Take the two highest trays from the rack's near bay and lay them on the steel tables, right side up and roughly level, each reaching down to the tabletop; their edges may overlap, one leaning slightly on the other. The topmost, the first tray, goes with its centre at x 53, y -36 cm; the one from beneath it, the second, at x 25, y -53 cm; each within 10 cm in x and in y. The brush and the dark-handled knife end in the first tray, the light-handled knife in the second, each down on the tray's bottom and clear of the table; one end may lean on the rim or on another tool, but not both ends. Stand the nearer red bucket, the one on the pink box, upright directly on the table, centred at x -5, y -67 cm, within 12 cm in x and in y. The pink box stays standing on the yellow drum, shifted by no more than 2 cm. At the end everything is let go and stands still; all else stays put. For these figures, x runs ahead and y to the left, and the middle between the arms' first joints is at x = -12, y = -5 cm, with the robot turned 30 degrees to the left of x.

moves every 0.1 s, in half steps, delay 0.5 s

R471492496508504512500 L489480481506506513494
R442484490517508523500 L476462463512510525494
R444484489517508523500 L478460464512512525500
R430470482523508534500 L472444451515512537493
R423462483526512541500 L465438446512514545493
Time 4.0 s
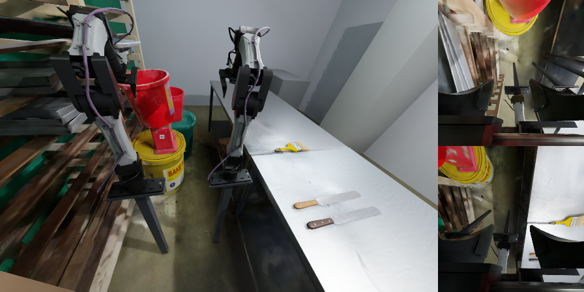C539 R522561432491589545597498523087 L402562405491590543598500521087

R410464478525510548500 L456434439510512555490
R402460475523510553500 L450432435506512559494
R407456476520510557500 L448432436503510563491
R410456474517508560500 L446432437499508563494
R413458470514506562495 L445432440495506564491
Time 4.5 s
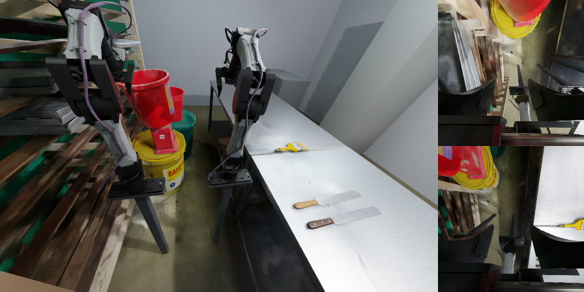C539 R513560430484583553598507519087 L401556400484586549599510514076

R416456467512504563495 L445430440491502566494
R417452464509502562495 L447428439489500565492
R420450462508500563500 L449424438487500566495
R424450461503496563500 L451424439483498563492
R429450456499494564500 L453420438482496564494
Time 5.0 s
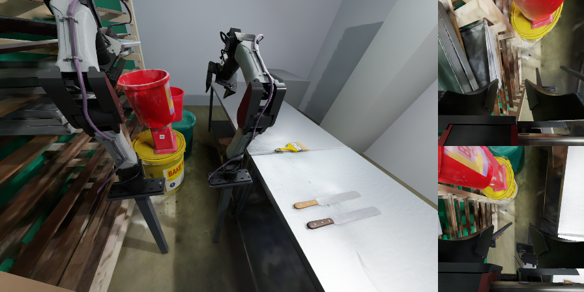C539 R497556423464570561593533517086 L394546389464577553592539506063

R432448455497492563500 L456420439479494563492
R435448451497490563500 L457416436478492561495
R438446448494488562500 L464430448485492547500
R441446446491488562500 L475444461494492534500
R445444444491486560500 L485456472502494523500
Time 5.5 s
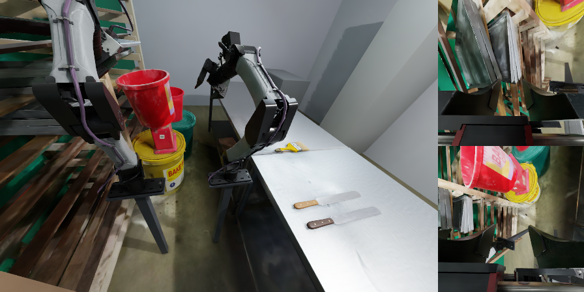C539 R485552415444555562578561517081 L387538380442567547574567497051

R449444444488484559500 L490462478506494517500
R456444444485484558500 L491466482507494514500
R460444444485482558500 L491468482507494514500
R471450456490486545500 L492468484506494513500
R476450458490486540495 L494470483508494512500
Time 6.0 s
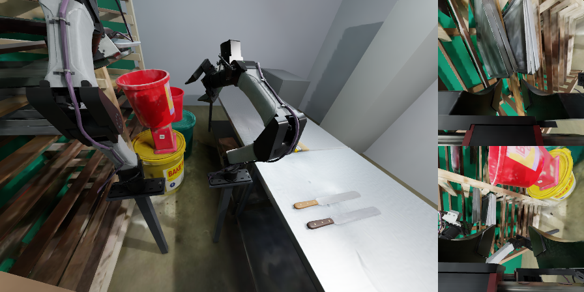C539 R474549405426538556553583515081 L383532374429559539559580487046

R481448460492486539495 L495470485508494512500
R481458460490486536500 L495470485508496512500
R489466468493488528500 L495470485508496512500
R490462469497488526500 L494472483508494512500
R493464472499490525500 L494472483508494512500
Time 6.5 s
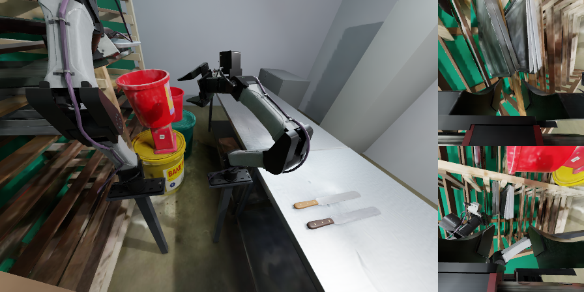C539 R468544396414521547529595509079 L382531374428558539558580487046

R492468469498490523500 L494472483508494512500
R494468468497490521500 L495472485508494512500
R495468471497490521500 L495472485508494512500
R497470475495492522500 L495472485508496512500
R498474481498494519500 L494472483509494509500
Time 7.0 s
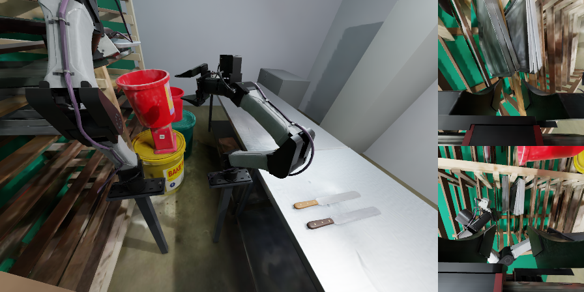C539 R465542392410513541515599503076 L382531374428558539558580487046

R499474483501494515500 L494472483509494509500
R501474488504496514500 L495472485509496509500
R504478489505498511500 L496472486507496510500
R504480489504498509500 L496472486507496510500
R504480489504498509500 L495472485509496509500
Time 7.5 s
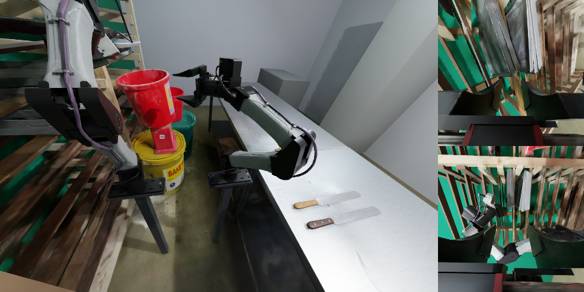C539 R464541388407508536508600498076 L383531374428558539558581487046

R504482489504498509500 L495472485509496509500
R504482489504498509500 L496472486507496510500
R504482489506498508500 L496472486509496509500
R502482490506498508500 L496472486509496509500
R504482489506498508500 L495474485509496509500
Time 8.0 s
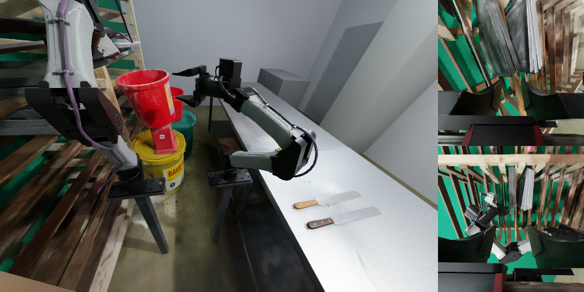C539 R463540388407506536506600498076 L383531374428558539557581487046

R504482489506498508500 L496474486509496509500
R504482489505498506500 L496474486509496509500
R502482490505498506500 L496474486509496509500
R502482490505498506500 L483478506514484507500
R503482492505498506500 L473482526521470501500
R504482494505498506500 L461486545525460497500
R504482494505498506500 L457492558528454493500
R504482494505498506500 L453506564527450492500
R503482492505498506500 L456504556530448493500
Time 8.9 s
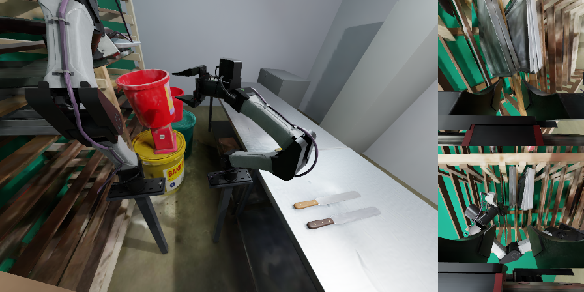C539 R463540387406506535505600498076 L382531374428557539557581487046

R503482492505498506500 L449506546527456496500
R503482492503498507500 L442502536525464501500
R504482494503498507500 L436510533517476503500
R504482494505498506500 L432514543513484505500
R503482492505498506500 L434526542508490503500
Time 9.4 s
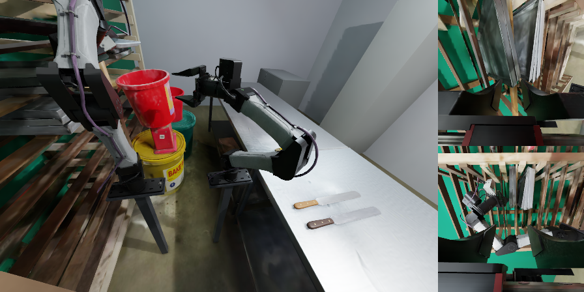C539 R463540387406506535505600498076 L376533388424559529563577507046

R503482492505498506500 L439536540
R503482492505498506500 L453534531
R504482494505498506500 L461528530
R504482494505498506500 L466524527500504500500
R503482492505498506500 L467526524
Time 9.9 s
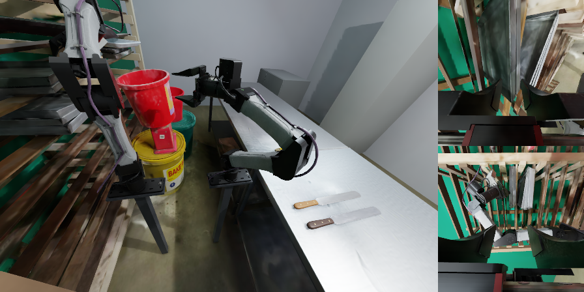C539 R463540387406506535505600498076 L365535394420556522560576525046

R503482492505498506500 L468526522
R503482492505498506500 L472524520
R504482494505498506500 L480518518
R504482494505498506500 L485514516
R503482492503498507500 L494502507
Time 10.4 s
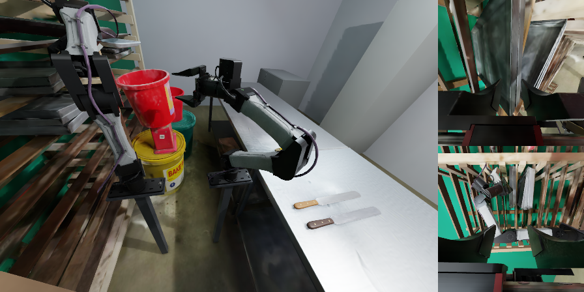C539 R463540387406506535505600498076 L358540397420557521560575526046

R503482492503498507500 L503494501501502502500
R503482492505498506500 L503494501
R504482494505498506500 L503494501
R504482494505498506500 L502494499
R503482492505498506500 L502494499
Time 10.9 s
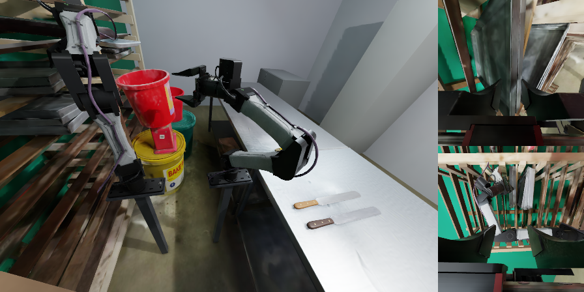C539 R463540387406506535505600498076 L356541398420556522560575526046

R503482492505498506500 L502494499
R503482492505498506500 L502494499
R504482494505498506500 L499494498
R504482494505498506500 L499494498
R503482492505498506500 L499494498
R503482492505498506500 L502494499
R503482492505498506500 L502494499
R504482494505498506500 L502494499
R504482494503498507500 L502494499
R503482492503498507500 L506490499503504501500
R503482492505498506500 L511488499504506503500
R503482492505498506500 L508488498504506503460
R504482494505498506500 L508488498505506502460
R504482494505498506500 L508490498505504502471
R503482492505498506500 L504486498504502505487
R503482492505498506500 L502482495505500506488
R503482492505498506500 L502480495505500506488
R504482494505498506500 L500472496504500505490
R504482494505498506500 L498464496
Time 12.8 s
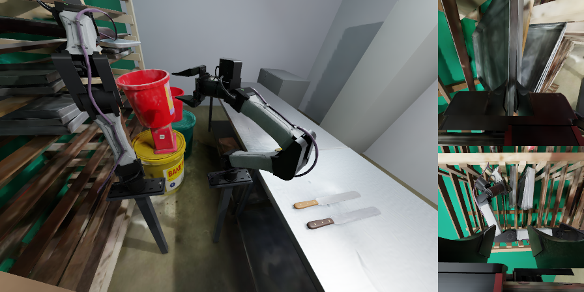C539 R463540387406506535505600498076 L357542398422558523562575524014

R503482492505498506500 L508464474503508505490
R503482492505498506500 L513468452503516505490
R503482492505498506500 L527472434503524507490
R504482494503498507500 L538466422505530511490
R504482494503498507500 L552460433506530513490
R503482492505498506500 L559462452506530513490
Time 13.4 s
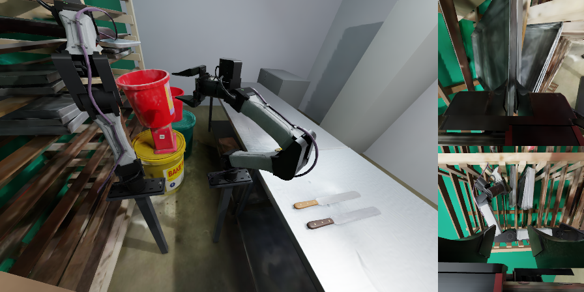C539 R463540387406506535505600498076 L358542398423559525564574523014

R503482492505498506500 L564466472504524514490
R503482492505498506500 L568472481502518513490
R504482494505498506500 L574472492502512513490
R504482494505498506500 L573472494504504514490
R503482492505498506500 L541486487504494514490
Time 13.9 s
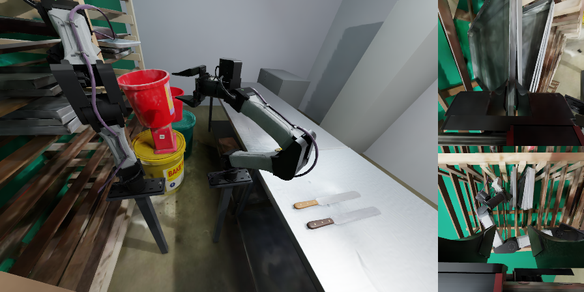C539 R463540387406506535505600498076 L366542385429561535568571515013

R503482492505498506500 L509494476505486515490
R503482492505498506500 L485494469505482515534
R504482494505498506500 L480488472507480514534
R504482494505498506500 L481482478506482513528
R503482492505498506500 L485492487503486507500
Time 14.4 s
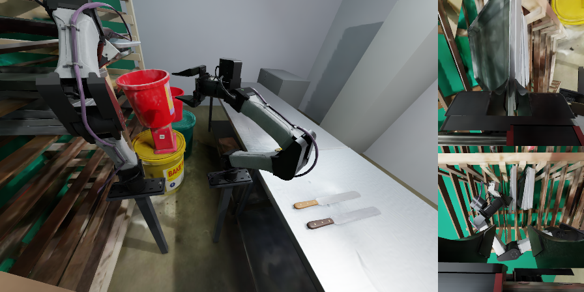C539 R463540387406506535505600498076 L383541387436562546570571502013

R503482492505498506500 L489496492503488505500
R503482492503498507500 L490498494502490504500
R504482494503498507500 L490498494504490503500
R504482494505498506500 L514480498504492503500
R503482492505498506500 L537460503504492503500
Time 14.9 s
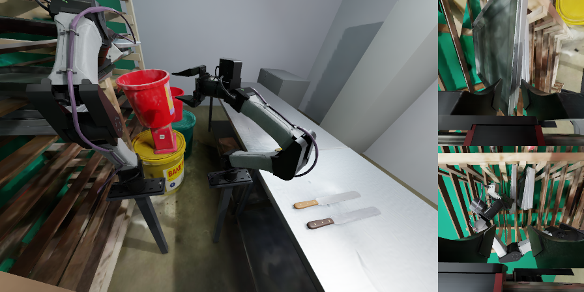C539 R463540387406506535505600498076 L382541384431557545566575506045

R503482492505498506500 L546452503503492501500
R503482492505498506500 L553486495498496501500
R504482494505498506500 L557528484493502499500
R504482494505498506500 L556544482489508501500
R503482492505498506500 L555550481492512502500
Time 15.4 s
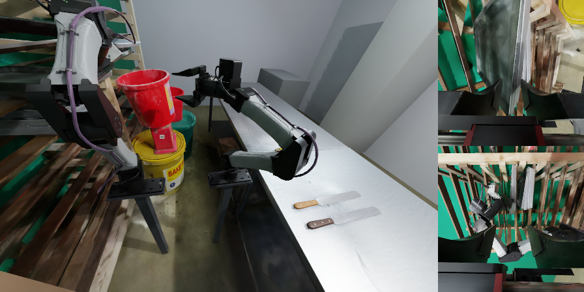C539 R463540387406506535505600498076 L385538386431556546565576506045

R503482492505498506500 L553550482495514504500
R503482492505498506500 L538542482498510505500
R504482494505498506500 L506554475498508510500
R504482494505498506500 L477564471498506514500
R504482494505498506500 L473556475500506513500
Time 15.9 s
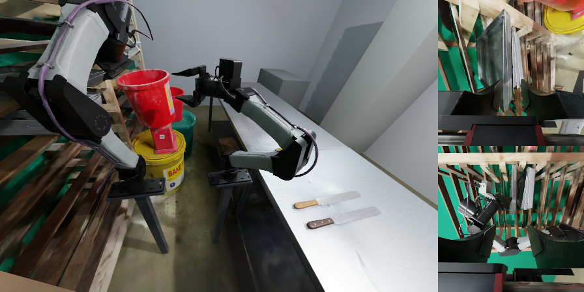C539 R463540387406506535505600498076 L399538390439556555566575498045

R503484492505498506500 L472550487503512516500
R503484492505498506500 L476554500506518517500
R503484492505498506500 L479564503502520519500
R504484494505498506500 L481562507504524522500
R504484494503500507500 L483560515506526526500
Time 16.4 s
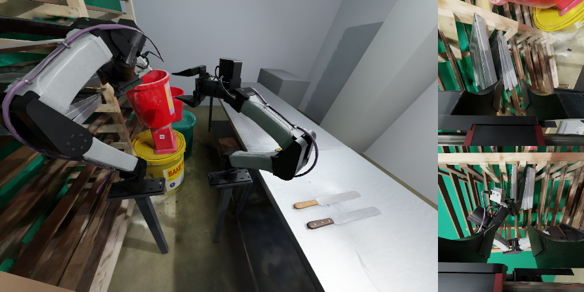C539 R463540387406506535505600498076 L402552385442557559562577487045

R504486494503498507500 L484556517506524526500
R476490505503492505500 L484556523504522527500
R447494518502486504500 L486548527507522530500
R424500527500480500500 L485548525509522529500
R413502532500476500500 L486546522508520531500
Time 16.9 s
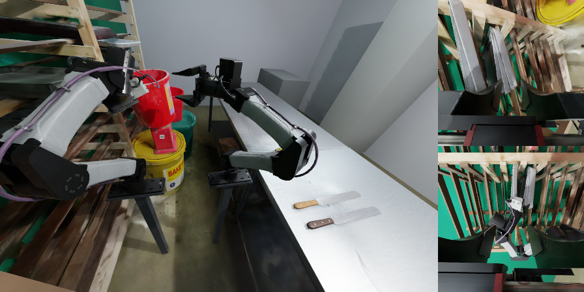C539 R463539387406504535504600499076 L397566381442549565552584483045

R416488529504476503500 L485540525509520533500
R423464521510476511500 L489538527510520535500
R424448516513474514500 L488536526508516536500
R422450517513474514500 L488530526509516538500
R425450514513474514500 L488526526510514535500
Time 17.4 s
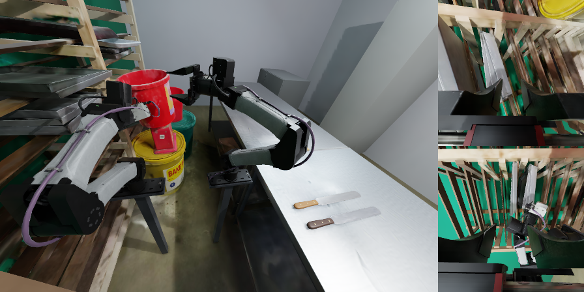C539 R454543392404509528508600495076 L393582381441541570535591477045

R421458515512474512500 L492506519510510526500
R419464516510472511500 L498488519510510517500
R422466517509474509500 L503474516511508510500
R421470520509474509500 L501480511510506506500
R422472517511472508500 L502488508506504504500
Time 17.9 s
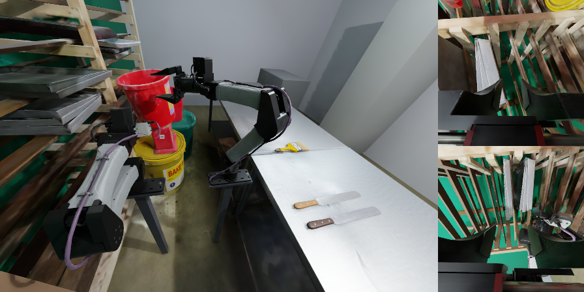C539 R437545400402510515509599494076 L390595383440529574515596475045

R425476515510474506500 L501492506505504502500
R446480508510480506500 L501492506507502501500
R457484503509482505500 L501492506507502501500
R461484503509482505500 L501492506507502501500
R459484506509484505500 L503494505507502501500
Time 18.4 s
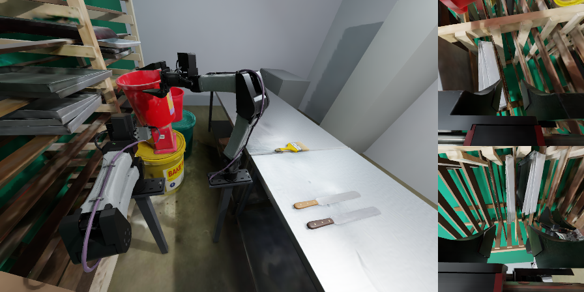C539 R421544406400508501508600496076 L389595385440524576508597476045

R462494505506486504500 L503494505505504502500
R468500502505488502500 L503494507505504502500
R471498500505488502500 L503496505505502502500
R474494501505490502500 L501496506
R476494500505490502500 L501496506
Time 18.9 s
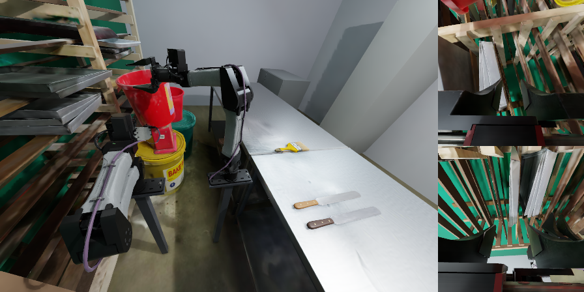C539 R411542410401507492507600498076 L389594385440524576508597476045

R476498500504490500500 L501496506
R476502500504490500500 L501498506
R481504498504492498500 L500498504
R488506497503494496500 L500498504
R491504495504494498500 L501500506
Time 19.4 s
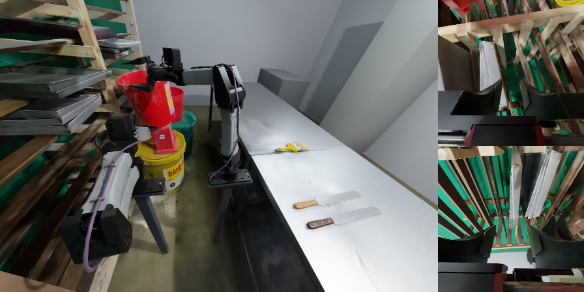C539 R407542411401506488506600498076 L389594385440523576507597476045

R491504495504494498500 L503500505
R489506496 L503500505
R490506498 L500500504
R490506498
R490506498
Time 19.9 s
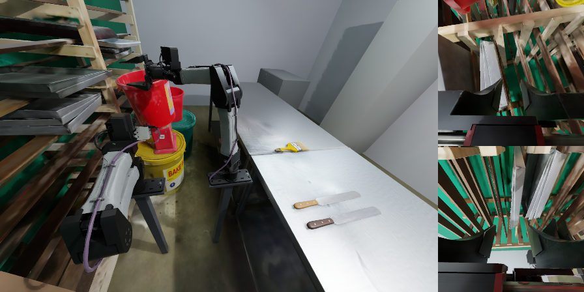C539 R405541412401505486505600499076 L389594385440523576507597477045

R490506498 L500500504
R490506498 L500500504
R490506498 L502500504
R490506498 L502498504
R492508497 L502498504
R495508498
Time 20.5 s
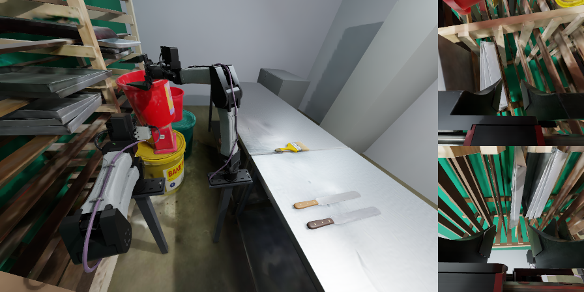C539 R405541411401505485505600500076 L389594385440522577507597477045

R497506499
hold
hold
hold
L501456497506502484500
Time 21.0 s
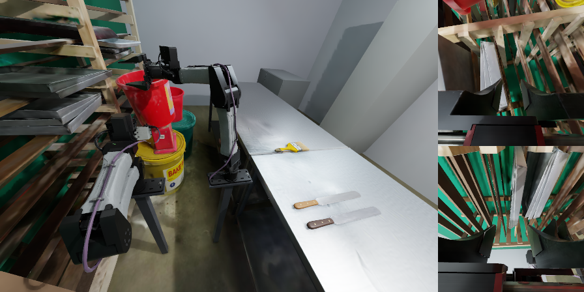C539 R404541411401506484506600501076 L389594385440522577507597477045

L502414495510502469500
L507376492512502455500
L513372494514504445500
L523402498510508438500
L528428498506508433500
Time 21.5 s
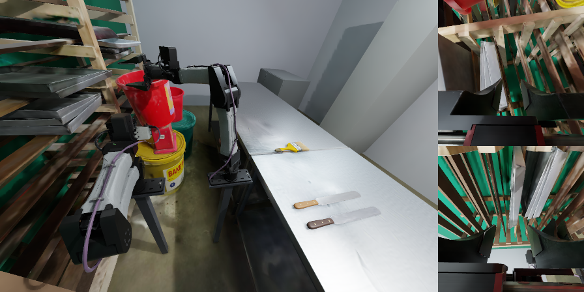C539 R404542411402506484506600501076 L389593385440522577507597478045

L534442502502508430495
L536444501504508429495
L536450501505504427495
L537452498505504427500
L543456502507504426500
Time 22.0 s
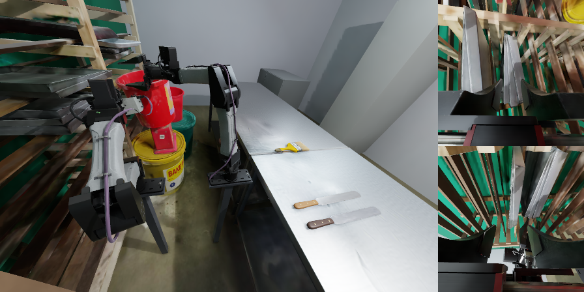C539 R404542411402506484506600501076 L388563383443524579529595492045

L543460502507502426500
L544466504509502425500
L540468501510500427500
L514484498501500436500
L496498497492504446500
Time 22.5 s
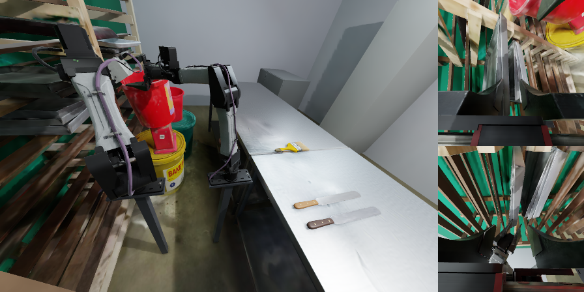C539 R404542411402506484506600501076 L390544383453534581558581500040

L493514499488506457500
L499534503488510466500
L508542498491512476500
L505538496493510481500
L512526497496508486500
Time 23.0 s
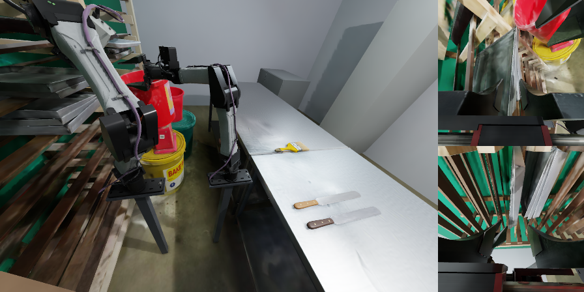C539 R404542411402506484506600501076 L388531383459541582579561509040

L512532501495510485500
L510538502497508484500
L507540501497506484500
L504538500498506486500
L505526502500506491500
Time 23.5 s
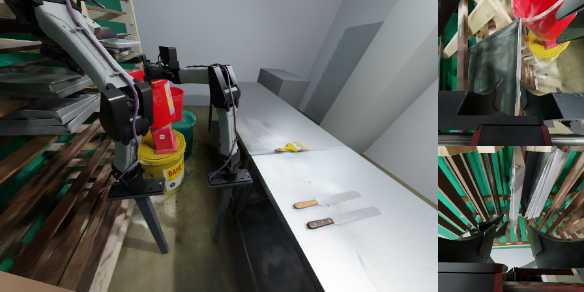C539 R404542411402506484506600501076 L383534383464548580584553505040

L505520502501506493500
L508512503502506495500
L510502502503504496500
L512500501503504496500
L512500501503504496500
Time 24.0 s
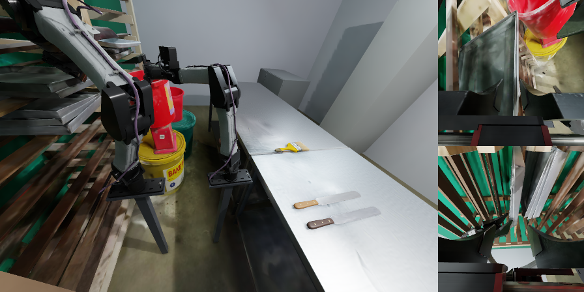C539 R404542411402506484506600501076 L382540383468552579587549503040

L513502500503504496500
L513502500503504496500
L513502500502504495500
L512500501502504495500
L512502501502504495500
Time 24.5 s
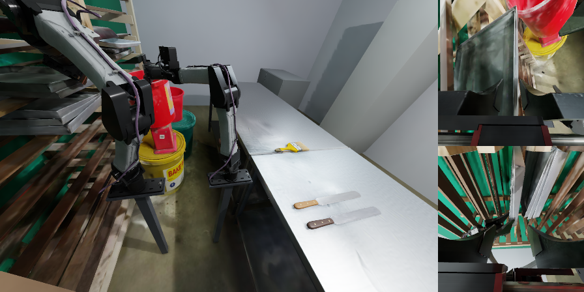C539 R404542411402506484506600501076 L381541384468552579587549503040

L512502501502504495500
L512502501502504495500
L512502501502504495500
L512502501502504495500
L512502501502504495500
L509502500502504495500
L508504498
L508504498
L508504498
L508506498
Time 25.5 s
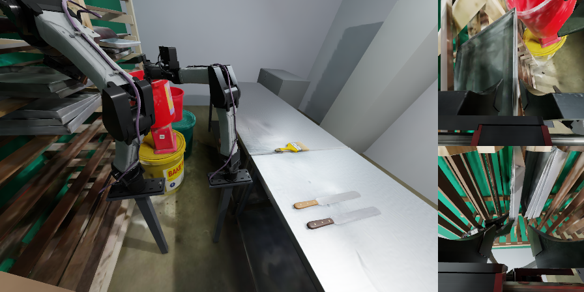C539 R404542411402506484506600501076 L382541384469552580587549502040

L514502498
L520500495499502494500
L524498495499502494500
L531496494500502491500
L533492495501504493500
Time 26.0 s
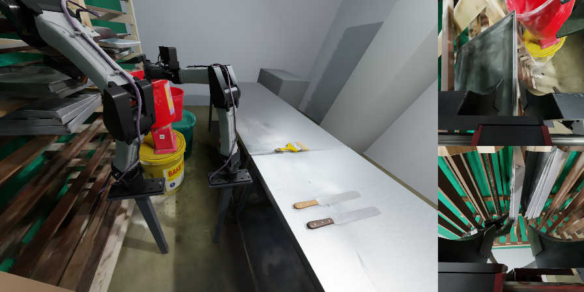C539 R404542411402506484506600501076 L382541384470551581587549502040

L537488494501504493500
L533490495501502493500
L529494495501502493500
L522498496501502493500
L521500497500500491461
L519500498499500494461
L518500496499500494480
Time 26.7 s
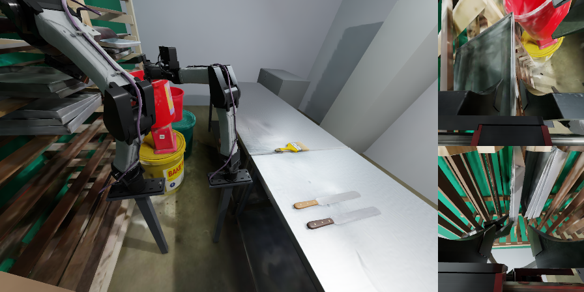C539 R404542411402506484506600501076 L384540383471551581588548501040

L518502496498500492500
L518502496498500492500
L518500496498500492500
L518502496498500492498
L518502496498500492498
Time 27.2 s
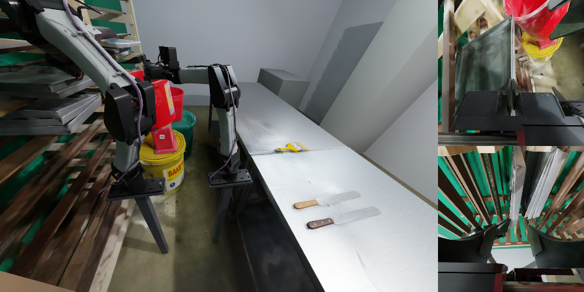C539 R404542411402506484506600501076 L385539384471550581588548501004

L518502496498500492498
L518502496498500492498
L518502496498500492498
L518502496499500494498
L514502496499500494498
L510504498
L510504498
L508504498
L508504498
L508504498
L508504498
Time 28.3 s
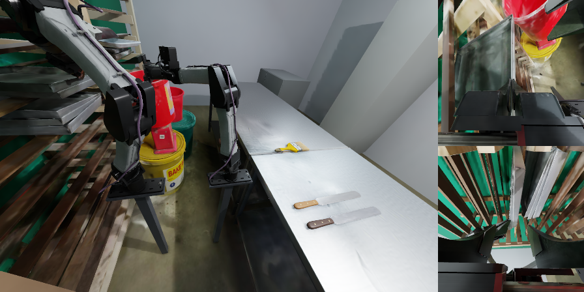C539 R404542411402506484506600501076 L386539383472551581588547501004

L508504498
L508504498
L506506499
L506506499
L504506500
L504506500
L504506500
L504506500
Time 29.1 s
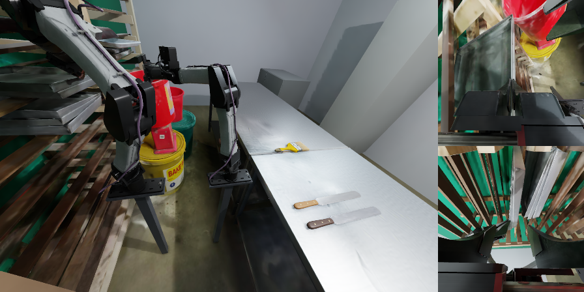C539 R404542411402506484506600501076 L386539383472551581588547501004

L504506500
L504506498
L504504498
L504504498
L502504499
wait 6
L500490500501500497498
L497476499500500496498
L496464500
L492458502502502495498
L485452505504502498498
L478448506
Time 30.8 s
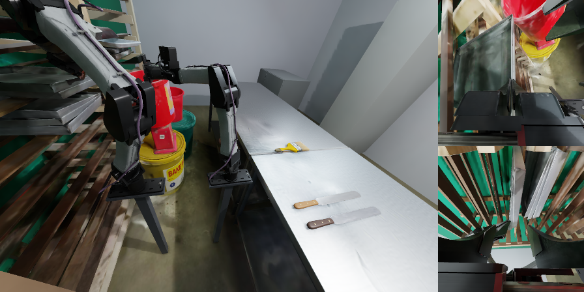C539 R404542411402506484506600501076 L387539383472551581589546501003

L481458507503502507498
L483470506504502509498
L481478507503502512498
L477478508504502514498
L475476507505502515498
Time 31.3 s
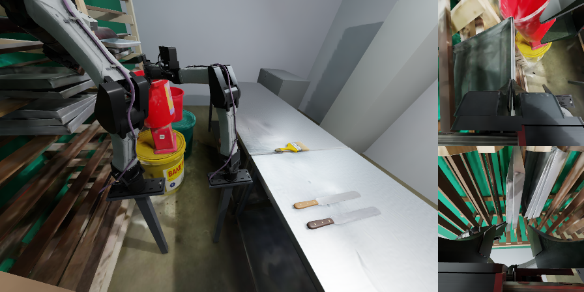C539 R404542411402506484506600501076 L388534382477555580593537501003

L473476508506502517499
L473476508506502517499
L473476508505502515499
L474476510505502515499
L473476508506502517499
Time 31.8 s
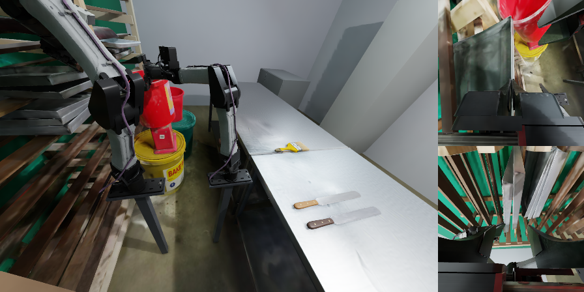C539 R404542411402506484506600501076 L389533382479556580594535501003

L473476508506502517499
L474476510506502517499
L474476510506502517499
R515500495498504501500 L474470510514506516499
R531500490500508500500 L474462510521508517499
R546500485497512499500 L475456512528512518499
R559490481501516502500 L475454516529516519499
R563472479504518505500 L477458517525516521499
R562470482505520506500 L480462518520516524499
R546476494505518506500 L497464521514516524499
R529488504502514504500 L515466522512514525499
R515494513502512504500 L530464521512514525499
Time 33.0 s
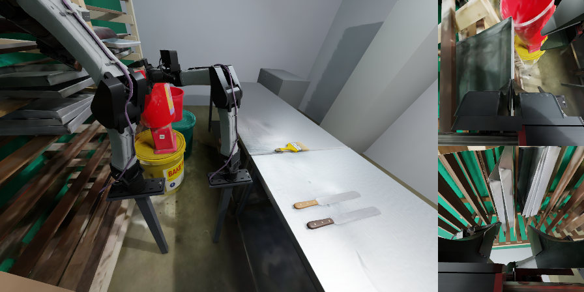C539 R408546408402509484510600498076 L389531381479551583595532504003

R511500515501510502500 L540462519513510527499
R512498512501510502500 L536458516514504529499
R512498512501510502500 L525460515512500530499
R512498512501510502500 L504464514512496530499
R512498512499510503500 L489470514509492529499
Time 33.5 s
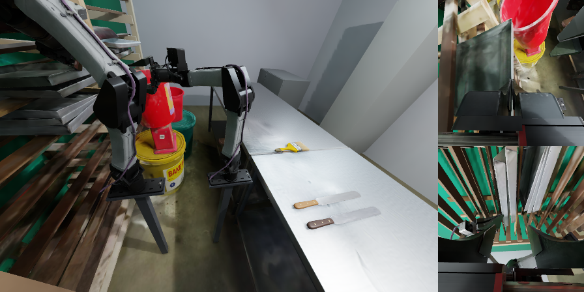C539 R414542405401507489507600500076 L392532382484549586596529501003

R512498512499510503500 L470480512508490531499
R512498512499508503500 L461484512509490533499
R514498511499508503500 L454480511510490531499
R514498511501508502500 L452480511510488531499
R513498509499508503500 L454478511509488533499
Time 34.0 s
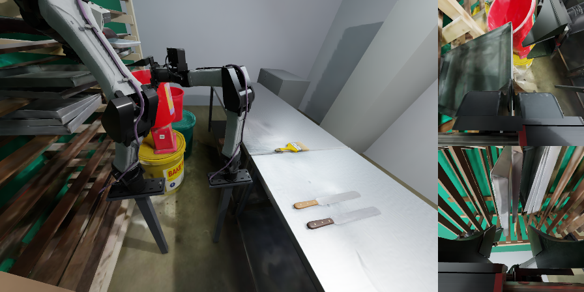C539 R414542405401507489507600500076 L407532382489547587595530496002

R512498507498508501500 L453478509509488533499
R512498507498508501500 L449478509509488533499
R512498507498508501500 L451476508511486532499
R512498507498508501500 L451474510511488532499
R512498507498508501500 L451470510511486532499
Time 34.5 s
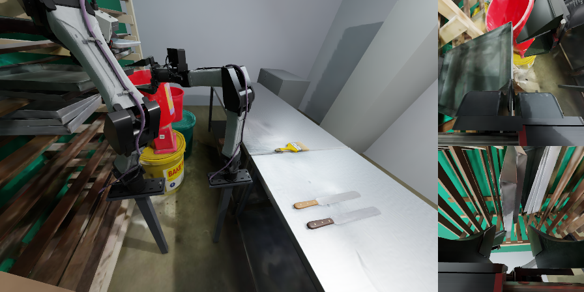C539 R414542405401507489507600500076 L409535382487547587594535496002

R512496507501508502500 L450464510510486531499
R509488505502506504500 L447462510509486529499
R505486502 L447460510511486528499
R503490501 L450460510511488528499
R503494501 L450460510509488529499
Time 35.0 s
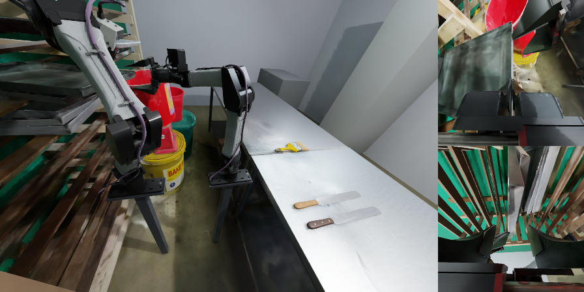C539 R414543405401508490508600500076 L410538381485546588592538496002

R503494501 L450460510509488529499
R503494501 L450460510511488528499
R502494499 L447460510511488528499
R502496499 L450460510509488529499
R502496499 L450460510509488529499
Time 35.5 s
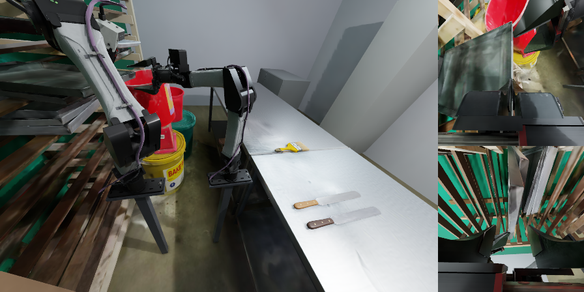C539 R415542406401507493507600500076 L410539381485546588592539496002

R504496498 L450460510509488529499
R504496498 L449460509509488529499
R504496498 L449460509509488529499
R502494499 L450460510509488529499
R500500500 L500500500500500500499
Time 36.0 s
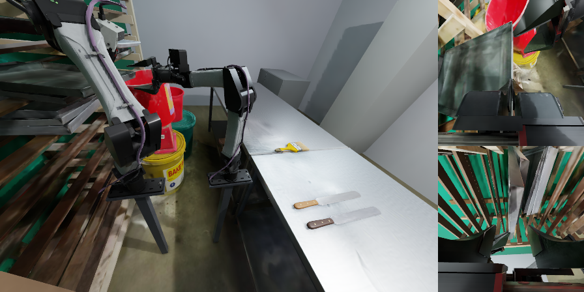C539 R415542406400507493507600500076 L410538381485546588592538496002

hold
L496500500
L492496502
L490492502503498505499
L486492504503496505499
L486492504503496505499
L486492504503498505499
R484506490500506500500 L486492504503496507499
R468512480501514502500 L486492504503498507499
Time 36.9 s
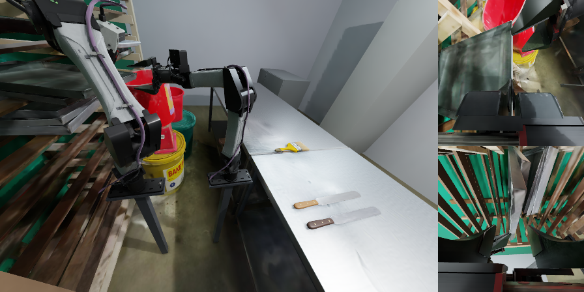C539 R415542406400506493506600500076 L411539381486547587593536495002

R454516473501518502500 L486490504503498507499
R445512464502518504500 L485490505503496507499
R445504477502516504500 L485490505503498507499
R446500494502514504500 L485490505503498507499
R458502504501510502500 L485490505503498507499
R453508509500506500500 L485490505503498507499
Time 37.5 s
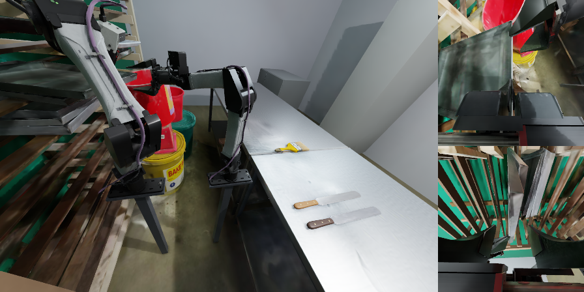C539 R412545404400507498507600499076 L411540381486547587593536495002

R450508506 L485490505502498508499
R448504502 L486490507502498508499
R455498499 L485490505502498508499
R467496500 L483490506502496508499
R474494501 L483490506503496507499
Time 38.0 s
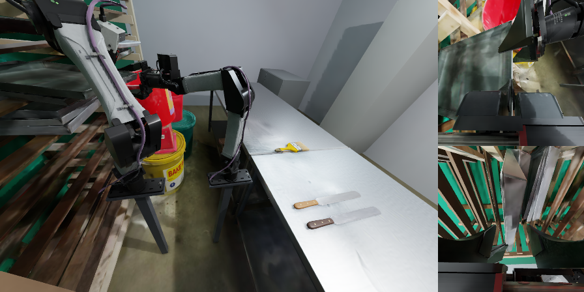C539 R405546400400506505506600500076 L411540381487547587593536495002

R477496502501498502460 L482490504503496507499
R478496499501498502460 L482490504503496507499
R478496499501498502460 L483490506503498507499
R478498499501498502463 L483490506502498508499
R478500499501498502469 L483490506502498508499
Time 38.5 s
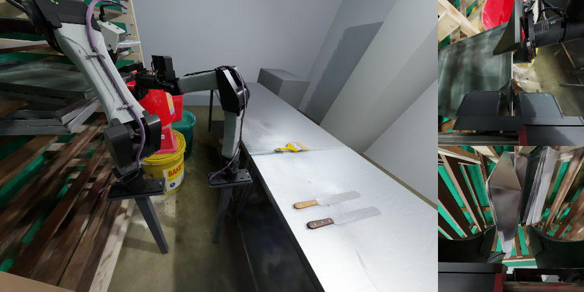C539 R401547400400507506507600500076 L411540381487547587593536495002

R478510499504498498478 L483488506502498508499
R478510499505498497478 L483488506502498508499
R478510499505498497478 L483488506502498508499
R488500499506498499490 L483488506502498508499
R499490498507500501490 L483488506502498510499
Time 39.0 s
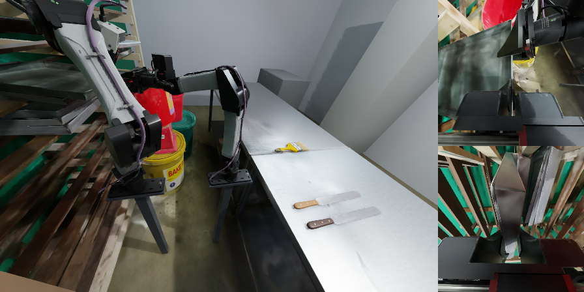C539 R401545401400505506505600497023 L411540381487547587593536495002

R497492499507498501490 L483490506502498508499
R497492499507498501490 L483488506502498508499
R496492495507498501490 L483488506502498508499
R497492493507498501490 L483488506502498508499
R497492493507498501490 L483488506502498508499
R496492495507498501490 L483488506502498508499
R496492495507498501490 L483490506502498508499
R496492495507498501490 L483490506502498508499
R496492495507498501490 L485490505503498507499
R497490495507498501490 L485488505503498507499
R496492497507498501490 L486490507503498507499
R497492499507498501490 L486488507503498507499
R496492497507498501490 L486488507502498508499
R496492497507498501490 L483490506502498508540
R498492496507498501490 L483488506502496508540
R499490498507498501490 L483488506503496507533
R496490497505498502490 L483488506504496509506
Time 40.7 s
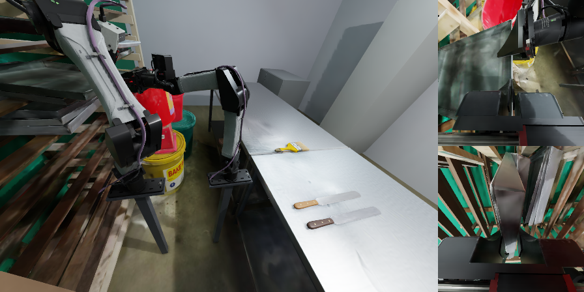C539 R401545401400505506505600497023 L411540381487547587593535495002

R498490496505498502490 L480488505503496507500
R498490496505498502490 L483488506503496507500
R496490497505498502490 L483488506503498507500
R496490497505498502490 L486488507503498507500
R498490496505498502490 L496468506507498510500
R496490497505498502490 L507446506511498508500
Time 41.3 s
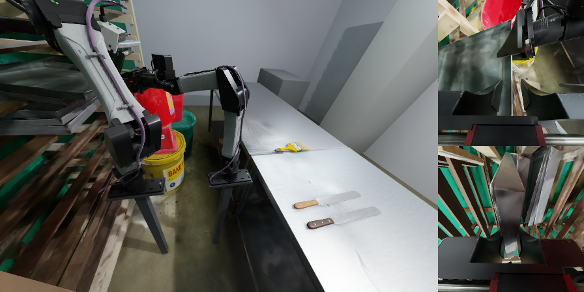C539 R401545401400505506505600498023 L411540381487547587593535494045

R496490497505498502490 L520442506512500506500
R497490499505498502490 L522452505510500502500
R499460498507498510490 L529492506500506491500
R498430496508498521490 L534516506495510485500
R498428496508498521490 L518516505497502488500
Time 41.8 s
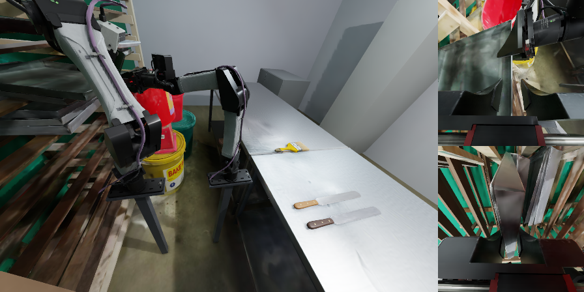C539 R401545401400505506505600498023 L414537381489546588593536492045

R498430496508498521490 L527526501494508487500
R498430496508498521490 L539534495493514486500
R498430496508498521490 L529526495495510489500
R498430496508498521490 L535528490492512488500
R499430498508498521490 L537528489492514488500
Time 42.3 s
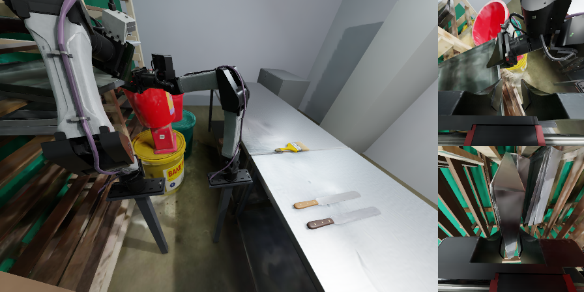C539 R401545401400505506505600498023 L425535381507545589593530478045

R498430496508498521490 L531528492493514490500
R498430496508498521490 L523526492494508492500
R498430496508498521490 L517520494495506494500
R498430496508498521490 L523520493495510494500
R499430498508498521490 L515516495496506495500
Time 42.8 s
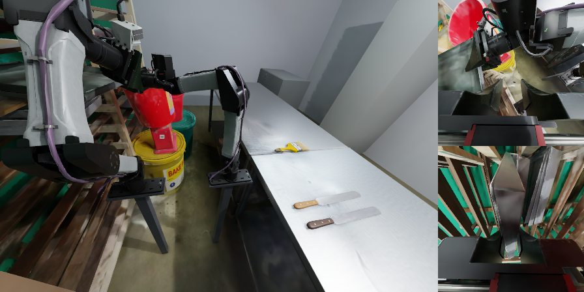C539 R401545401400505506505600498023 L436541378526550583590519460045

R499434498508498521490 L510514498498502496500
R499440498508498521490 L500508504
R498448496507498519490 L495504509502494499500
R498450496506498517490 L489498514504492503500
R499450498506498517490 L487498515505492502500
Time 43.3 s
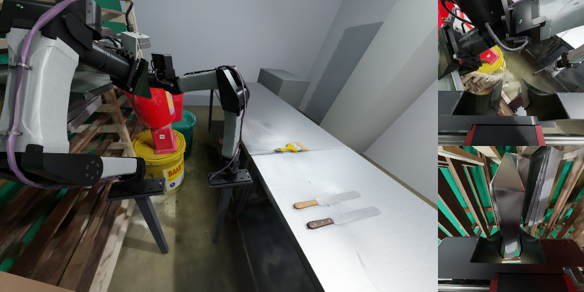C539 R401544401400505506505600498023 L443546374540553575585510448045

R499450498506498517490 L485498516505492502500
R499452498506498517490 L487498515504492505500
R498452496506498517490 L495498513506498504500
R498452496506498517490 L497496512506500504500
R499452498506498517490 L486496518506492504500
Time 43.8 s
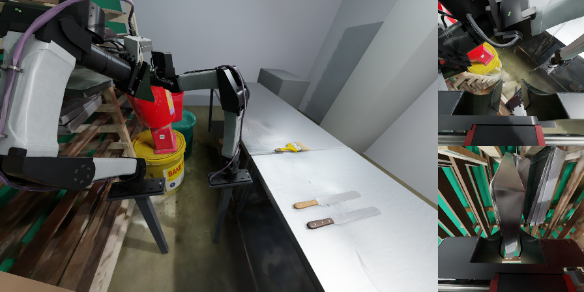C539 R401543401400504506504600498023 L444547372543554573584507446045

R499452498506498517490 L484496518506490504500
R499454498506498517490 L486496518507492506500
R498452496506498517490 L488496517507494506500
R498452496506498517490 L488496517507494506500
R499452498506498517490 L486496518506492504500
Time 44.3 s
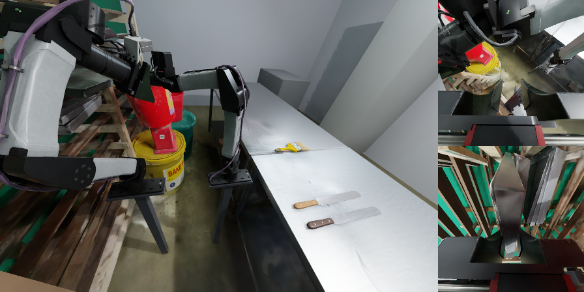C539 R401543401400504506504600498023 L444547372543554572584506446045

R499454498506498517490 L486496518506492504500
R499452498506498517490 L486496518507492506500
R498452496506498517490 L488496517507494506500
R498452496506498517490 L488496517507494506500
R498452496506498517490 L486496518506492504500
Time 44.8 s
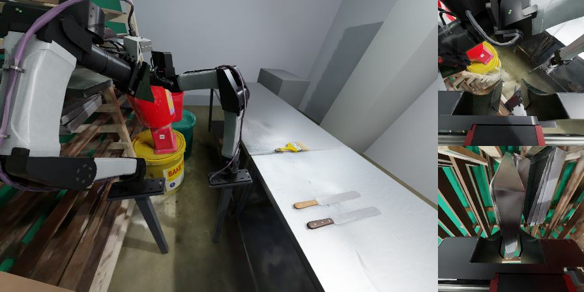C539 R401543401400504506504600498023 L444547372543554572584506446045

R499452498506498517490 L486496518506492504500
R499452498506498517490 L488496517507494506500
R501462497504498514490 L490496516507494506500
R501472497504498509490 L488496517507494506500
R501476497504498509490 L486496518506492504500
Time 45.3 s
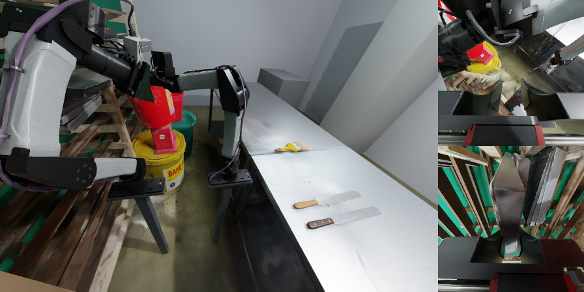C539 R401543401400504506504600498023 L444547372543554573584506446045

R500482496503498507490 L485496520506490504500
R500486496504498505490 L486496518507492506500
R501488497 L488496517507494506500
R501486497 L489496519506494504500
R501482497503498507490 L487494519508492503500
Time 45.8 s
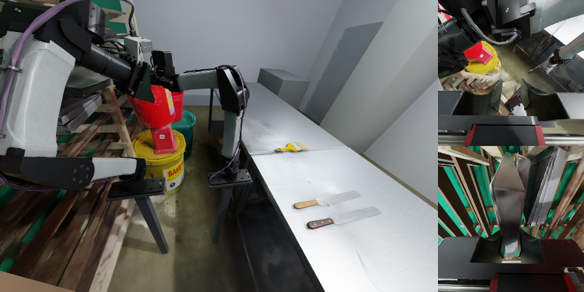C539 R401542401400504506504600499023 L444547372542554572584506446045

R500478496503498507490 L489496519506494504500
R500478496503498507490 L488496517507494506500
R501476497504498509490 L490496516507496506500
R499474498504498509490 L488496517507494506500
R499470498505498511490 L489496519507494506500
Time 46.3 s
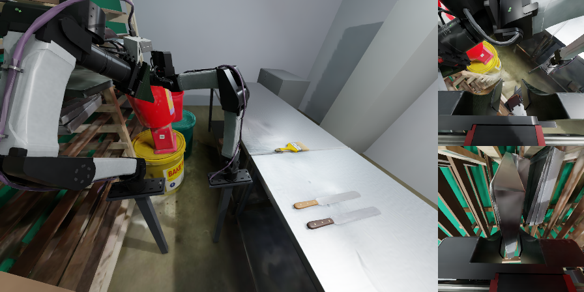C539 R401543401400506506506600499023 L444547372542554573584506446045

R500470496505498511490 L489496519507494506500
R499472498505498511490 L489494519508494503500
R501470497505498511490 L485494520508492503500
R501470497505498511490 L487494519508492503500
R500470496505498511490 L494496516507498506500
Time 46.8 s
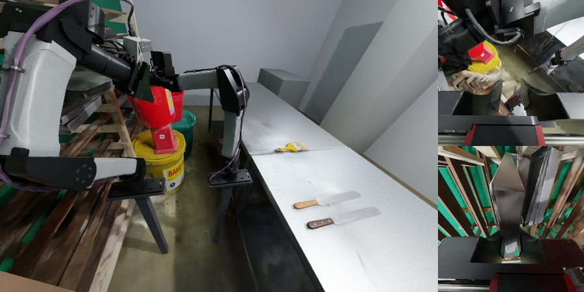C539 R401544401400507506507600498023 L444547372542554573584506446045

R500470496505498511490 L497496512507500506500
R499472498505498511490 L492496517507498506500
R499470498505498511490 L485494520508490503500
R501470497505498511490 L483494521508490503500
R500470496505498511490 L487494519509492505500
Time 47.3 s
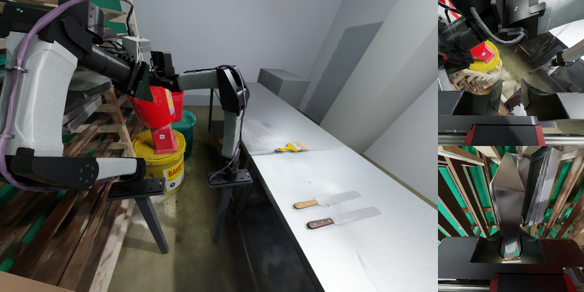C539 R401544401400507506507600498023 L443547372541554573585506448045

R499472498505498511490 L491494518508496503500
R499472498505498511490 L492494517509498505500
R501470497505498511490 L491494518509496505500
R500470496505498511490 L494494516509498505500
R500470496505498511490 L492494517509498505500
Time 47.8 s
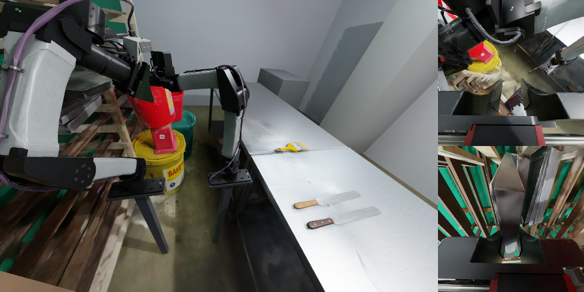C539 R401544401400507506507600498023 L443547372540555573585506448045

R501470497505498511490 L491494518509496505500
R499470498505498511490 L489494519509496505500
R499472498505498511490 L489494519507496506500
R500470496505498511490 L491494518507496506500
R500470496505498511490 L494494516509498505500
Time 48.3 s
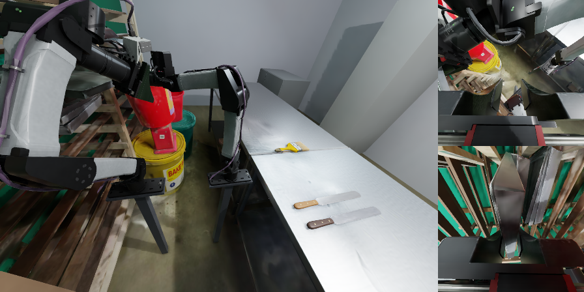C539 R401544401400507506507600498023 L444547372542555573584506447045

R499470498505498511490 L492494517509498505500
R499472498505498511490 L489494519509494505500
R499470498505498511490 L489494519509494505500
R501470497505498511490 L489496519507494506500
R501470497505498511490 L487494519509494505500
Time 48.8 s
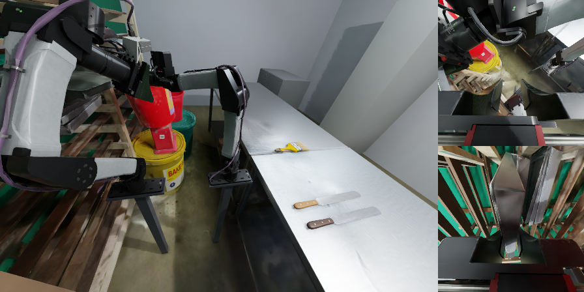C539 R401544401400507506507600498023 L444547372542555572584506447045

R500470496505498511490 L487494519509494505500
R500472496505498511490 L487494519509494505500
R499470498505498511490 L492494517509496505500
R499470498505498511490 L492494517507498506500
R501470497505498511490 L491494518509496505500
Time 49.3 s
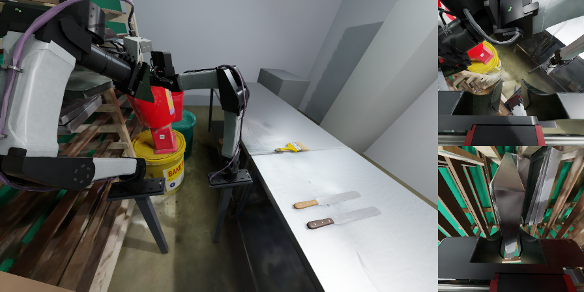C539 R401544401400507506507600498023 L444547372543555572584506446045

R500470496505498511490 L487494519509492505500
R500472496505498511490 L487494519509492505500
R501450497506498517490 L471520527513492518500
R499430498506498522490 L454544535519490531500
R501424497505498524490 L451542536522490532500
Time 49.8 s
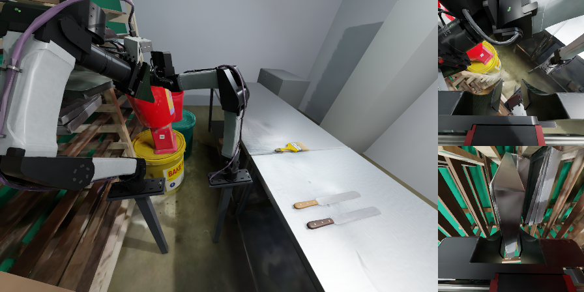C539 R401544401400507506507600498023 L444547372543555572584506446045

R500430496505498524490 L442536545530492539500
R500444496503498521490 L435532555535492546500
R501454497502498519490 L444530551531496543500
R503454496501498517490 L443532549531498547500
R500454496501498517490 L435532550533496551500
R501454497501498517490 L436530548529496548500
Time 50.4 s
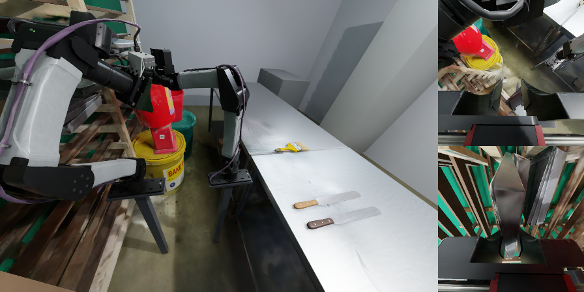C539 R400540401400504506504600500023 L440557372535559573585513448045

R501454497501498517490 L434532547528494549500
R501454497501498517490 L430532549529494553500
R502454495502498519490 L435532544528496549500
R501454497501498517490 L431532541525494552500
R501456497503498516490 L427532543525494552500
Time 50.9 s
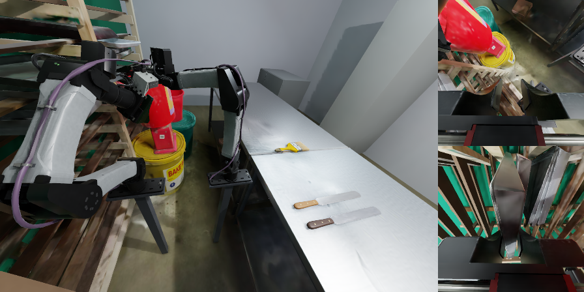C539 R400540401400504506504600500023 L433571375524560576579534449045

R501456497504498518490 L433530541522496551500
R500458496503498516490 L428530539521494554500
R503460496503498516490 L421526539524492560500
R503460496503498516490 L430514535522492551500
R503460496505498515490 L425494538526486554500
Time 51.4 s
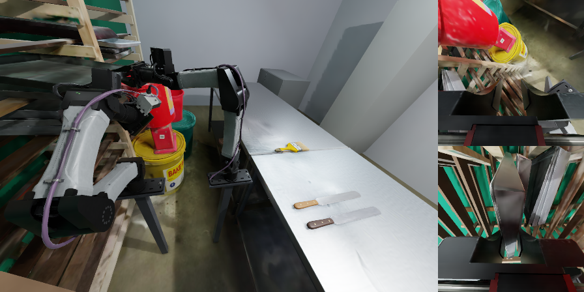C539 R400540401400504506504600499023 L425584379511560579569553451045

R500460496505498515490 L416474542529484557500
R500460496505498515490 L407470542530478563500
R501460497505500515490 L403466537531474565500
R503460496505498515490 L402458531530472568500
R503460496505498515490 L403452524530470568500
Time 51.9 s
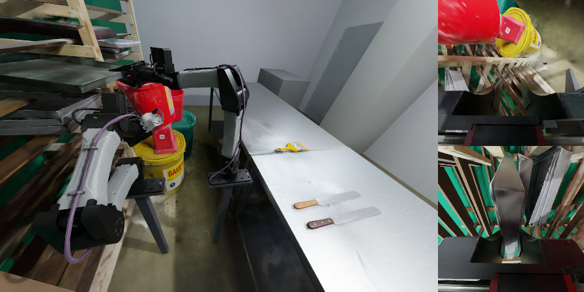C539 R400540401400504506504600499023 L417596381497559581556568452045

R503460496505498515490 L405448514529466566500
R500460496505498515490 L410446507527466562500
R501460497505500515490 L426446502525468552500
R501466497504500514490 L435444498523470544500
R503468496503500512490 L442446494521472541500
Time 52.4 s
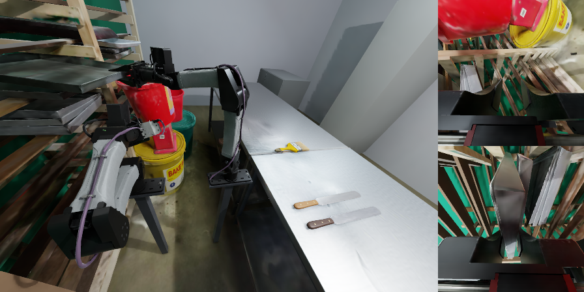C539 R400540401400504506504600499023 L405600386474548584536585462045

R503472496505498511490 L447450492520474537500
R503474496504498509490 L451456490519474535500
R503476496504498509490 L455456488519476531500
R501482497503500507490 L463458491518478525500
R501488497504500503490 L470456492517482521500
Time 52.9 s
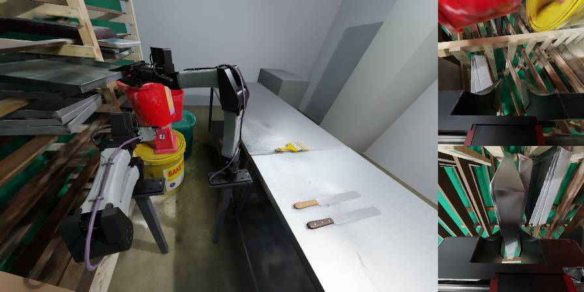C539 R400540401400504506504600499023 L396599387455535582518593470045

R501492497 L475460494517484516500
R503490496 L480464494514486516500
R503490496 L480468494513488514500
R503490496 L481470493512488512500
R503490496 L482472495512490512500
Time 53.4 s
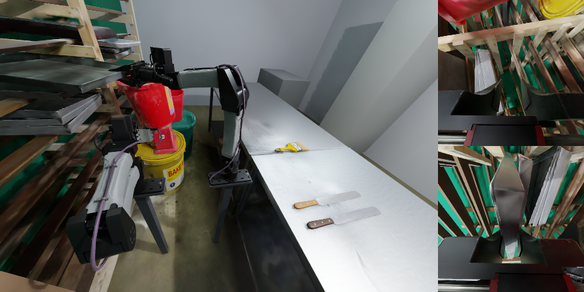C539 R400540401400504506504600499023 L391598386446528580510596473045

R503490496 L483472497512490512500
R503490496 L483472497512490512500
R501490497 L483472497514490511500
R501490497 L483472497514490511500
R501490497 L483472497514490511500
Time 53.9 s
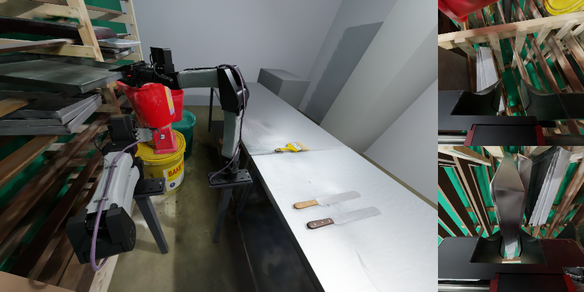C539 R400540401400504506504600499023 L391597386445527579509596473045

R501490497 L485470496514490511500
R501490497 L485470496514490511500
R501490497 L485470496511490510500
R501490497 L485470496511490510500
R501490497 L488472497511492510500
R501490497 L488472497511492510500
R501490497 L488474497511492508500
R501492497 L488474497511492508500
R501492497 L488474497512492507500
R501492497 L488474497512492507500
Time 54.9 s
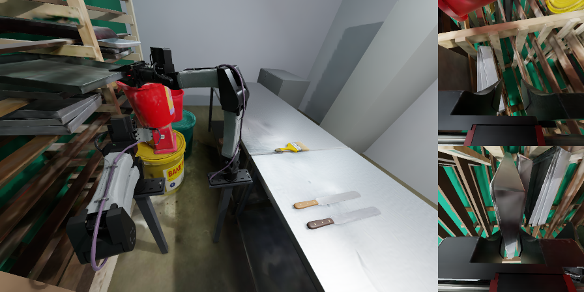C539 R400540401400504506504600499023 L390597386444526579508596474045

R501492497 L488474497512492507500
R501492497 L488474497511492508500
R502492499 L488474497512492507500
R502492499 L488476499511494508500
R502492499 L490478498510494506500
R502492499 L490480498510494506500
R502492499 L492480497510494506500
R502492499 L492480497510494506500
R502492499 L492480497508494507500
R502494499 L493480499507496506500
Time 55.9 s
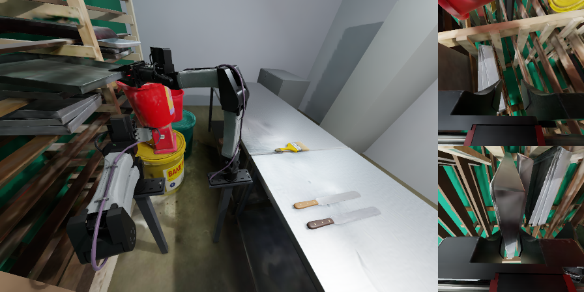C539 R400540401400504506504600500023 L390596386443524578508597475045

R502494499 L493480499507496506500
R502494499 L494480501507496506500
R502494499 L494482501507496506500
R502494499 L494480501507496506500
R502494499 L494480501507496506500
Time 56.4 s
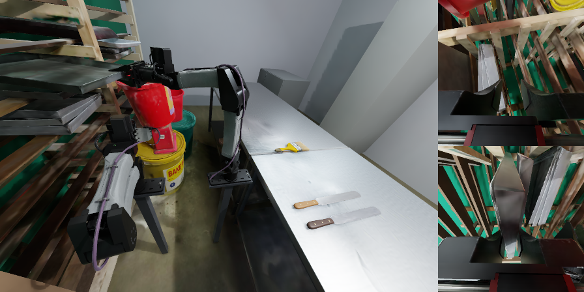C539 R400540401400504506504600500023 L390596385442524578507597476045

R502494499 L494480501507496506500
R524494480502492499490 L494480501507496506500
R545496463502486499490 L494480501507496506500
R572496455502486499490 L494484501507496506500
R596498446501484497490 L496490500504498503500
R588498452499486498490 L497496499
R588504465499492498490
R586526477497496493490
R584550487494500487490
R587546483491504486490
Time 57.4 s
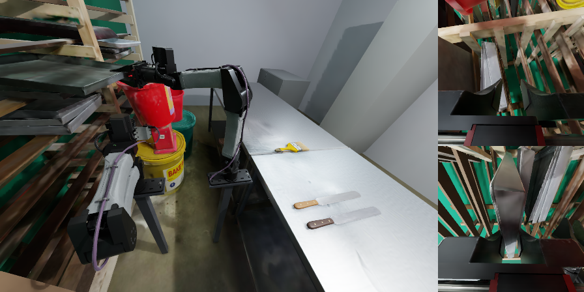C539 R407538396400503502503600501023 L389593385441520578506598480045

R587544479491504486490
R586542477491504486490
R584542476491506486490
R579544471490506487490
R576544469490508487490
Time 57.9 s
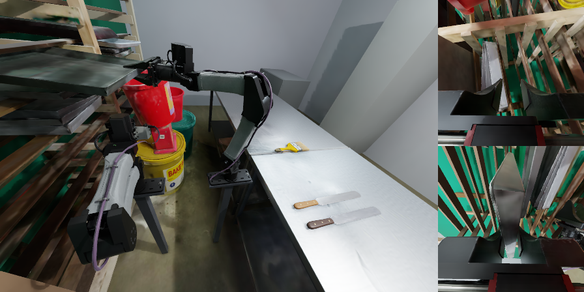C539 R424533389400498499498600504024 L389593385440520578505598479045

R576544469490508487490
R576544469490508487490
R571546473490510487490
R569548474487510486490
R568552475484508485490
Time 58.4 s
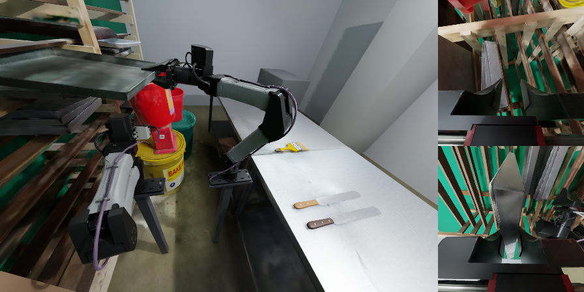C539 R442531382400498503498600505025 L389593385440520578505598479045

R563556479479508483490
R553566499474516482490
R542584524466524474490
R523592567460536472490
R507596605454548473490
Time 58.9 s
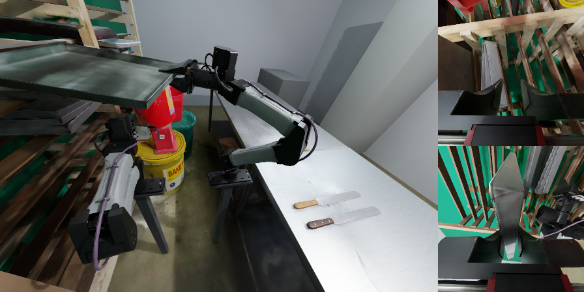C539 R460527373401492507493599511025 L389593385440520578505598479045

R503592624451554477490
R512586629454558482490
R522582631456562487490
R531578631457564489490
R539578630459564493490
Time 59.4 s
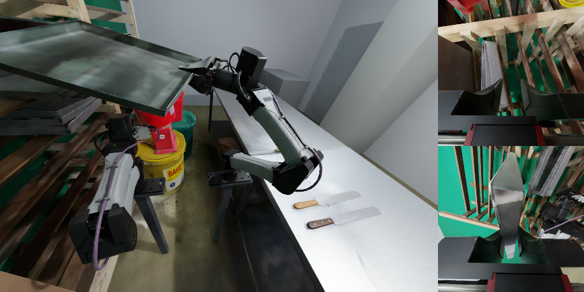C539 R474524370403486521490597520025 L389593385440520578505598479045

R546582626457564494490
R556582624459566497490
R561582619460564499490
R568582616461564501490
R575582613460564504490
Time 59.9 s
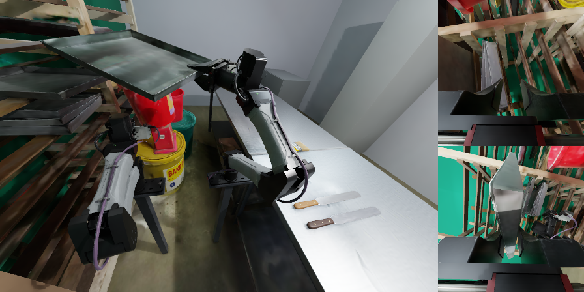C539 R479524386415486551496598519025 L389593385440520578505598479045

R583584607461566505490
R589582600461566507490
R593584593463564506490
R595584590464564508490
R591600594464562508490
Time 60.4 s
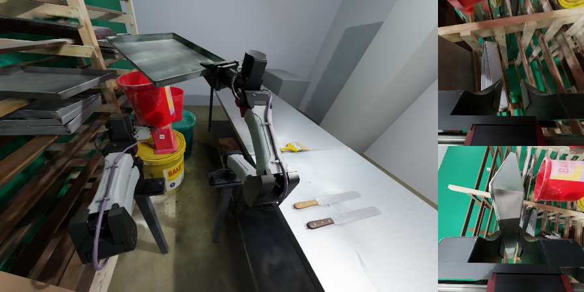C539 R490524399439485578500598519025 L389593385440520578505598479045

R581616597464560508490
R561610582466546507490
R547594566471536505490
R549586566478538504490
R554594576479542503490
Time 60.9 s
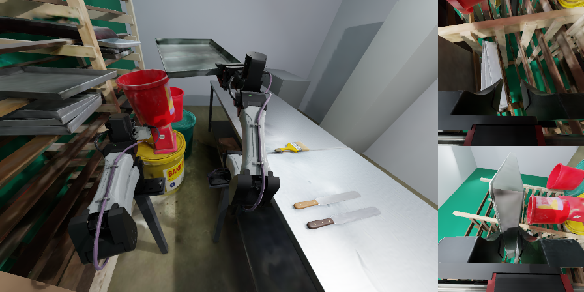C539 R504526410471486595503599515025 L389593385440520578506598479045

R554606585479544503490
R561610586477546502490
R567604586479548503490
R567594577484548503490
R571586570488548503490
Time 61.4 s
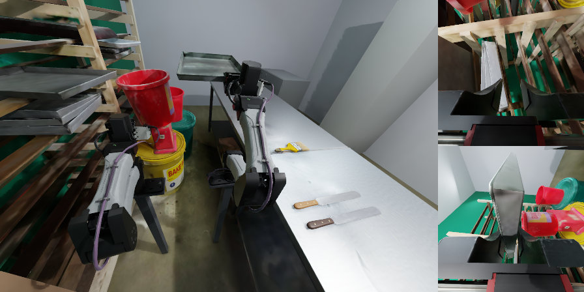C539 R512536419491494599502600506025 L389593385440520578506598479045

R573582565491548504490
R573578561494546505490
R575578555494544507490
R581580550494546507490
R581580546494546507490
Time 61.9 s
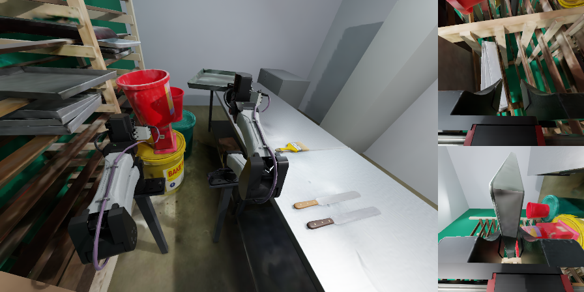C539 R521552431515505599503600494025 L389593385440520578506598479045

R583580540495544509490
R585578535497544508490
R585578531498544510490
R588580527497544508490
R589582520495542509490
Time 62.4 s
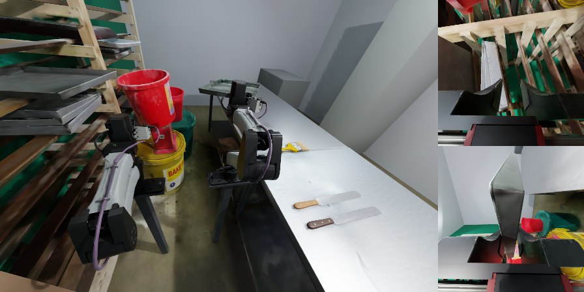C539 R531564442537510592502599488025 L389593385440520578506598479045

R586580514495540509490
R566568504497532508490
R557564499497528508490
R549562497497526508490
R548564495494524507490
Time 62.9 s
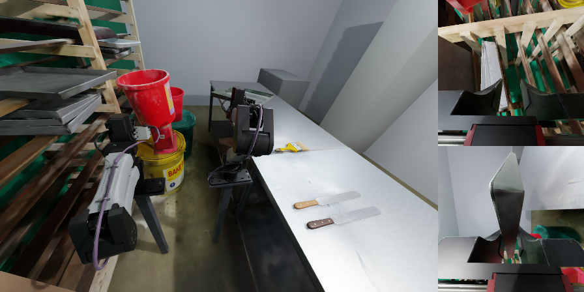C539 R544573450556513582497599487025 L389593385440520578506598479045

R548566493492524506490
R543564488490522507490
R539560488492520506490
R536558487492518506490
R534558488492518506490
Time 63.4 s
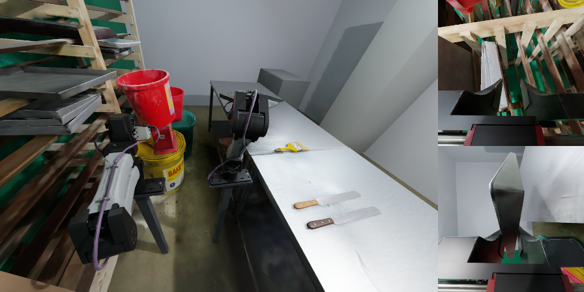C539 R553578454566513574493599489025 L389593385440520578506598479045

R534558488492518506490
R534558488490518507490
R529554486490516507490
R524548484491514504490
R520544486491512504490
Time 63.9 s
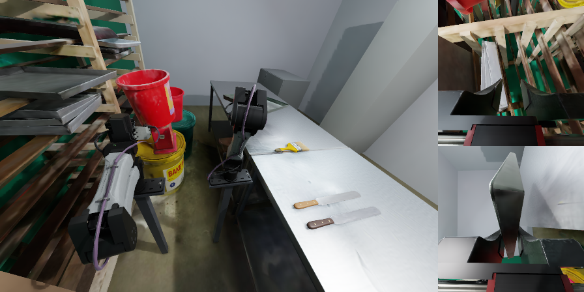C539 R557581454570513570492599489025 L389593385440520578506598479045

R520544486491512504490
R520548486489512505490
R519548484489512505490
R520548486489512505490
R518548487489510505490
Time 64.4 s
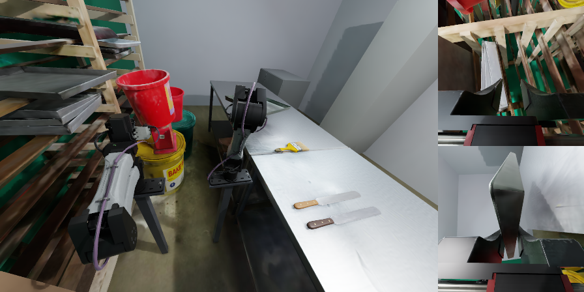C539 R559582455572514568491599489025 L389593385440520578506598479045

R517548485489510505490
R518548487489510505490
R518548487489510505490
R518548487489510505490
R518548487489510505490
R500500500500500500490
R500500500
R497496499
R497496499
R497496499
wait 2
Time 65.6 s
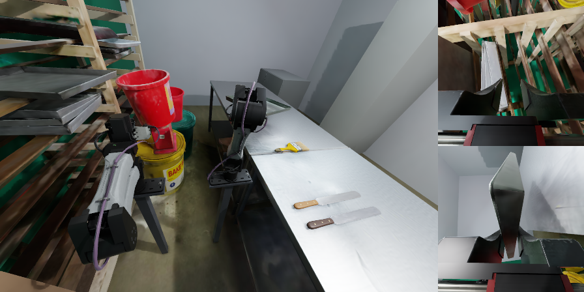C539 R560583455573514567491599489025 L389593385440520578506598479045

R520518500499508503490
R539538499497518504490
R561558498496526506490
R573572494494534510490
R559578494494526510490
R544576499498518510490
R529574504502510508490
R519576508504506509490
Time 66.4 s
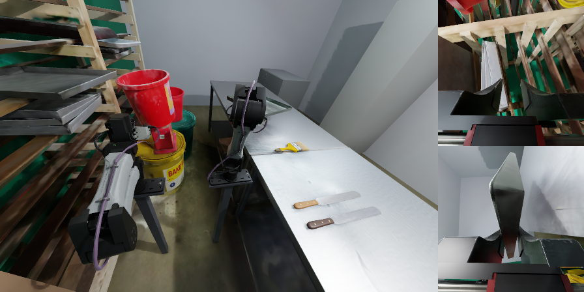C539 R564586455575515564489599490025 L389593385440520578506598479045

R507584497497504512490
R496594486489502519490
R490590478485502520490
R486604471480502523490
R481628465471500527490
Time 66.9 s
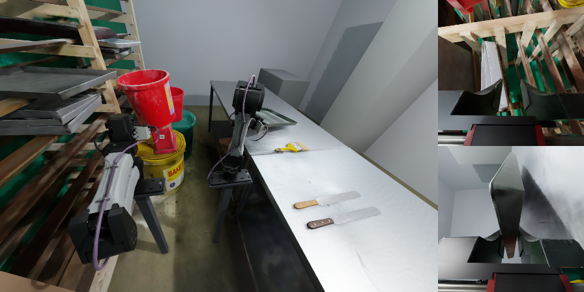C539 R572602456581522554483597485025 L389593385440520578506598479045

R479644459463500529490
R475658452456498529490
R475646452457498527490
R475634452456496523490
R473640448452496525490
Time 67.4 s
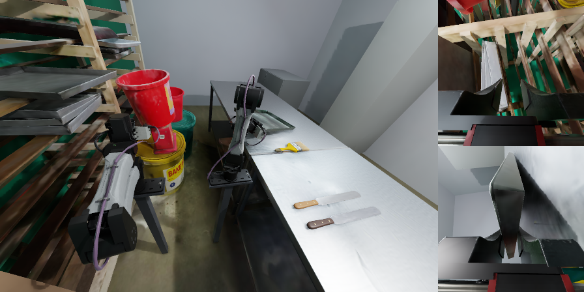C539 R573609457580526553476596488024 L389593385440520578506598479045

R475634448454496524490
R475634448453496522490
R472644445450494526490
R472636445449494524490
R472632445451494523490
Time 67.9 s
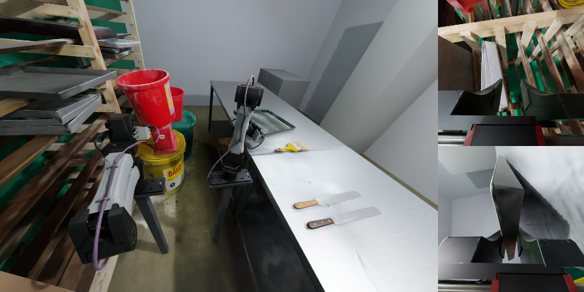C539 R573615456580531552471595488022 L389593385440520578506598479045

R474630444451494523490
R474624446453496522490
R474622446452494520490
R474618446454494520490
R475614448456496519490
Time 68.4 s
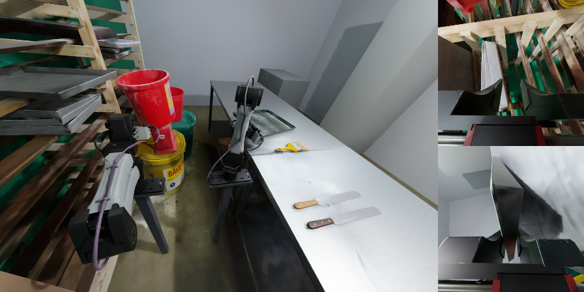C539 R572620456579535551468594485021 L389593385440520578506598479045

R475614448456496519490
R477612447456496519490
R477612447456494519490
R475612448456494519490
R475610448456494519490
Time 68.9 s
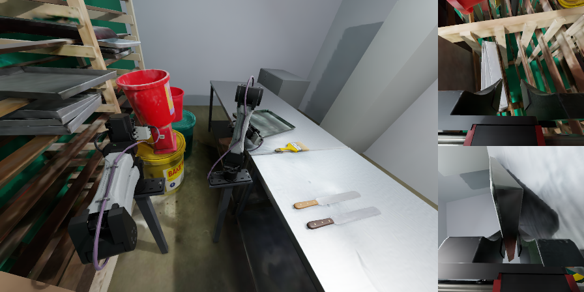C539 R572621456578537551467593484021 L389593385440520578506598479045

R475610448456494519490
R475610448456494519490
R475610448456496519490
R475610448456494519490
R478606449457496516490
R479598450460496514490
R481594449460496514490
R481590449462496513490
R481588449462496513490
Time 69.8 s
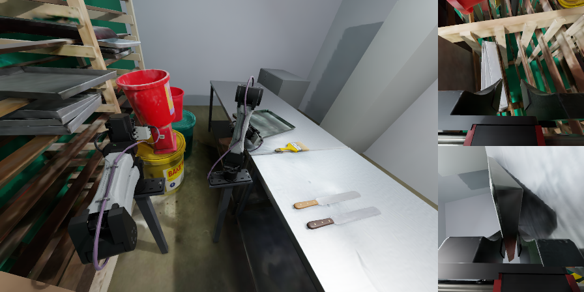C539 R572623455577539550465592482020 L389593385440520578506598479045

R481588449462496513490
R481588449462496513490
R481588451462496513490
R481588449462496513490
R482584453464498513490
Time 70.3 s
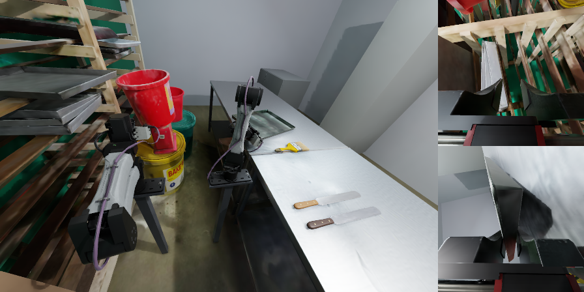C539 R571624455577540550465592481020 L389593385440520578506598479045

R486576456465498510490
R487572458467500509490
R487572458467500509490
R487570458469498510490
R487570459469498510490
R486570460469498510490
R487568459469500508490
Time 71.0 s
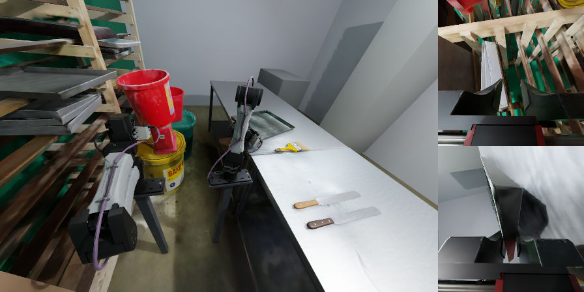C539 R571626454575542550463591478019 L389593385440520578506598479045

R491538476481500507490
R495510494493500503490
R495510494493498503490
R495512494493498503490
R495512494491498504490
R494512492491500504490
R495512494493500503490
R495512494493500503490
R495512494491498504490
R497512493490498502490
R494512492490498502490
R494512492490498502490
R494512492490498502490
R494512492490498502490
R495512494491498504490
R497500495478496510524
R501488497466492518524
R490492487456488523521
R475518465441486526500
R449558434431484524500
R430582412425482520500
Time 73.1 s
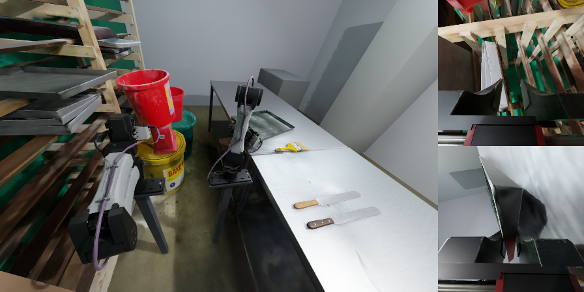C539 R570627454574544550462590478021 L389593385440520578506598479045

R432538408424478512500
R438482416427472504500
R471456419426468497500
R497466413421464493500
R522534388404460492500
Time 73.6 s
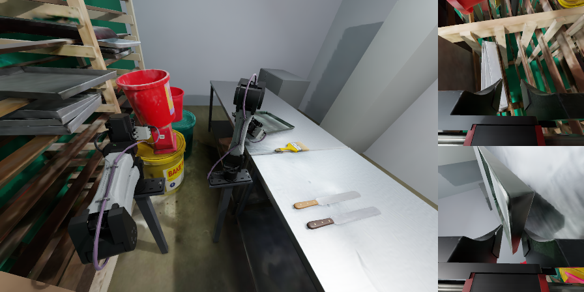C539 R568618457565556551455583467042 L389593385440520578506598479045

R543584371393458493500
R523592385408464497500
R496582411426468502500
R498574417427464504500
R523566412423460501500
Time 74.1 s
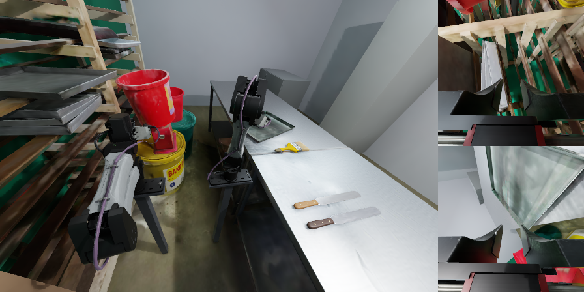C539 R565598455560561552463579451043 L389593385440520578506598479045

R526562415428466503500
R528566409425462505506
R524572407419456507506
R511572415425460511500
R519568409425458511500
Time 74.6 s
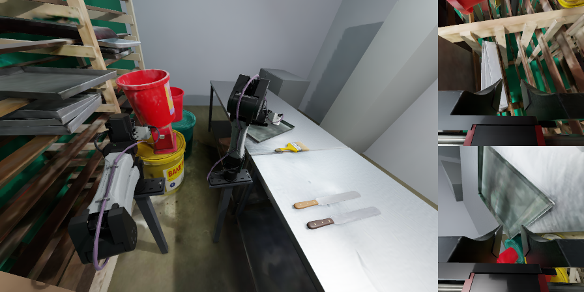C539 R575601446558569543475566429043 L389593385440520578506598479045

R517568406423452514500
R506566415430458515500
R515564409429456518500
R511566406428452521500
R500564416433458523500
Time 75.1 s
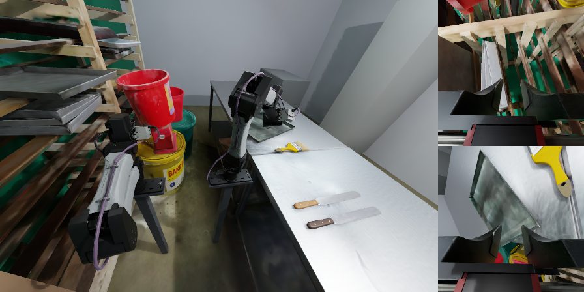C539 R589601440559572537488553416048 L389593385440520578506598479045

R506564409433456523505
R506562409431452526505
R496560418437456525500
R493578410438456532500
R479596408434454538500
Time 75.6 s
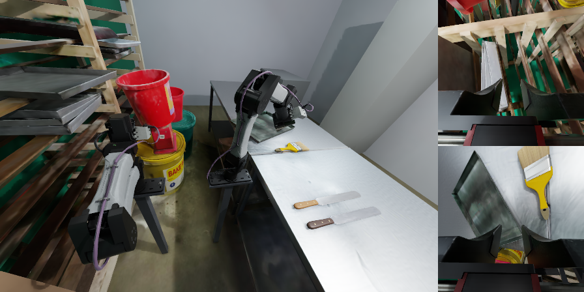C539 R603600433557576531505535406048 L389593385440520578506598479045

R471614421440460542500
R459620431448468540500
R443612441454474539500
R439598447460478537500
R439588447463482535500
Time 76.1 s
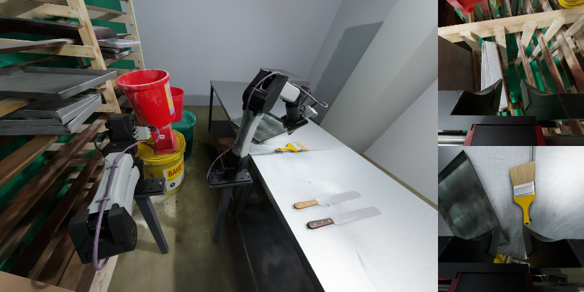C539 R614602427553581526521517404053 L389593385440520578506598479045

R440576449467484533500
R442568448468486531500
R453548456474490524500
R465532463479492517500
R463534464479492517500
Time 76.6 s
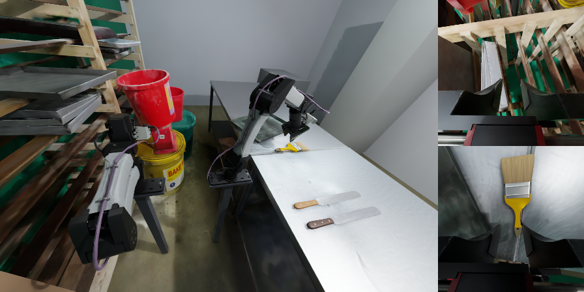C539 R616612425546586521529507404053 L389593385440520578506598479045

R458538462478492519500
R454540458474492521500
R450542455474492524500
R447544454474492524500
R447544454474492524500
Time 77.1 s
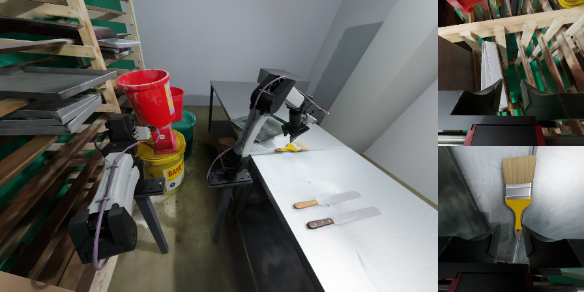C539 R618612426548585522530508405053 L389593385440520578506598479045

R447544454474492524500
R445544453473492526500
R445544453473492526500
R445544453473492526500
R445544453473492526500
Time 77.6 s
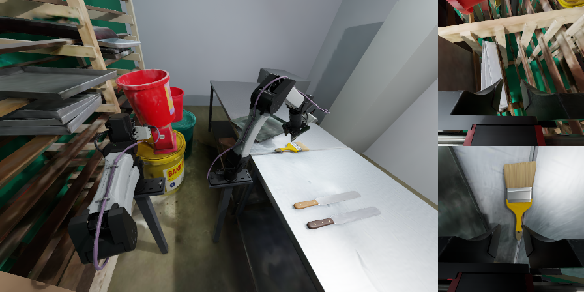C539 R618611427549584523530509405053 L389593385440520578506598479045

R445544453473492526500
R445544453473492526500
R500500500500500500500
R500500500500500500500
hold
R488508493496500506500
R481512487494500510500
R480514485492500511500
R477516484493500512500
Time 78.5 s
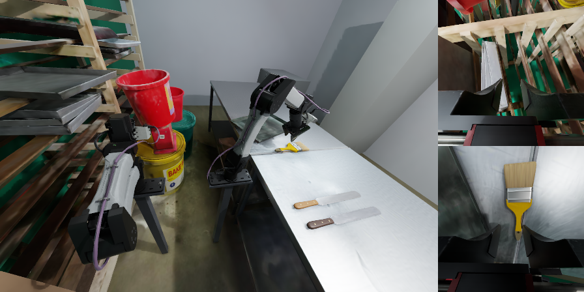C539 R620611427551582525531509405053 L389593385440520578506598479045

R477516484493500512500
R469540468482500517500
R459564451472500524500
R455576442466500527500
R450600431458498533500
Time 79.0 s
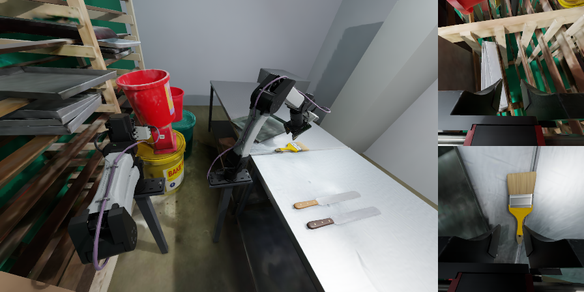C539 R621610428553581526531510406053 L389593385440520578506598479045

R445622422454498537500
R450632426455500537500
R454628431459500535500
R460602444467500529500
R467576454473500522500
R472558460477502517500
R476550463480502514500
R473548462481502516500
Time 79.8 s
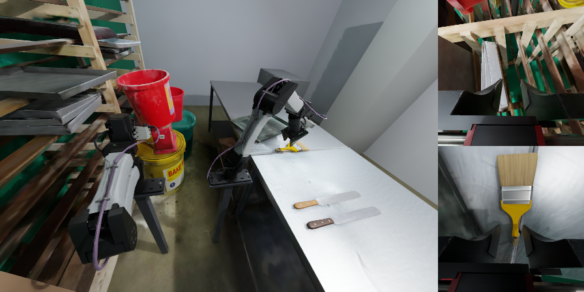C539 R619624424545588516532501405053 L389593385440520578506598479045

R470544461481500516500
R468542460479500517460
R467540458480500518460
R465542459480502518462
R465542459480502518480
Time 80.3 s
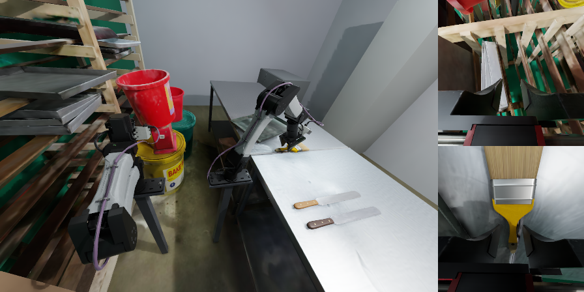C539 R619629423543589513532499405053 L389593385440520578506598479045

R465542459480502518480
R465542459480502518480
R462514458481502516490
R459488460484502514490
R456462459486502513490
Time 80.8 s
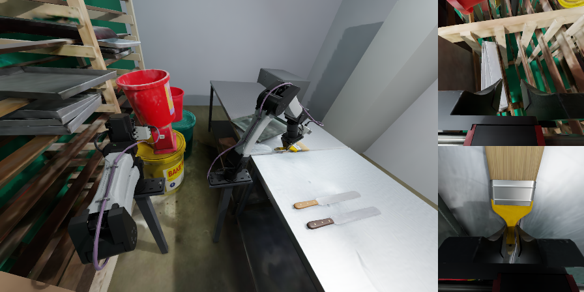C539 R619630423543589514532499405021 L389593385440520578506598479045

R455436461489502510490
R453410462493502508490
R460390470497502504490
R474374482505502496490
R482362491507502492490
R489386496509502491490
R492414497506502495490
R488450494
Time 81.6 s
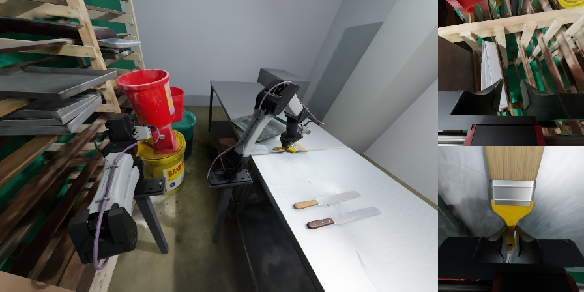C539 R614626419538592509532496405021 L389593385440520578506598479045

R488466494
R492472497
R492478497
R492482497
R492488497
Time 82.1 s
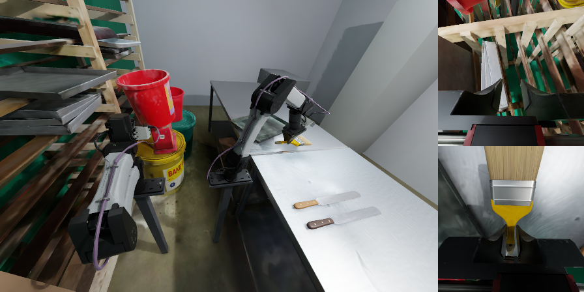C539 R613614419541591511532497405021 L389593385440520578506598479045

R493488499
R496482500505500496490
R496478502505500496490
R496476502505502496490
R496474502505502496490
R496474500
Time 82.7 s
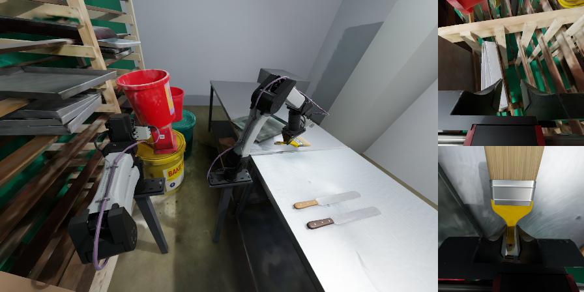C539 R612616418540591511532497405021 L389593385440520578506598479045

R496474500
R496474500
R496474500
R496474500
R496474500
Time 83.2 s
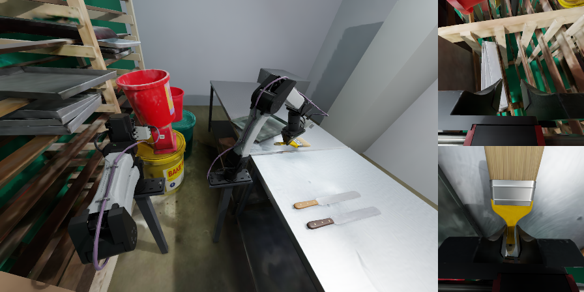C539 R613616418540591511532497405021 L389593385440520578506598479045

R496474500
R496474500
R496474500
R480462523506498493490
R464454546506496490490
R454456557505494491490
R446466568503494492490
R448474564499496494490
R457474558499500494490
R458474562499500494490
R464474568501500493490
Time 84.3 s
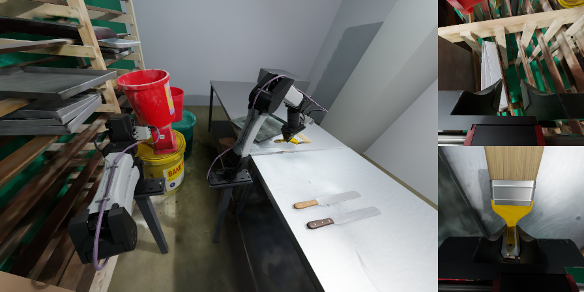C539 R610610424545588516534499406021 L389593385440520578506598479045

R467478571501500493490
R463488573500498496490
R463502573
R463514571494500501490
R461522572492500502490
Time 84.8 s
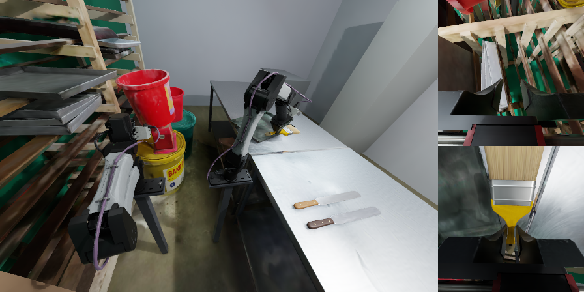C539 R598607437546587519541499409021 L389593385440520578506598479045

R458522571490498502490
R462518569492498502490
R460516570493498499490
R459518568491498500490
R459520568491500500490
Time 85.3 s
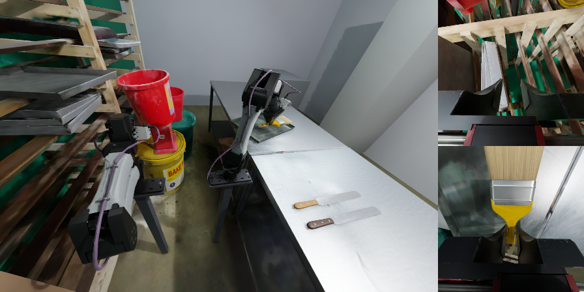C539 R589604452547585525545501411021 L389593385440520578506598479045

R458522571491498500490
R456526567489498501490
R458526562488498499490
R459534563488498499490
R459542563487498500490
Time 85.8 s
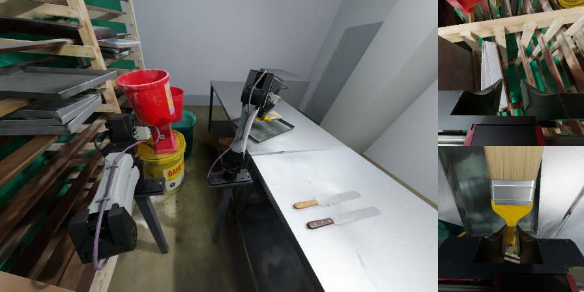C539 R579603467545585528550502414021 L389593385440520578506598479045

R470546549487500500490
R484570536486502502490
R495590522482504504490
R505582515484504503490
R505586515485504505490
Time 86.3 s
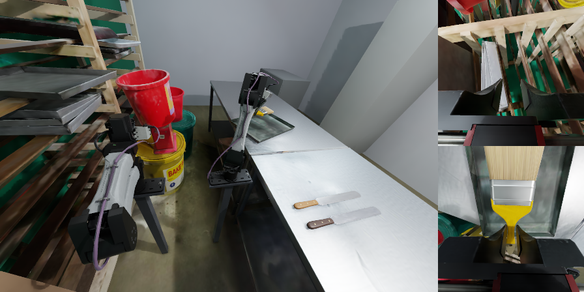C539 R570604483543585531555503416021 L389593385440520578506598479045

R506580513487502506490
R506574517490502507490
R502564514492502506490
R502560514494502505490
R502556510494502505490
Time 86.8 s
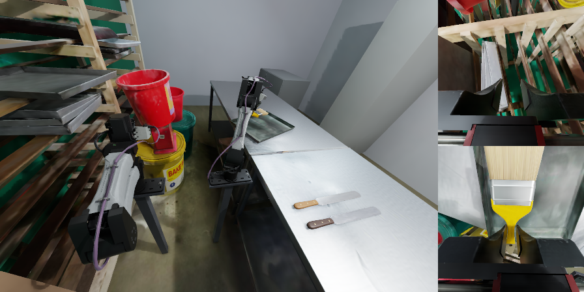C539 R567614489541587527555500417021 L389593385440520578506598479045

R504552514494502505490
R504550514496502506490
R505550511496502506490
R504552505494502505490
R506556508494502505490
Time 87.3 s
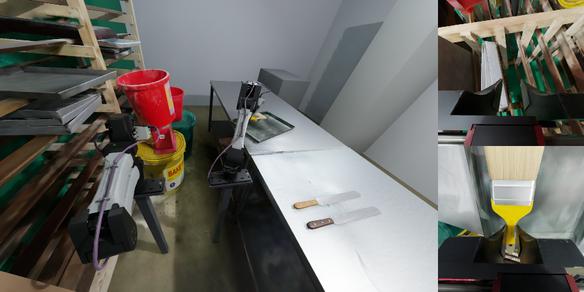C539 R568621491540588525555498417021 L389593385440520578506598479045

R505560511494502505490
R504552509494502505490
R504542505495502504490
R504534503495502504490
R503532501495502504490
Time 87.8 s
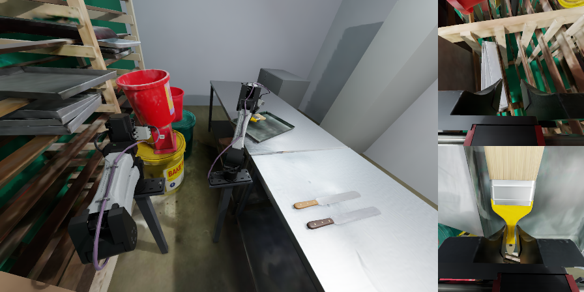C539 R568623493539589525556499417021 L389593385440520578506598479045

R503532501
R503532501
R503532501
R504532500
R503532501
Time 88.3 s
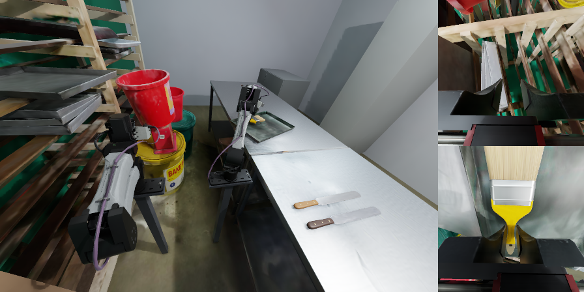C539 R568626494538589524556499417021 L389593385440520578506598479045

R503532501
R503532501
R503532501
R503532501
R504530498
R502526499
R502526499
R502526499
R501526497
R501526497
R500526496495502503490
R500526496495502503490
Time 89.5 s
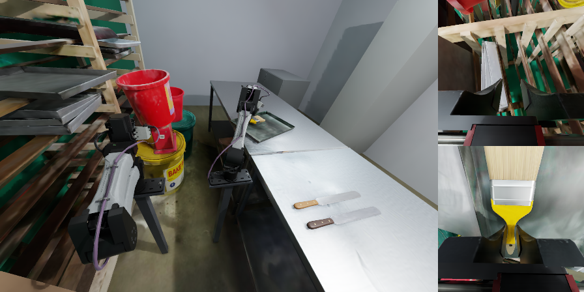C539 R568627494538589525555500417021 L389593385440520578506598479045

R500526496495502503490
R500528496495502503490
R500528496495502503490
R500538496495502503490
R500548496495500503490
R500548496495500503532
R499546494493500503532
R499538494495500503527
R499538489492500502500
R498538487490500502500
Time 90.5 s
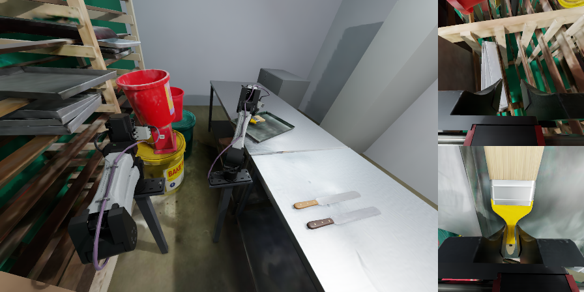C539 R569627495538589525555500416021 L389593385440520578506598479045

R497538484488500503500
R499538483488500503500
R490498478488500503500
R480462472488500503500
R473424466488500503500
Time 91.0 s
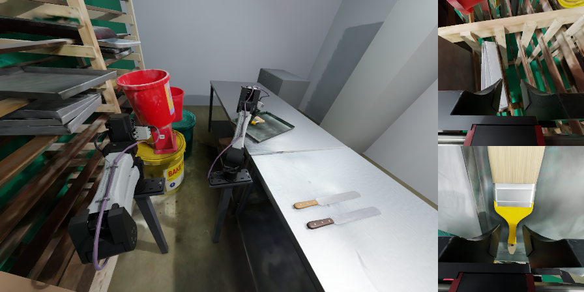C539 R569628496538588527555501417052 L389593385440520578506598479045

R467400463490502502500
R474406439490502502500
R477428414486502504500
R490464390484504503500
R505478389487506502500
R516490402496506500500
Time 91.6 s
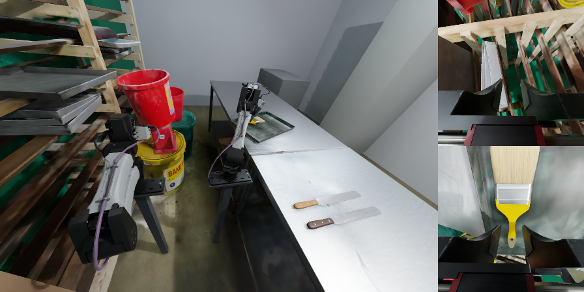C539 R569618495538588527554502416052 L389593385440520578506598479045

R530494413500506500500
R533496416502504499500
R529494420504502498500
R524494420502500499500
R520494420
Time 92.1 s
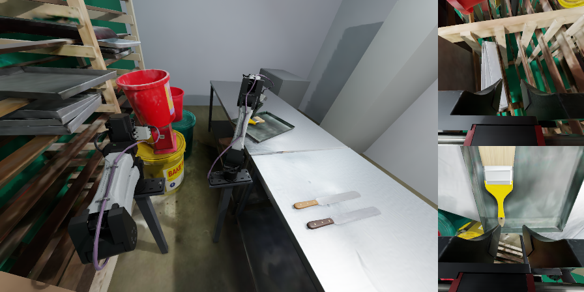C539 R566609478537591521553498415052 L389593385440520578506598479045

R520498420502496499500
R520500415500496500500
R519500414500496500500
R519500418498496501500
R517502414499496503500
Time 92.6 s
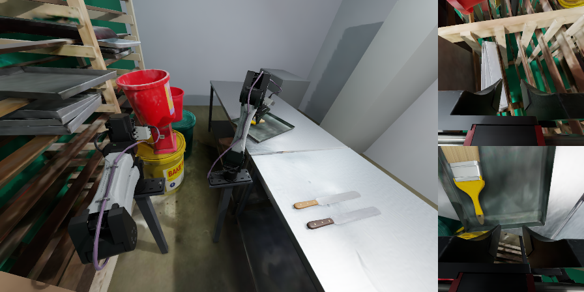C539 R573609460539590519546498411052 L389593385440520578506598479045

R515504415
R514506412497496504500
R514506414496494502500
R513506414496494502500
R513508414497494504500
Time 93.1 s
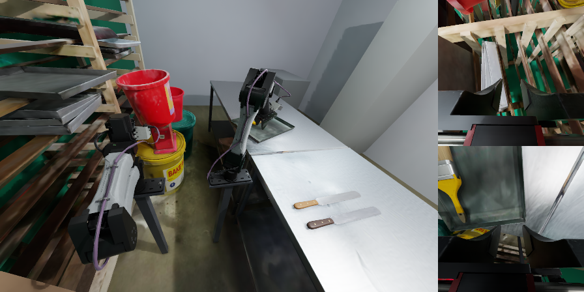C539 R578608443541589518543499410052 L389593385440520578506598479045

R512508413497494504500
R512508413497494504500
R509510416497492504500
R509510416497492504500
R509512416497490504500
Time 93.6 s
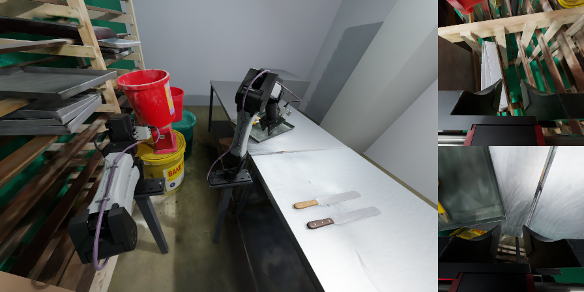C539 R583607425542589516539499408052 L389593385440520578506598479045

R509512416498490505500
R510512418498490505500
R509512421498490505500
R507512421498488505500
R505512422500488504500
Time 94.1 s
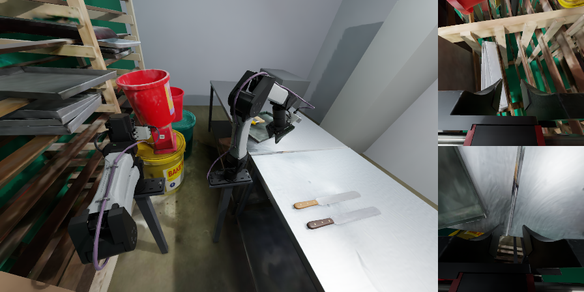C539 R589607407543589514534499406052 L389593385440520578506598479045

R505512422500488504500
R504512425500488504500
R507512426500488504500
R507514426500486504500
R506514429501486506500
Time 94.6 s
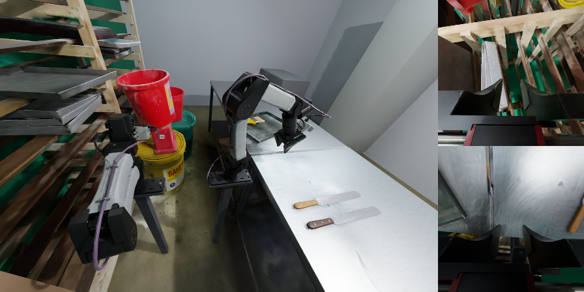C539 R594607389544589512529498404052 L389593385440520578506598479045

R509514430503486505500
R511514430503486505500
R515514433503486505500
R521510432503486505500
R526504433504488503500
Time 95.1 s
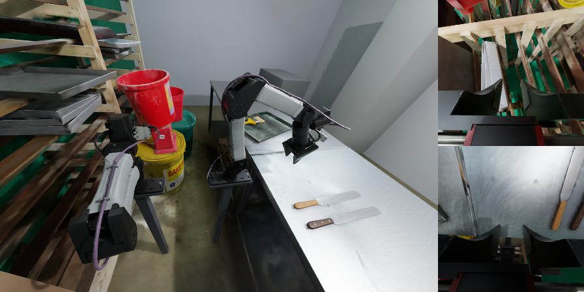C539 R599607370545589509526497403052 L389593385440520578506598479045

R526504433504488503500
R521506432504488505500
R522508434505488506500
R520508435507488506500
R518510434507488506500
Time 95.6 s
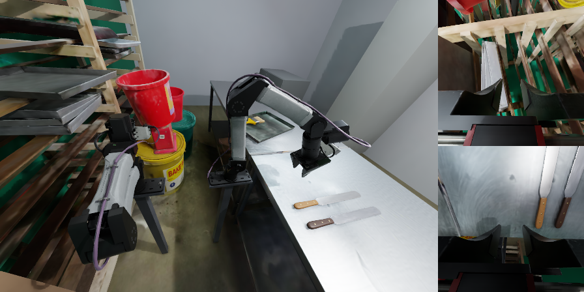C539 R602608353544589507523497403052 L389593385440520578506598479045

R514512436508490507500
R515512438508490507500
R516520444508490507500
R514526454510490506500
R511530466511490508500
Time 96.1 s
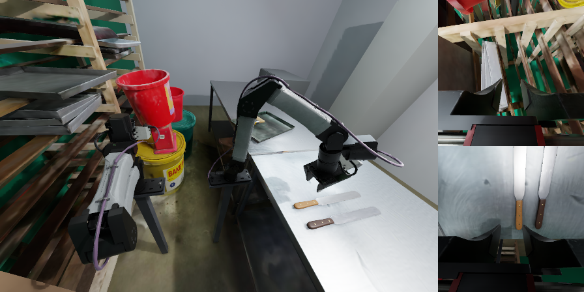C539 R608608335546589505520495402052 L389593385440520578506598479045

R507528481511490508500
R505532497510488506500
R503536507512488506500
R505538511512490506500
R506540508511492504500
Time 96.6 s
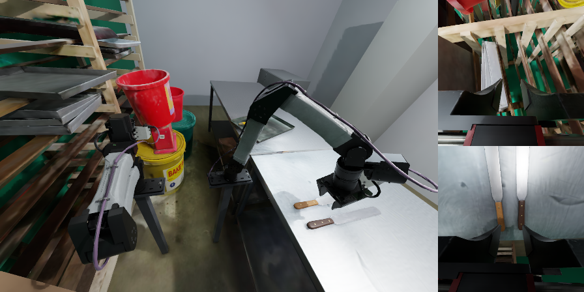C539 R613609320546589503518494402052 L389593385440520578506598479045

R508538507508492503500
R508538507508492503500
R505542506509492505500
R503544507509492505500
R501540511509492505500
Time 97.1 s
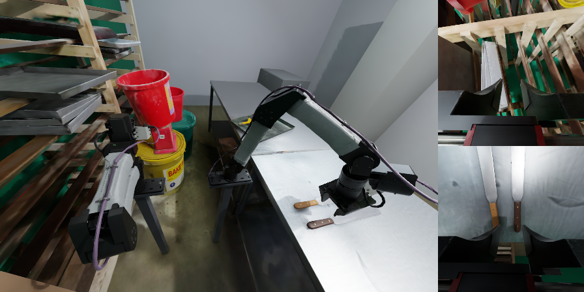C539 R614612318544590505520496402052 L389593385440520578506598479045

R499532512509492505500
R495530513509492505500
R493532514510492506500
R493532514510492506500
R492532515512492506500
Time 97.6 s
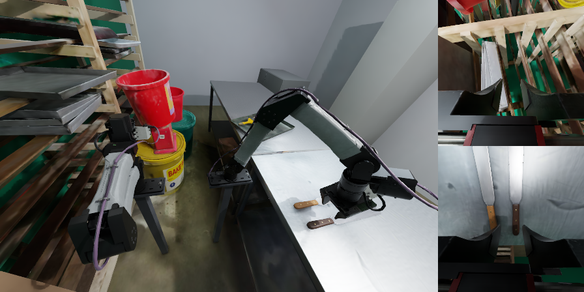C539 R616615316545589504520495402052 L389593385440520578506598479045

R493532514512494506500
R493532514510494506500
R492532517510492506500
R492532517510492506500
R492532517510492506500
R492532517510492506500
R492532517510492506500
R492530515510494506500
R493522512509496505500
R495510509505498502500
R496504506
R495504504
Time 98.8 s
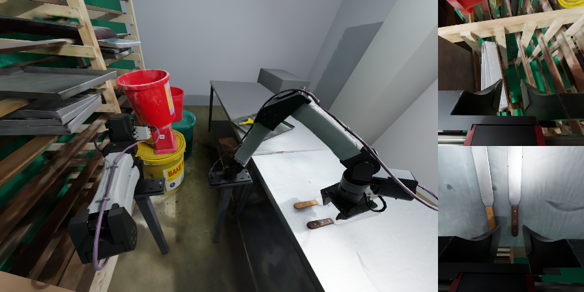C539 R616616316545589506521496402052 L389593385440520578506598479045

R495504504
R495502503
R496502502
R496500502
hold
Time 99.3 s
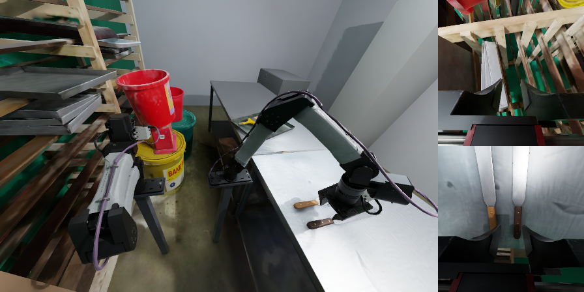C539 R615618318543590509523499403052 L389593385440520578506598479045

R496500502
R496500502
R496500502
R496500502
R496500502
R497500504
R496502502
R505514496
R513526490498502501500
R521536483
R526542479
R528542476495504498500
R533536471494504496500
R529528473493504494500
R525522477494504496500
R519514480494504496500
R516512483494504496500
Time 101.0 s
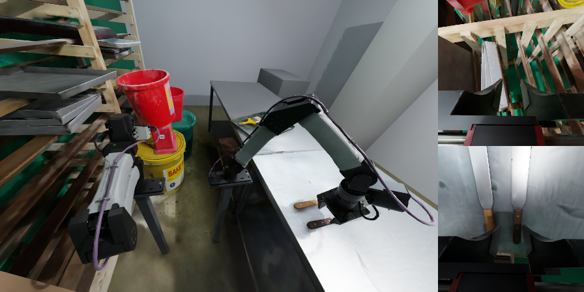C539 R617625317542590511523501403052 L389593385440520578506598479045

R513508485495504498500
R509508487496504500500
R506506490496504500460
R505506491496504502460
R505504491496504500463
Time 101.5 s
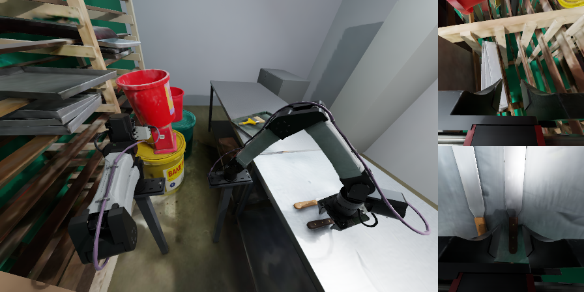C539 R620630314543590509523499403052 L389593385440520578506598479045

R505504491496504502478
R505504491496504502478
R505504491496504502478
R496482495
R487460502
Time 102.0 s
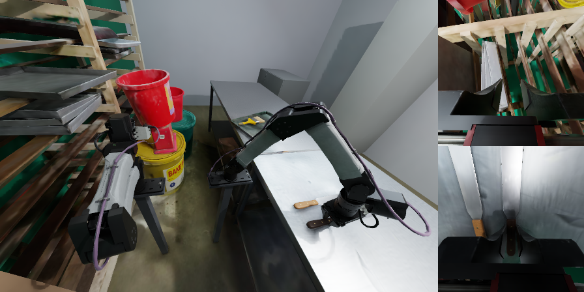C539 R621630314544589509523499403023 L389593385440520578506598479045

R478438506499504503490
R474416510
R468396513
R474382510496502497490
R481374507495502494490
R483372506494502492490
R486398504495502494490
R490424502495502494490
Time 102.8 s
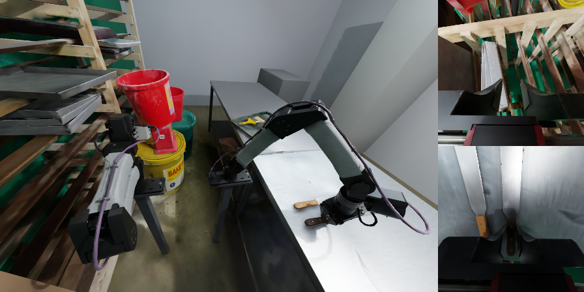C539 R617627316540591511523502403023 L389593385440520578506598479045

R495454498496502495490
R498468496495502494490
R502472495494502492490
R504478494494502492490
R504484494494502492490
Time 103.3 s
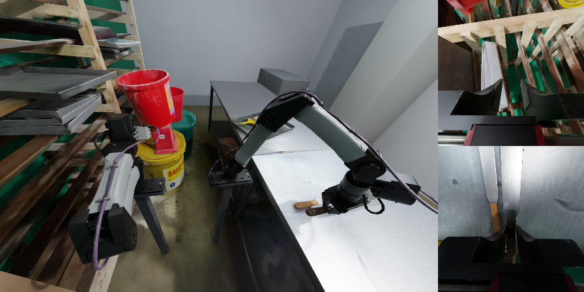C539 R614615318540591511522502403023 L389593385440520578506598479045

R504488494494502492490
R507486492494502492490
R507480492493502490490
R509476491493502490490
R507476492493502490490
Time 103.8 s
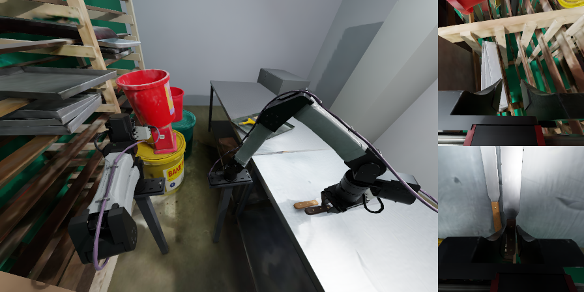C539 R613615319539591512522503403023 L389593385440520578506598479045

R507474492494502492490
R507474492494502492490
R507472492494502492490
R507472492494502492490
R507472492494502492490
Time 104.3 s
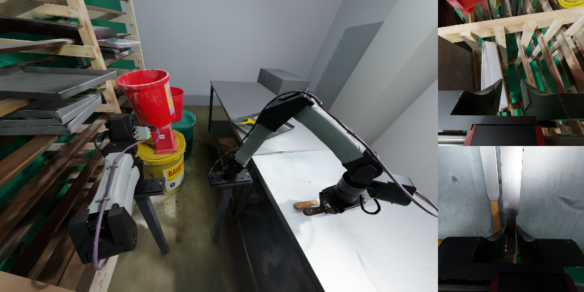C539 R612617319539591512522503403023 L389593385440520578506598479045

R507472492494502492490
R507472492494502492490
R507474492494502492490
R508474494494502492490
R508478494494500492490
R506484495496500495490
R505488496
R505488496
R505488496
R505488496
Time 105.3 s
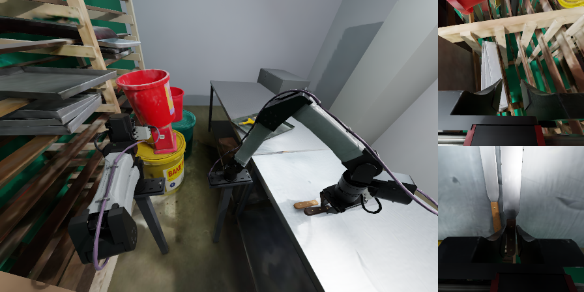C539 R613615318541591511522501402023 L389593385440520578506598479045

R505488496
R505488496
R505488496
R505488496
R505488497
R505490497
R505492497
R504494498
R504494498
R504494498
R504494498
R504494498
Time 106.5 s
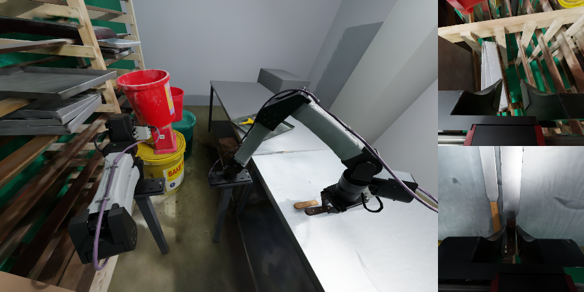C539 R613615318541591510522500402023 L389593385440520578506598479045

R504494498
R504494498
R504496498
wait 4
R496488529502498495490
R489476556503494492490
R484470574504490489490
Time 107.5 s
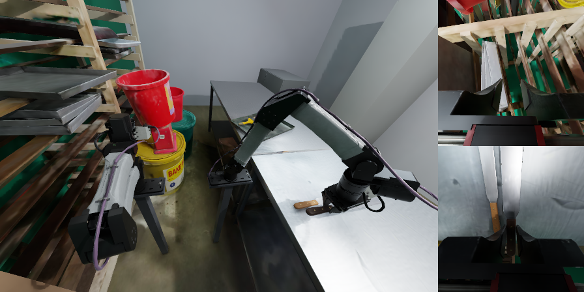C539 R613614318542590509522500402023 L389593385440520578506598479045

R480480593507488492490
R480494602511488495490
R480506598513490498490
R479514601513490500490
R482516602511490499490
R480520598512490501490
R480522598510490502490
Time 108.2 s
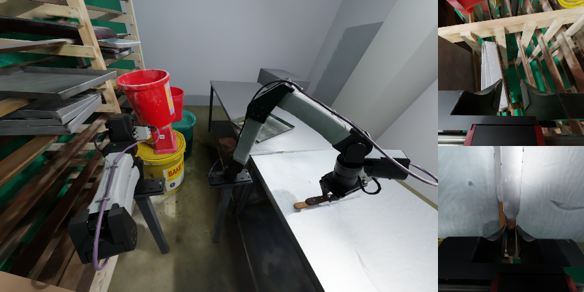C539 R611605327549587509527494404023 L389593385440520578505598479045

R482522593508492503490
R480524589506494504490
R479526587504494505490
R478526585503496505490
R481526582503496505490
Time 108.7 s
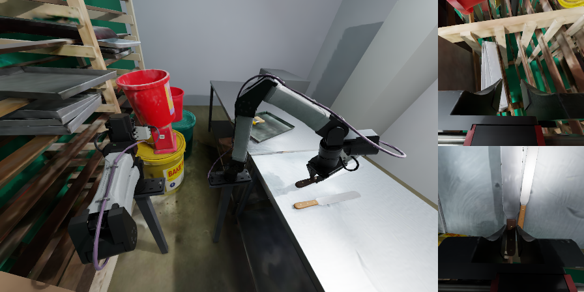C539 R608603346549585516536497407023 L389593385440520578505598479045

R479526583502496504490
R479526583500496504490
R480526580500498504490
R482524579500498504490
R482526579500498504490
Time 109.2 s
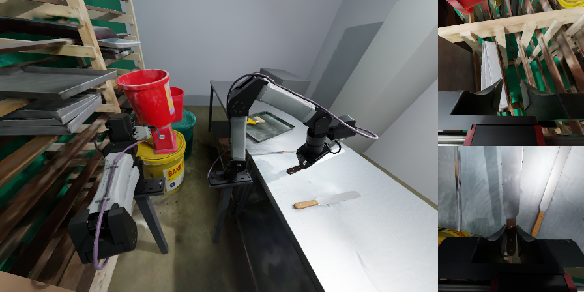C539 R604603364548585522545498411023 L389593385440520578505598479045

R482526575499498503490
R482526579499498503490
R482528579499498503490
R485528576499500503490
R486528578499500503490
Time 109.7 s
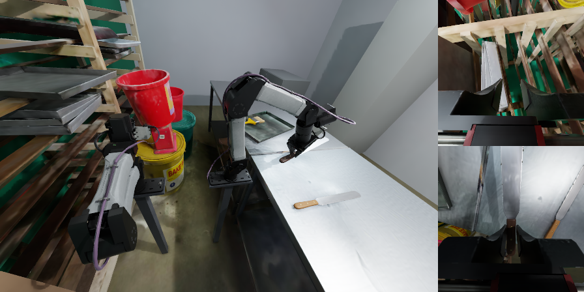C539 R601603382545585526552499415023 L389593385440520578505598479045

R491530579497500504490
R494530580497498504490
R498526585497498504490
R502516590499498498490
R507512590501498497490
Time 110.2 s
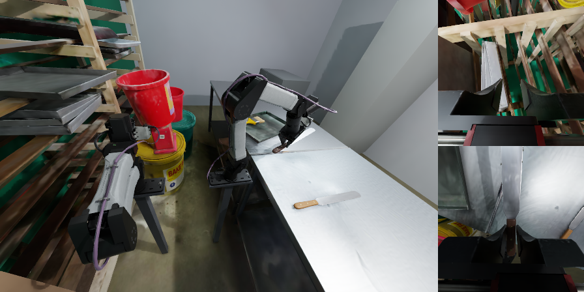C539 R596602398543585531559499419023 L389593385440520578505598479045

R503514591501498497490
R503518591499498498490
R501520590499498498490
R499520591499498498490
R500520593499498498490
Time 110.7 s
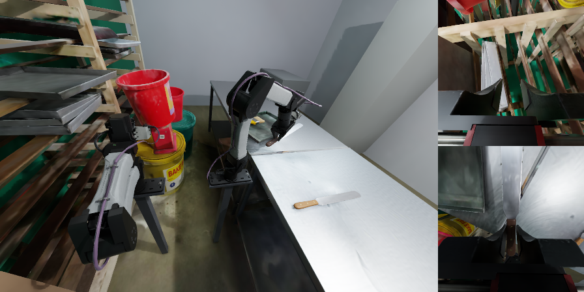C539 R591604415539586533566500424023 L389593385440520578505598479045

R499520591497498499490
R497522592497496499490
R494526591497496499490
R492528586496496500490
R492538586494496501490
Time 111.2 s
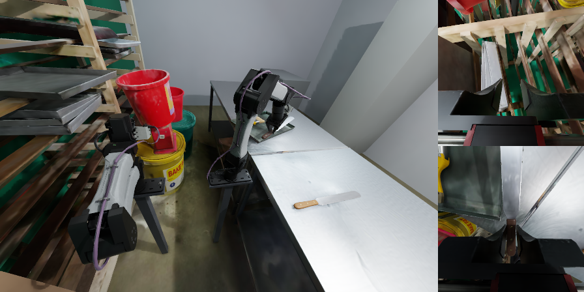C539 R588604431536586536571500429023 L389593385440520578505598479045

R493548588492496502490
R495552564490498502490
R500576547486500504490
R509596533485504505490
R512588525486504504490
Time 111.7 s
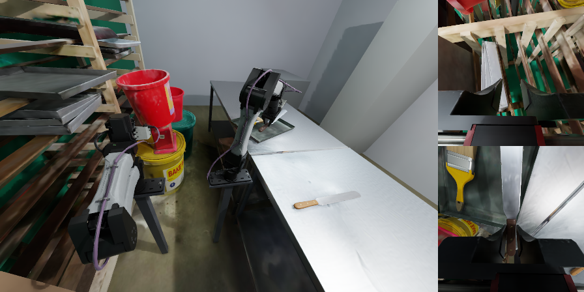C539 R586603450534584541576501435023 L389593385440520578505598479045

R513592527488504503490
R511584528492504502490
R514578533494504501490
R512566530
R510564526
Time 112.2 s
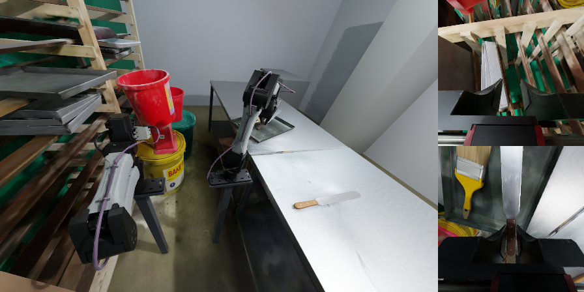C539 R586612459531587538578500437023 L389593385440520578505598479045

R507558523498504501490
R507558525
R506558522496502502490
R503556521
R502556519
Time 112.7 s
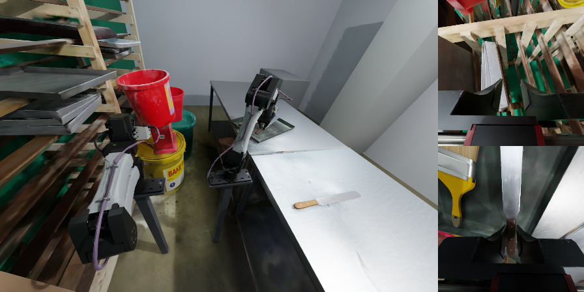C539 R587620461529589535577500437023 L389593385440520578505598479045

R502556519
R502556519496502502490
R500554518
R499548516
R497544512
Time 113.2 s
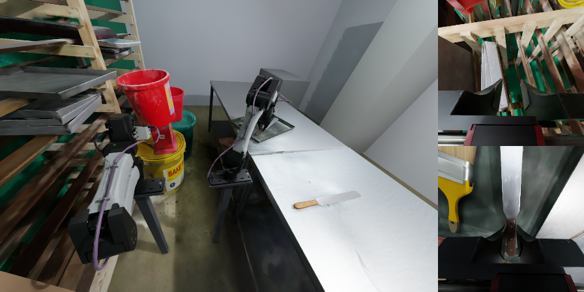C539 R588624463529589535577500436023 L389593385440520578505598479045

R497540512
R497540512
R496542511
R496542511
R496542511
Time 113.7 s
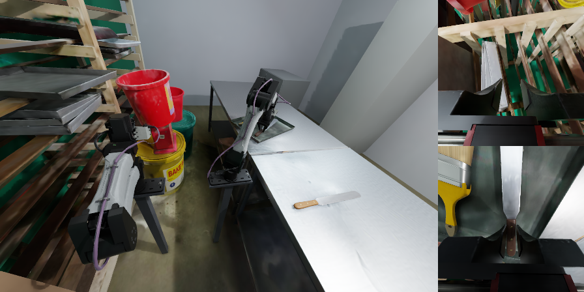C539 R588626464528590534577500436023 L389593385440520578505598479045

R496542511
R496542511
R496542511
R496542511
R496542511
R496538506
R497524504
R499510498
R499508494
R499508494
R499508494
R499508494
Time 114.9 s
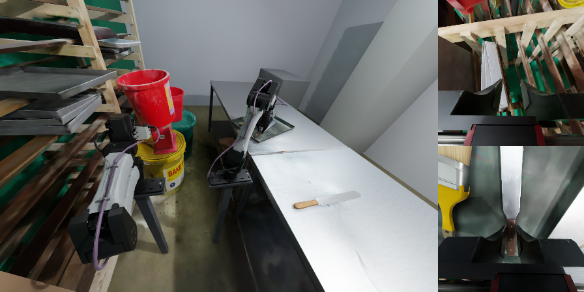C539 R588630466528590534577500436023 L389593385440520578505598479045

R499508494
R499508494
R499508494
R499508494
R499508494
R499508494496500500530
R499506494496500502530
R499506494496500502526
R497506495
R499504494
R499504494
R497504495
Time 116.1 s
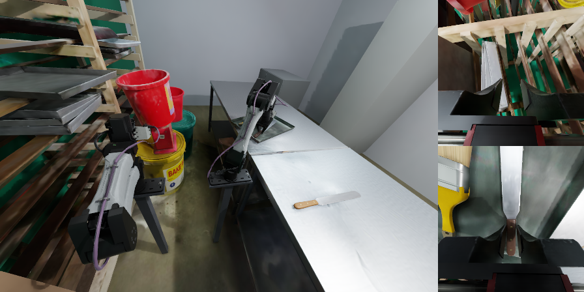C539 R588630466529590534577500436050 L389593385440520578505598479045

R491468485
R484432476
R473398466
R463368460
R440356457508498498500
R421362453514496498500
R405396448516494501500
R398436440512494506500
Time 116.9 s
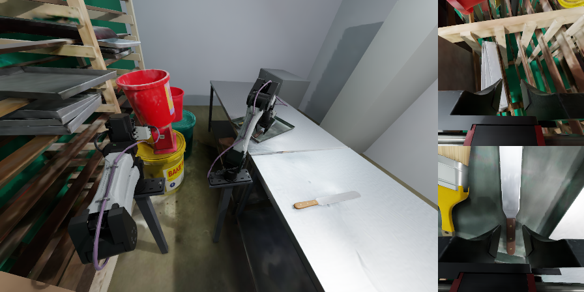C539 R587629465528591532577499436051 L389593385440520578505598479045

R403462444509494509500
R429478458508496507500
R429470467512494507506
R426460469517494508506
R412452469521492508500
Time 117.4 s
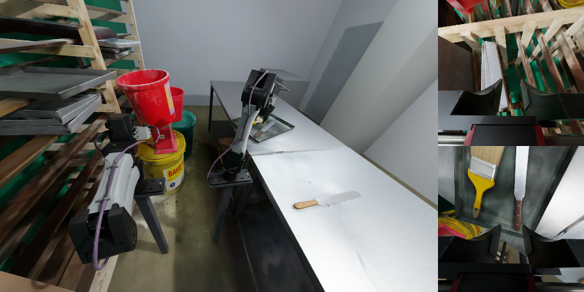C539 R575605461530585543579503438051 L389593385440520578505598479045

R429456476519492508500
R429458476520492510500
R425464473520492510500
R410464465519490513500
R425466473519490511500
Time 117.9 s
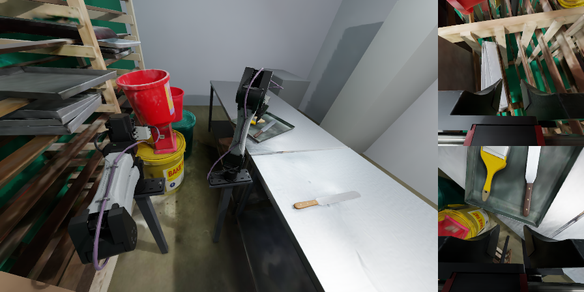C539 R561601455526584547580508441057 L389593385440520578505598479045

R429460476519492513500
R426466471518492514500
R410468465518488516500
R428470470516490515500
R431468471517492516506
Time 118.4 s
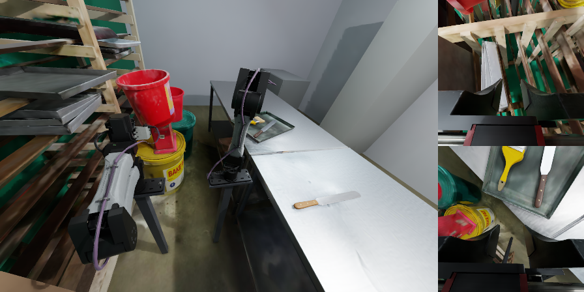C539 R547594452522579558583516447057 L389593385440520578505598479045

R426470471515492517506
R410470465516488519500
R429472467514490516500
R435472466515492517500
R430474464513490518500
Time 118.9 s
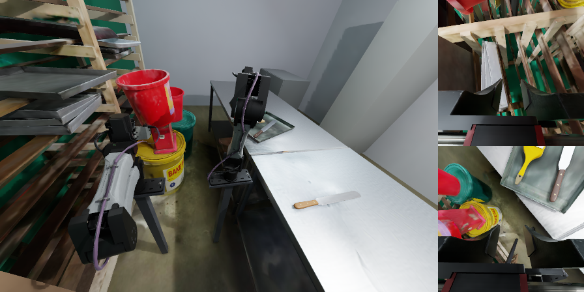C539 R536587449515573566584526452059 L389593385440520578505598479045

R416472462514488520500
R434476469512490516500
R441474468511492519505
R439476469511494519505
R424470465512490521500
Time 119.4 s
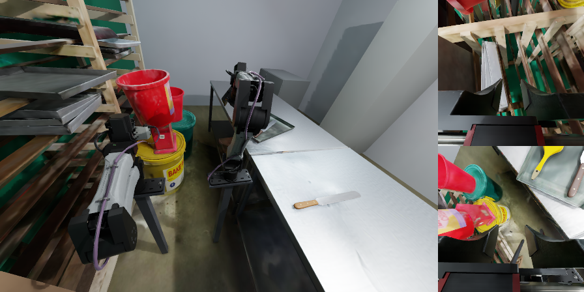C539 R521582446504568573584537461063 L389593385440520578505598479045

R442474470512492516500
R448472474513494518500
R446470475512496521500
R430466469513492523500
R446470475511494519500
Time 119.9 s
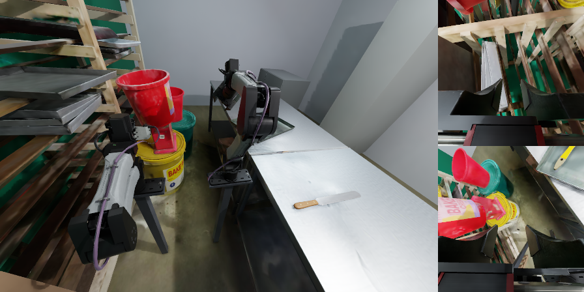C539 R505576441490563577583548471067 L389593385440520578505598479045

R450468477512494521500
R446464479513494523500
R432456473512492525500
R447462476512492521500
R450458479511494524506
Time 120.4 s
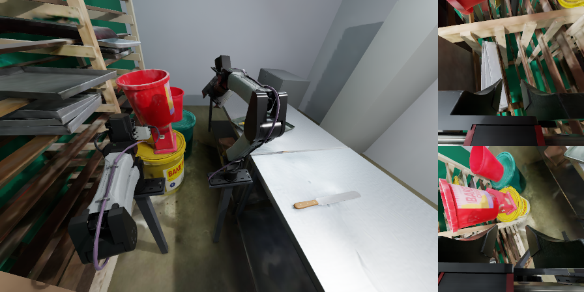C539 R491571437478558579579558480067 L389593385440520578505598479045

R447450481512494525506
R432444477512490530500
R445450482512492525500
R445448486510490526500
R438448485509488529500
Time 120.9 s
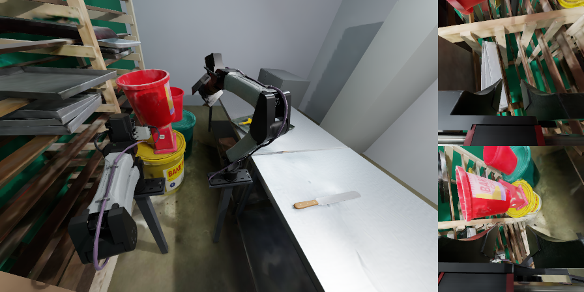C539 R479567433467553578573566486070 L389593385440520578505598479045

R429446481509484529500
R422444475507476534500
R418442472506470537500
R433446476506472532500
R427450466505466533500
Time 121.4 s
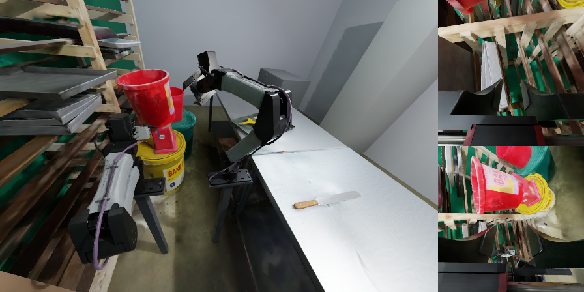C539 R466563428455546576565575493073 L389593385440520578505598479045

R419450461502460537500
R435456465502466532500
R428460461499462531500
R423458454497458532500
R437466459498464528500
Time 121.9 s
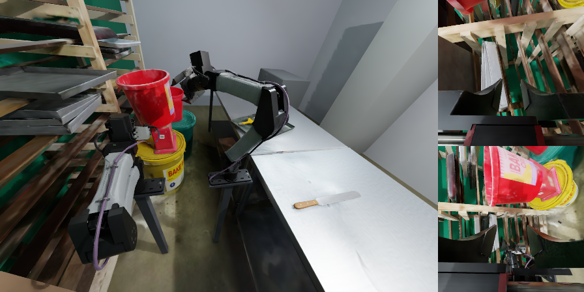C539 R453559425440539570555584501073 L389593385440520578505598479045

R433462456497460530500
R429450452496458533500
R443452458498464529500
R437450455497460530500
R433440452494458534500
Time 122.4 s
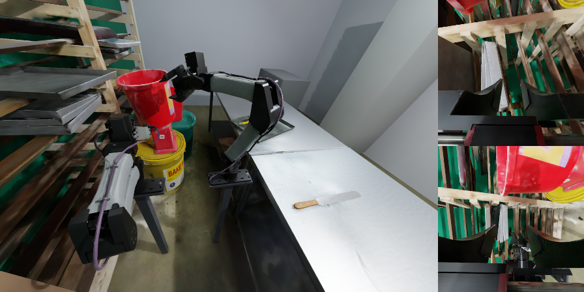C539 R439557421423532555541591506073 L389593385440520578505598479045

R420434447491450537500
R415436443488446536500
R418438439488448535500
R422438437489450532500
R425440440493460528500
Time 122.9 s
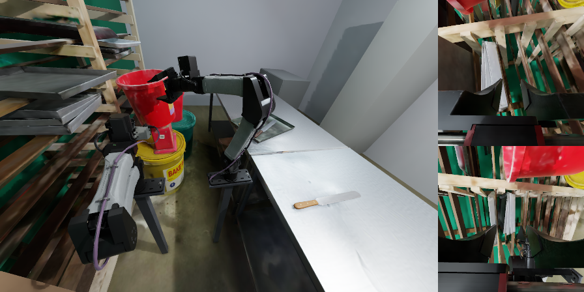C539 R427556417411525539529596505073 L389593385440520578505598479045

R433446448497470521500
R446454457500480518500
R472462469502486514500
R479468479503490512500
R479472483504494509500
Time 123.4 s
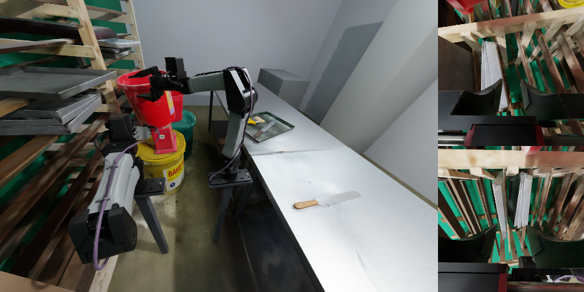C539 R409552410402514512514599498073 L389593385440520578505598479045

R474472483504494509500
R478476482505494506500
R483478488505496506500
R486478493505500506500
R485482496505500506500
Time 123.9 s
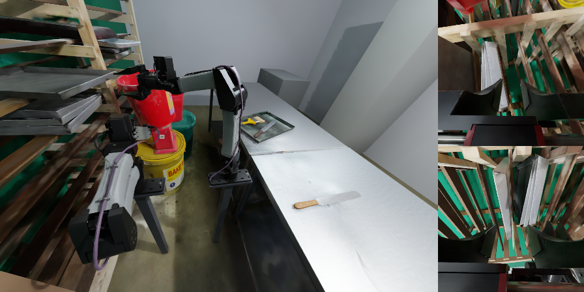C539 R400549405401510505510599497073 L389593385440520578505598479045

R484484494504500505500
R487484495503500505500
R492482497503500505500
R497482499503500505500
R500480500505500506500
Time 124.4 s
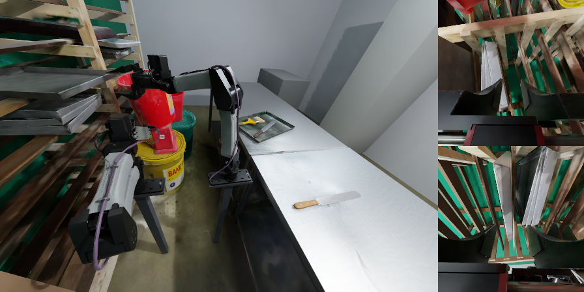C539 R396549402400509503509600498073 L389593385440520578505598479045

R502482499504500505500
R502482499504498505500
R501482497504498505500
R501482497504498505500
R501486497504498505500
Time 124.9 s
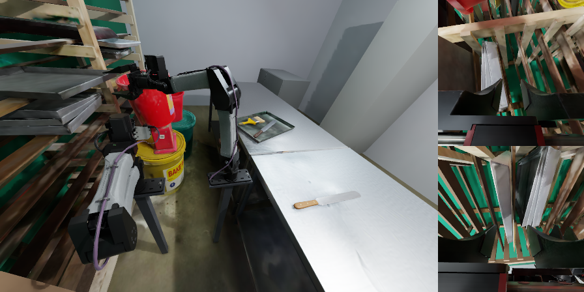C539 R394549402400509503509600497073 L389593385440520578505598479045

R501486497504498505500
R501486497504498505500
R501486497504498505500
R503486496504498505500
R503486496504498505500
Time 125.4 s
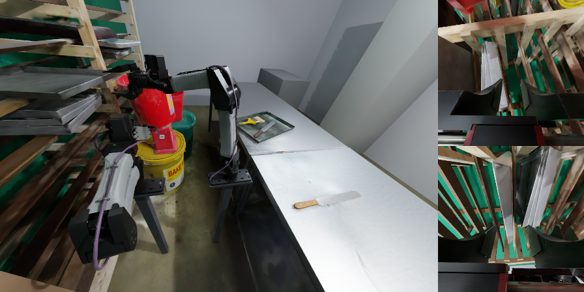C539 R394548402400508503508600498073 L389593385440520578505598479045

R501486497504498505500
R501486497
R501486497
R503488496
R503488496
R503490496
R503490496
R503490496
R503490496
R503490496
R503490496
R502492499
R502494499
R502496499
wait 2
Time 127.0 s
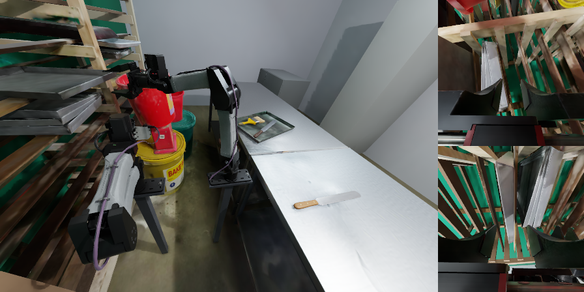C539 R394547402400507503507600498073 L389593385440520578505598479045

hold
R487500502501500497500
R470498503
R455502503501502493500
R448522502498502487500
R449540504495504485500
R450546510494506483500
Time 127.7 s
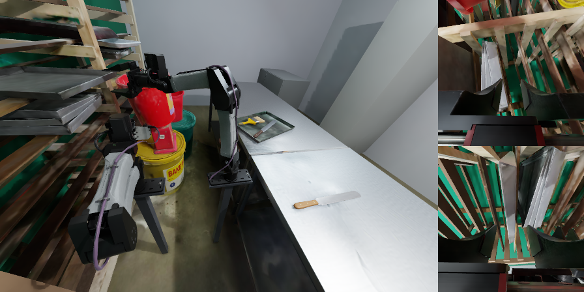C539 R394546402400506503506600499073 L389593385440520578505598479045

R450546515494506483500
R447542514495508485500
R463538511496506486500
R480540509496506486500
R491538509496506486460
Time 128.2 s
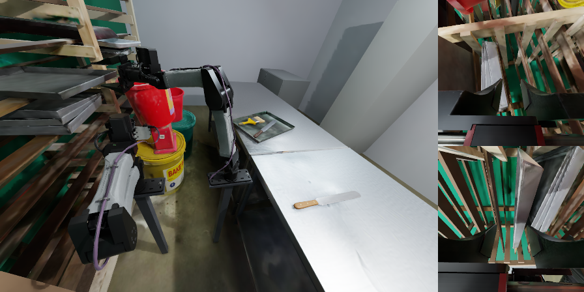C539 R385542401400504501504600502073 L389593385440520578505598479045

R494532512497506488460
R495532509495506489460
R495524509497506493466
R495516509497506495472
R497508508496506500478
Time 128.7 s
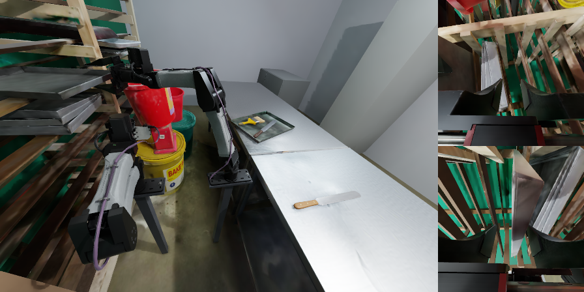C539 R379544402400506502506600502058 L389593385440520578505598479045

R497504508496506500478
R497504508496504500478
R498512505495502504490
R501520502495500509490
R500494500494500520490
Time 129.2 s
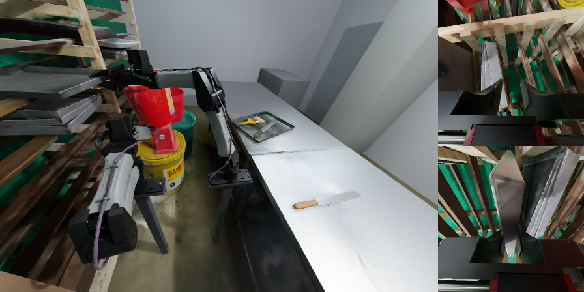C539 R379547402401511502511599501023 L389593385440520578505598479045

R501462502495500531490
R501456502498502528490
R501456502497502526490
R504454500498502523490
R504452500498500523490
R504452500498500523490
R504450500498500523490
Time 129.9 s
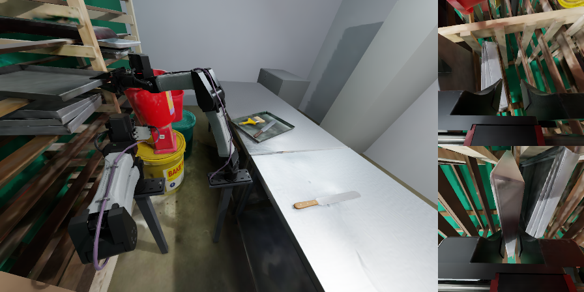C539 R378549402400507502507600500023 L389593385440520578505598479045

R504450500498500523490
R506450499497500521490
R506450499497500521490
R506450499497502521490
R506450499497502521490
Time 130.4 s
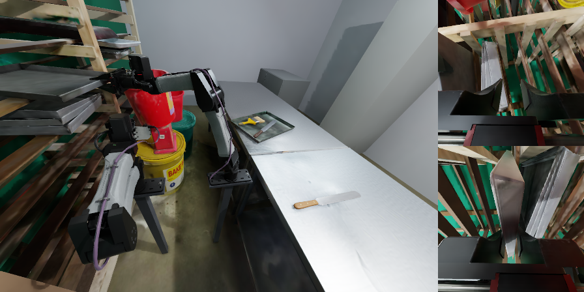C539 R378550402400506502506600500023 L389593385440520578505598479045

R506450499497500521490
R506450499497500521490
R506450499497500521490
R506450499497500521490
R506450499497500521490
R506450499497502521490
R506450499499502521490
R506450499501500522490
R506452499502500519490
R506452499502500519490
R506452499502500519490
R506452499502502519490
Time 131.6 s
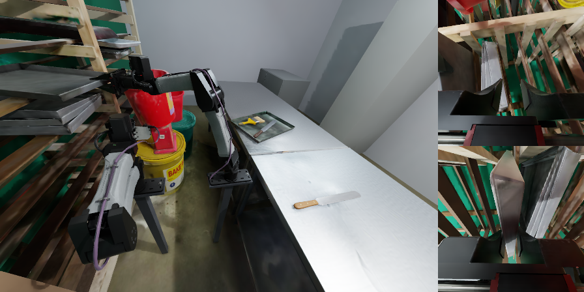C539 R378550402400505502505600499023 L389593385440520578505598479045

R506452499502502519490
R506452499502500519490
R506452499502500519490
R505452497502500519490
R506452499502500519490
R506458499503500516490
R506464499502500514490
R506470499503502512490
R504474500502502510490
R506482499503502507490
R506486499503500505490
R506486499503500505490
R506486499503500505490
R506486499503500505490
R506486499503502505490
R504486498503502505490
R504486498503500505490
R506486499
R505484497
R506484499
R504484500
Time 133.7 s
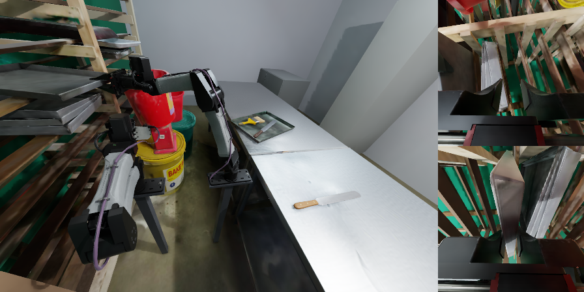C539 R378550402400505502505600498023 L389593385440520578505598479045

R504484500
R504484498503502505490
R504484500
R532476489503498505490
R559468479503494505490
R575460471503492505490
R591452464500492504490
R601448466501494506490
R604448468499496507490
R605446470500496509490
R604446473500498509490
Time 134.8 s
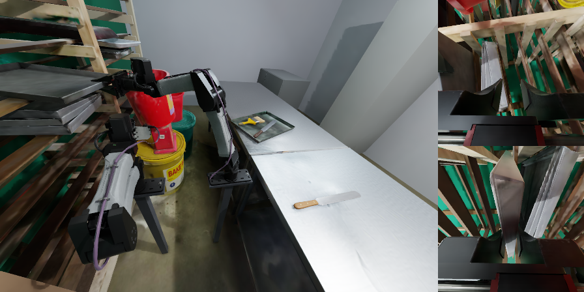C539 R382551401400505502505600499023 L389593385440520578505598479045

R604446473501498511490
R606444472501500511490
R607444469501500511490
R605442470501500511490
R605442466502500513490
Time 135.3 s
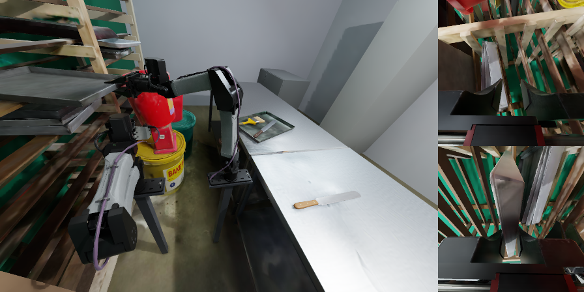C539 R398550396400506501506600499023 L389593385440520578505598479045

R604442462502500514490
R602442458504502514490
R600440455504502514490
R600440455504504514490
R599442456505504515490
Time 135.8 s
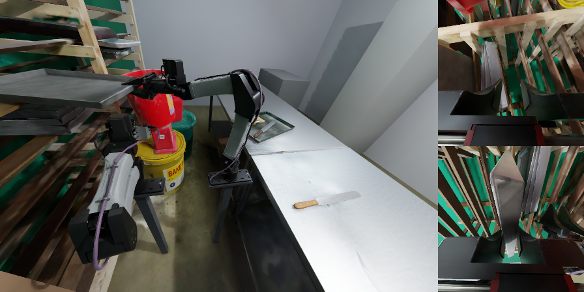C539 R416548393400508503508600498023 L389593385440520578505598479045

R599446458504504514490
R598450458504506514490
R596454459503506512490
R595458457502506510490
R593462458502506510490
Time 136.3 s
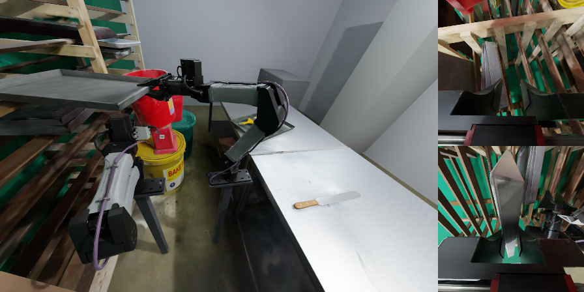C539 R434545386400507506507600497023 L389593385440520578505598479045

R591468459502504508490
R593472463501506506490
R594476465501508506490
R577478470500506504490
R564478499501516506490
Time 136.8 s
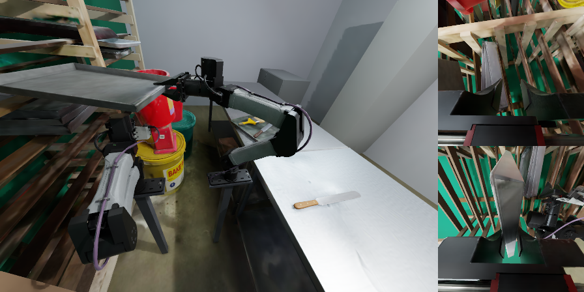C539 R452540379401505512504600499023 L389593385440520578505598479045

R551476524501524506490
R546476551501534506490
R545472563503540507490
R535468541506530508490
R537468536508528507490
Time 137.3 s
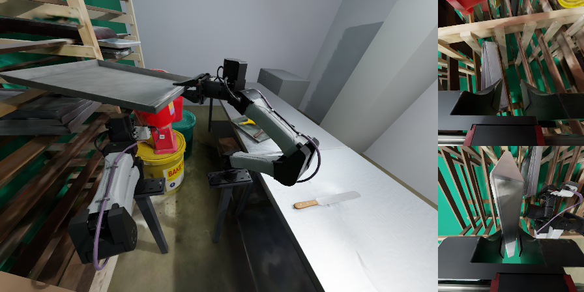C539 R468538377403503522503600499023 L389593385440520578505598479045

R543468539511530508490
R537468531510526506490
R545468539512532506490
R551468542512536506490
R540468530512526506490
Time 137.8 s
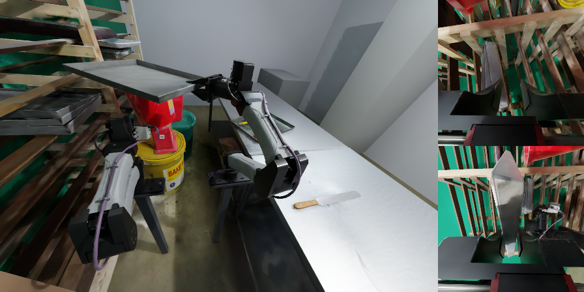C539 R476539391412504547503600496023 L389593385440520578505598479045

R549468534513532505490
R555468536513536505490
R546468527513528505490
R556468529514534502490
R563470530514536502490
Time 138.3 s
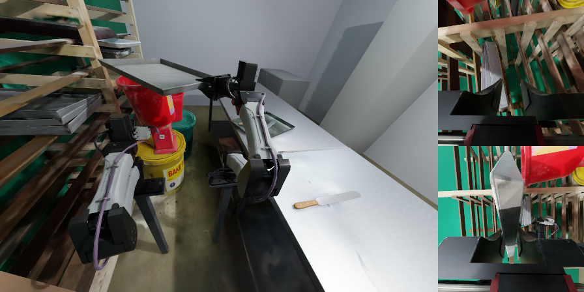C539 R485539402425504566501600495023 L389593385440520578505598479045

R553470524513530500490
R559470521513532500490
R563472521513534500490
R551472514513526498490
R562474515513532498490
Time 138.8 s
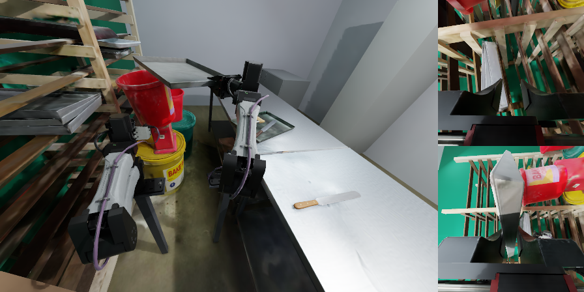C539 R496539410442504582500600495023 L389593385440520578505598479045

R569478514512536497490
R559478512512530497490
R562492510510530498490
R566506509507530497490
R565512507505528497490
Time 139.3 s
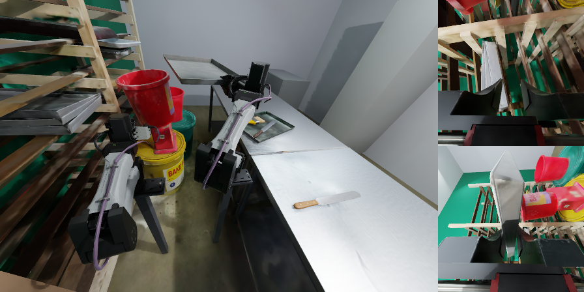C539 R509538416464503593499600496023 L389593385440520578505598479045

R568520503505530496490
R565524498506528493490
R564526494505526491490
R561528489504524489490
R559526483505524487490
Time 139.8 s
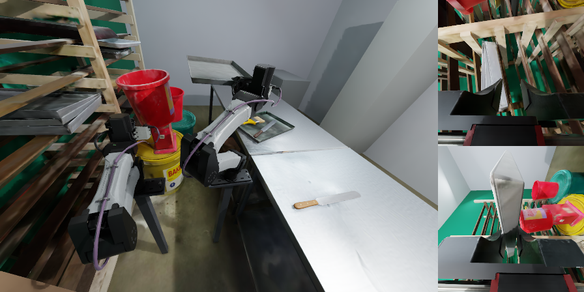C539 R524541419486503599497600496023 L389593385440520578505598479045

R554526483504520485490
R551526478503520483490
R551526476501520484490
R546524476501518484490
R527514483501510484490
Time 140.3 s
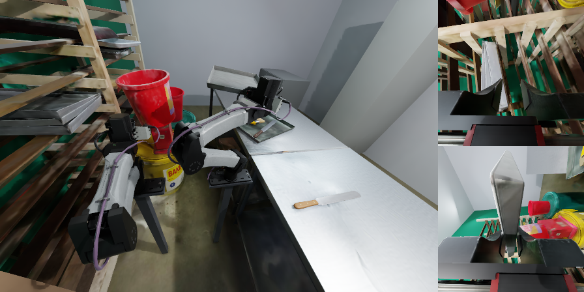C539 R541550419510507599492599493023 L389593385440520578505598479045

R517510485501506484490
R511506486501502484490
R511506486502502486490
R513506485501504488490
R508504489501502488490
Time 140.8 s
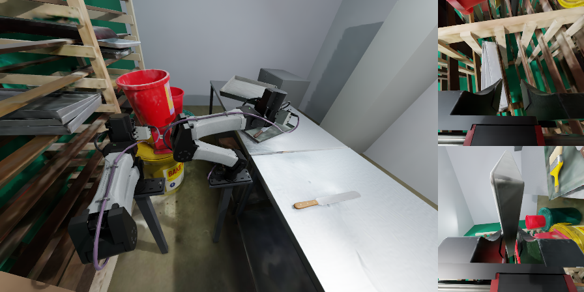C539 R555559415530510595491599492023 L389593385440520578505598479045

R503500492501498488490
R499500494501498488490
R499500494500498491490
R502502495500498491490
R502502495500498491490
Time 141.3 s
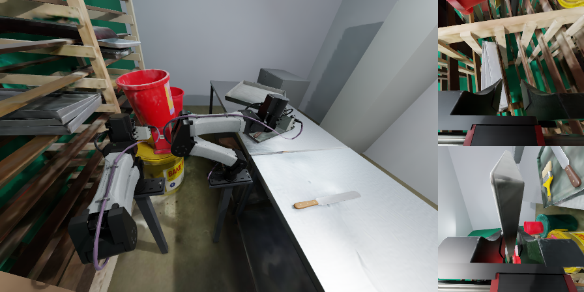C539 R560562412537510592492599492023 L389593385440520578505598479045

R498500496501496493490
R495498498501494493490
R492496502501492493490
R490494502501492493490
R490496502501492493490
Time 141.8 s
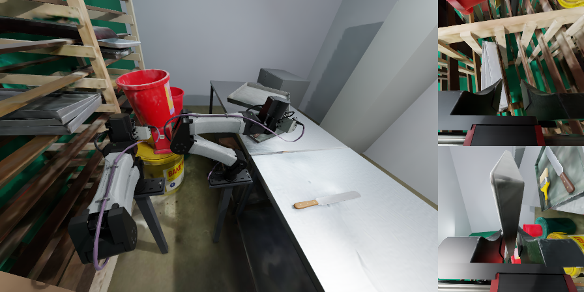C539 R562564411540510591493599492023 L389593385440520578505598479045

R489496501501492493490
R489496501501492493490
R489496501501492493490
R490494502501494493490
R490496502501494493490
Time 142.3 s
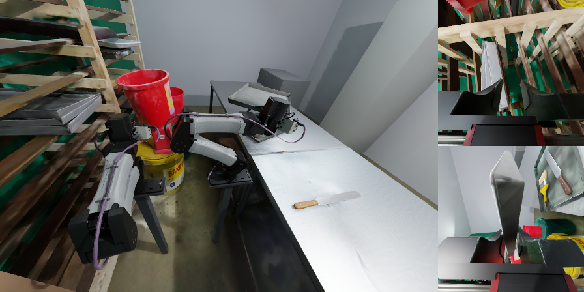C539 R563564410541510591494599492023 L389593385440520578505598479045

R492496502501494493490
R492496502501494493490
R492494502501494493490
R490494502501494493490
R511512486500504496490
R533528471498514496490
R549540459496520497490
R555544452494524496490
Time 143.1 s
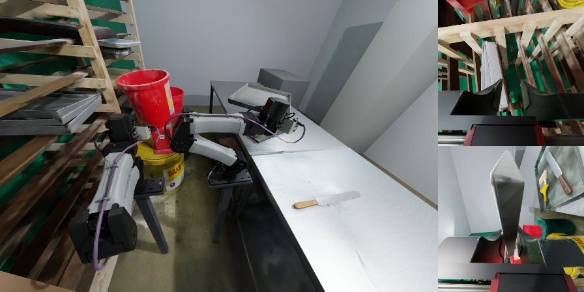C539 R563564410541510591494600492023 L389593385440520578505598479045

R550544452494522496490
R542542454495518494490
R535540452494516492490
R532538450494516492490
R529536449494516492490
R524536447494514492490
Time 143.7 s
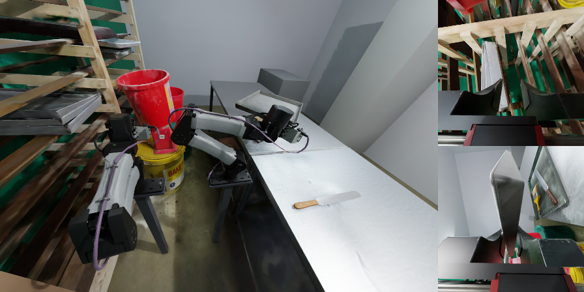C539 R574572402556514582489599491023 L389593385440520578505598479045

R521536446495512494490
R519536447497512493490
R515534447497512493490
R510534447497510493490
R508530447494510492490
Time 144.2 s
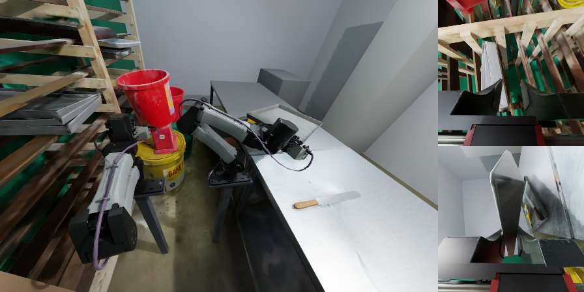C539 R584583389572518567485598490023 L389593385440520578505598479045

R503542474495500494490
R500556504493490494490
R498570523494484496490
R499570531494484496490
R492568521491486500490
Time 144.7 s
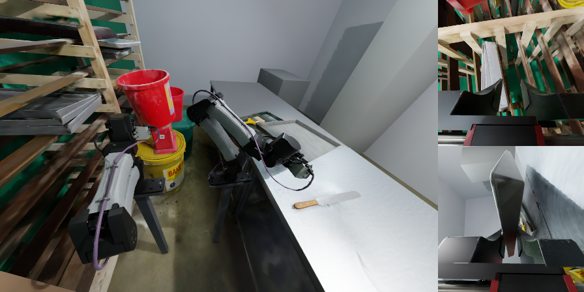C539 R591593373584522550479597492023 L389593385440520578505598479045

R485562511486488504490
R479560508490492511490
R468582511495494527490
R458604513497496537490
R457600512497496537490
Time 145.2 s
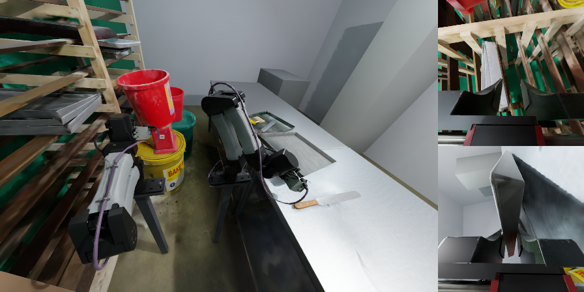C539 R592609373582528550474596489023 L389593385440520578505598479045

R451600514498496538490
R450590517502496537490
R448588520503496539490
R449578522505496535490
R454556524507496530490
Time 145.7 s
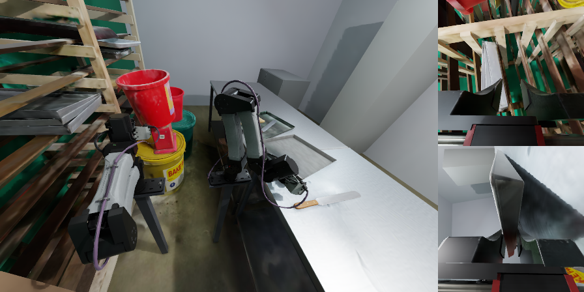C539 R592619372579536549470593480021 L389593385440520578505598479045

R456540525510496526490
R459528526512494521490
R457528527512494521490
R457528527512494521490
R457528527512494521490
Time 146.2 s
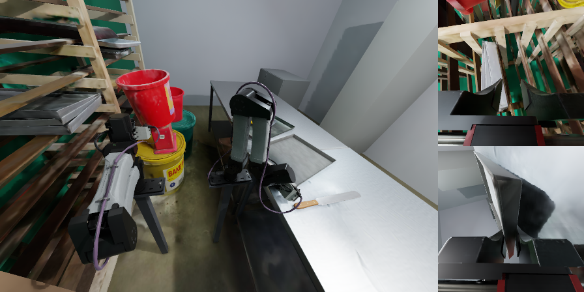C539 R590630371575547546460588475017 L389593385440520578505598479045

R457528527513494523490
R457528527513494523490
R459528526513494523490
R457528527513494523490
R457528527513494523490
R459526526513494523490
R457528527513494523490
R457528527513494523490
R457528527513494523490
R459526526513494523490
R457528527513494523490
R459526526512494521490
R459526526512494521490
R459526526512494521490
R459526526512494521490
R459526526513494523490
R459526526512496521490
R459526526512496521490
R461526525512496521490
R459526526513496523490
R459526526513496523490
R475510518508496512490
R491494509501496502490
R491496509
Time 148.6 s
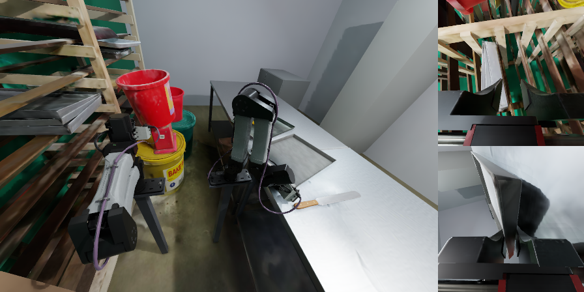C539 R590630371576547546460588475017 L389593385440520578505598479045

R491496509
R491496509504496503490
R491496509505496502490
R491496509505496502490
R492496511505496502490
R491496509505496502490
R491496509505496502490
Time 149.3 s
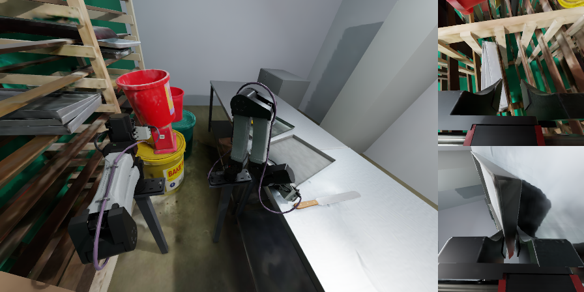C539 R589630371575548545460588474017 L389593385440520578505598479045

R492496511505496502490
R492496511505496502490
R491496509505496502490
R491496509505496502490
R492496511505496502490
R475512518510496513490
R459528526516496524490
R461528525516496524490
R461526525516496524490
R461526525516496524490
R461526525516496524490
R463526524515496522490
R461526525515496522490
R461526525516496524490
R461526525514498524490
R463526524514498524490
R462526522514498524490
R478510515509498514490
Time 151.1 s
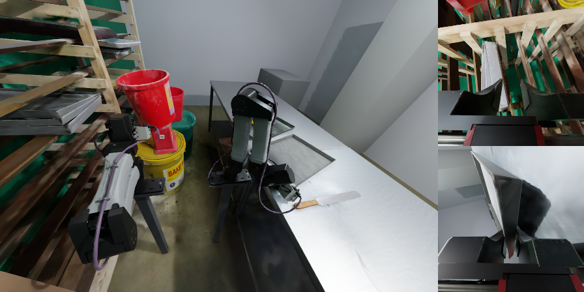C539 R589630371575547546461588474017 L389593385440520578505598479045

R494494505503498501490
R497482508491494509526
R499472512478490519526
R487476502468486526522
R466500485463490535500
R440518466466492536500
R423522459468488531500
R430472460466482518500
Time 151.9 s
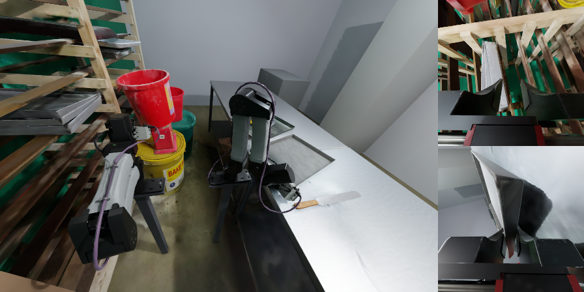C539 R590627373574548546462587469041 L389593385440520578505598479045

R442424466462472509500
R458408471459466506500
R463422473460466508500
R476466472460468514500
R490492465459470515500
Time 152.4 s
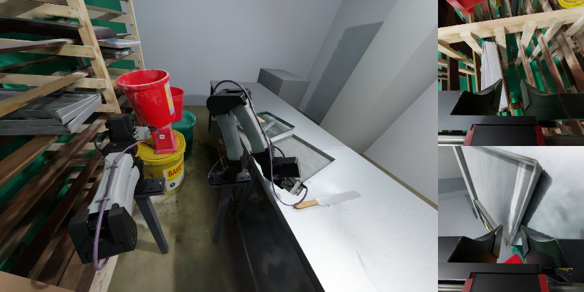C539 R583626368564566539454574451042 L389593385440520578505598479045

R511502457455470512504
R525502450453470509500
R532496445452468505505
R538488440450468502500
R542488438450466502500
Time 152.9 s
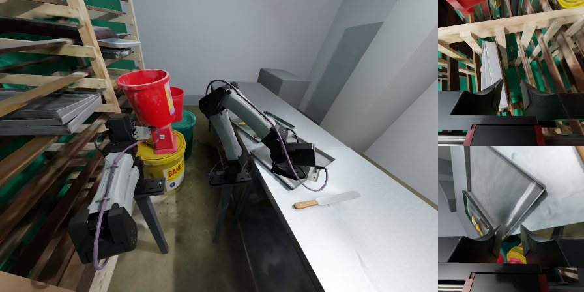C539 R584610361561572533471560425042 L389593385440520578505598479045

R540490439451464503500
R539490437452462505500
R539490437452462507500
R537490438453460509506
R535492439455460512506
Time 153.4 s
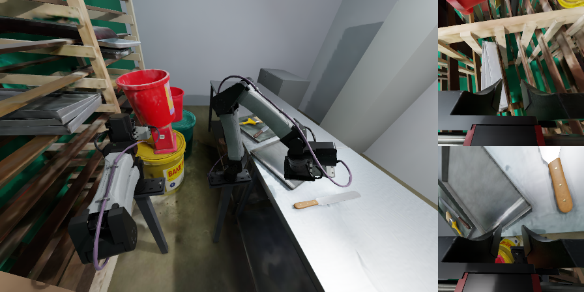C539 R593611353554580525486538409048 L389593385440520578505598479045

R523506450464462517505
R511522457472462520500
R494542474482472524500
R484548485491480522500
R482542491495488518500
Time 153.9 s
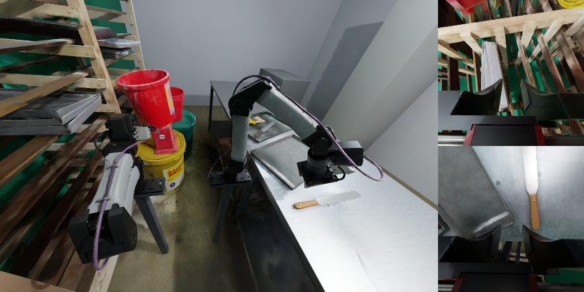C539 R604610343550585516509514401054 L389593385440520578505598479045

R485534492495492513500
R486524493496494511500
R486518493496496511500
R482514495498498510500
R497500488492502502500
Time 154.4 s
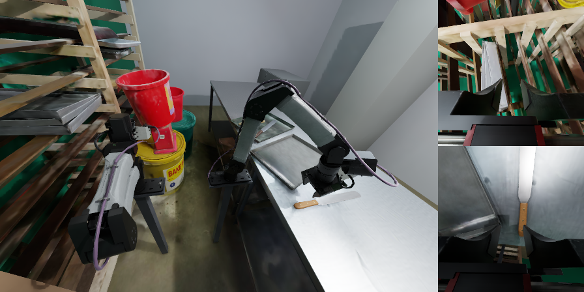C539 R608618339541590517524507403055 L389593385440520578505598479045

R513488481484506494500
R511490481485506496500
R502492486488506499500
R492494488493506503500
R487496491495506504500
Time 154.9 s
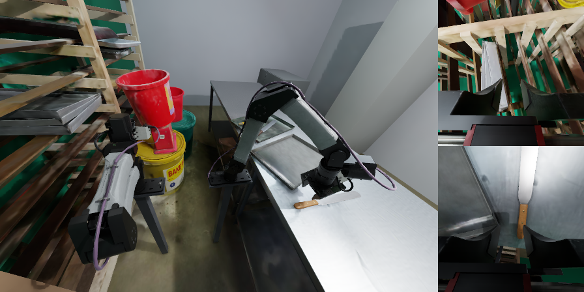C539 R609619338541590517526506404055 L389593385440520578505598479045

R483496492496506506500
R484496494496506506500
R483496492496506506500
R483496492496506506500
R483496492496506506500
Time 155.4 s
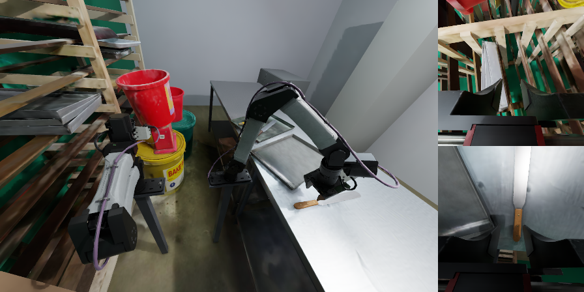C539 R612619337545589513527500404055 L389593385440520578505598479045

R483496492496506506500
R484496494496506506500
R484496494496506506500
R486496498498504505500
R487496500500504504500
R487494500
R485496501
R485494501
R486494502
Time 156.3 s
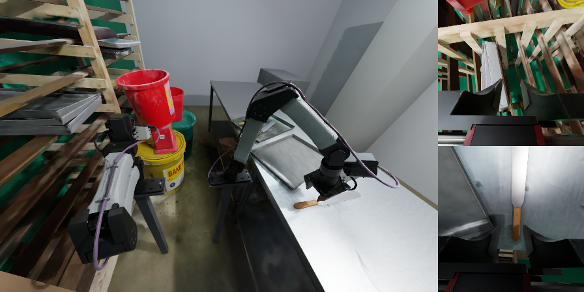C539 R612619336544589511525499403055 L389593385440520578505598479045

R486496502
R487494502
R487494500
R487496500
R489510496499504507500
R491526491499504507500
R494540487500506509500
R497554484501506511500
R500564482499506512500
R501564479499508512500
R500552482499506507500
R503542483500506504500
R500534487500506504500
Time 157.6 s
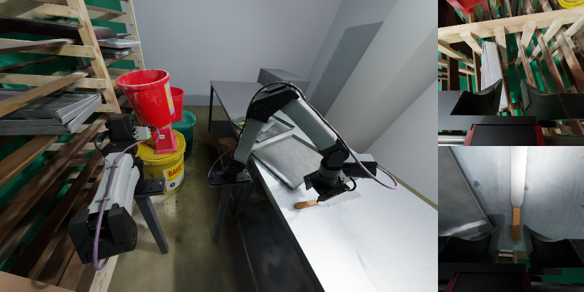C539 R612622335543590510525499403055 L389593385440520578505598479045

R501532488500504504500
R496528491501504506500
R492522493501504506500
R490518494501504506460
R488518494501504506460
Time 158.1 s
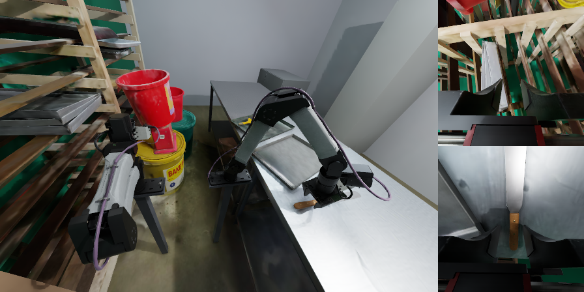C539 R613629333541591509524499403055 L389593385440520578505598479045

R488518494501504506460
R487518495502504508478
R487518495502504508478
R487518495502504508478
R482494500501504506490
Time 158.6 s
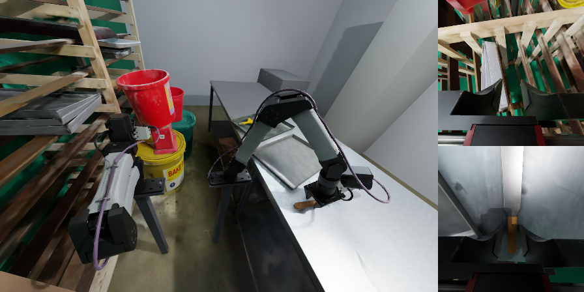C539 R615631333542590509524498403023 L389593385440520578505598479045

R477470502503502505490
R472446507
R469422510501502502490
R470402512
R480390509499500494490
R488384508500500491490
R489386510500500491490
R491412509501500493490
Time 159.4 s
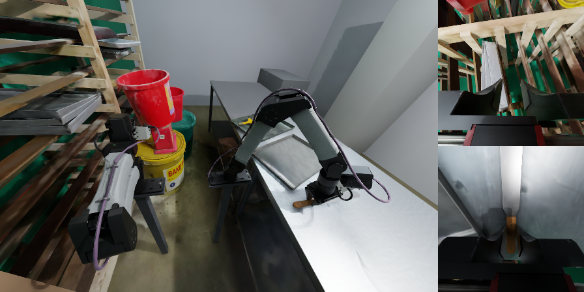C539 R611629334539591510523500403023 L389593385440520578505598479045

R494438507
R496466506
R503478505
R506484504501498493490
R506488504501500493490
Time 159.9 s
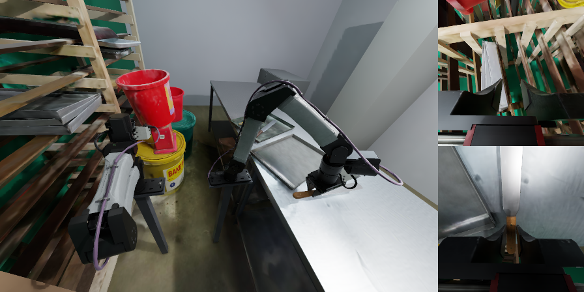C539 R608614335541591509523499403023 L389593385440520578505598479045

R506494504501500493490
R508500503501500493490
R510498502500498491490
R512492501500500491490
R512488501500498491490
R512486501500500491490
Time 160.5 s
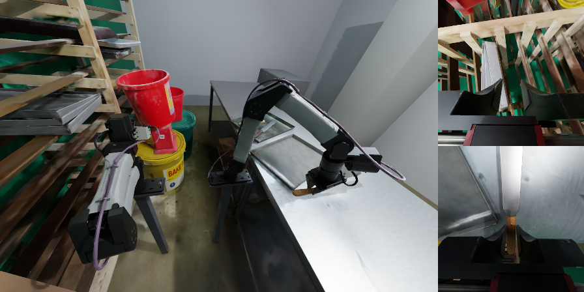C539 R607614336539591509523500403023 L389593385440520578505598479045

R512486501501500493490
R510486502501500493490
R510486502501500493490
R510486502501500493490
R510484502501500493490
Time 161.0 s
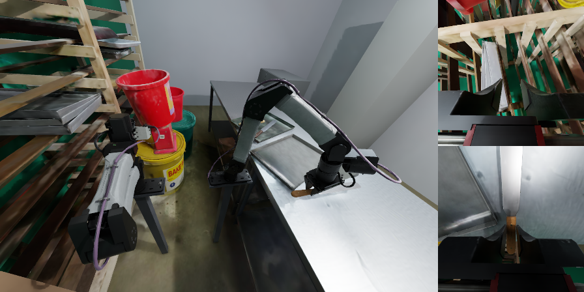C539 R606615336540591509523500403023 L389593385441520578505598479045

R510486502501498493490
R510486502501500493490
R510486502501500493490
R510486502501500493490
R510484502501500493490
R502472528501500488490
R495462555502500486490
R488450574503502483490
R492444586502502481490
R490448582502504481490
R487458575502508486490
R485470576499508489490
R486476578499510489490
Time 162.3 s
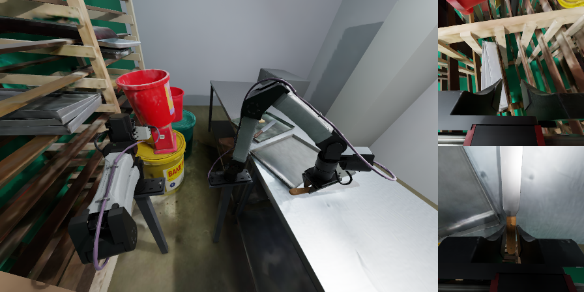C539 R605614342542590511524501403023 L389593385441520578505598479045

R486484578498510492490
R487484575498512492490
R490484573498514490490
R492484572499514489490
R492484572499514489490
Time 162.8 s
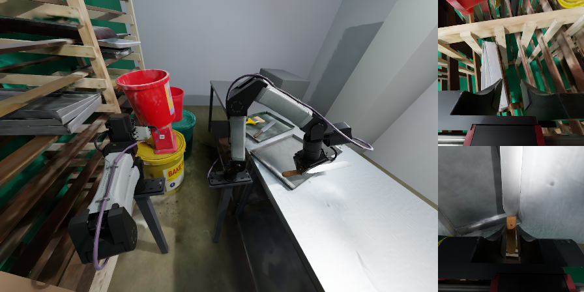C539 R601608360547588512525500403023 L389593385441520578505598479045

R495482573499516489490
R495482573498516487490
R497488572499516489490
R501494572499516489490
R507496561499516489490
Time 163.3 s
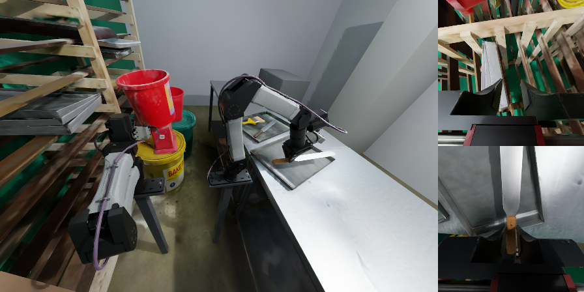C539 R595609378545588513526501403023 L389593385441520578505598479045

R522522547499516494490
R537540536497516495490
R539534521499514494490
R538540515497510495490
R535540512499506494490
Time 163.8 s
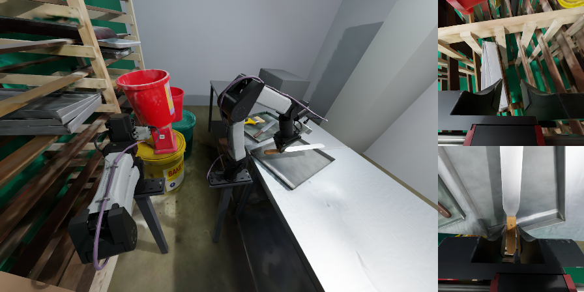C539 R590610394545588511525500403023 L389593385441520578505598479045

R536546512498504496490
R530536508
R528528507
R527520510499502494490
R523522507
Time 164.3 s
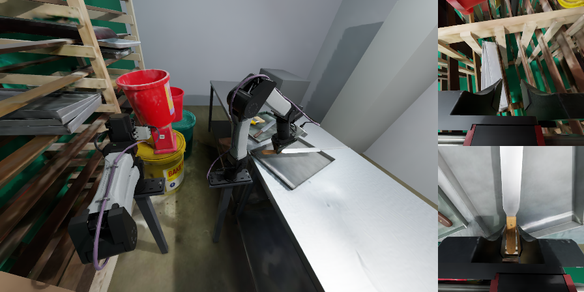C539 R593619399543590508520500402023 L389593385441520578505598479045

R520522504
R519518502498502496490
R519516502
R520516504
R517518503499502498490
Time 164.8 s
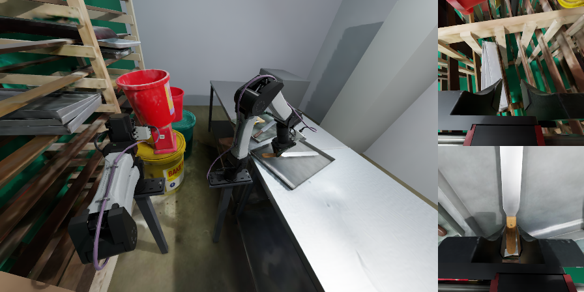C539 R595626400542591507520499402023 L389593385441520578505598479045

R516514501
R513510500
R510506498
R507504497
R507504497
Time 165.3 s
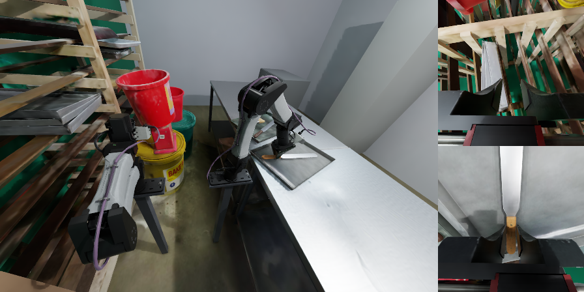C539 R597629401541591507520499402023 L389593385441520578505598479045

R507504497
R507504497
R507504497
R507504497
R505504496
R503502496
R502502495
R502502495
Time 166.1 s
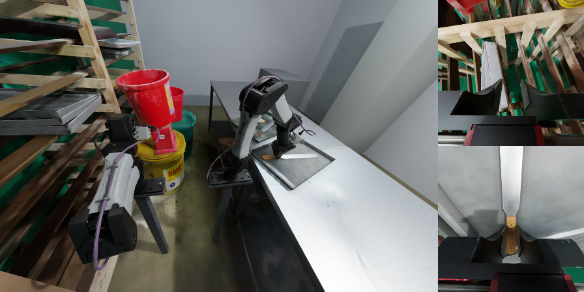C539 R598630401542590508520499402023 L389593385441520578505598479045

R502502495
R502502495
R503502496
R501502497
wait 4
R501502497498500501530
R501502497498500501530
R501500497497500499526
hold
R498500496
hold
hold
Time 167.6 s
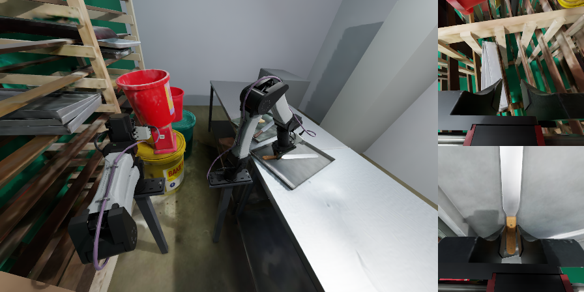C539 R598630401542590508519499402050 L389593385441520578505598479045

R487462495
R475424494
R459390497500498500500
R453362503505496496500
R433366516508490494500
R410384520509486496500
R388406531512482497500
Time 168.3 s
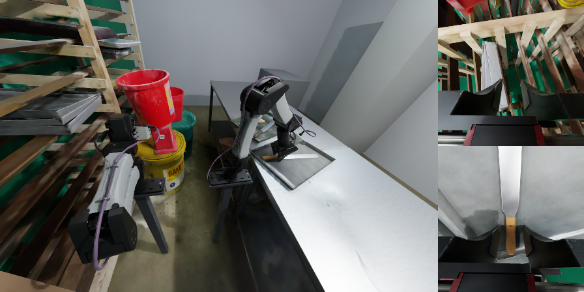C539 R597630400541591505519498402052 L389593385441520578505598479045

R383412538516480497500
R384414544521478497505
R384416544522480496505
R396422538523482498505
R408426535524484500500
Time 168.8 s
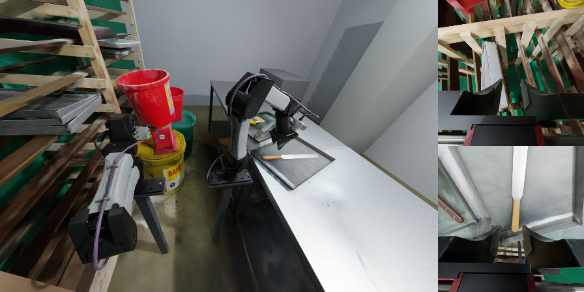C539 R587608405545588514526502403052 L389593385441520578505598479045

R422430526522488501500
R413424532525484501500
R400416541529480504500
R393408544532478507500
R391406545533478509500
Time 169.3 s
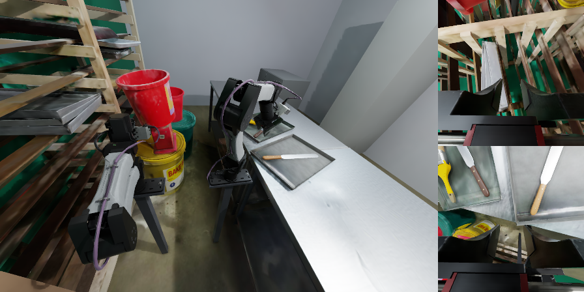C539 R566595415544584533542513410058 L389593385441520578505598479045

R392408542533478513505
R392410542532478516505
R392408542532476520505
R389410546529474524500
R385414548526470527500
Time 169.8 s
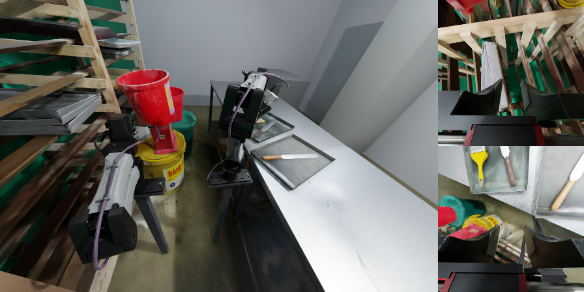C539 R548583426534579551556527422058 L389593385441520578505598479045

R380416550525468530500
R378412551525466535500
R375404554526464536500
R383408547524466537506
R387416538523468534506
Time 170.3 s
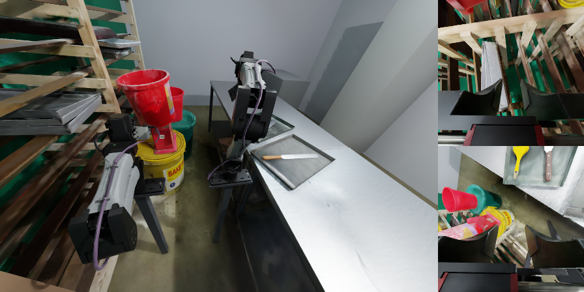C539 R528569436517571568565544438064 L389593385441520578505598479045

R397426525520472533500
R394434515516474530500
R392438509516478530500
R393442504515480528500
R394448499514482529500
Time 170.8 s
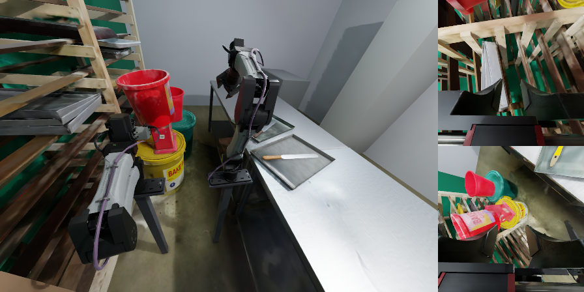C539 R508559446494567574566559453070 L389593385441520578505598479045

R395450497513484527500
R394452495513486527500
R394452495513486527500
R397450498511490528500
R402452500510492526500
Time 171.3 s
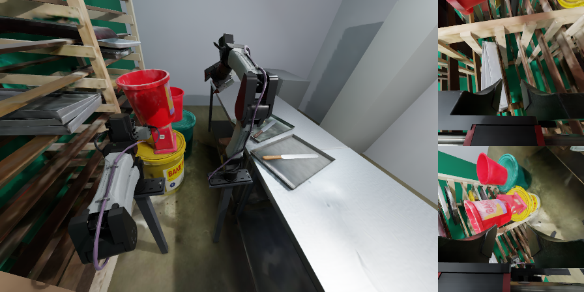C539 R490556448477563574564567462070 L389593385441520578505598479045

R401452500510492526500
R402450498510492526500
R402448498510492526500
R402448498508492527500
R402448498509492529500
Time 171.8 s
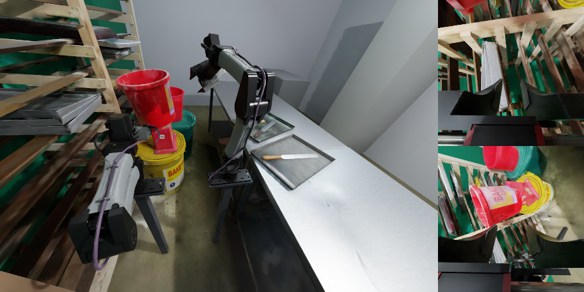C539 R470556446463561570559573467070 L389593385441520578505598479045

R406450498508492527500
R430448498509494524500
R440446500508494523500
R446444499509496520500
R445446495509494520500
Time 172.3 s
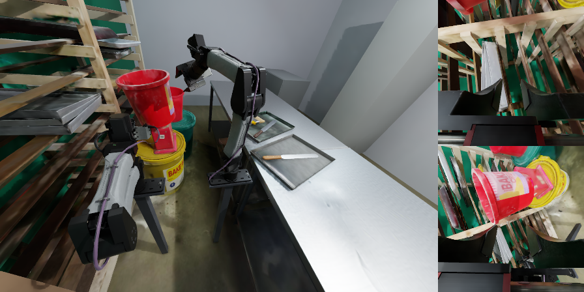C539 R452556445453559566554578469070 L389593385441520578505598479045

R448452493509494518500
R457456494508494516500
R463454497508496516500
R465452497508496516500
R466452494508494516500
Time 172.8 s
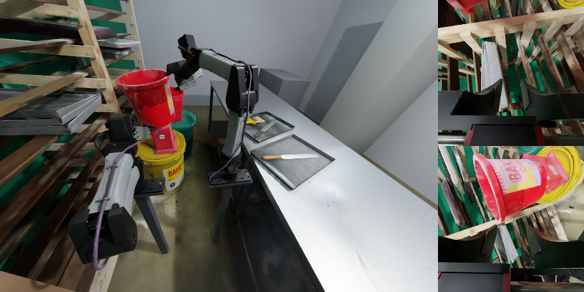C539 R441555445447556564550581470070 L389593385441520578505598479045

R465454492508494516500
R465454492509494515500
R470454492509494514500
R475454494509494514500
R482454495509496514500
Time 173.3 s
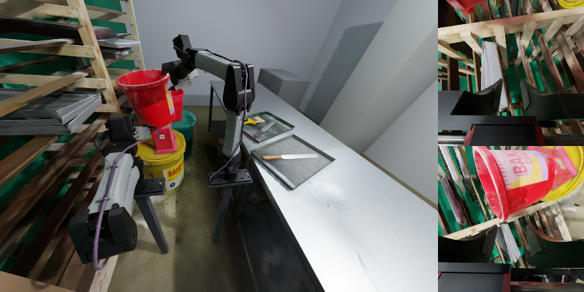C539 R437555445445556562548582469070 L389593385441520578505598479045

R484456494509496514500
R484456494508496512500
R486456493508496512500
R486456493508496512500
R485458492508496512500
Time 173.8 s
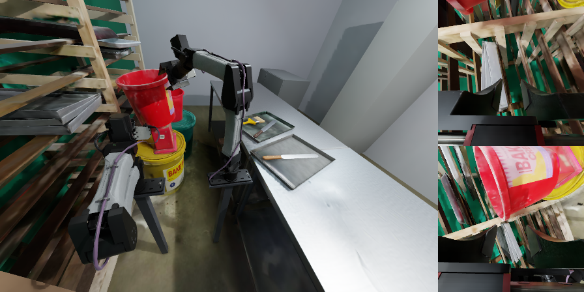C539 R434555445444555562547583469070 L389593385441520578505598479045

R485460492508496512500
R485460492510496511500
R485460492510496511500
R485460492510496511500
R488460493509496509500
R488462493509496509500
R488460493509496509500
R488460493509496509500
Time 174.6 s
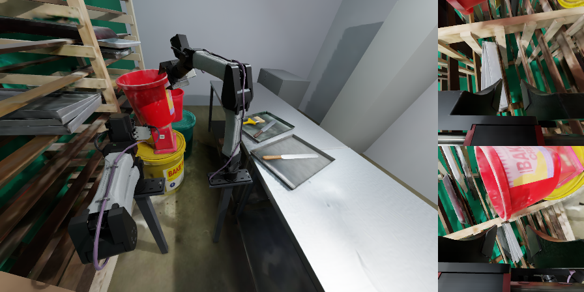C539 R434555445444554562546583469070 L389593385441520578505598479045

R488460493509496509500
R488462493509496509500
R488462493507496510500
R488464493507496510500
R490464494507496510500
R490466494507496510500
R490466494507496510500
R490466494506496508500
R490466494506496508500
R490466494506496508500
R490470494506496508500
R492472493505496506500
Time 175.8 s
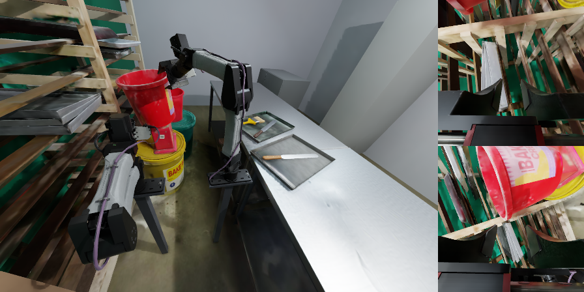C539 R433554445443554562546584470070 L389593385441520578505598479045

R492472493505496506500
R492472493506496508500
R492472493506496508500
R492472493505496506500
R492474493505496506500
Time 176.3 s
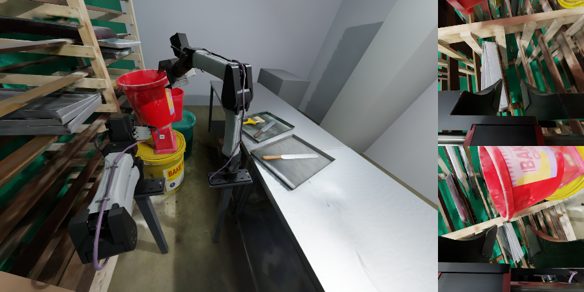C539 R433553445443553563545584471070 L389593385441520578505598479045

R492472493505496506500
R492474493505496506500
R492474493505496506500
R492474493505496506500
R478484504505496506500
R461496516505494506500
R449508528507494506500
R445520533507494506500
R448518531507494506500
R453506527508494507500
R457492522508494507500
R468482513508494507500
R473482508508494507500
R474486506507492506500
R472492507507492506500
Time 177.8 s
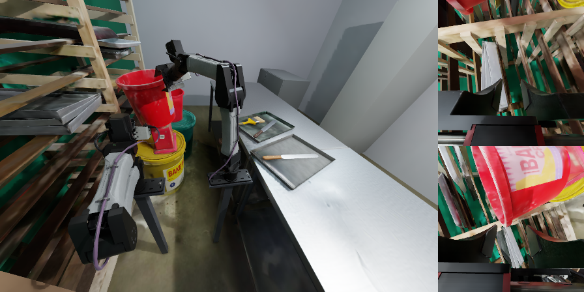C539 R425561451442553562546584470070 L389593385441520578505598479045

R472494507506492504500
R474498506506492504500
R474494506506492504500
R475492503506492504500
R478488499506492504500
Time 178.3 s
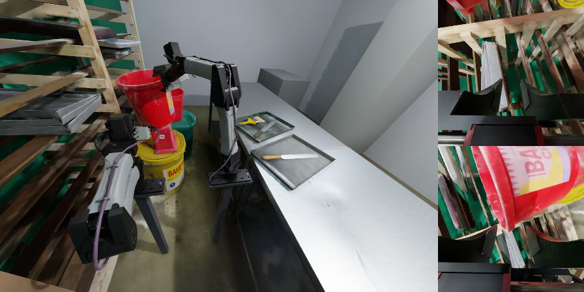C539 R422561455442552563545585472070 L389593385441520578505598479045

R482484495506492504500
R484482494506492504500
R487482495506492504500
R487484495506492504500
R487486495506492504500
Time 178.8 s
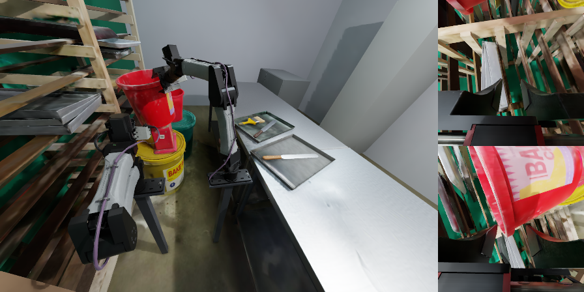C539 R420564457442552563545585472070 L389593385441520578505598479045

R487486495506492504500
R487488495506492504500
R488488494505492502500
R488490494505492502500
R488490494505492502500
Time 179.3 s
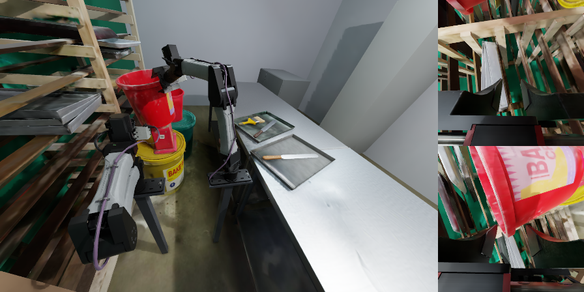C539 R419563457441551563545585472070 L389593385441520578505598479045

R488490493505492502500
R488490493505492502500
R488490494505492502500
R488490493505492502500
R488490493505492502500
R488490493505492502500
R488490493505492502500
R480494490504492503500
R474498488503494501500
R479502492503496501460
R485500496503496501460
R494498501503498501460
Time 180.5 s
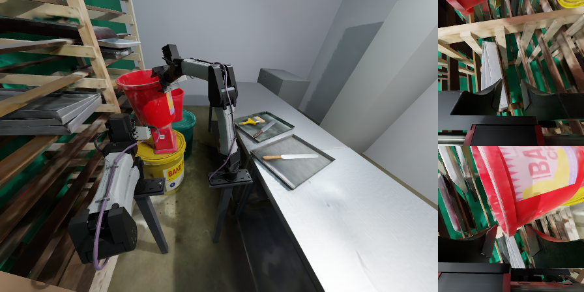C539 R419563457441550563544586473070 L389593385441520578505598479045

R497496504503498501469
R499492503503498501474
R498492501503498501474
R499492503503498501474
R506488508511500510490
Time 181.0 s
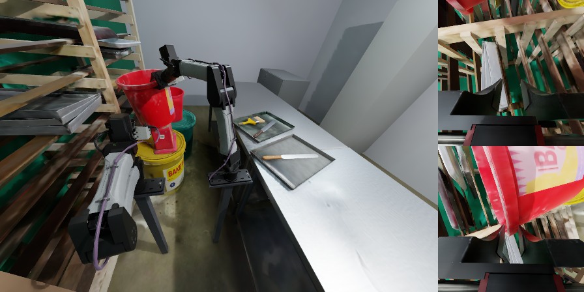C539 R416563455439550562545586475027 L389593385441520578505598479045

R511482515520502519490
R513480514529502528490
R513476505533500533490
R514472502536500534490
R512466506539500537490
R511462508540502538490
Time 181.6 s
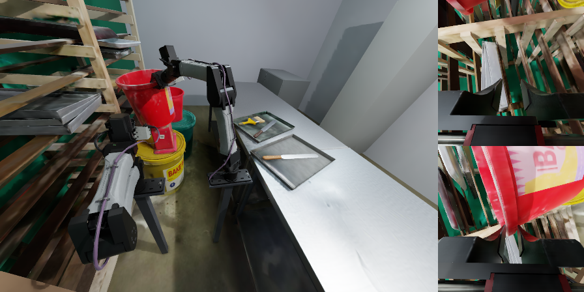C539 R415563456437546563542588478026 L389593385441520578505598479045

R514460507538502539490
R516434506524504542490
R516406506513504547490
R515384504512504545490
R515364504516502548490
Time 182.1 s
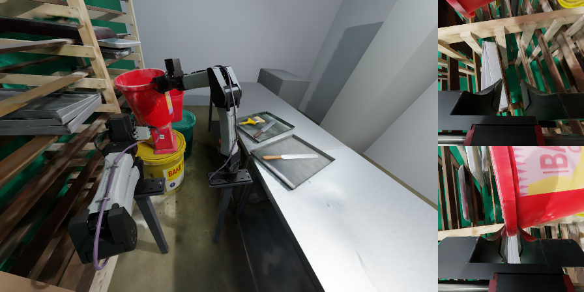C539 R415563456430521569524597496023 L389593385441520578505598479045

R515368504518502542490
R514374502517502541490
R514376502518502538490
R515378504518502538490
R514378502518502538490
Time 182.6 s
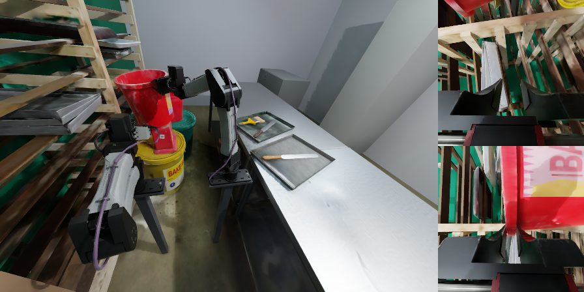C539 R415562456429510570514599501022 L389593385441520578505598479045

R514378502518502538490
R515378504518502538490
R515378504518502538490
R514378502518502538490
R514378502518502538490
R514378502518502538490
R514378502518502538490
R514378502518502538490
R514382502519502535490
R513390498520502533490
R509398496522500527490
R508400494524500526490
R508400494524500526490
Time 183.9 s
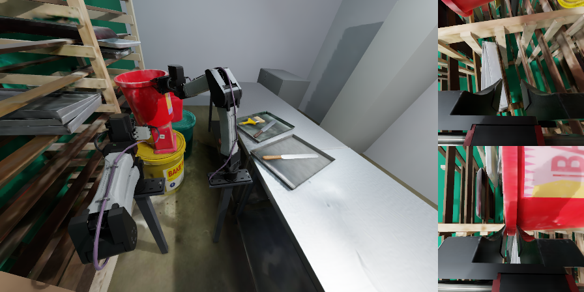C539 R415560457429508570511599500021 L389593385441520578505598479045

R508400494523500525490
R508402494525500524490
R508418494521500521490
R508430494517500516490
R508440494516500515490
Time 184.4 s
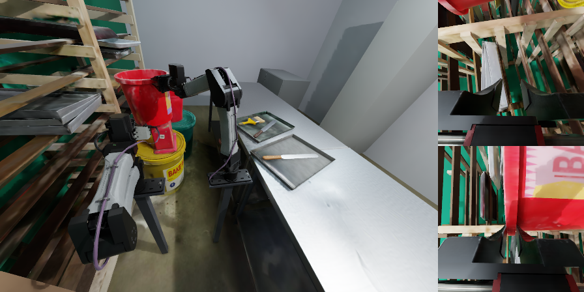C539 R415559457430507571508600498021 L389593385441520578505598479045

R508440494516500515490
R508448494512500512490
R508454494511500510490
R508460494511500508490
R508466494508500507490
R508472494507500506490
R508478494506500504490
R508478494506500504490
R507478492506500504490
R507478492506500504490
R507478492506500504490
R507478492506500504490
R507478492506500504490
R507478492506500504490
R507478492506500504490
R507480492504500505490
R506480493504500505490
R506480493504500505490
R506480495504500505490
R506480495504500505490
R506478495504500505490
R506480495504500505490
R504478494504500505490
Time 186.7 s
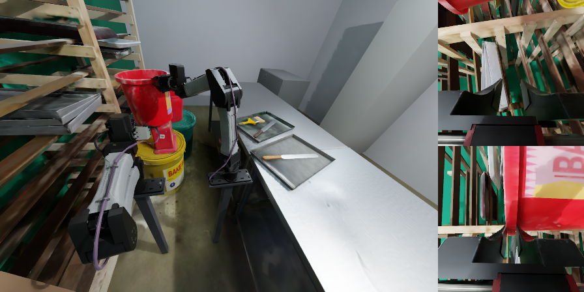C539 R416559457430507571508600498021 L389593385441520578505598479045

R506448493511500510490
R506418493516500515490
R506392495520500519490
R506366495525500524490
R505366496525500524490
R506370493525500526490
R506374493525500526490
R507380492525500526490
R507380492525500524490
R507382492525500524490
R507382492525500524490
R507380492525500526490
R507380492525500526490
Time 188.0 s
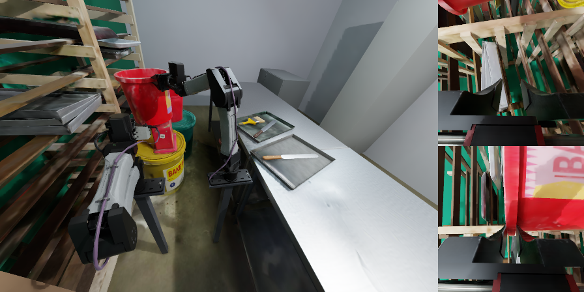C539 R416557458430508571508600497021 L389593385441520578505598479045

R507380492525500526490
R507380492525500526490
R507380492525500526490
R507380492525500526490
R507384492525500524490
R507398492522500523490
R507422492517500518490
R505448496513500514490
R501468497511500510490
R500478500508500507490
R500478500508500507490
R500478500508500507490
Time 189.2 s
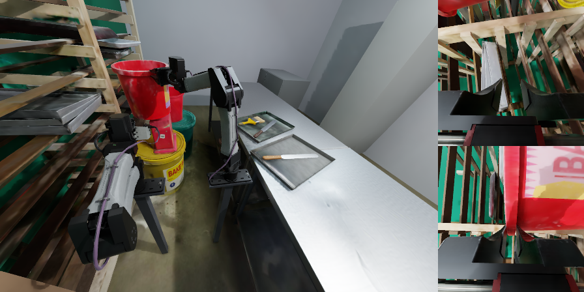C539 R416546457429499571502600504021 L389593385441520578505598479045

R500478500508500507490
R500478500508500507490
R500478500508500507490
R500478500508500507490
R500478500508500507490
R500478500508500507490
R500478500508500507490
R500478500508500507490
R500478500508500507490
R500484500507500506490
R500490500506500504490
R500498500504500503490
R500504500
R500508500503500501490
R500506500
R500506500
R500506500
R500506500
R500506500
R500506500
R500506500
R500506500
R500506500
R500506500
hold
R500494500
R500486500504500505490
R500484500504500505490
R500484500504500505490
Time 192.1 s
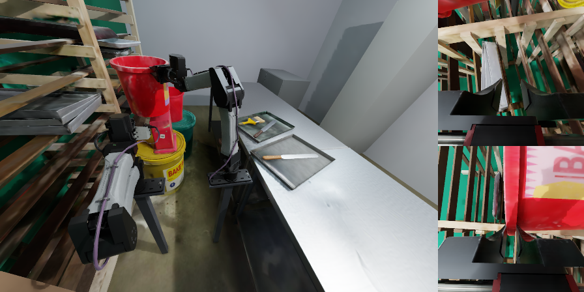C539 R416546457429498571501600504021 L389593385441520578505598479045

R529474495503504505490
R557466491500508504490
R582456486500510504490
R601436483501514506490
R603420480502516510490
R602418476503516512490
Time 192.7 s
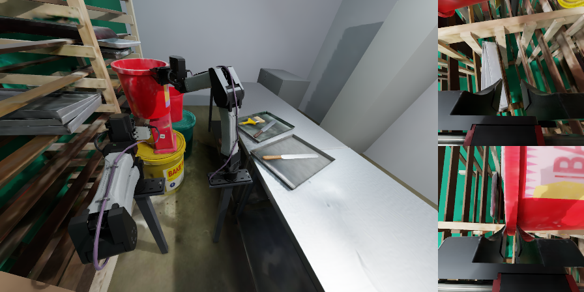C539 R416548457429500571502600503021 L389593385441520578505598479045

R598436478502518510490
R599460484500520509490
R600480491496524506490
R577494499493522503490
R577498499495524503490
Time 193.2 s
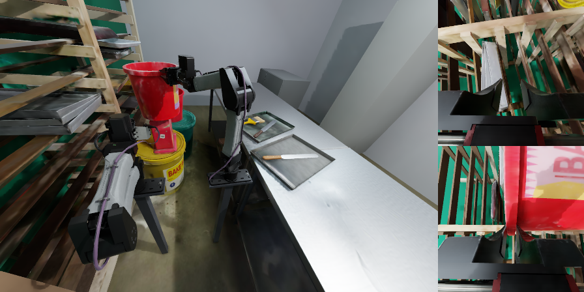C539 R433544455435503576505600500021 L389593385441520578505598479045

R581496497495524504490
R594492493498526505490
R582484495499524507490
R585478497501526506490
R586478495502526508490
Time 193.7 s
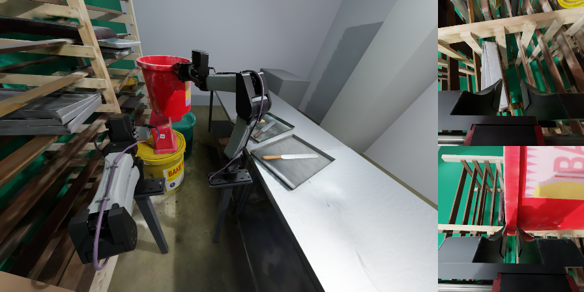C539 R450539453445501583503600501021 L389593385441520578505598479045

R596484492501526506490
R582488495500524504490
R581492497500524504490
R581496497498524505490
R590500493497524504490
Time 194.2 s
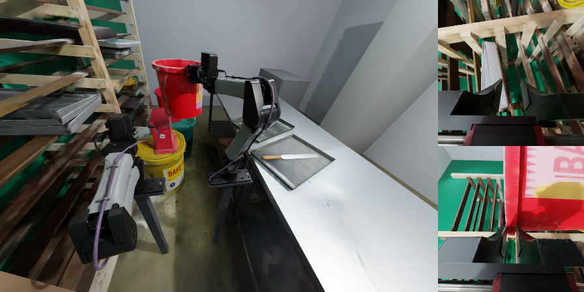C539 R465539451456502590504600499021 L389593385441520578505598479045

R574500494497522504490
R576498493498522505490
R576498493500522504490
R587498492498522505490
R573498494497518504490
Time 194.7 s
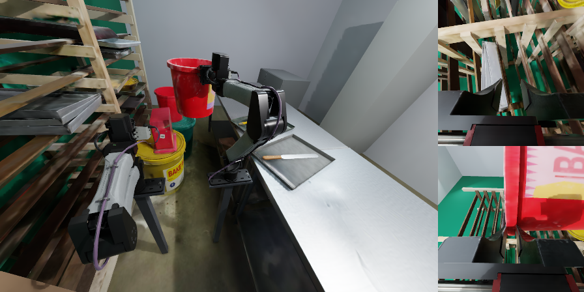C539 R482538450470501596503600500021 L389593385441520578505598479045

R570498494497518504490
R567500493499516503490
R575502491499518503490
R563502492497514504490
R565502493498516505490
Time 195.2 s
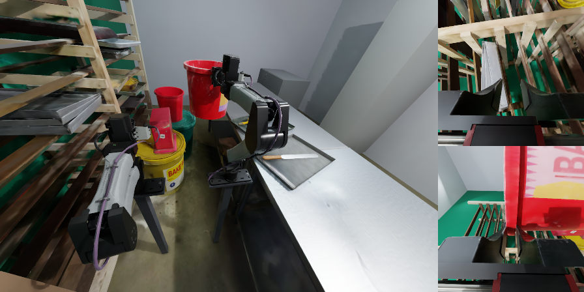C539 R500538449488501599503600499021 L389593385441520578505598479045

R568502494500516504490
R576502493500518504490
R559500494500514504490
R558498492500516504490
R563498492500518504490
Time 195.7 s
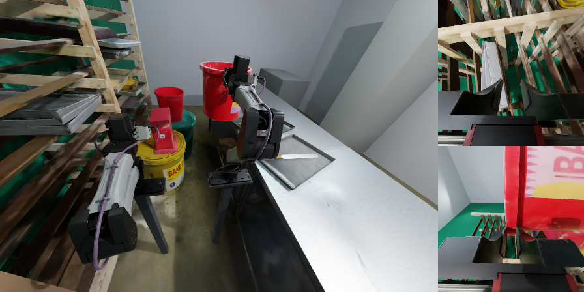C539 R515538448503502600502600498021 L389593385441520578505598479045

R574496492500522504490
R561496493502520504490
R564496490502522504490
R568494485502524504490
R579494480502528504490
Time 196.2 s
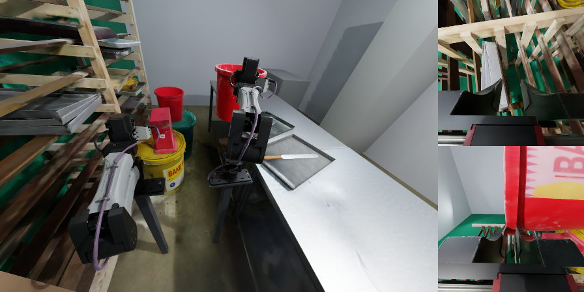C539 R531538446517502598502600497021 L389593385441520578505598479045

R567494484502524504490
R568492479504524503490
R568492475504524503490
R578492468504528503490
R562492473504524503490
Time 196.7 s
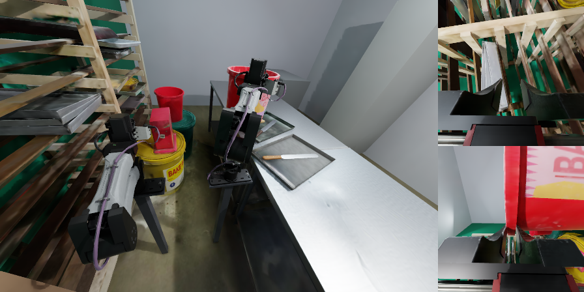C539 R546539444534503594501600496021 L389593385441520578505598479045

R559492470504524503490
R561492465504524503490
R571492458504528503490
R559492466504524503490
R557492462504524503490
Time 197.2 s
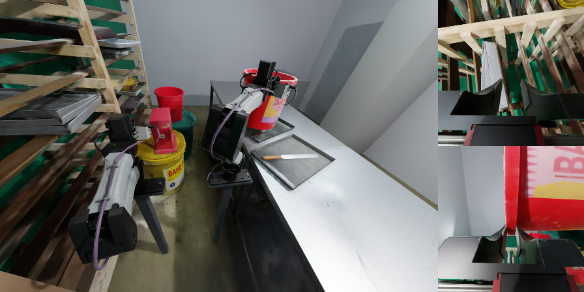C539 R562539438552503586500600496021 L389593385441520578505598479045

R556492456504526503490
R564492448503528501490
R552492456503524501490
R550490452504524500490
R549490448504524500490
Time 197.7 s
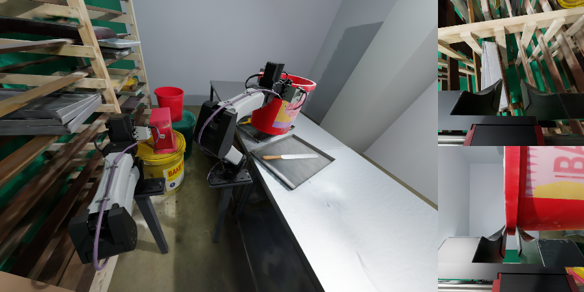C539 R574539431566503575499600496021 L389593385441520578505598479045

R553490439504528500490
R543490451504524500490
R541492447503524501490
R542494443503526501490
R547494431503530501490
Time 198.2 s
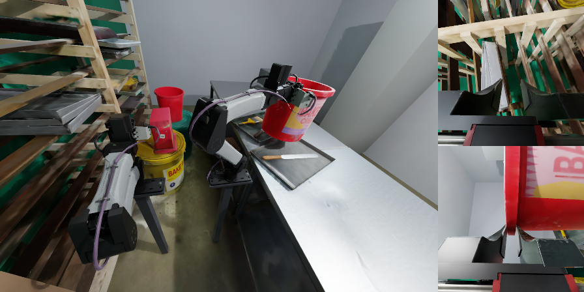C539 R586539421578504562498600496021 L389593385441520578505598479045

R539492442503524501490
R535490439504526500490
R532490436504526498490
R535488424504530498490
R528488438504524498490
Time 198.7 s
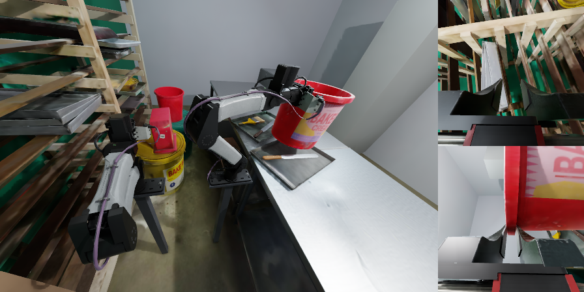C539 R595539408588504547497600496021 L389593385441520578505598479045

R525490435504524498490
R523492432504526500490
R525492422504528500490
R518492436504524498490
R516494435504524498490
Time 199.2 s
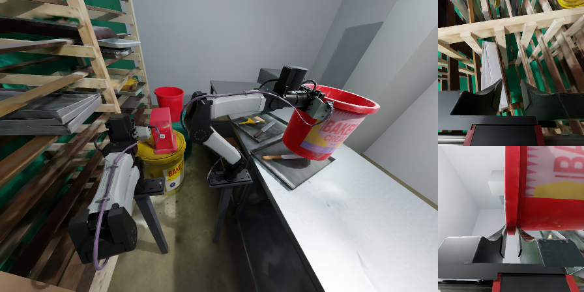C539 R603539394596504528497600497021 L389593385441520578505598479045

R512498432504524498490
R511502420504528498490
R509504434504524498490
R506508433504524498490
R503508432504524498490
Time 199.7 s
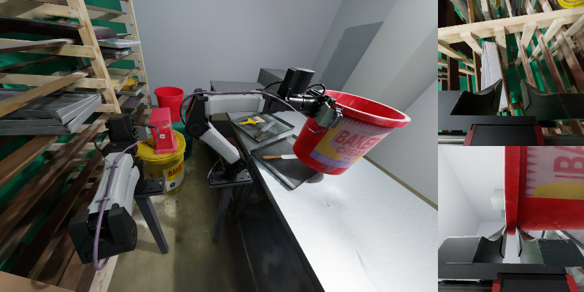C539 R608539379599504510496600498021 L389593385441520578505598479045

R503510421503528496490
R502502435503524496490
R497500433502524495490
R494498430501526493490
R488500419500528491490
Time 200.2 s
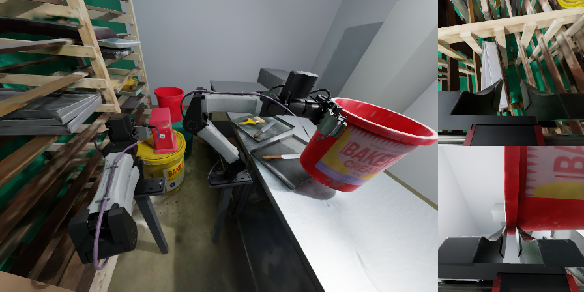C539 R609541365600505493494600498021 L389593385441520578505598479045

R493496433500524491490
R492492440500522491490
R490486451499518489490
R489484454498516487490
R489482459498516487490
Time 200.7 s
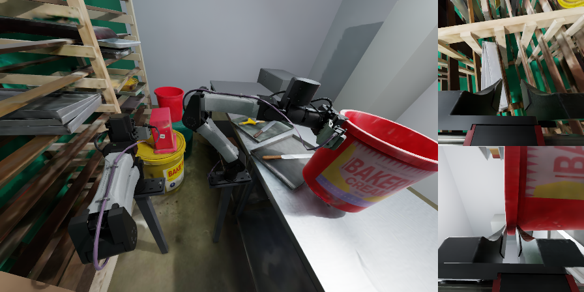C539 R607546350596508474492600500021 L389593385441520578505598479045

R493480466498512487490
R494480474498508487490
R495478476498508487490
R497478479498506487490
R499478489498504487490
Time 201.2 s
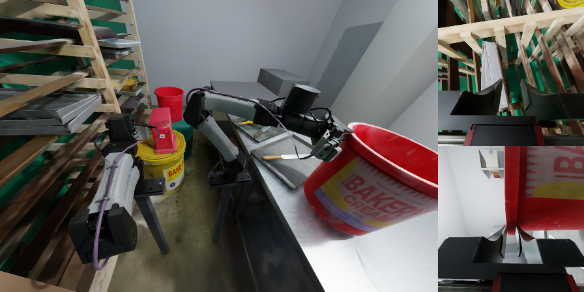C539 R605549338591509460491600502021 L389593385441520578505598479045

R500476496498502487490
R502476499499500489490
R499468503498500487490
R494460505498500486490
R494460505498500486490
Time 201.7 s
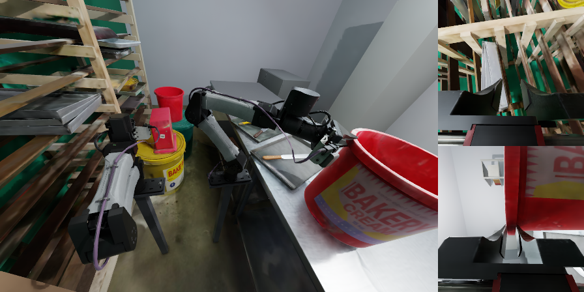C539 R603550333589508455492600502021 L389593385441520578505598479045

R495462503498500486490
R500468500499500489490
R502472499499500489490
R503474501498498490490
R503474501499498489490
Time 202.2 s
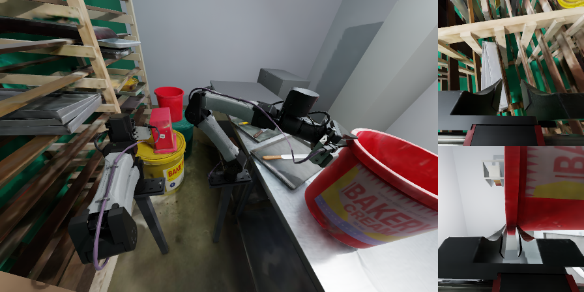C539 R602549333589507455493600501021 L389593385441520578505598479045

R503474501499500489490
R502474499499500489490
R502474499499500489490
R503474501499500489490
R503474501498500492490
R503474501499498489490
R502474499499500489490
R503474501499500489490
R504504500498500490490
R506534499499498489490
R507546497500500491490
R510556498499498494490
R510552498499500489490
R508542498498500487490
R507552497504500500490
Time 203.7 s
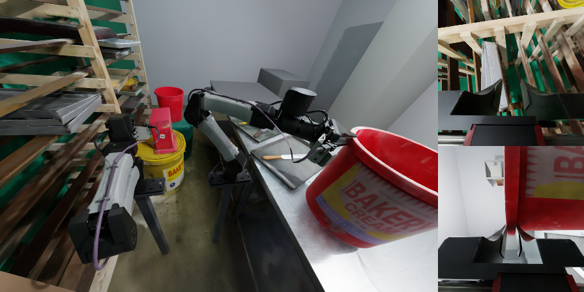C539 R602551334589505454495600500021 L389593385441520578505598479045

R507562497509500514490
R508580498514498524490
R506602499520500533490
R506602499520500533490
R505602497518500534490
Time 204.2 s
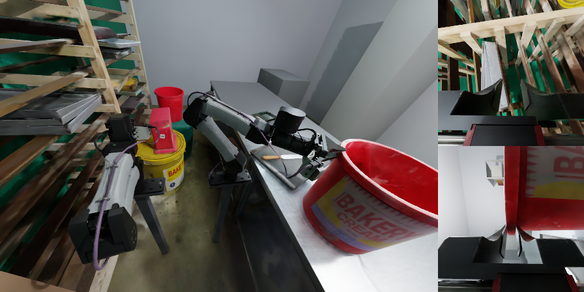C539 R603562333589501454498600499021 L389593385441520578505598479045

R506602499520500533490
R506602499520500533490
R506602499518500534490
R506602499518500534490
R506602499520500533490
R505602497520500533490
R505602497518500534490
R506602499520500533490
R506602499520500533490
R506600499520500533490
R505602497518500534490
R505602497518500534490
R506600499520500533490
R506600499520500533490
R506600499518500534490
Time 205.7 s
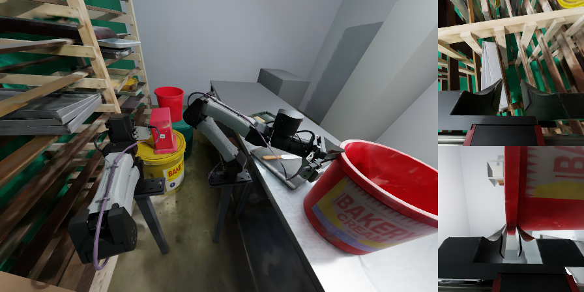C539 R603563333589501454499600499021 L389593385441520578505598479045

R506600499518500534490
R506600499520500533490
R505602497518500534490
R505600497518500534490
R506600499520500533490
R506600499520498533490
R506600499518500534490
R506600499520500533490
R505600497520500533490
R505600497518500534490
R506600499518500534490
R506602499520500533490
R506600499520500533490
R506600499520500533490
R507576497514500524490
R507552497510500517490
R508534498507500510490
R506516499504498505490
R506516499504498505490
R506516499504498505490
R507516497504500505490
R507518497504500505490
R507516497504500505490
R507516497504500505490
R507516497504500505490
R507516497504500505490
R507516497504500505490
R505516497504500505490
R504516498504500505490
R502516499504500505490
R502516499504500505490
R502516499504500505490
R502516499504500505490
R502516499504500505490
R502516499504500505490
R502516499504500505490
R502514499
R502514499
R502530499507500510490
R502548499509500515490
R502548499509500515540
R502546499509500515540
R502548499508500516540
R502564499507500525529
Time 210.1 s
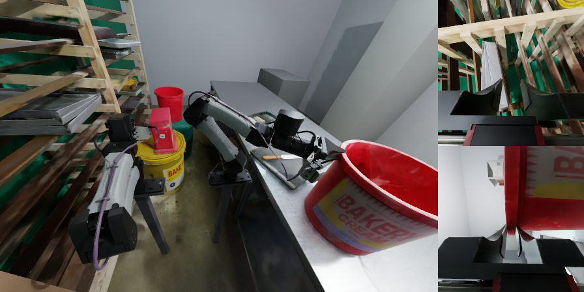C539 R603563333589500454499600499021 L389593385441520578505598479045

R502570499508500527524
R502576499507500530513
R504578498508500531500
R504580498508500531500
R504580498508500531500
R484578508508500531500
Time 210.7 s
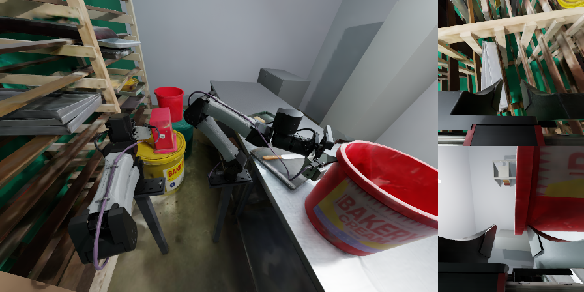C539 R603558333589494455506600499086 L389593385441520578505598479045

R464578517508500531500
R446580526509500533500
R445594528513500541500
R459600521513500542500
R472610515517500550500
R481616511517500554500
R481606511516500552500
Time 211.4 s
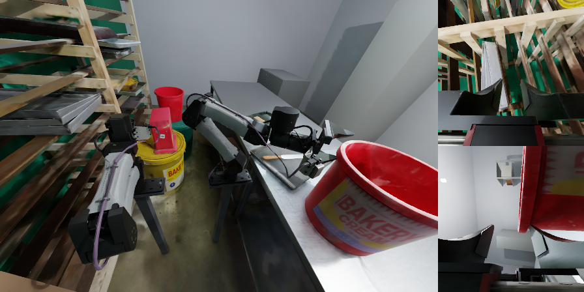C539 R598555335589490455510599498087 L389593385441520578505598479045

R479588512513500547500
R481580511512500543500
R481580511513500541500
R483582510513500541500
R483580510510502540500
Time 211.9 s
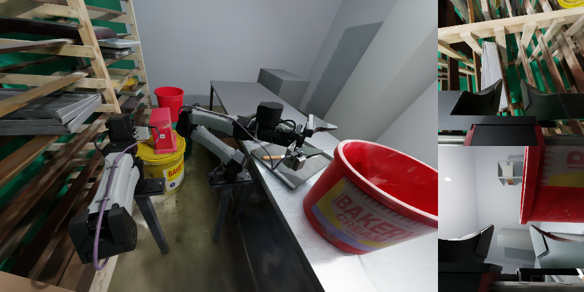C539 R590555339589492455509600499087 L389593385441520578505598479045

R482576509510502540500
R486576504509502538500
R488576499509504538500
R493578499509504538500
R493576499508502536500
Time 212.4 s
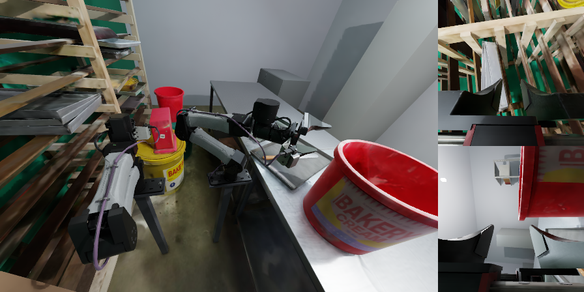C539 R587555341589495455506600501087 L389593385441520578505598479045

R493574499507502534500
R493572499507502534500
R495572503507500534500
R495574503507500534500
R495572503507500534500
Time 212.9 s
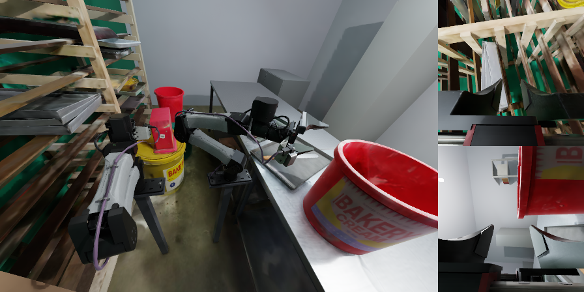C539 R586556342589497455504600502087 L389593385441520578505598479045

R495572503507500534500
R495572503507500534500
R495572503507500534500
R495572503507500534500
R496572502506500532500
R496568500506502531500
R496564500507502528500
R496560500506502526500
R497558499505502524500
R497556499505502524500
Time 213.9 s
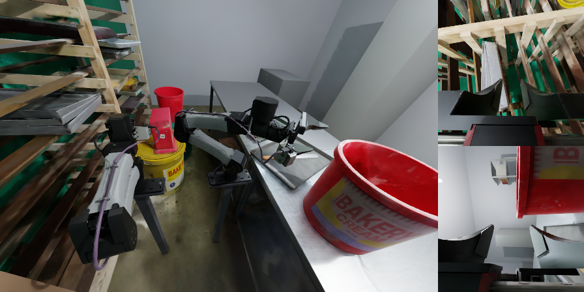C539 R586557342589500455501600503087 L389593385441520578505598479045

R497554499505502524500
R497554499505502524500
R497554499505502524500
R497554499505502524500
R497554499505502524500
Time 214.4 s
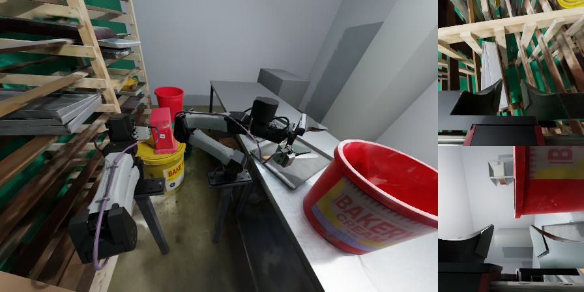C539 R585558342589502455500600503087 L389593385441520578505598479045

R497554499505500524500
R496554497505500524500
R497554499505500524500
R498554501505500524500
R499554503505498524500
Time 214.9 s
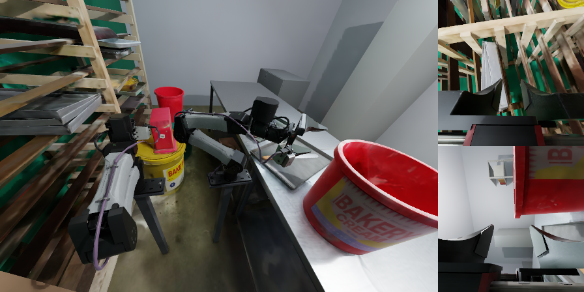C539 R586558342589502455500600503087 L389593385441520578505598479045

R500500500500500500500
hold
hold
R501516502503500507500
R501526502505500511500
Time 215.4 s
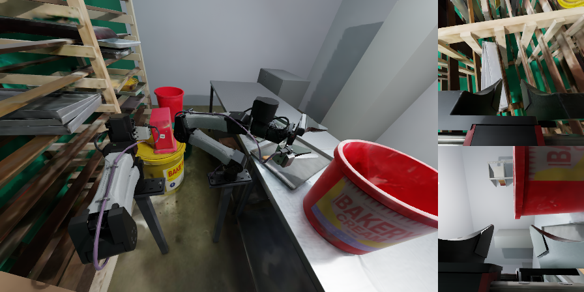C539 R585558341589502454500600503087 L389593385441520578505598479045

R500528500503500512500
R501528497503500512500
R501528497503500512500
R503528501505500511500
R502528499505500511500
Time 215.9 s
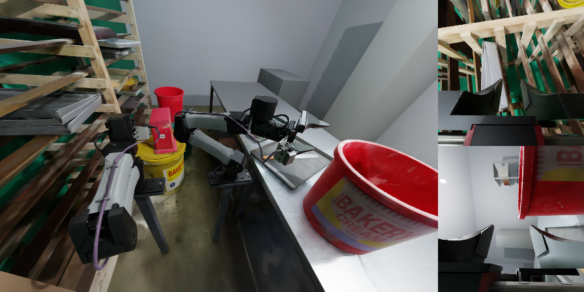C539 R585554342589496454505600501087 L389593385441520578505598479045

R503528501505500511500
R502528499503500512500
R503528501503500512500
R502528499503500512500
R502528499505500511500
R502528499505500511500
R502528499505500511500
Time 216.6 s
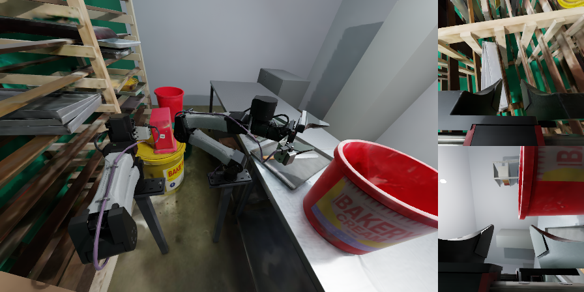C539 R585554341589496454505600501087 L389593385441520578505598479045

R502528499503500512500
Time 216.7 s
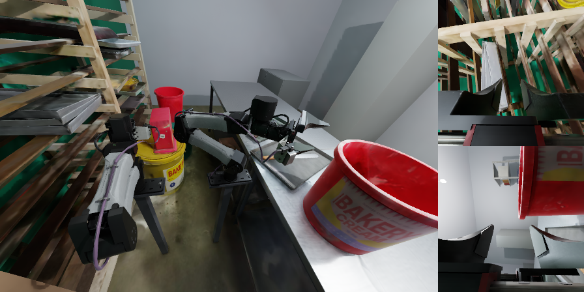C539 R585554341589496454505600501087 L389593385441520578505598479045

done
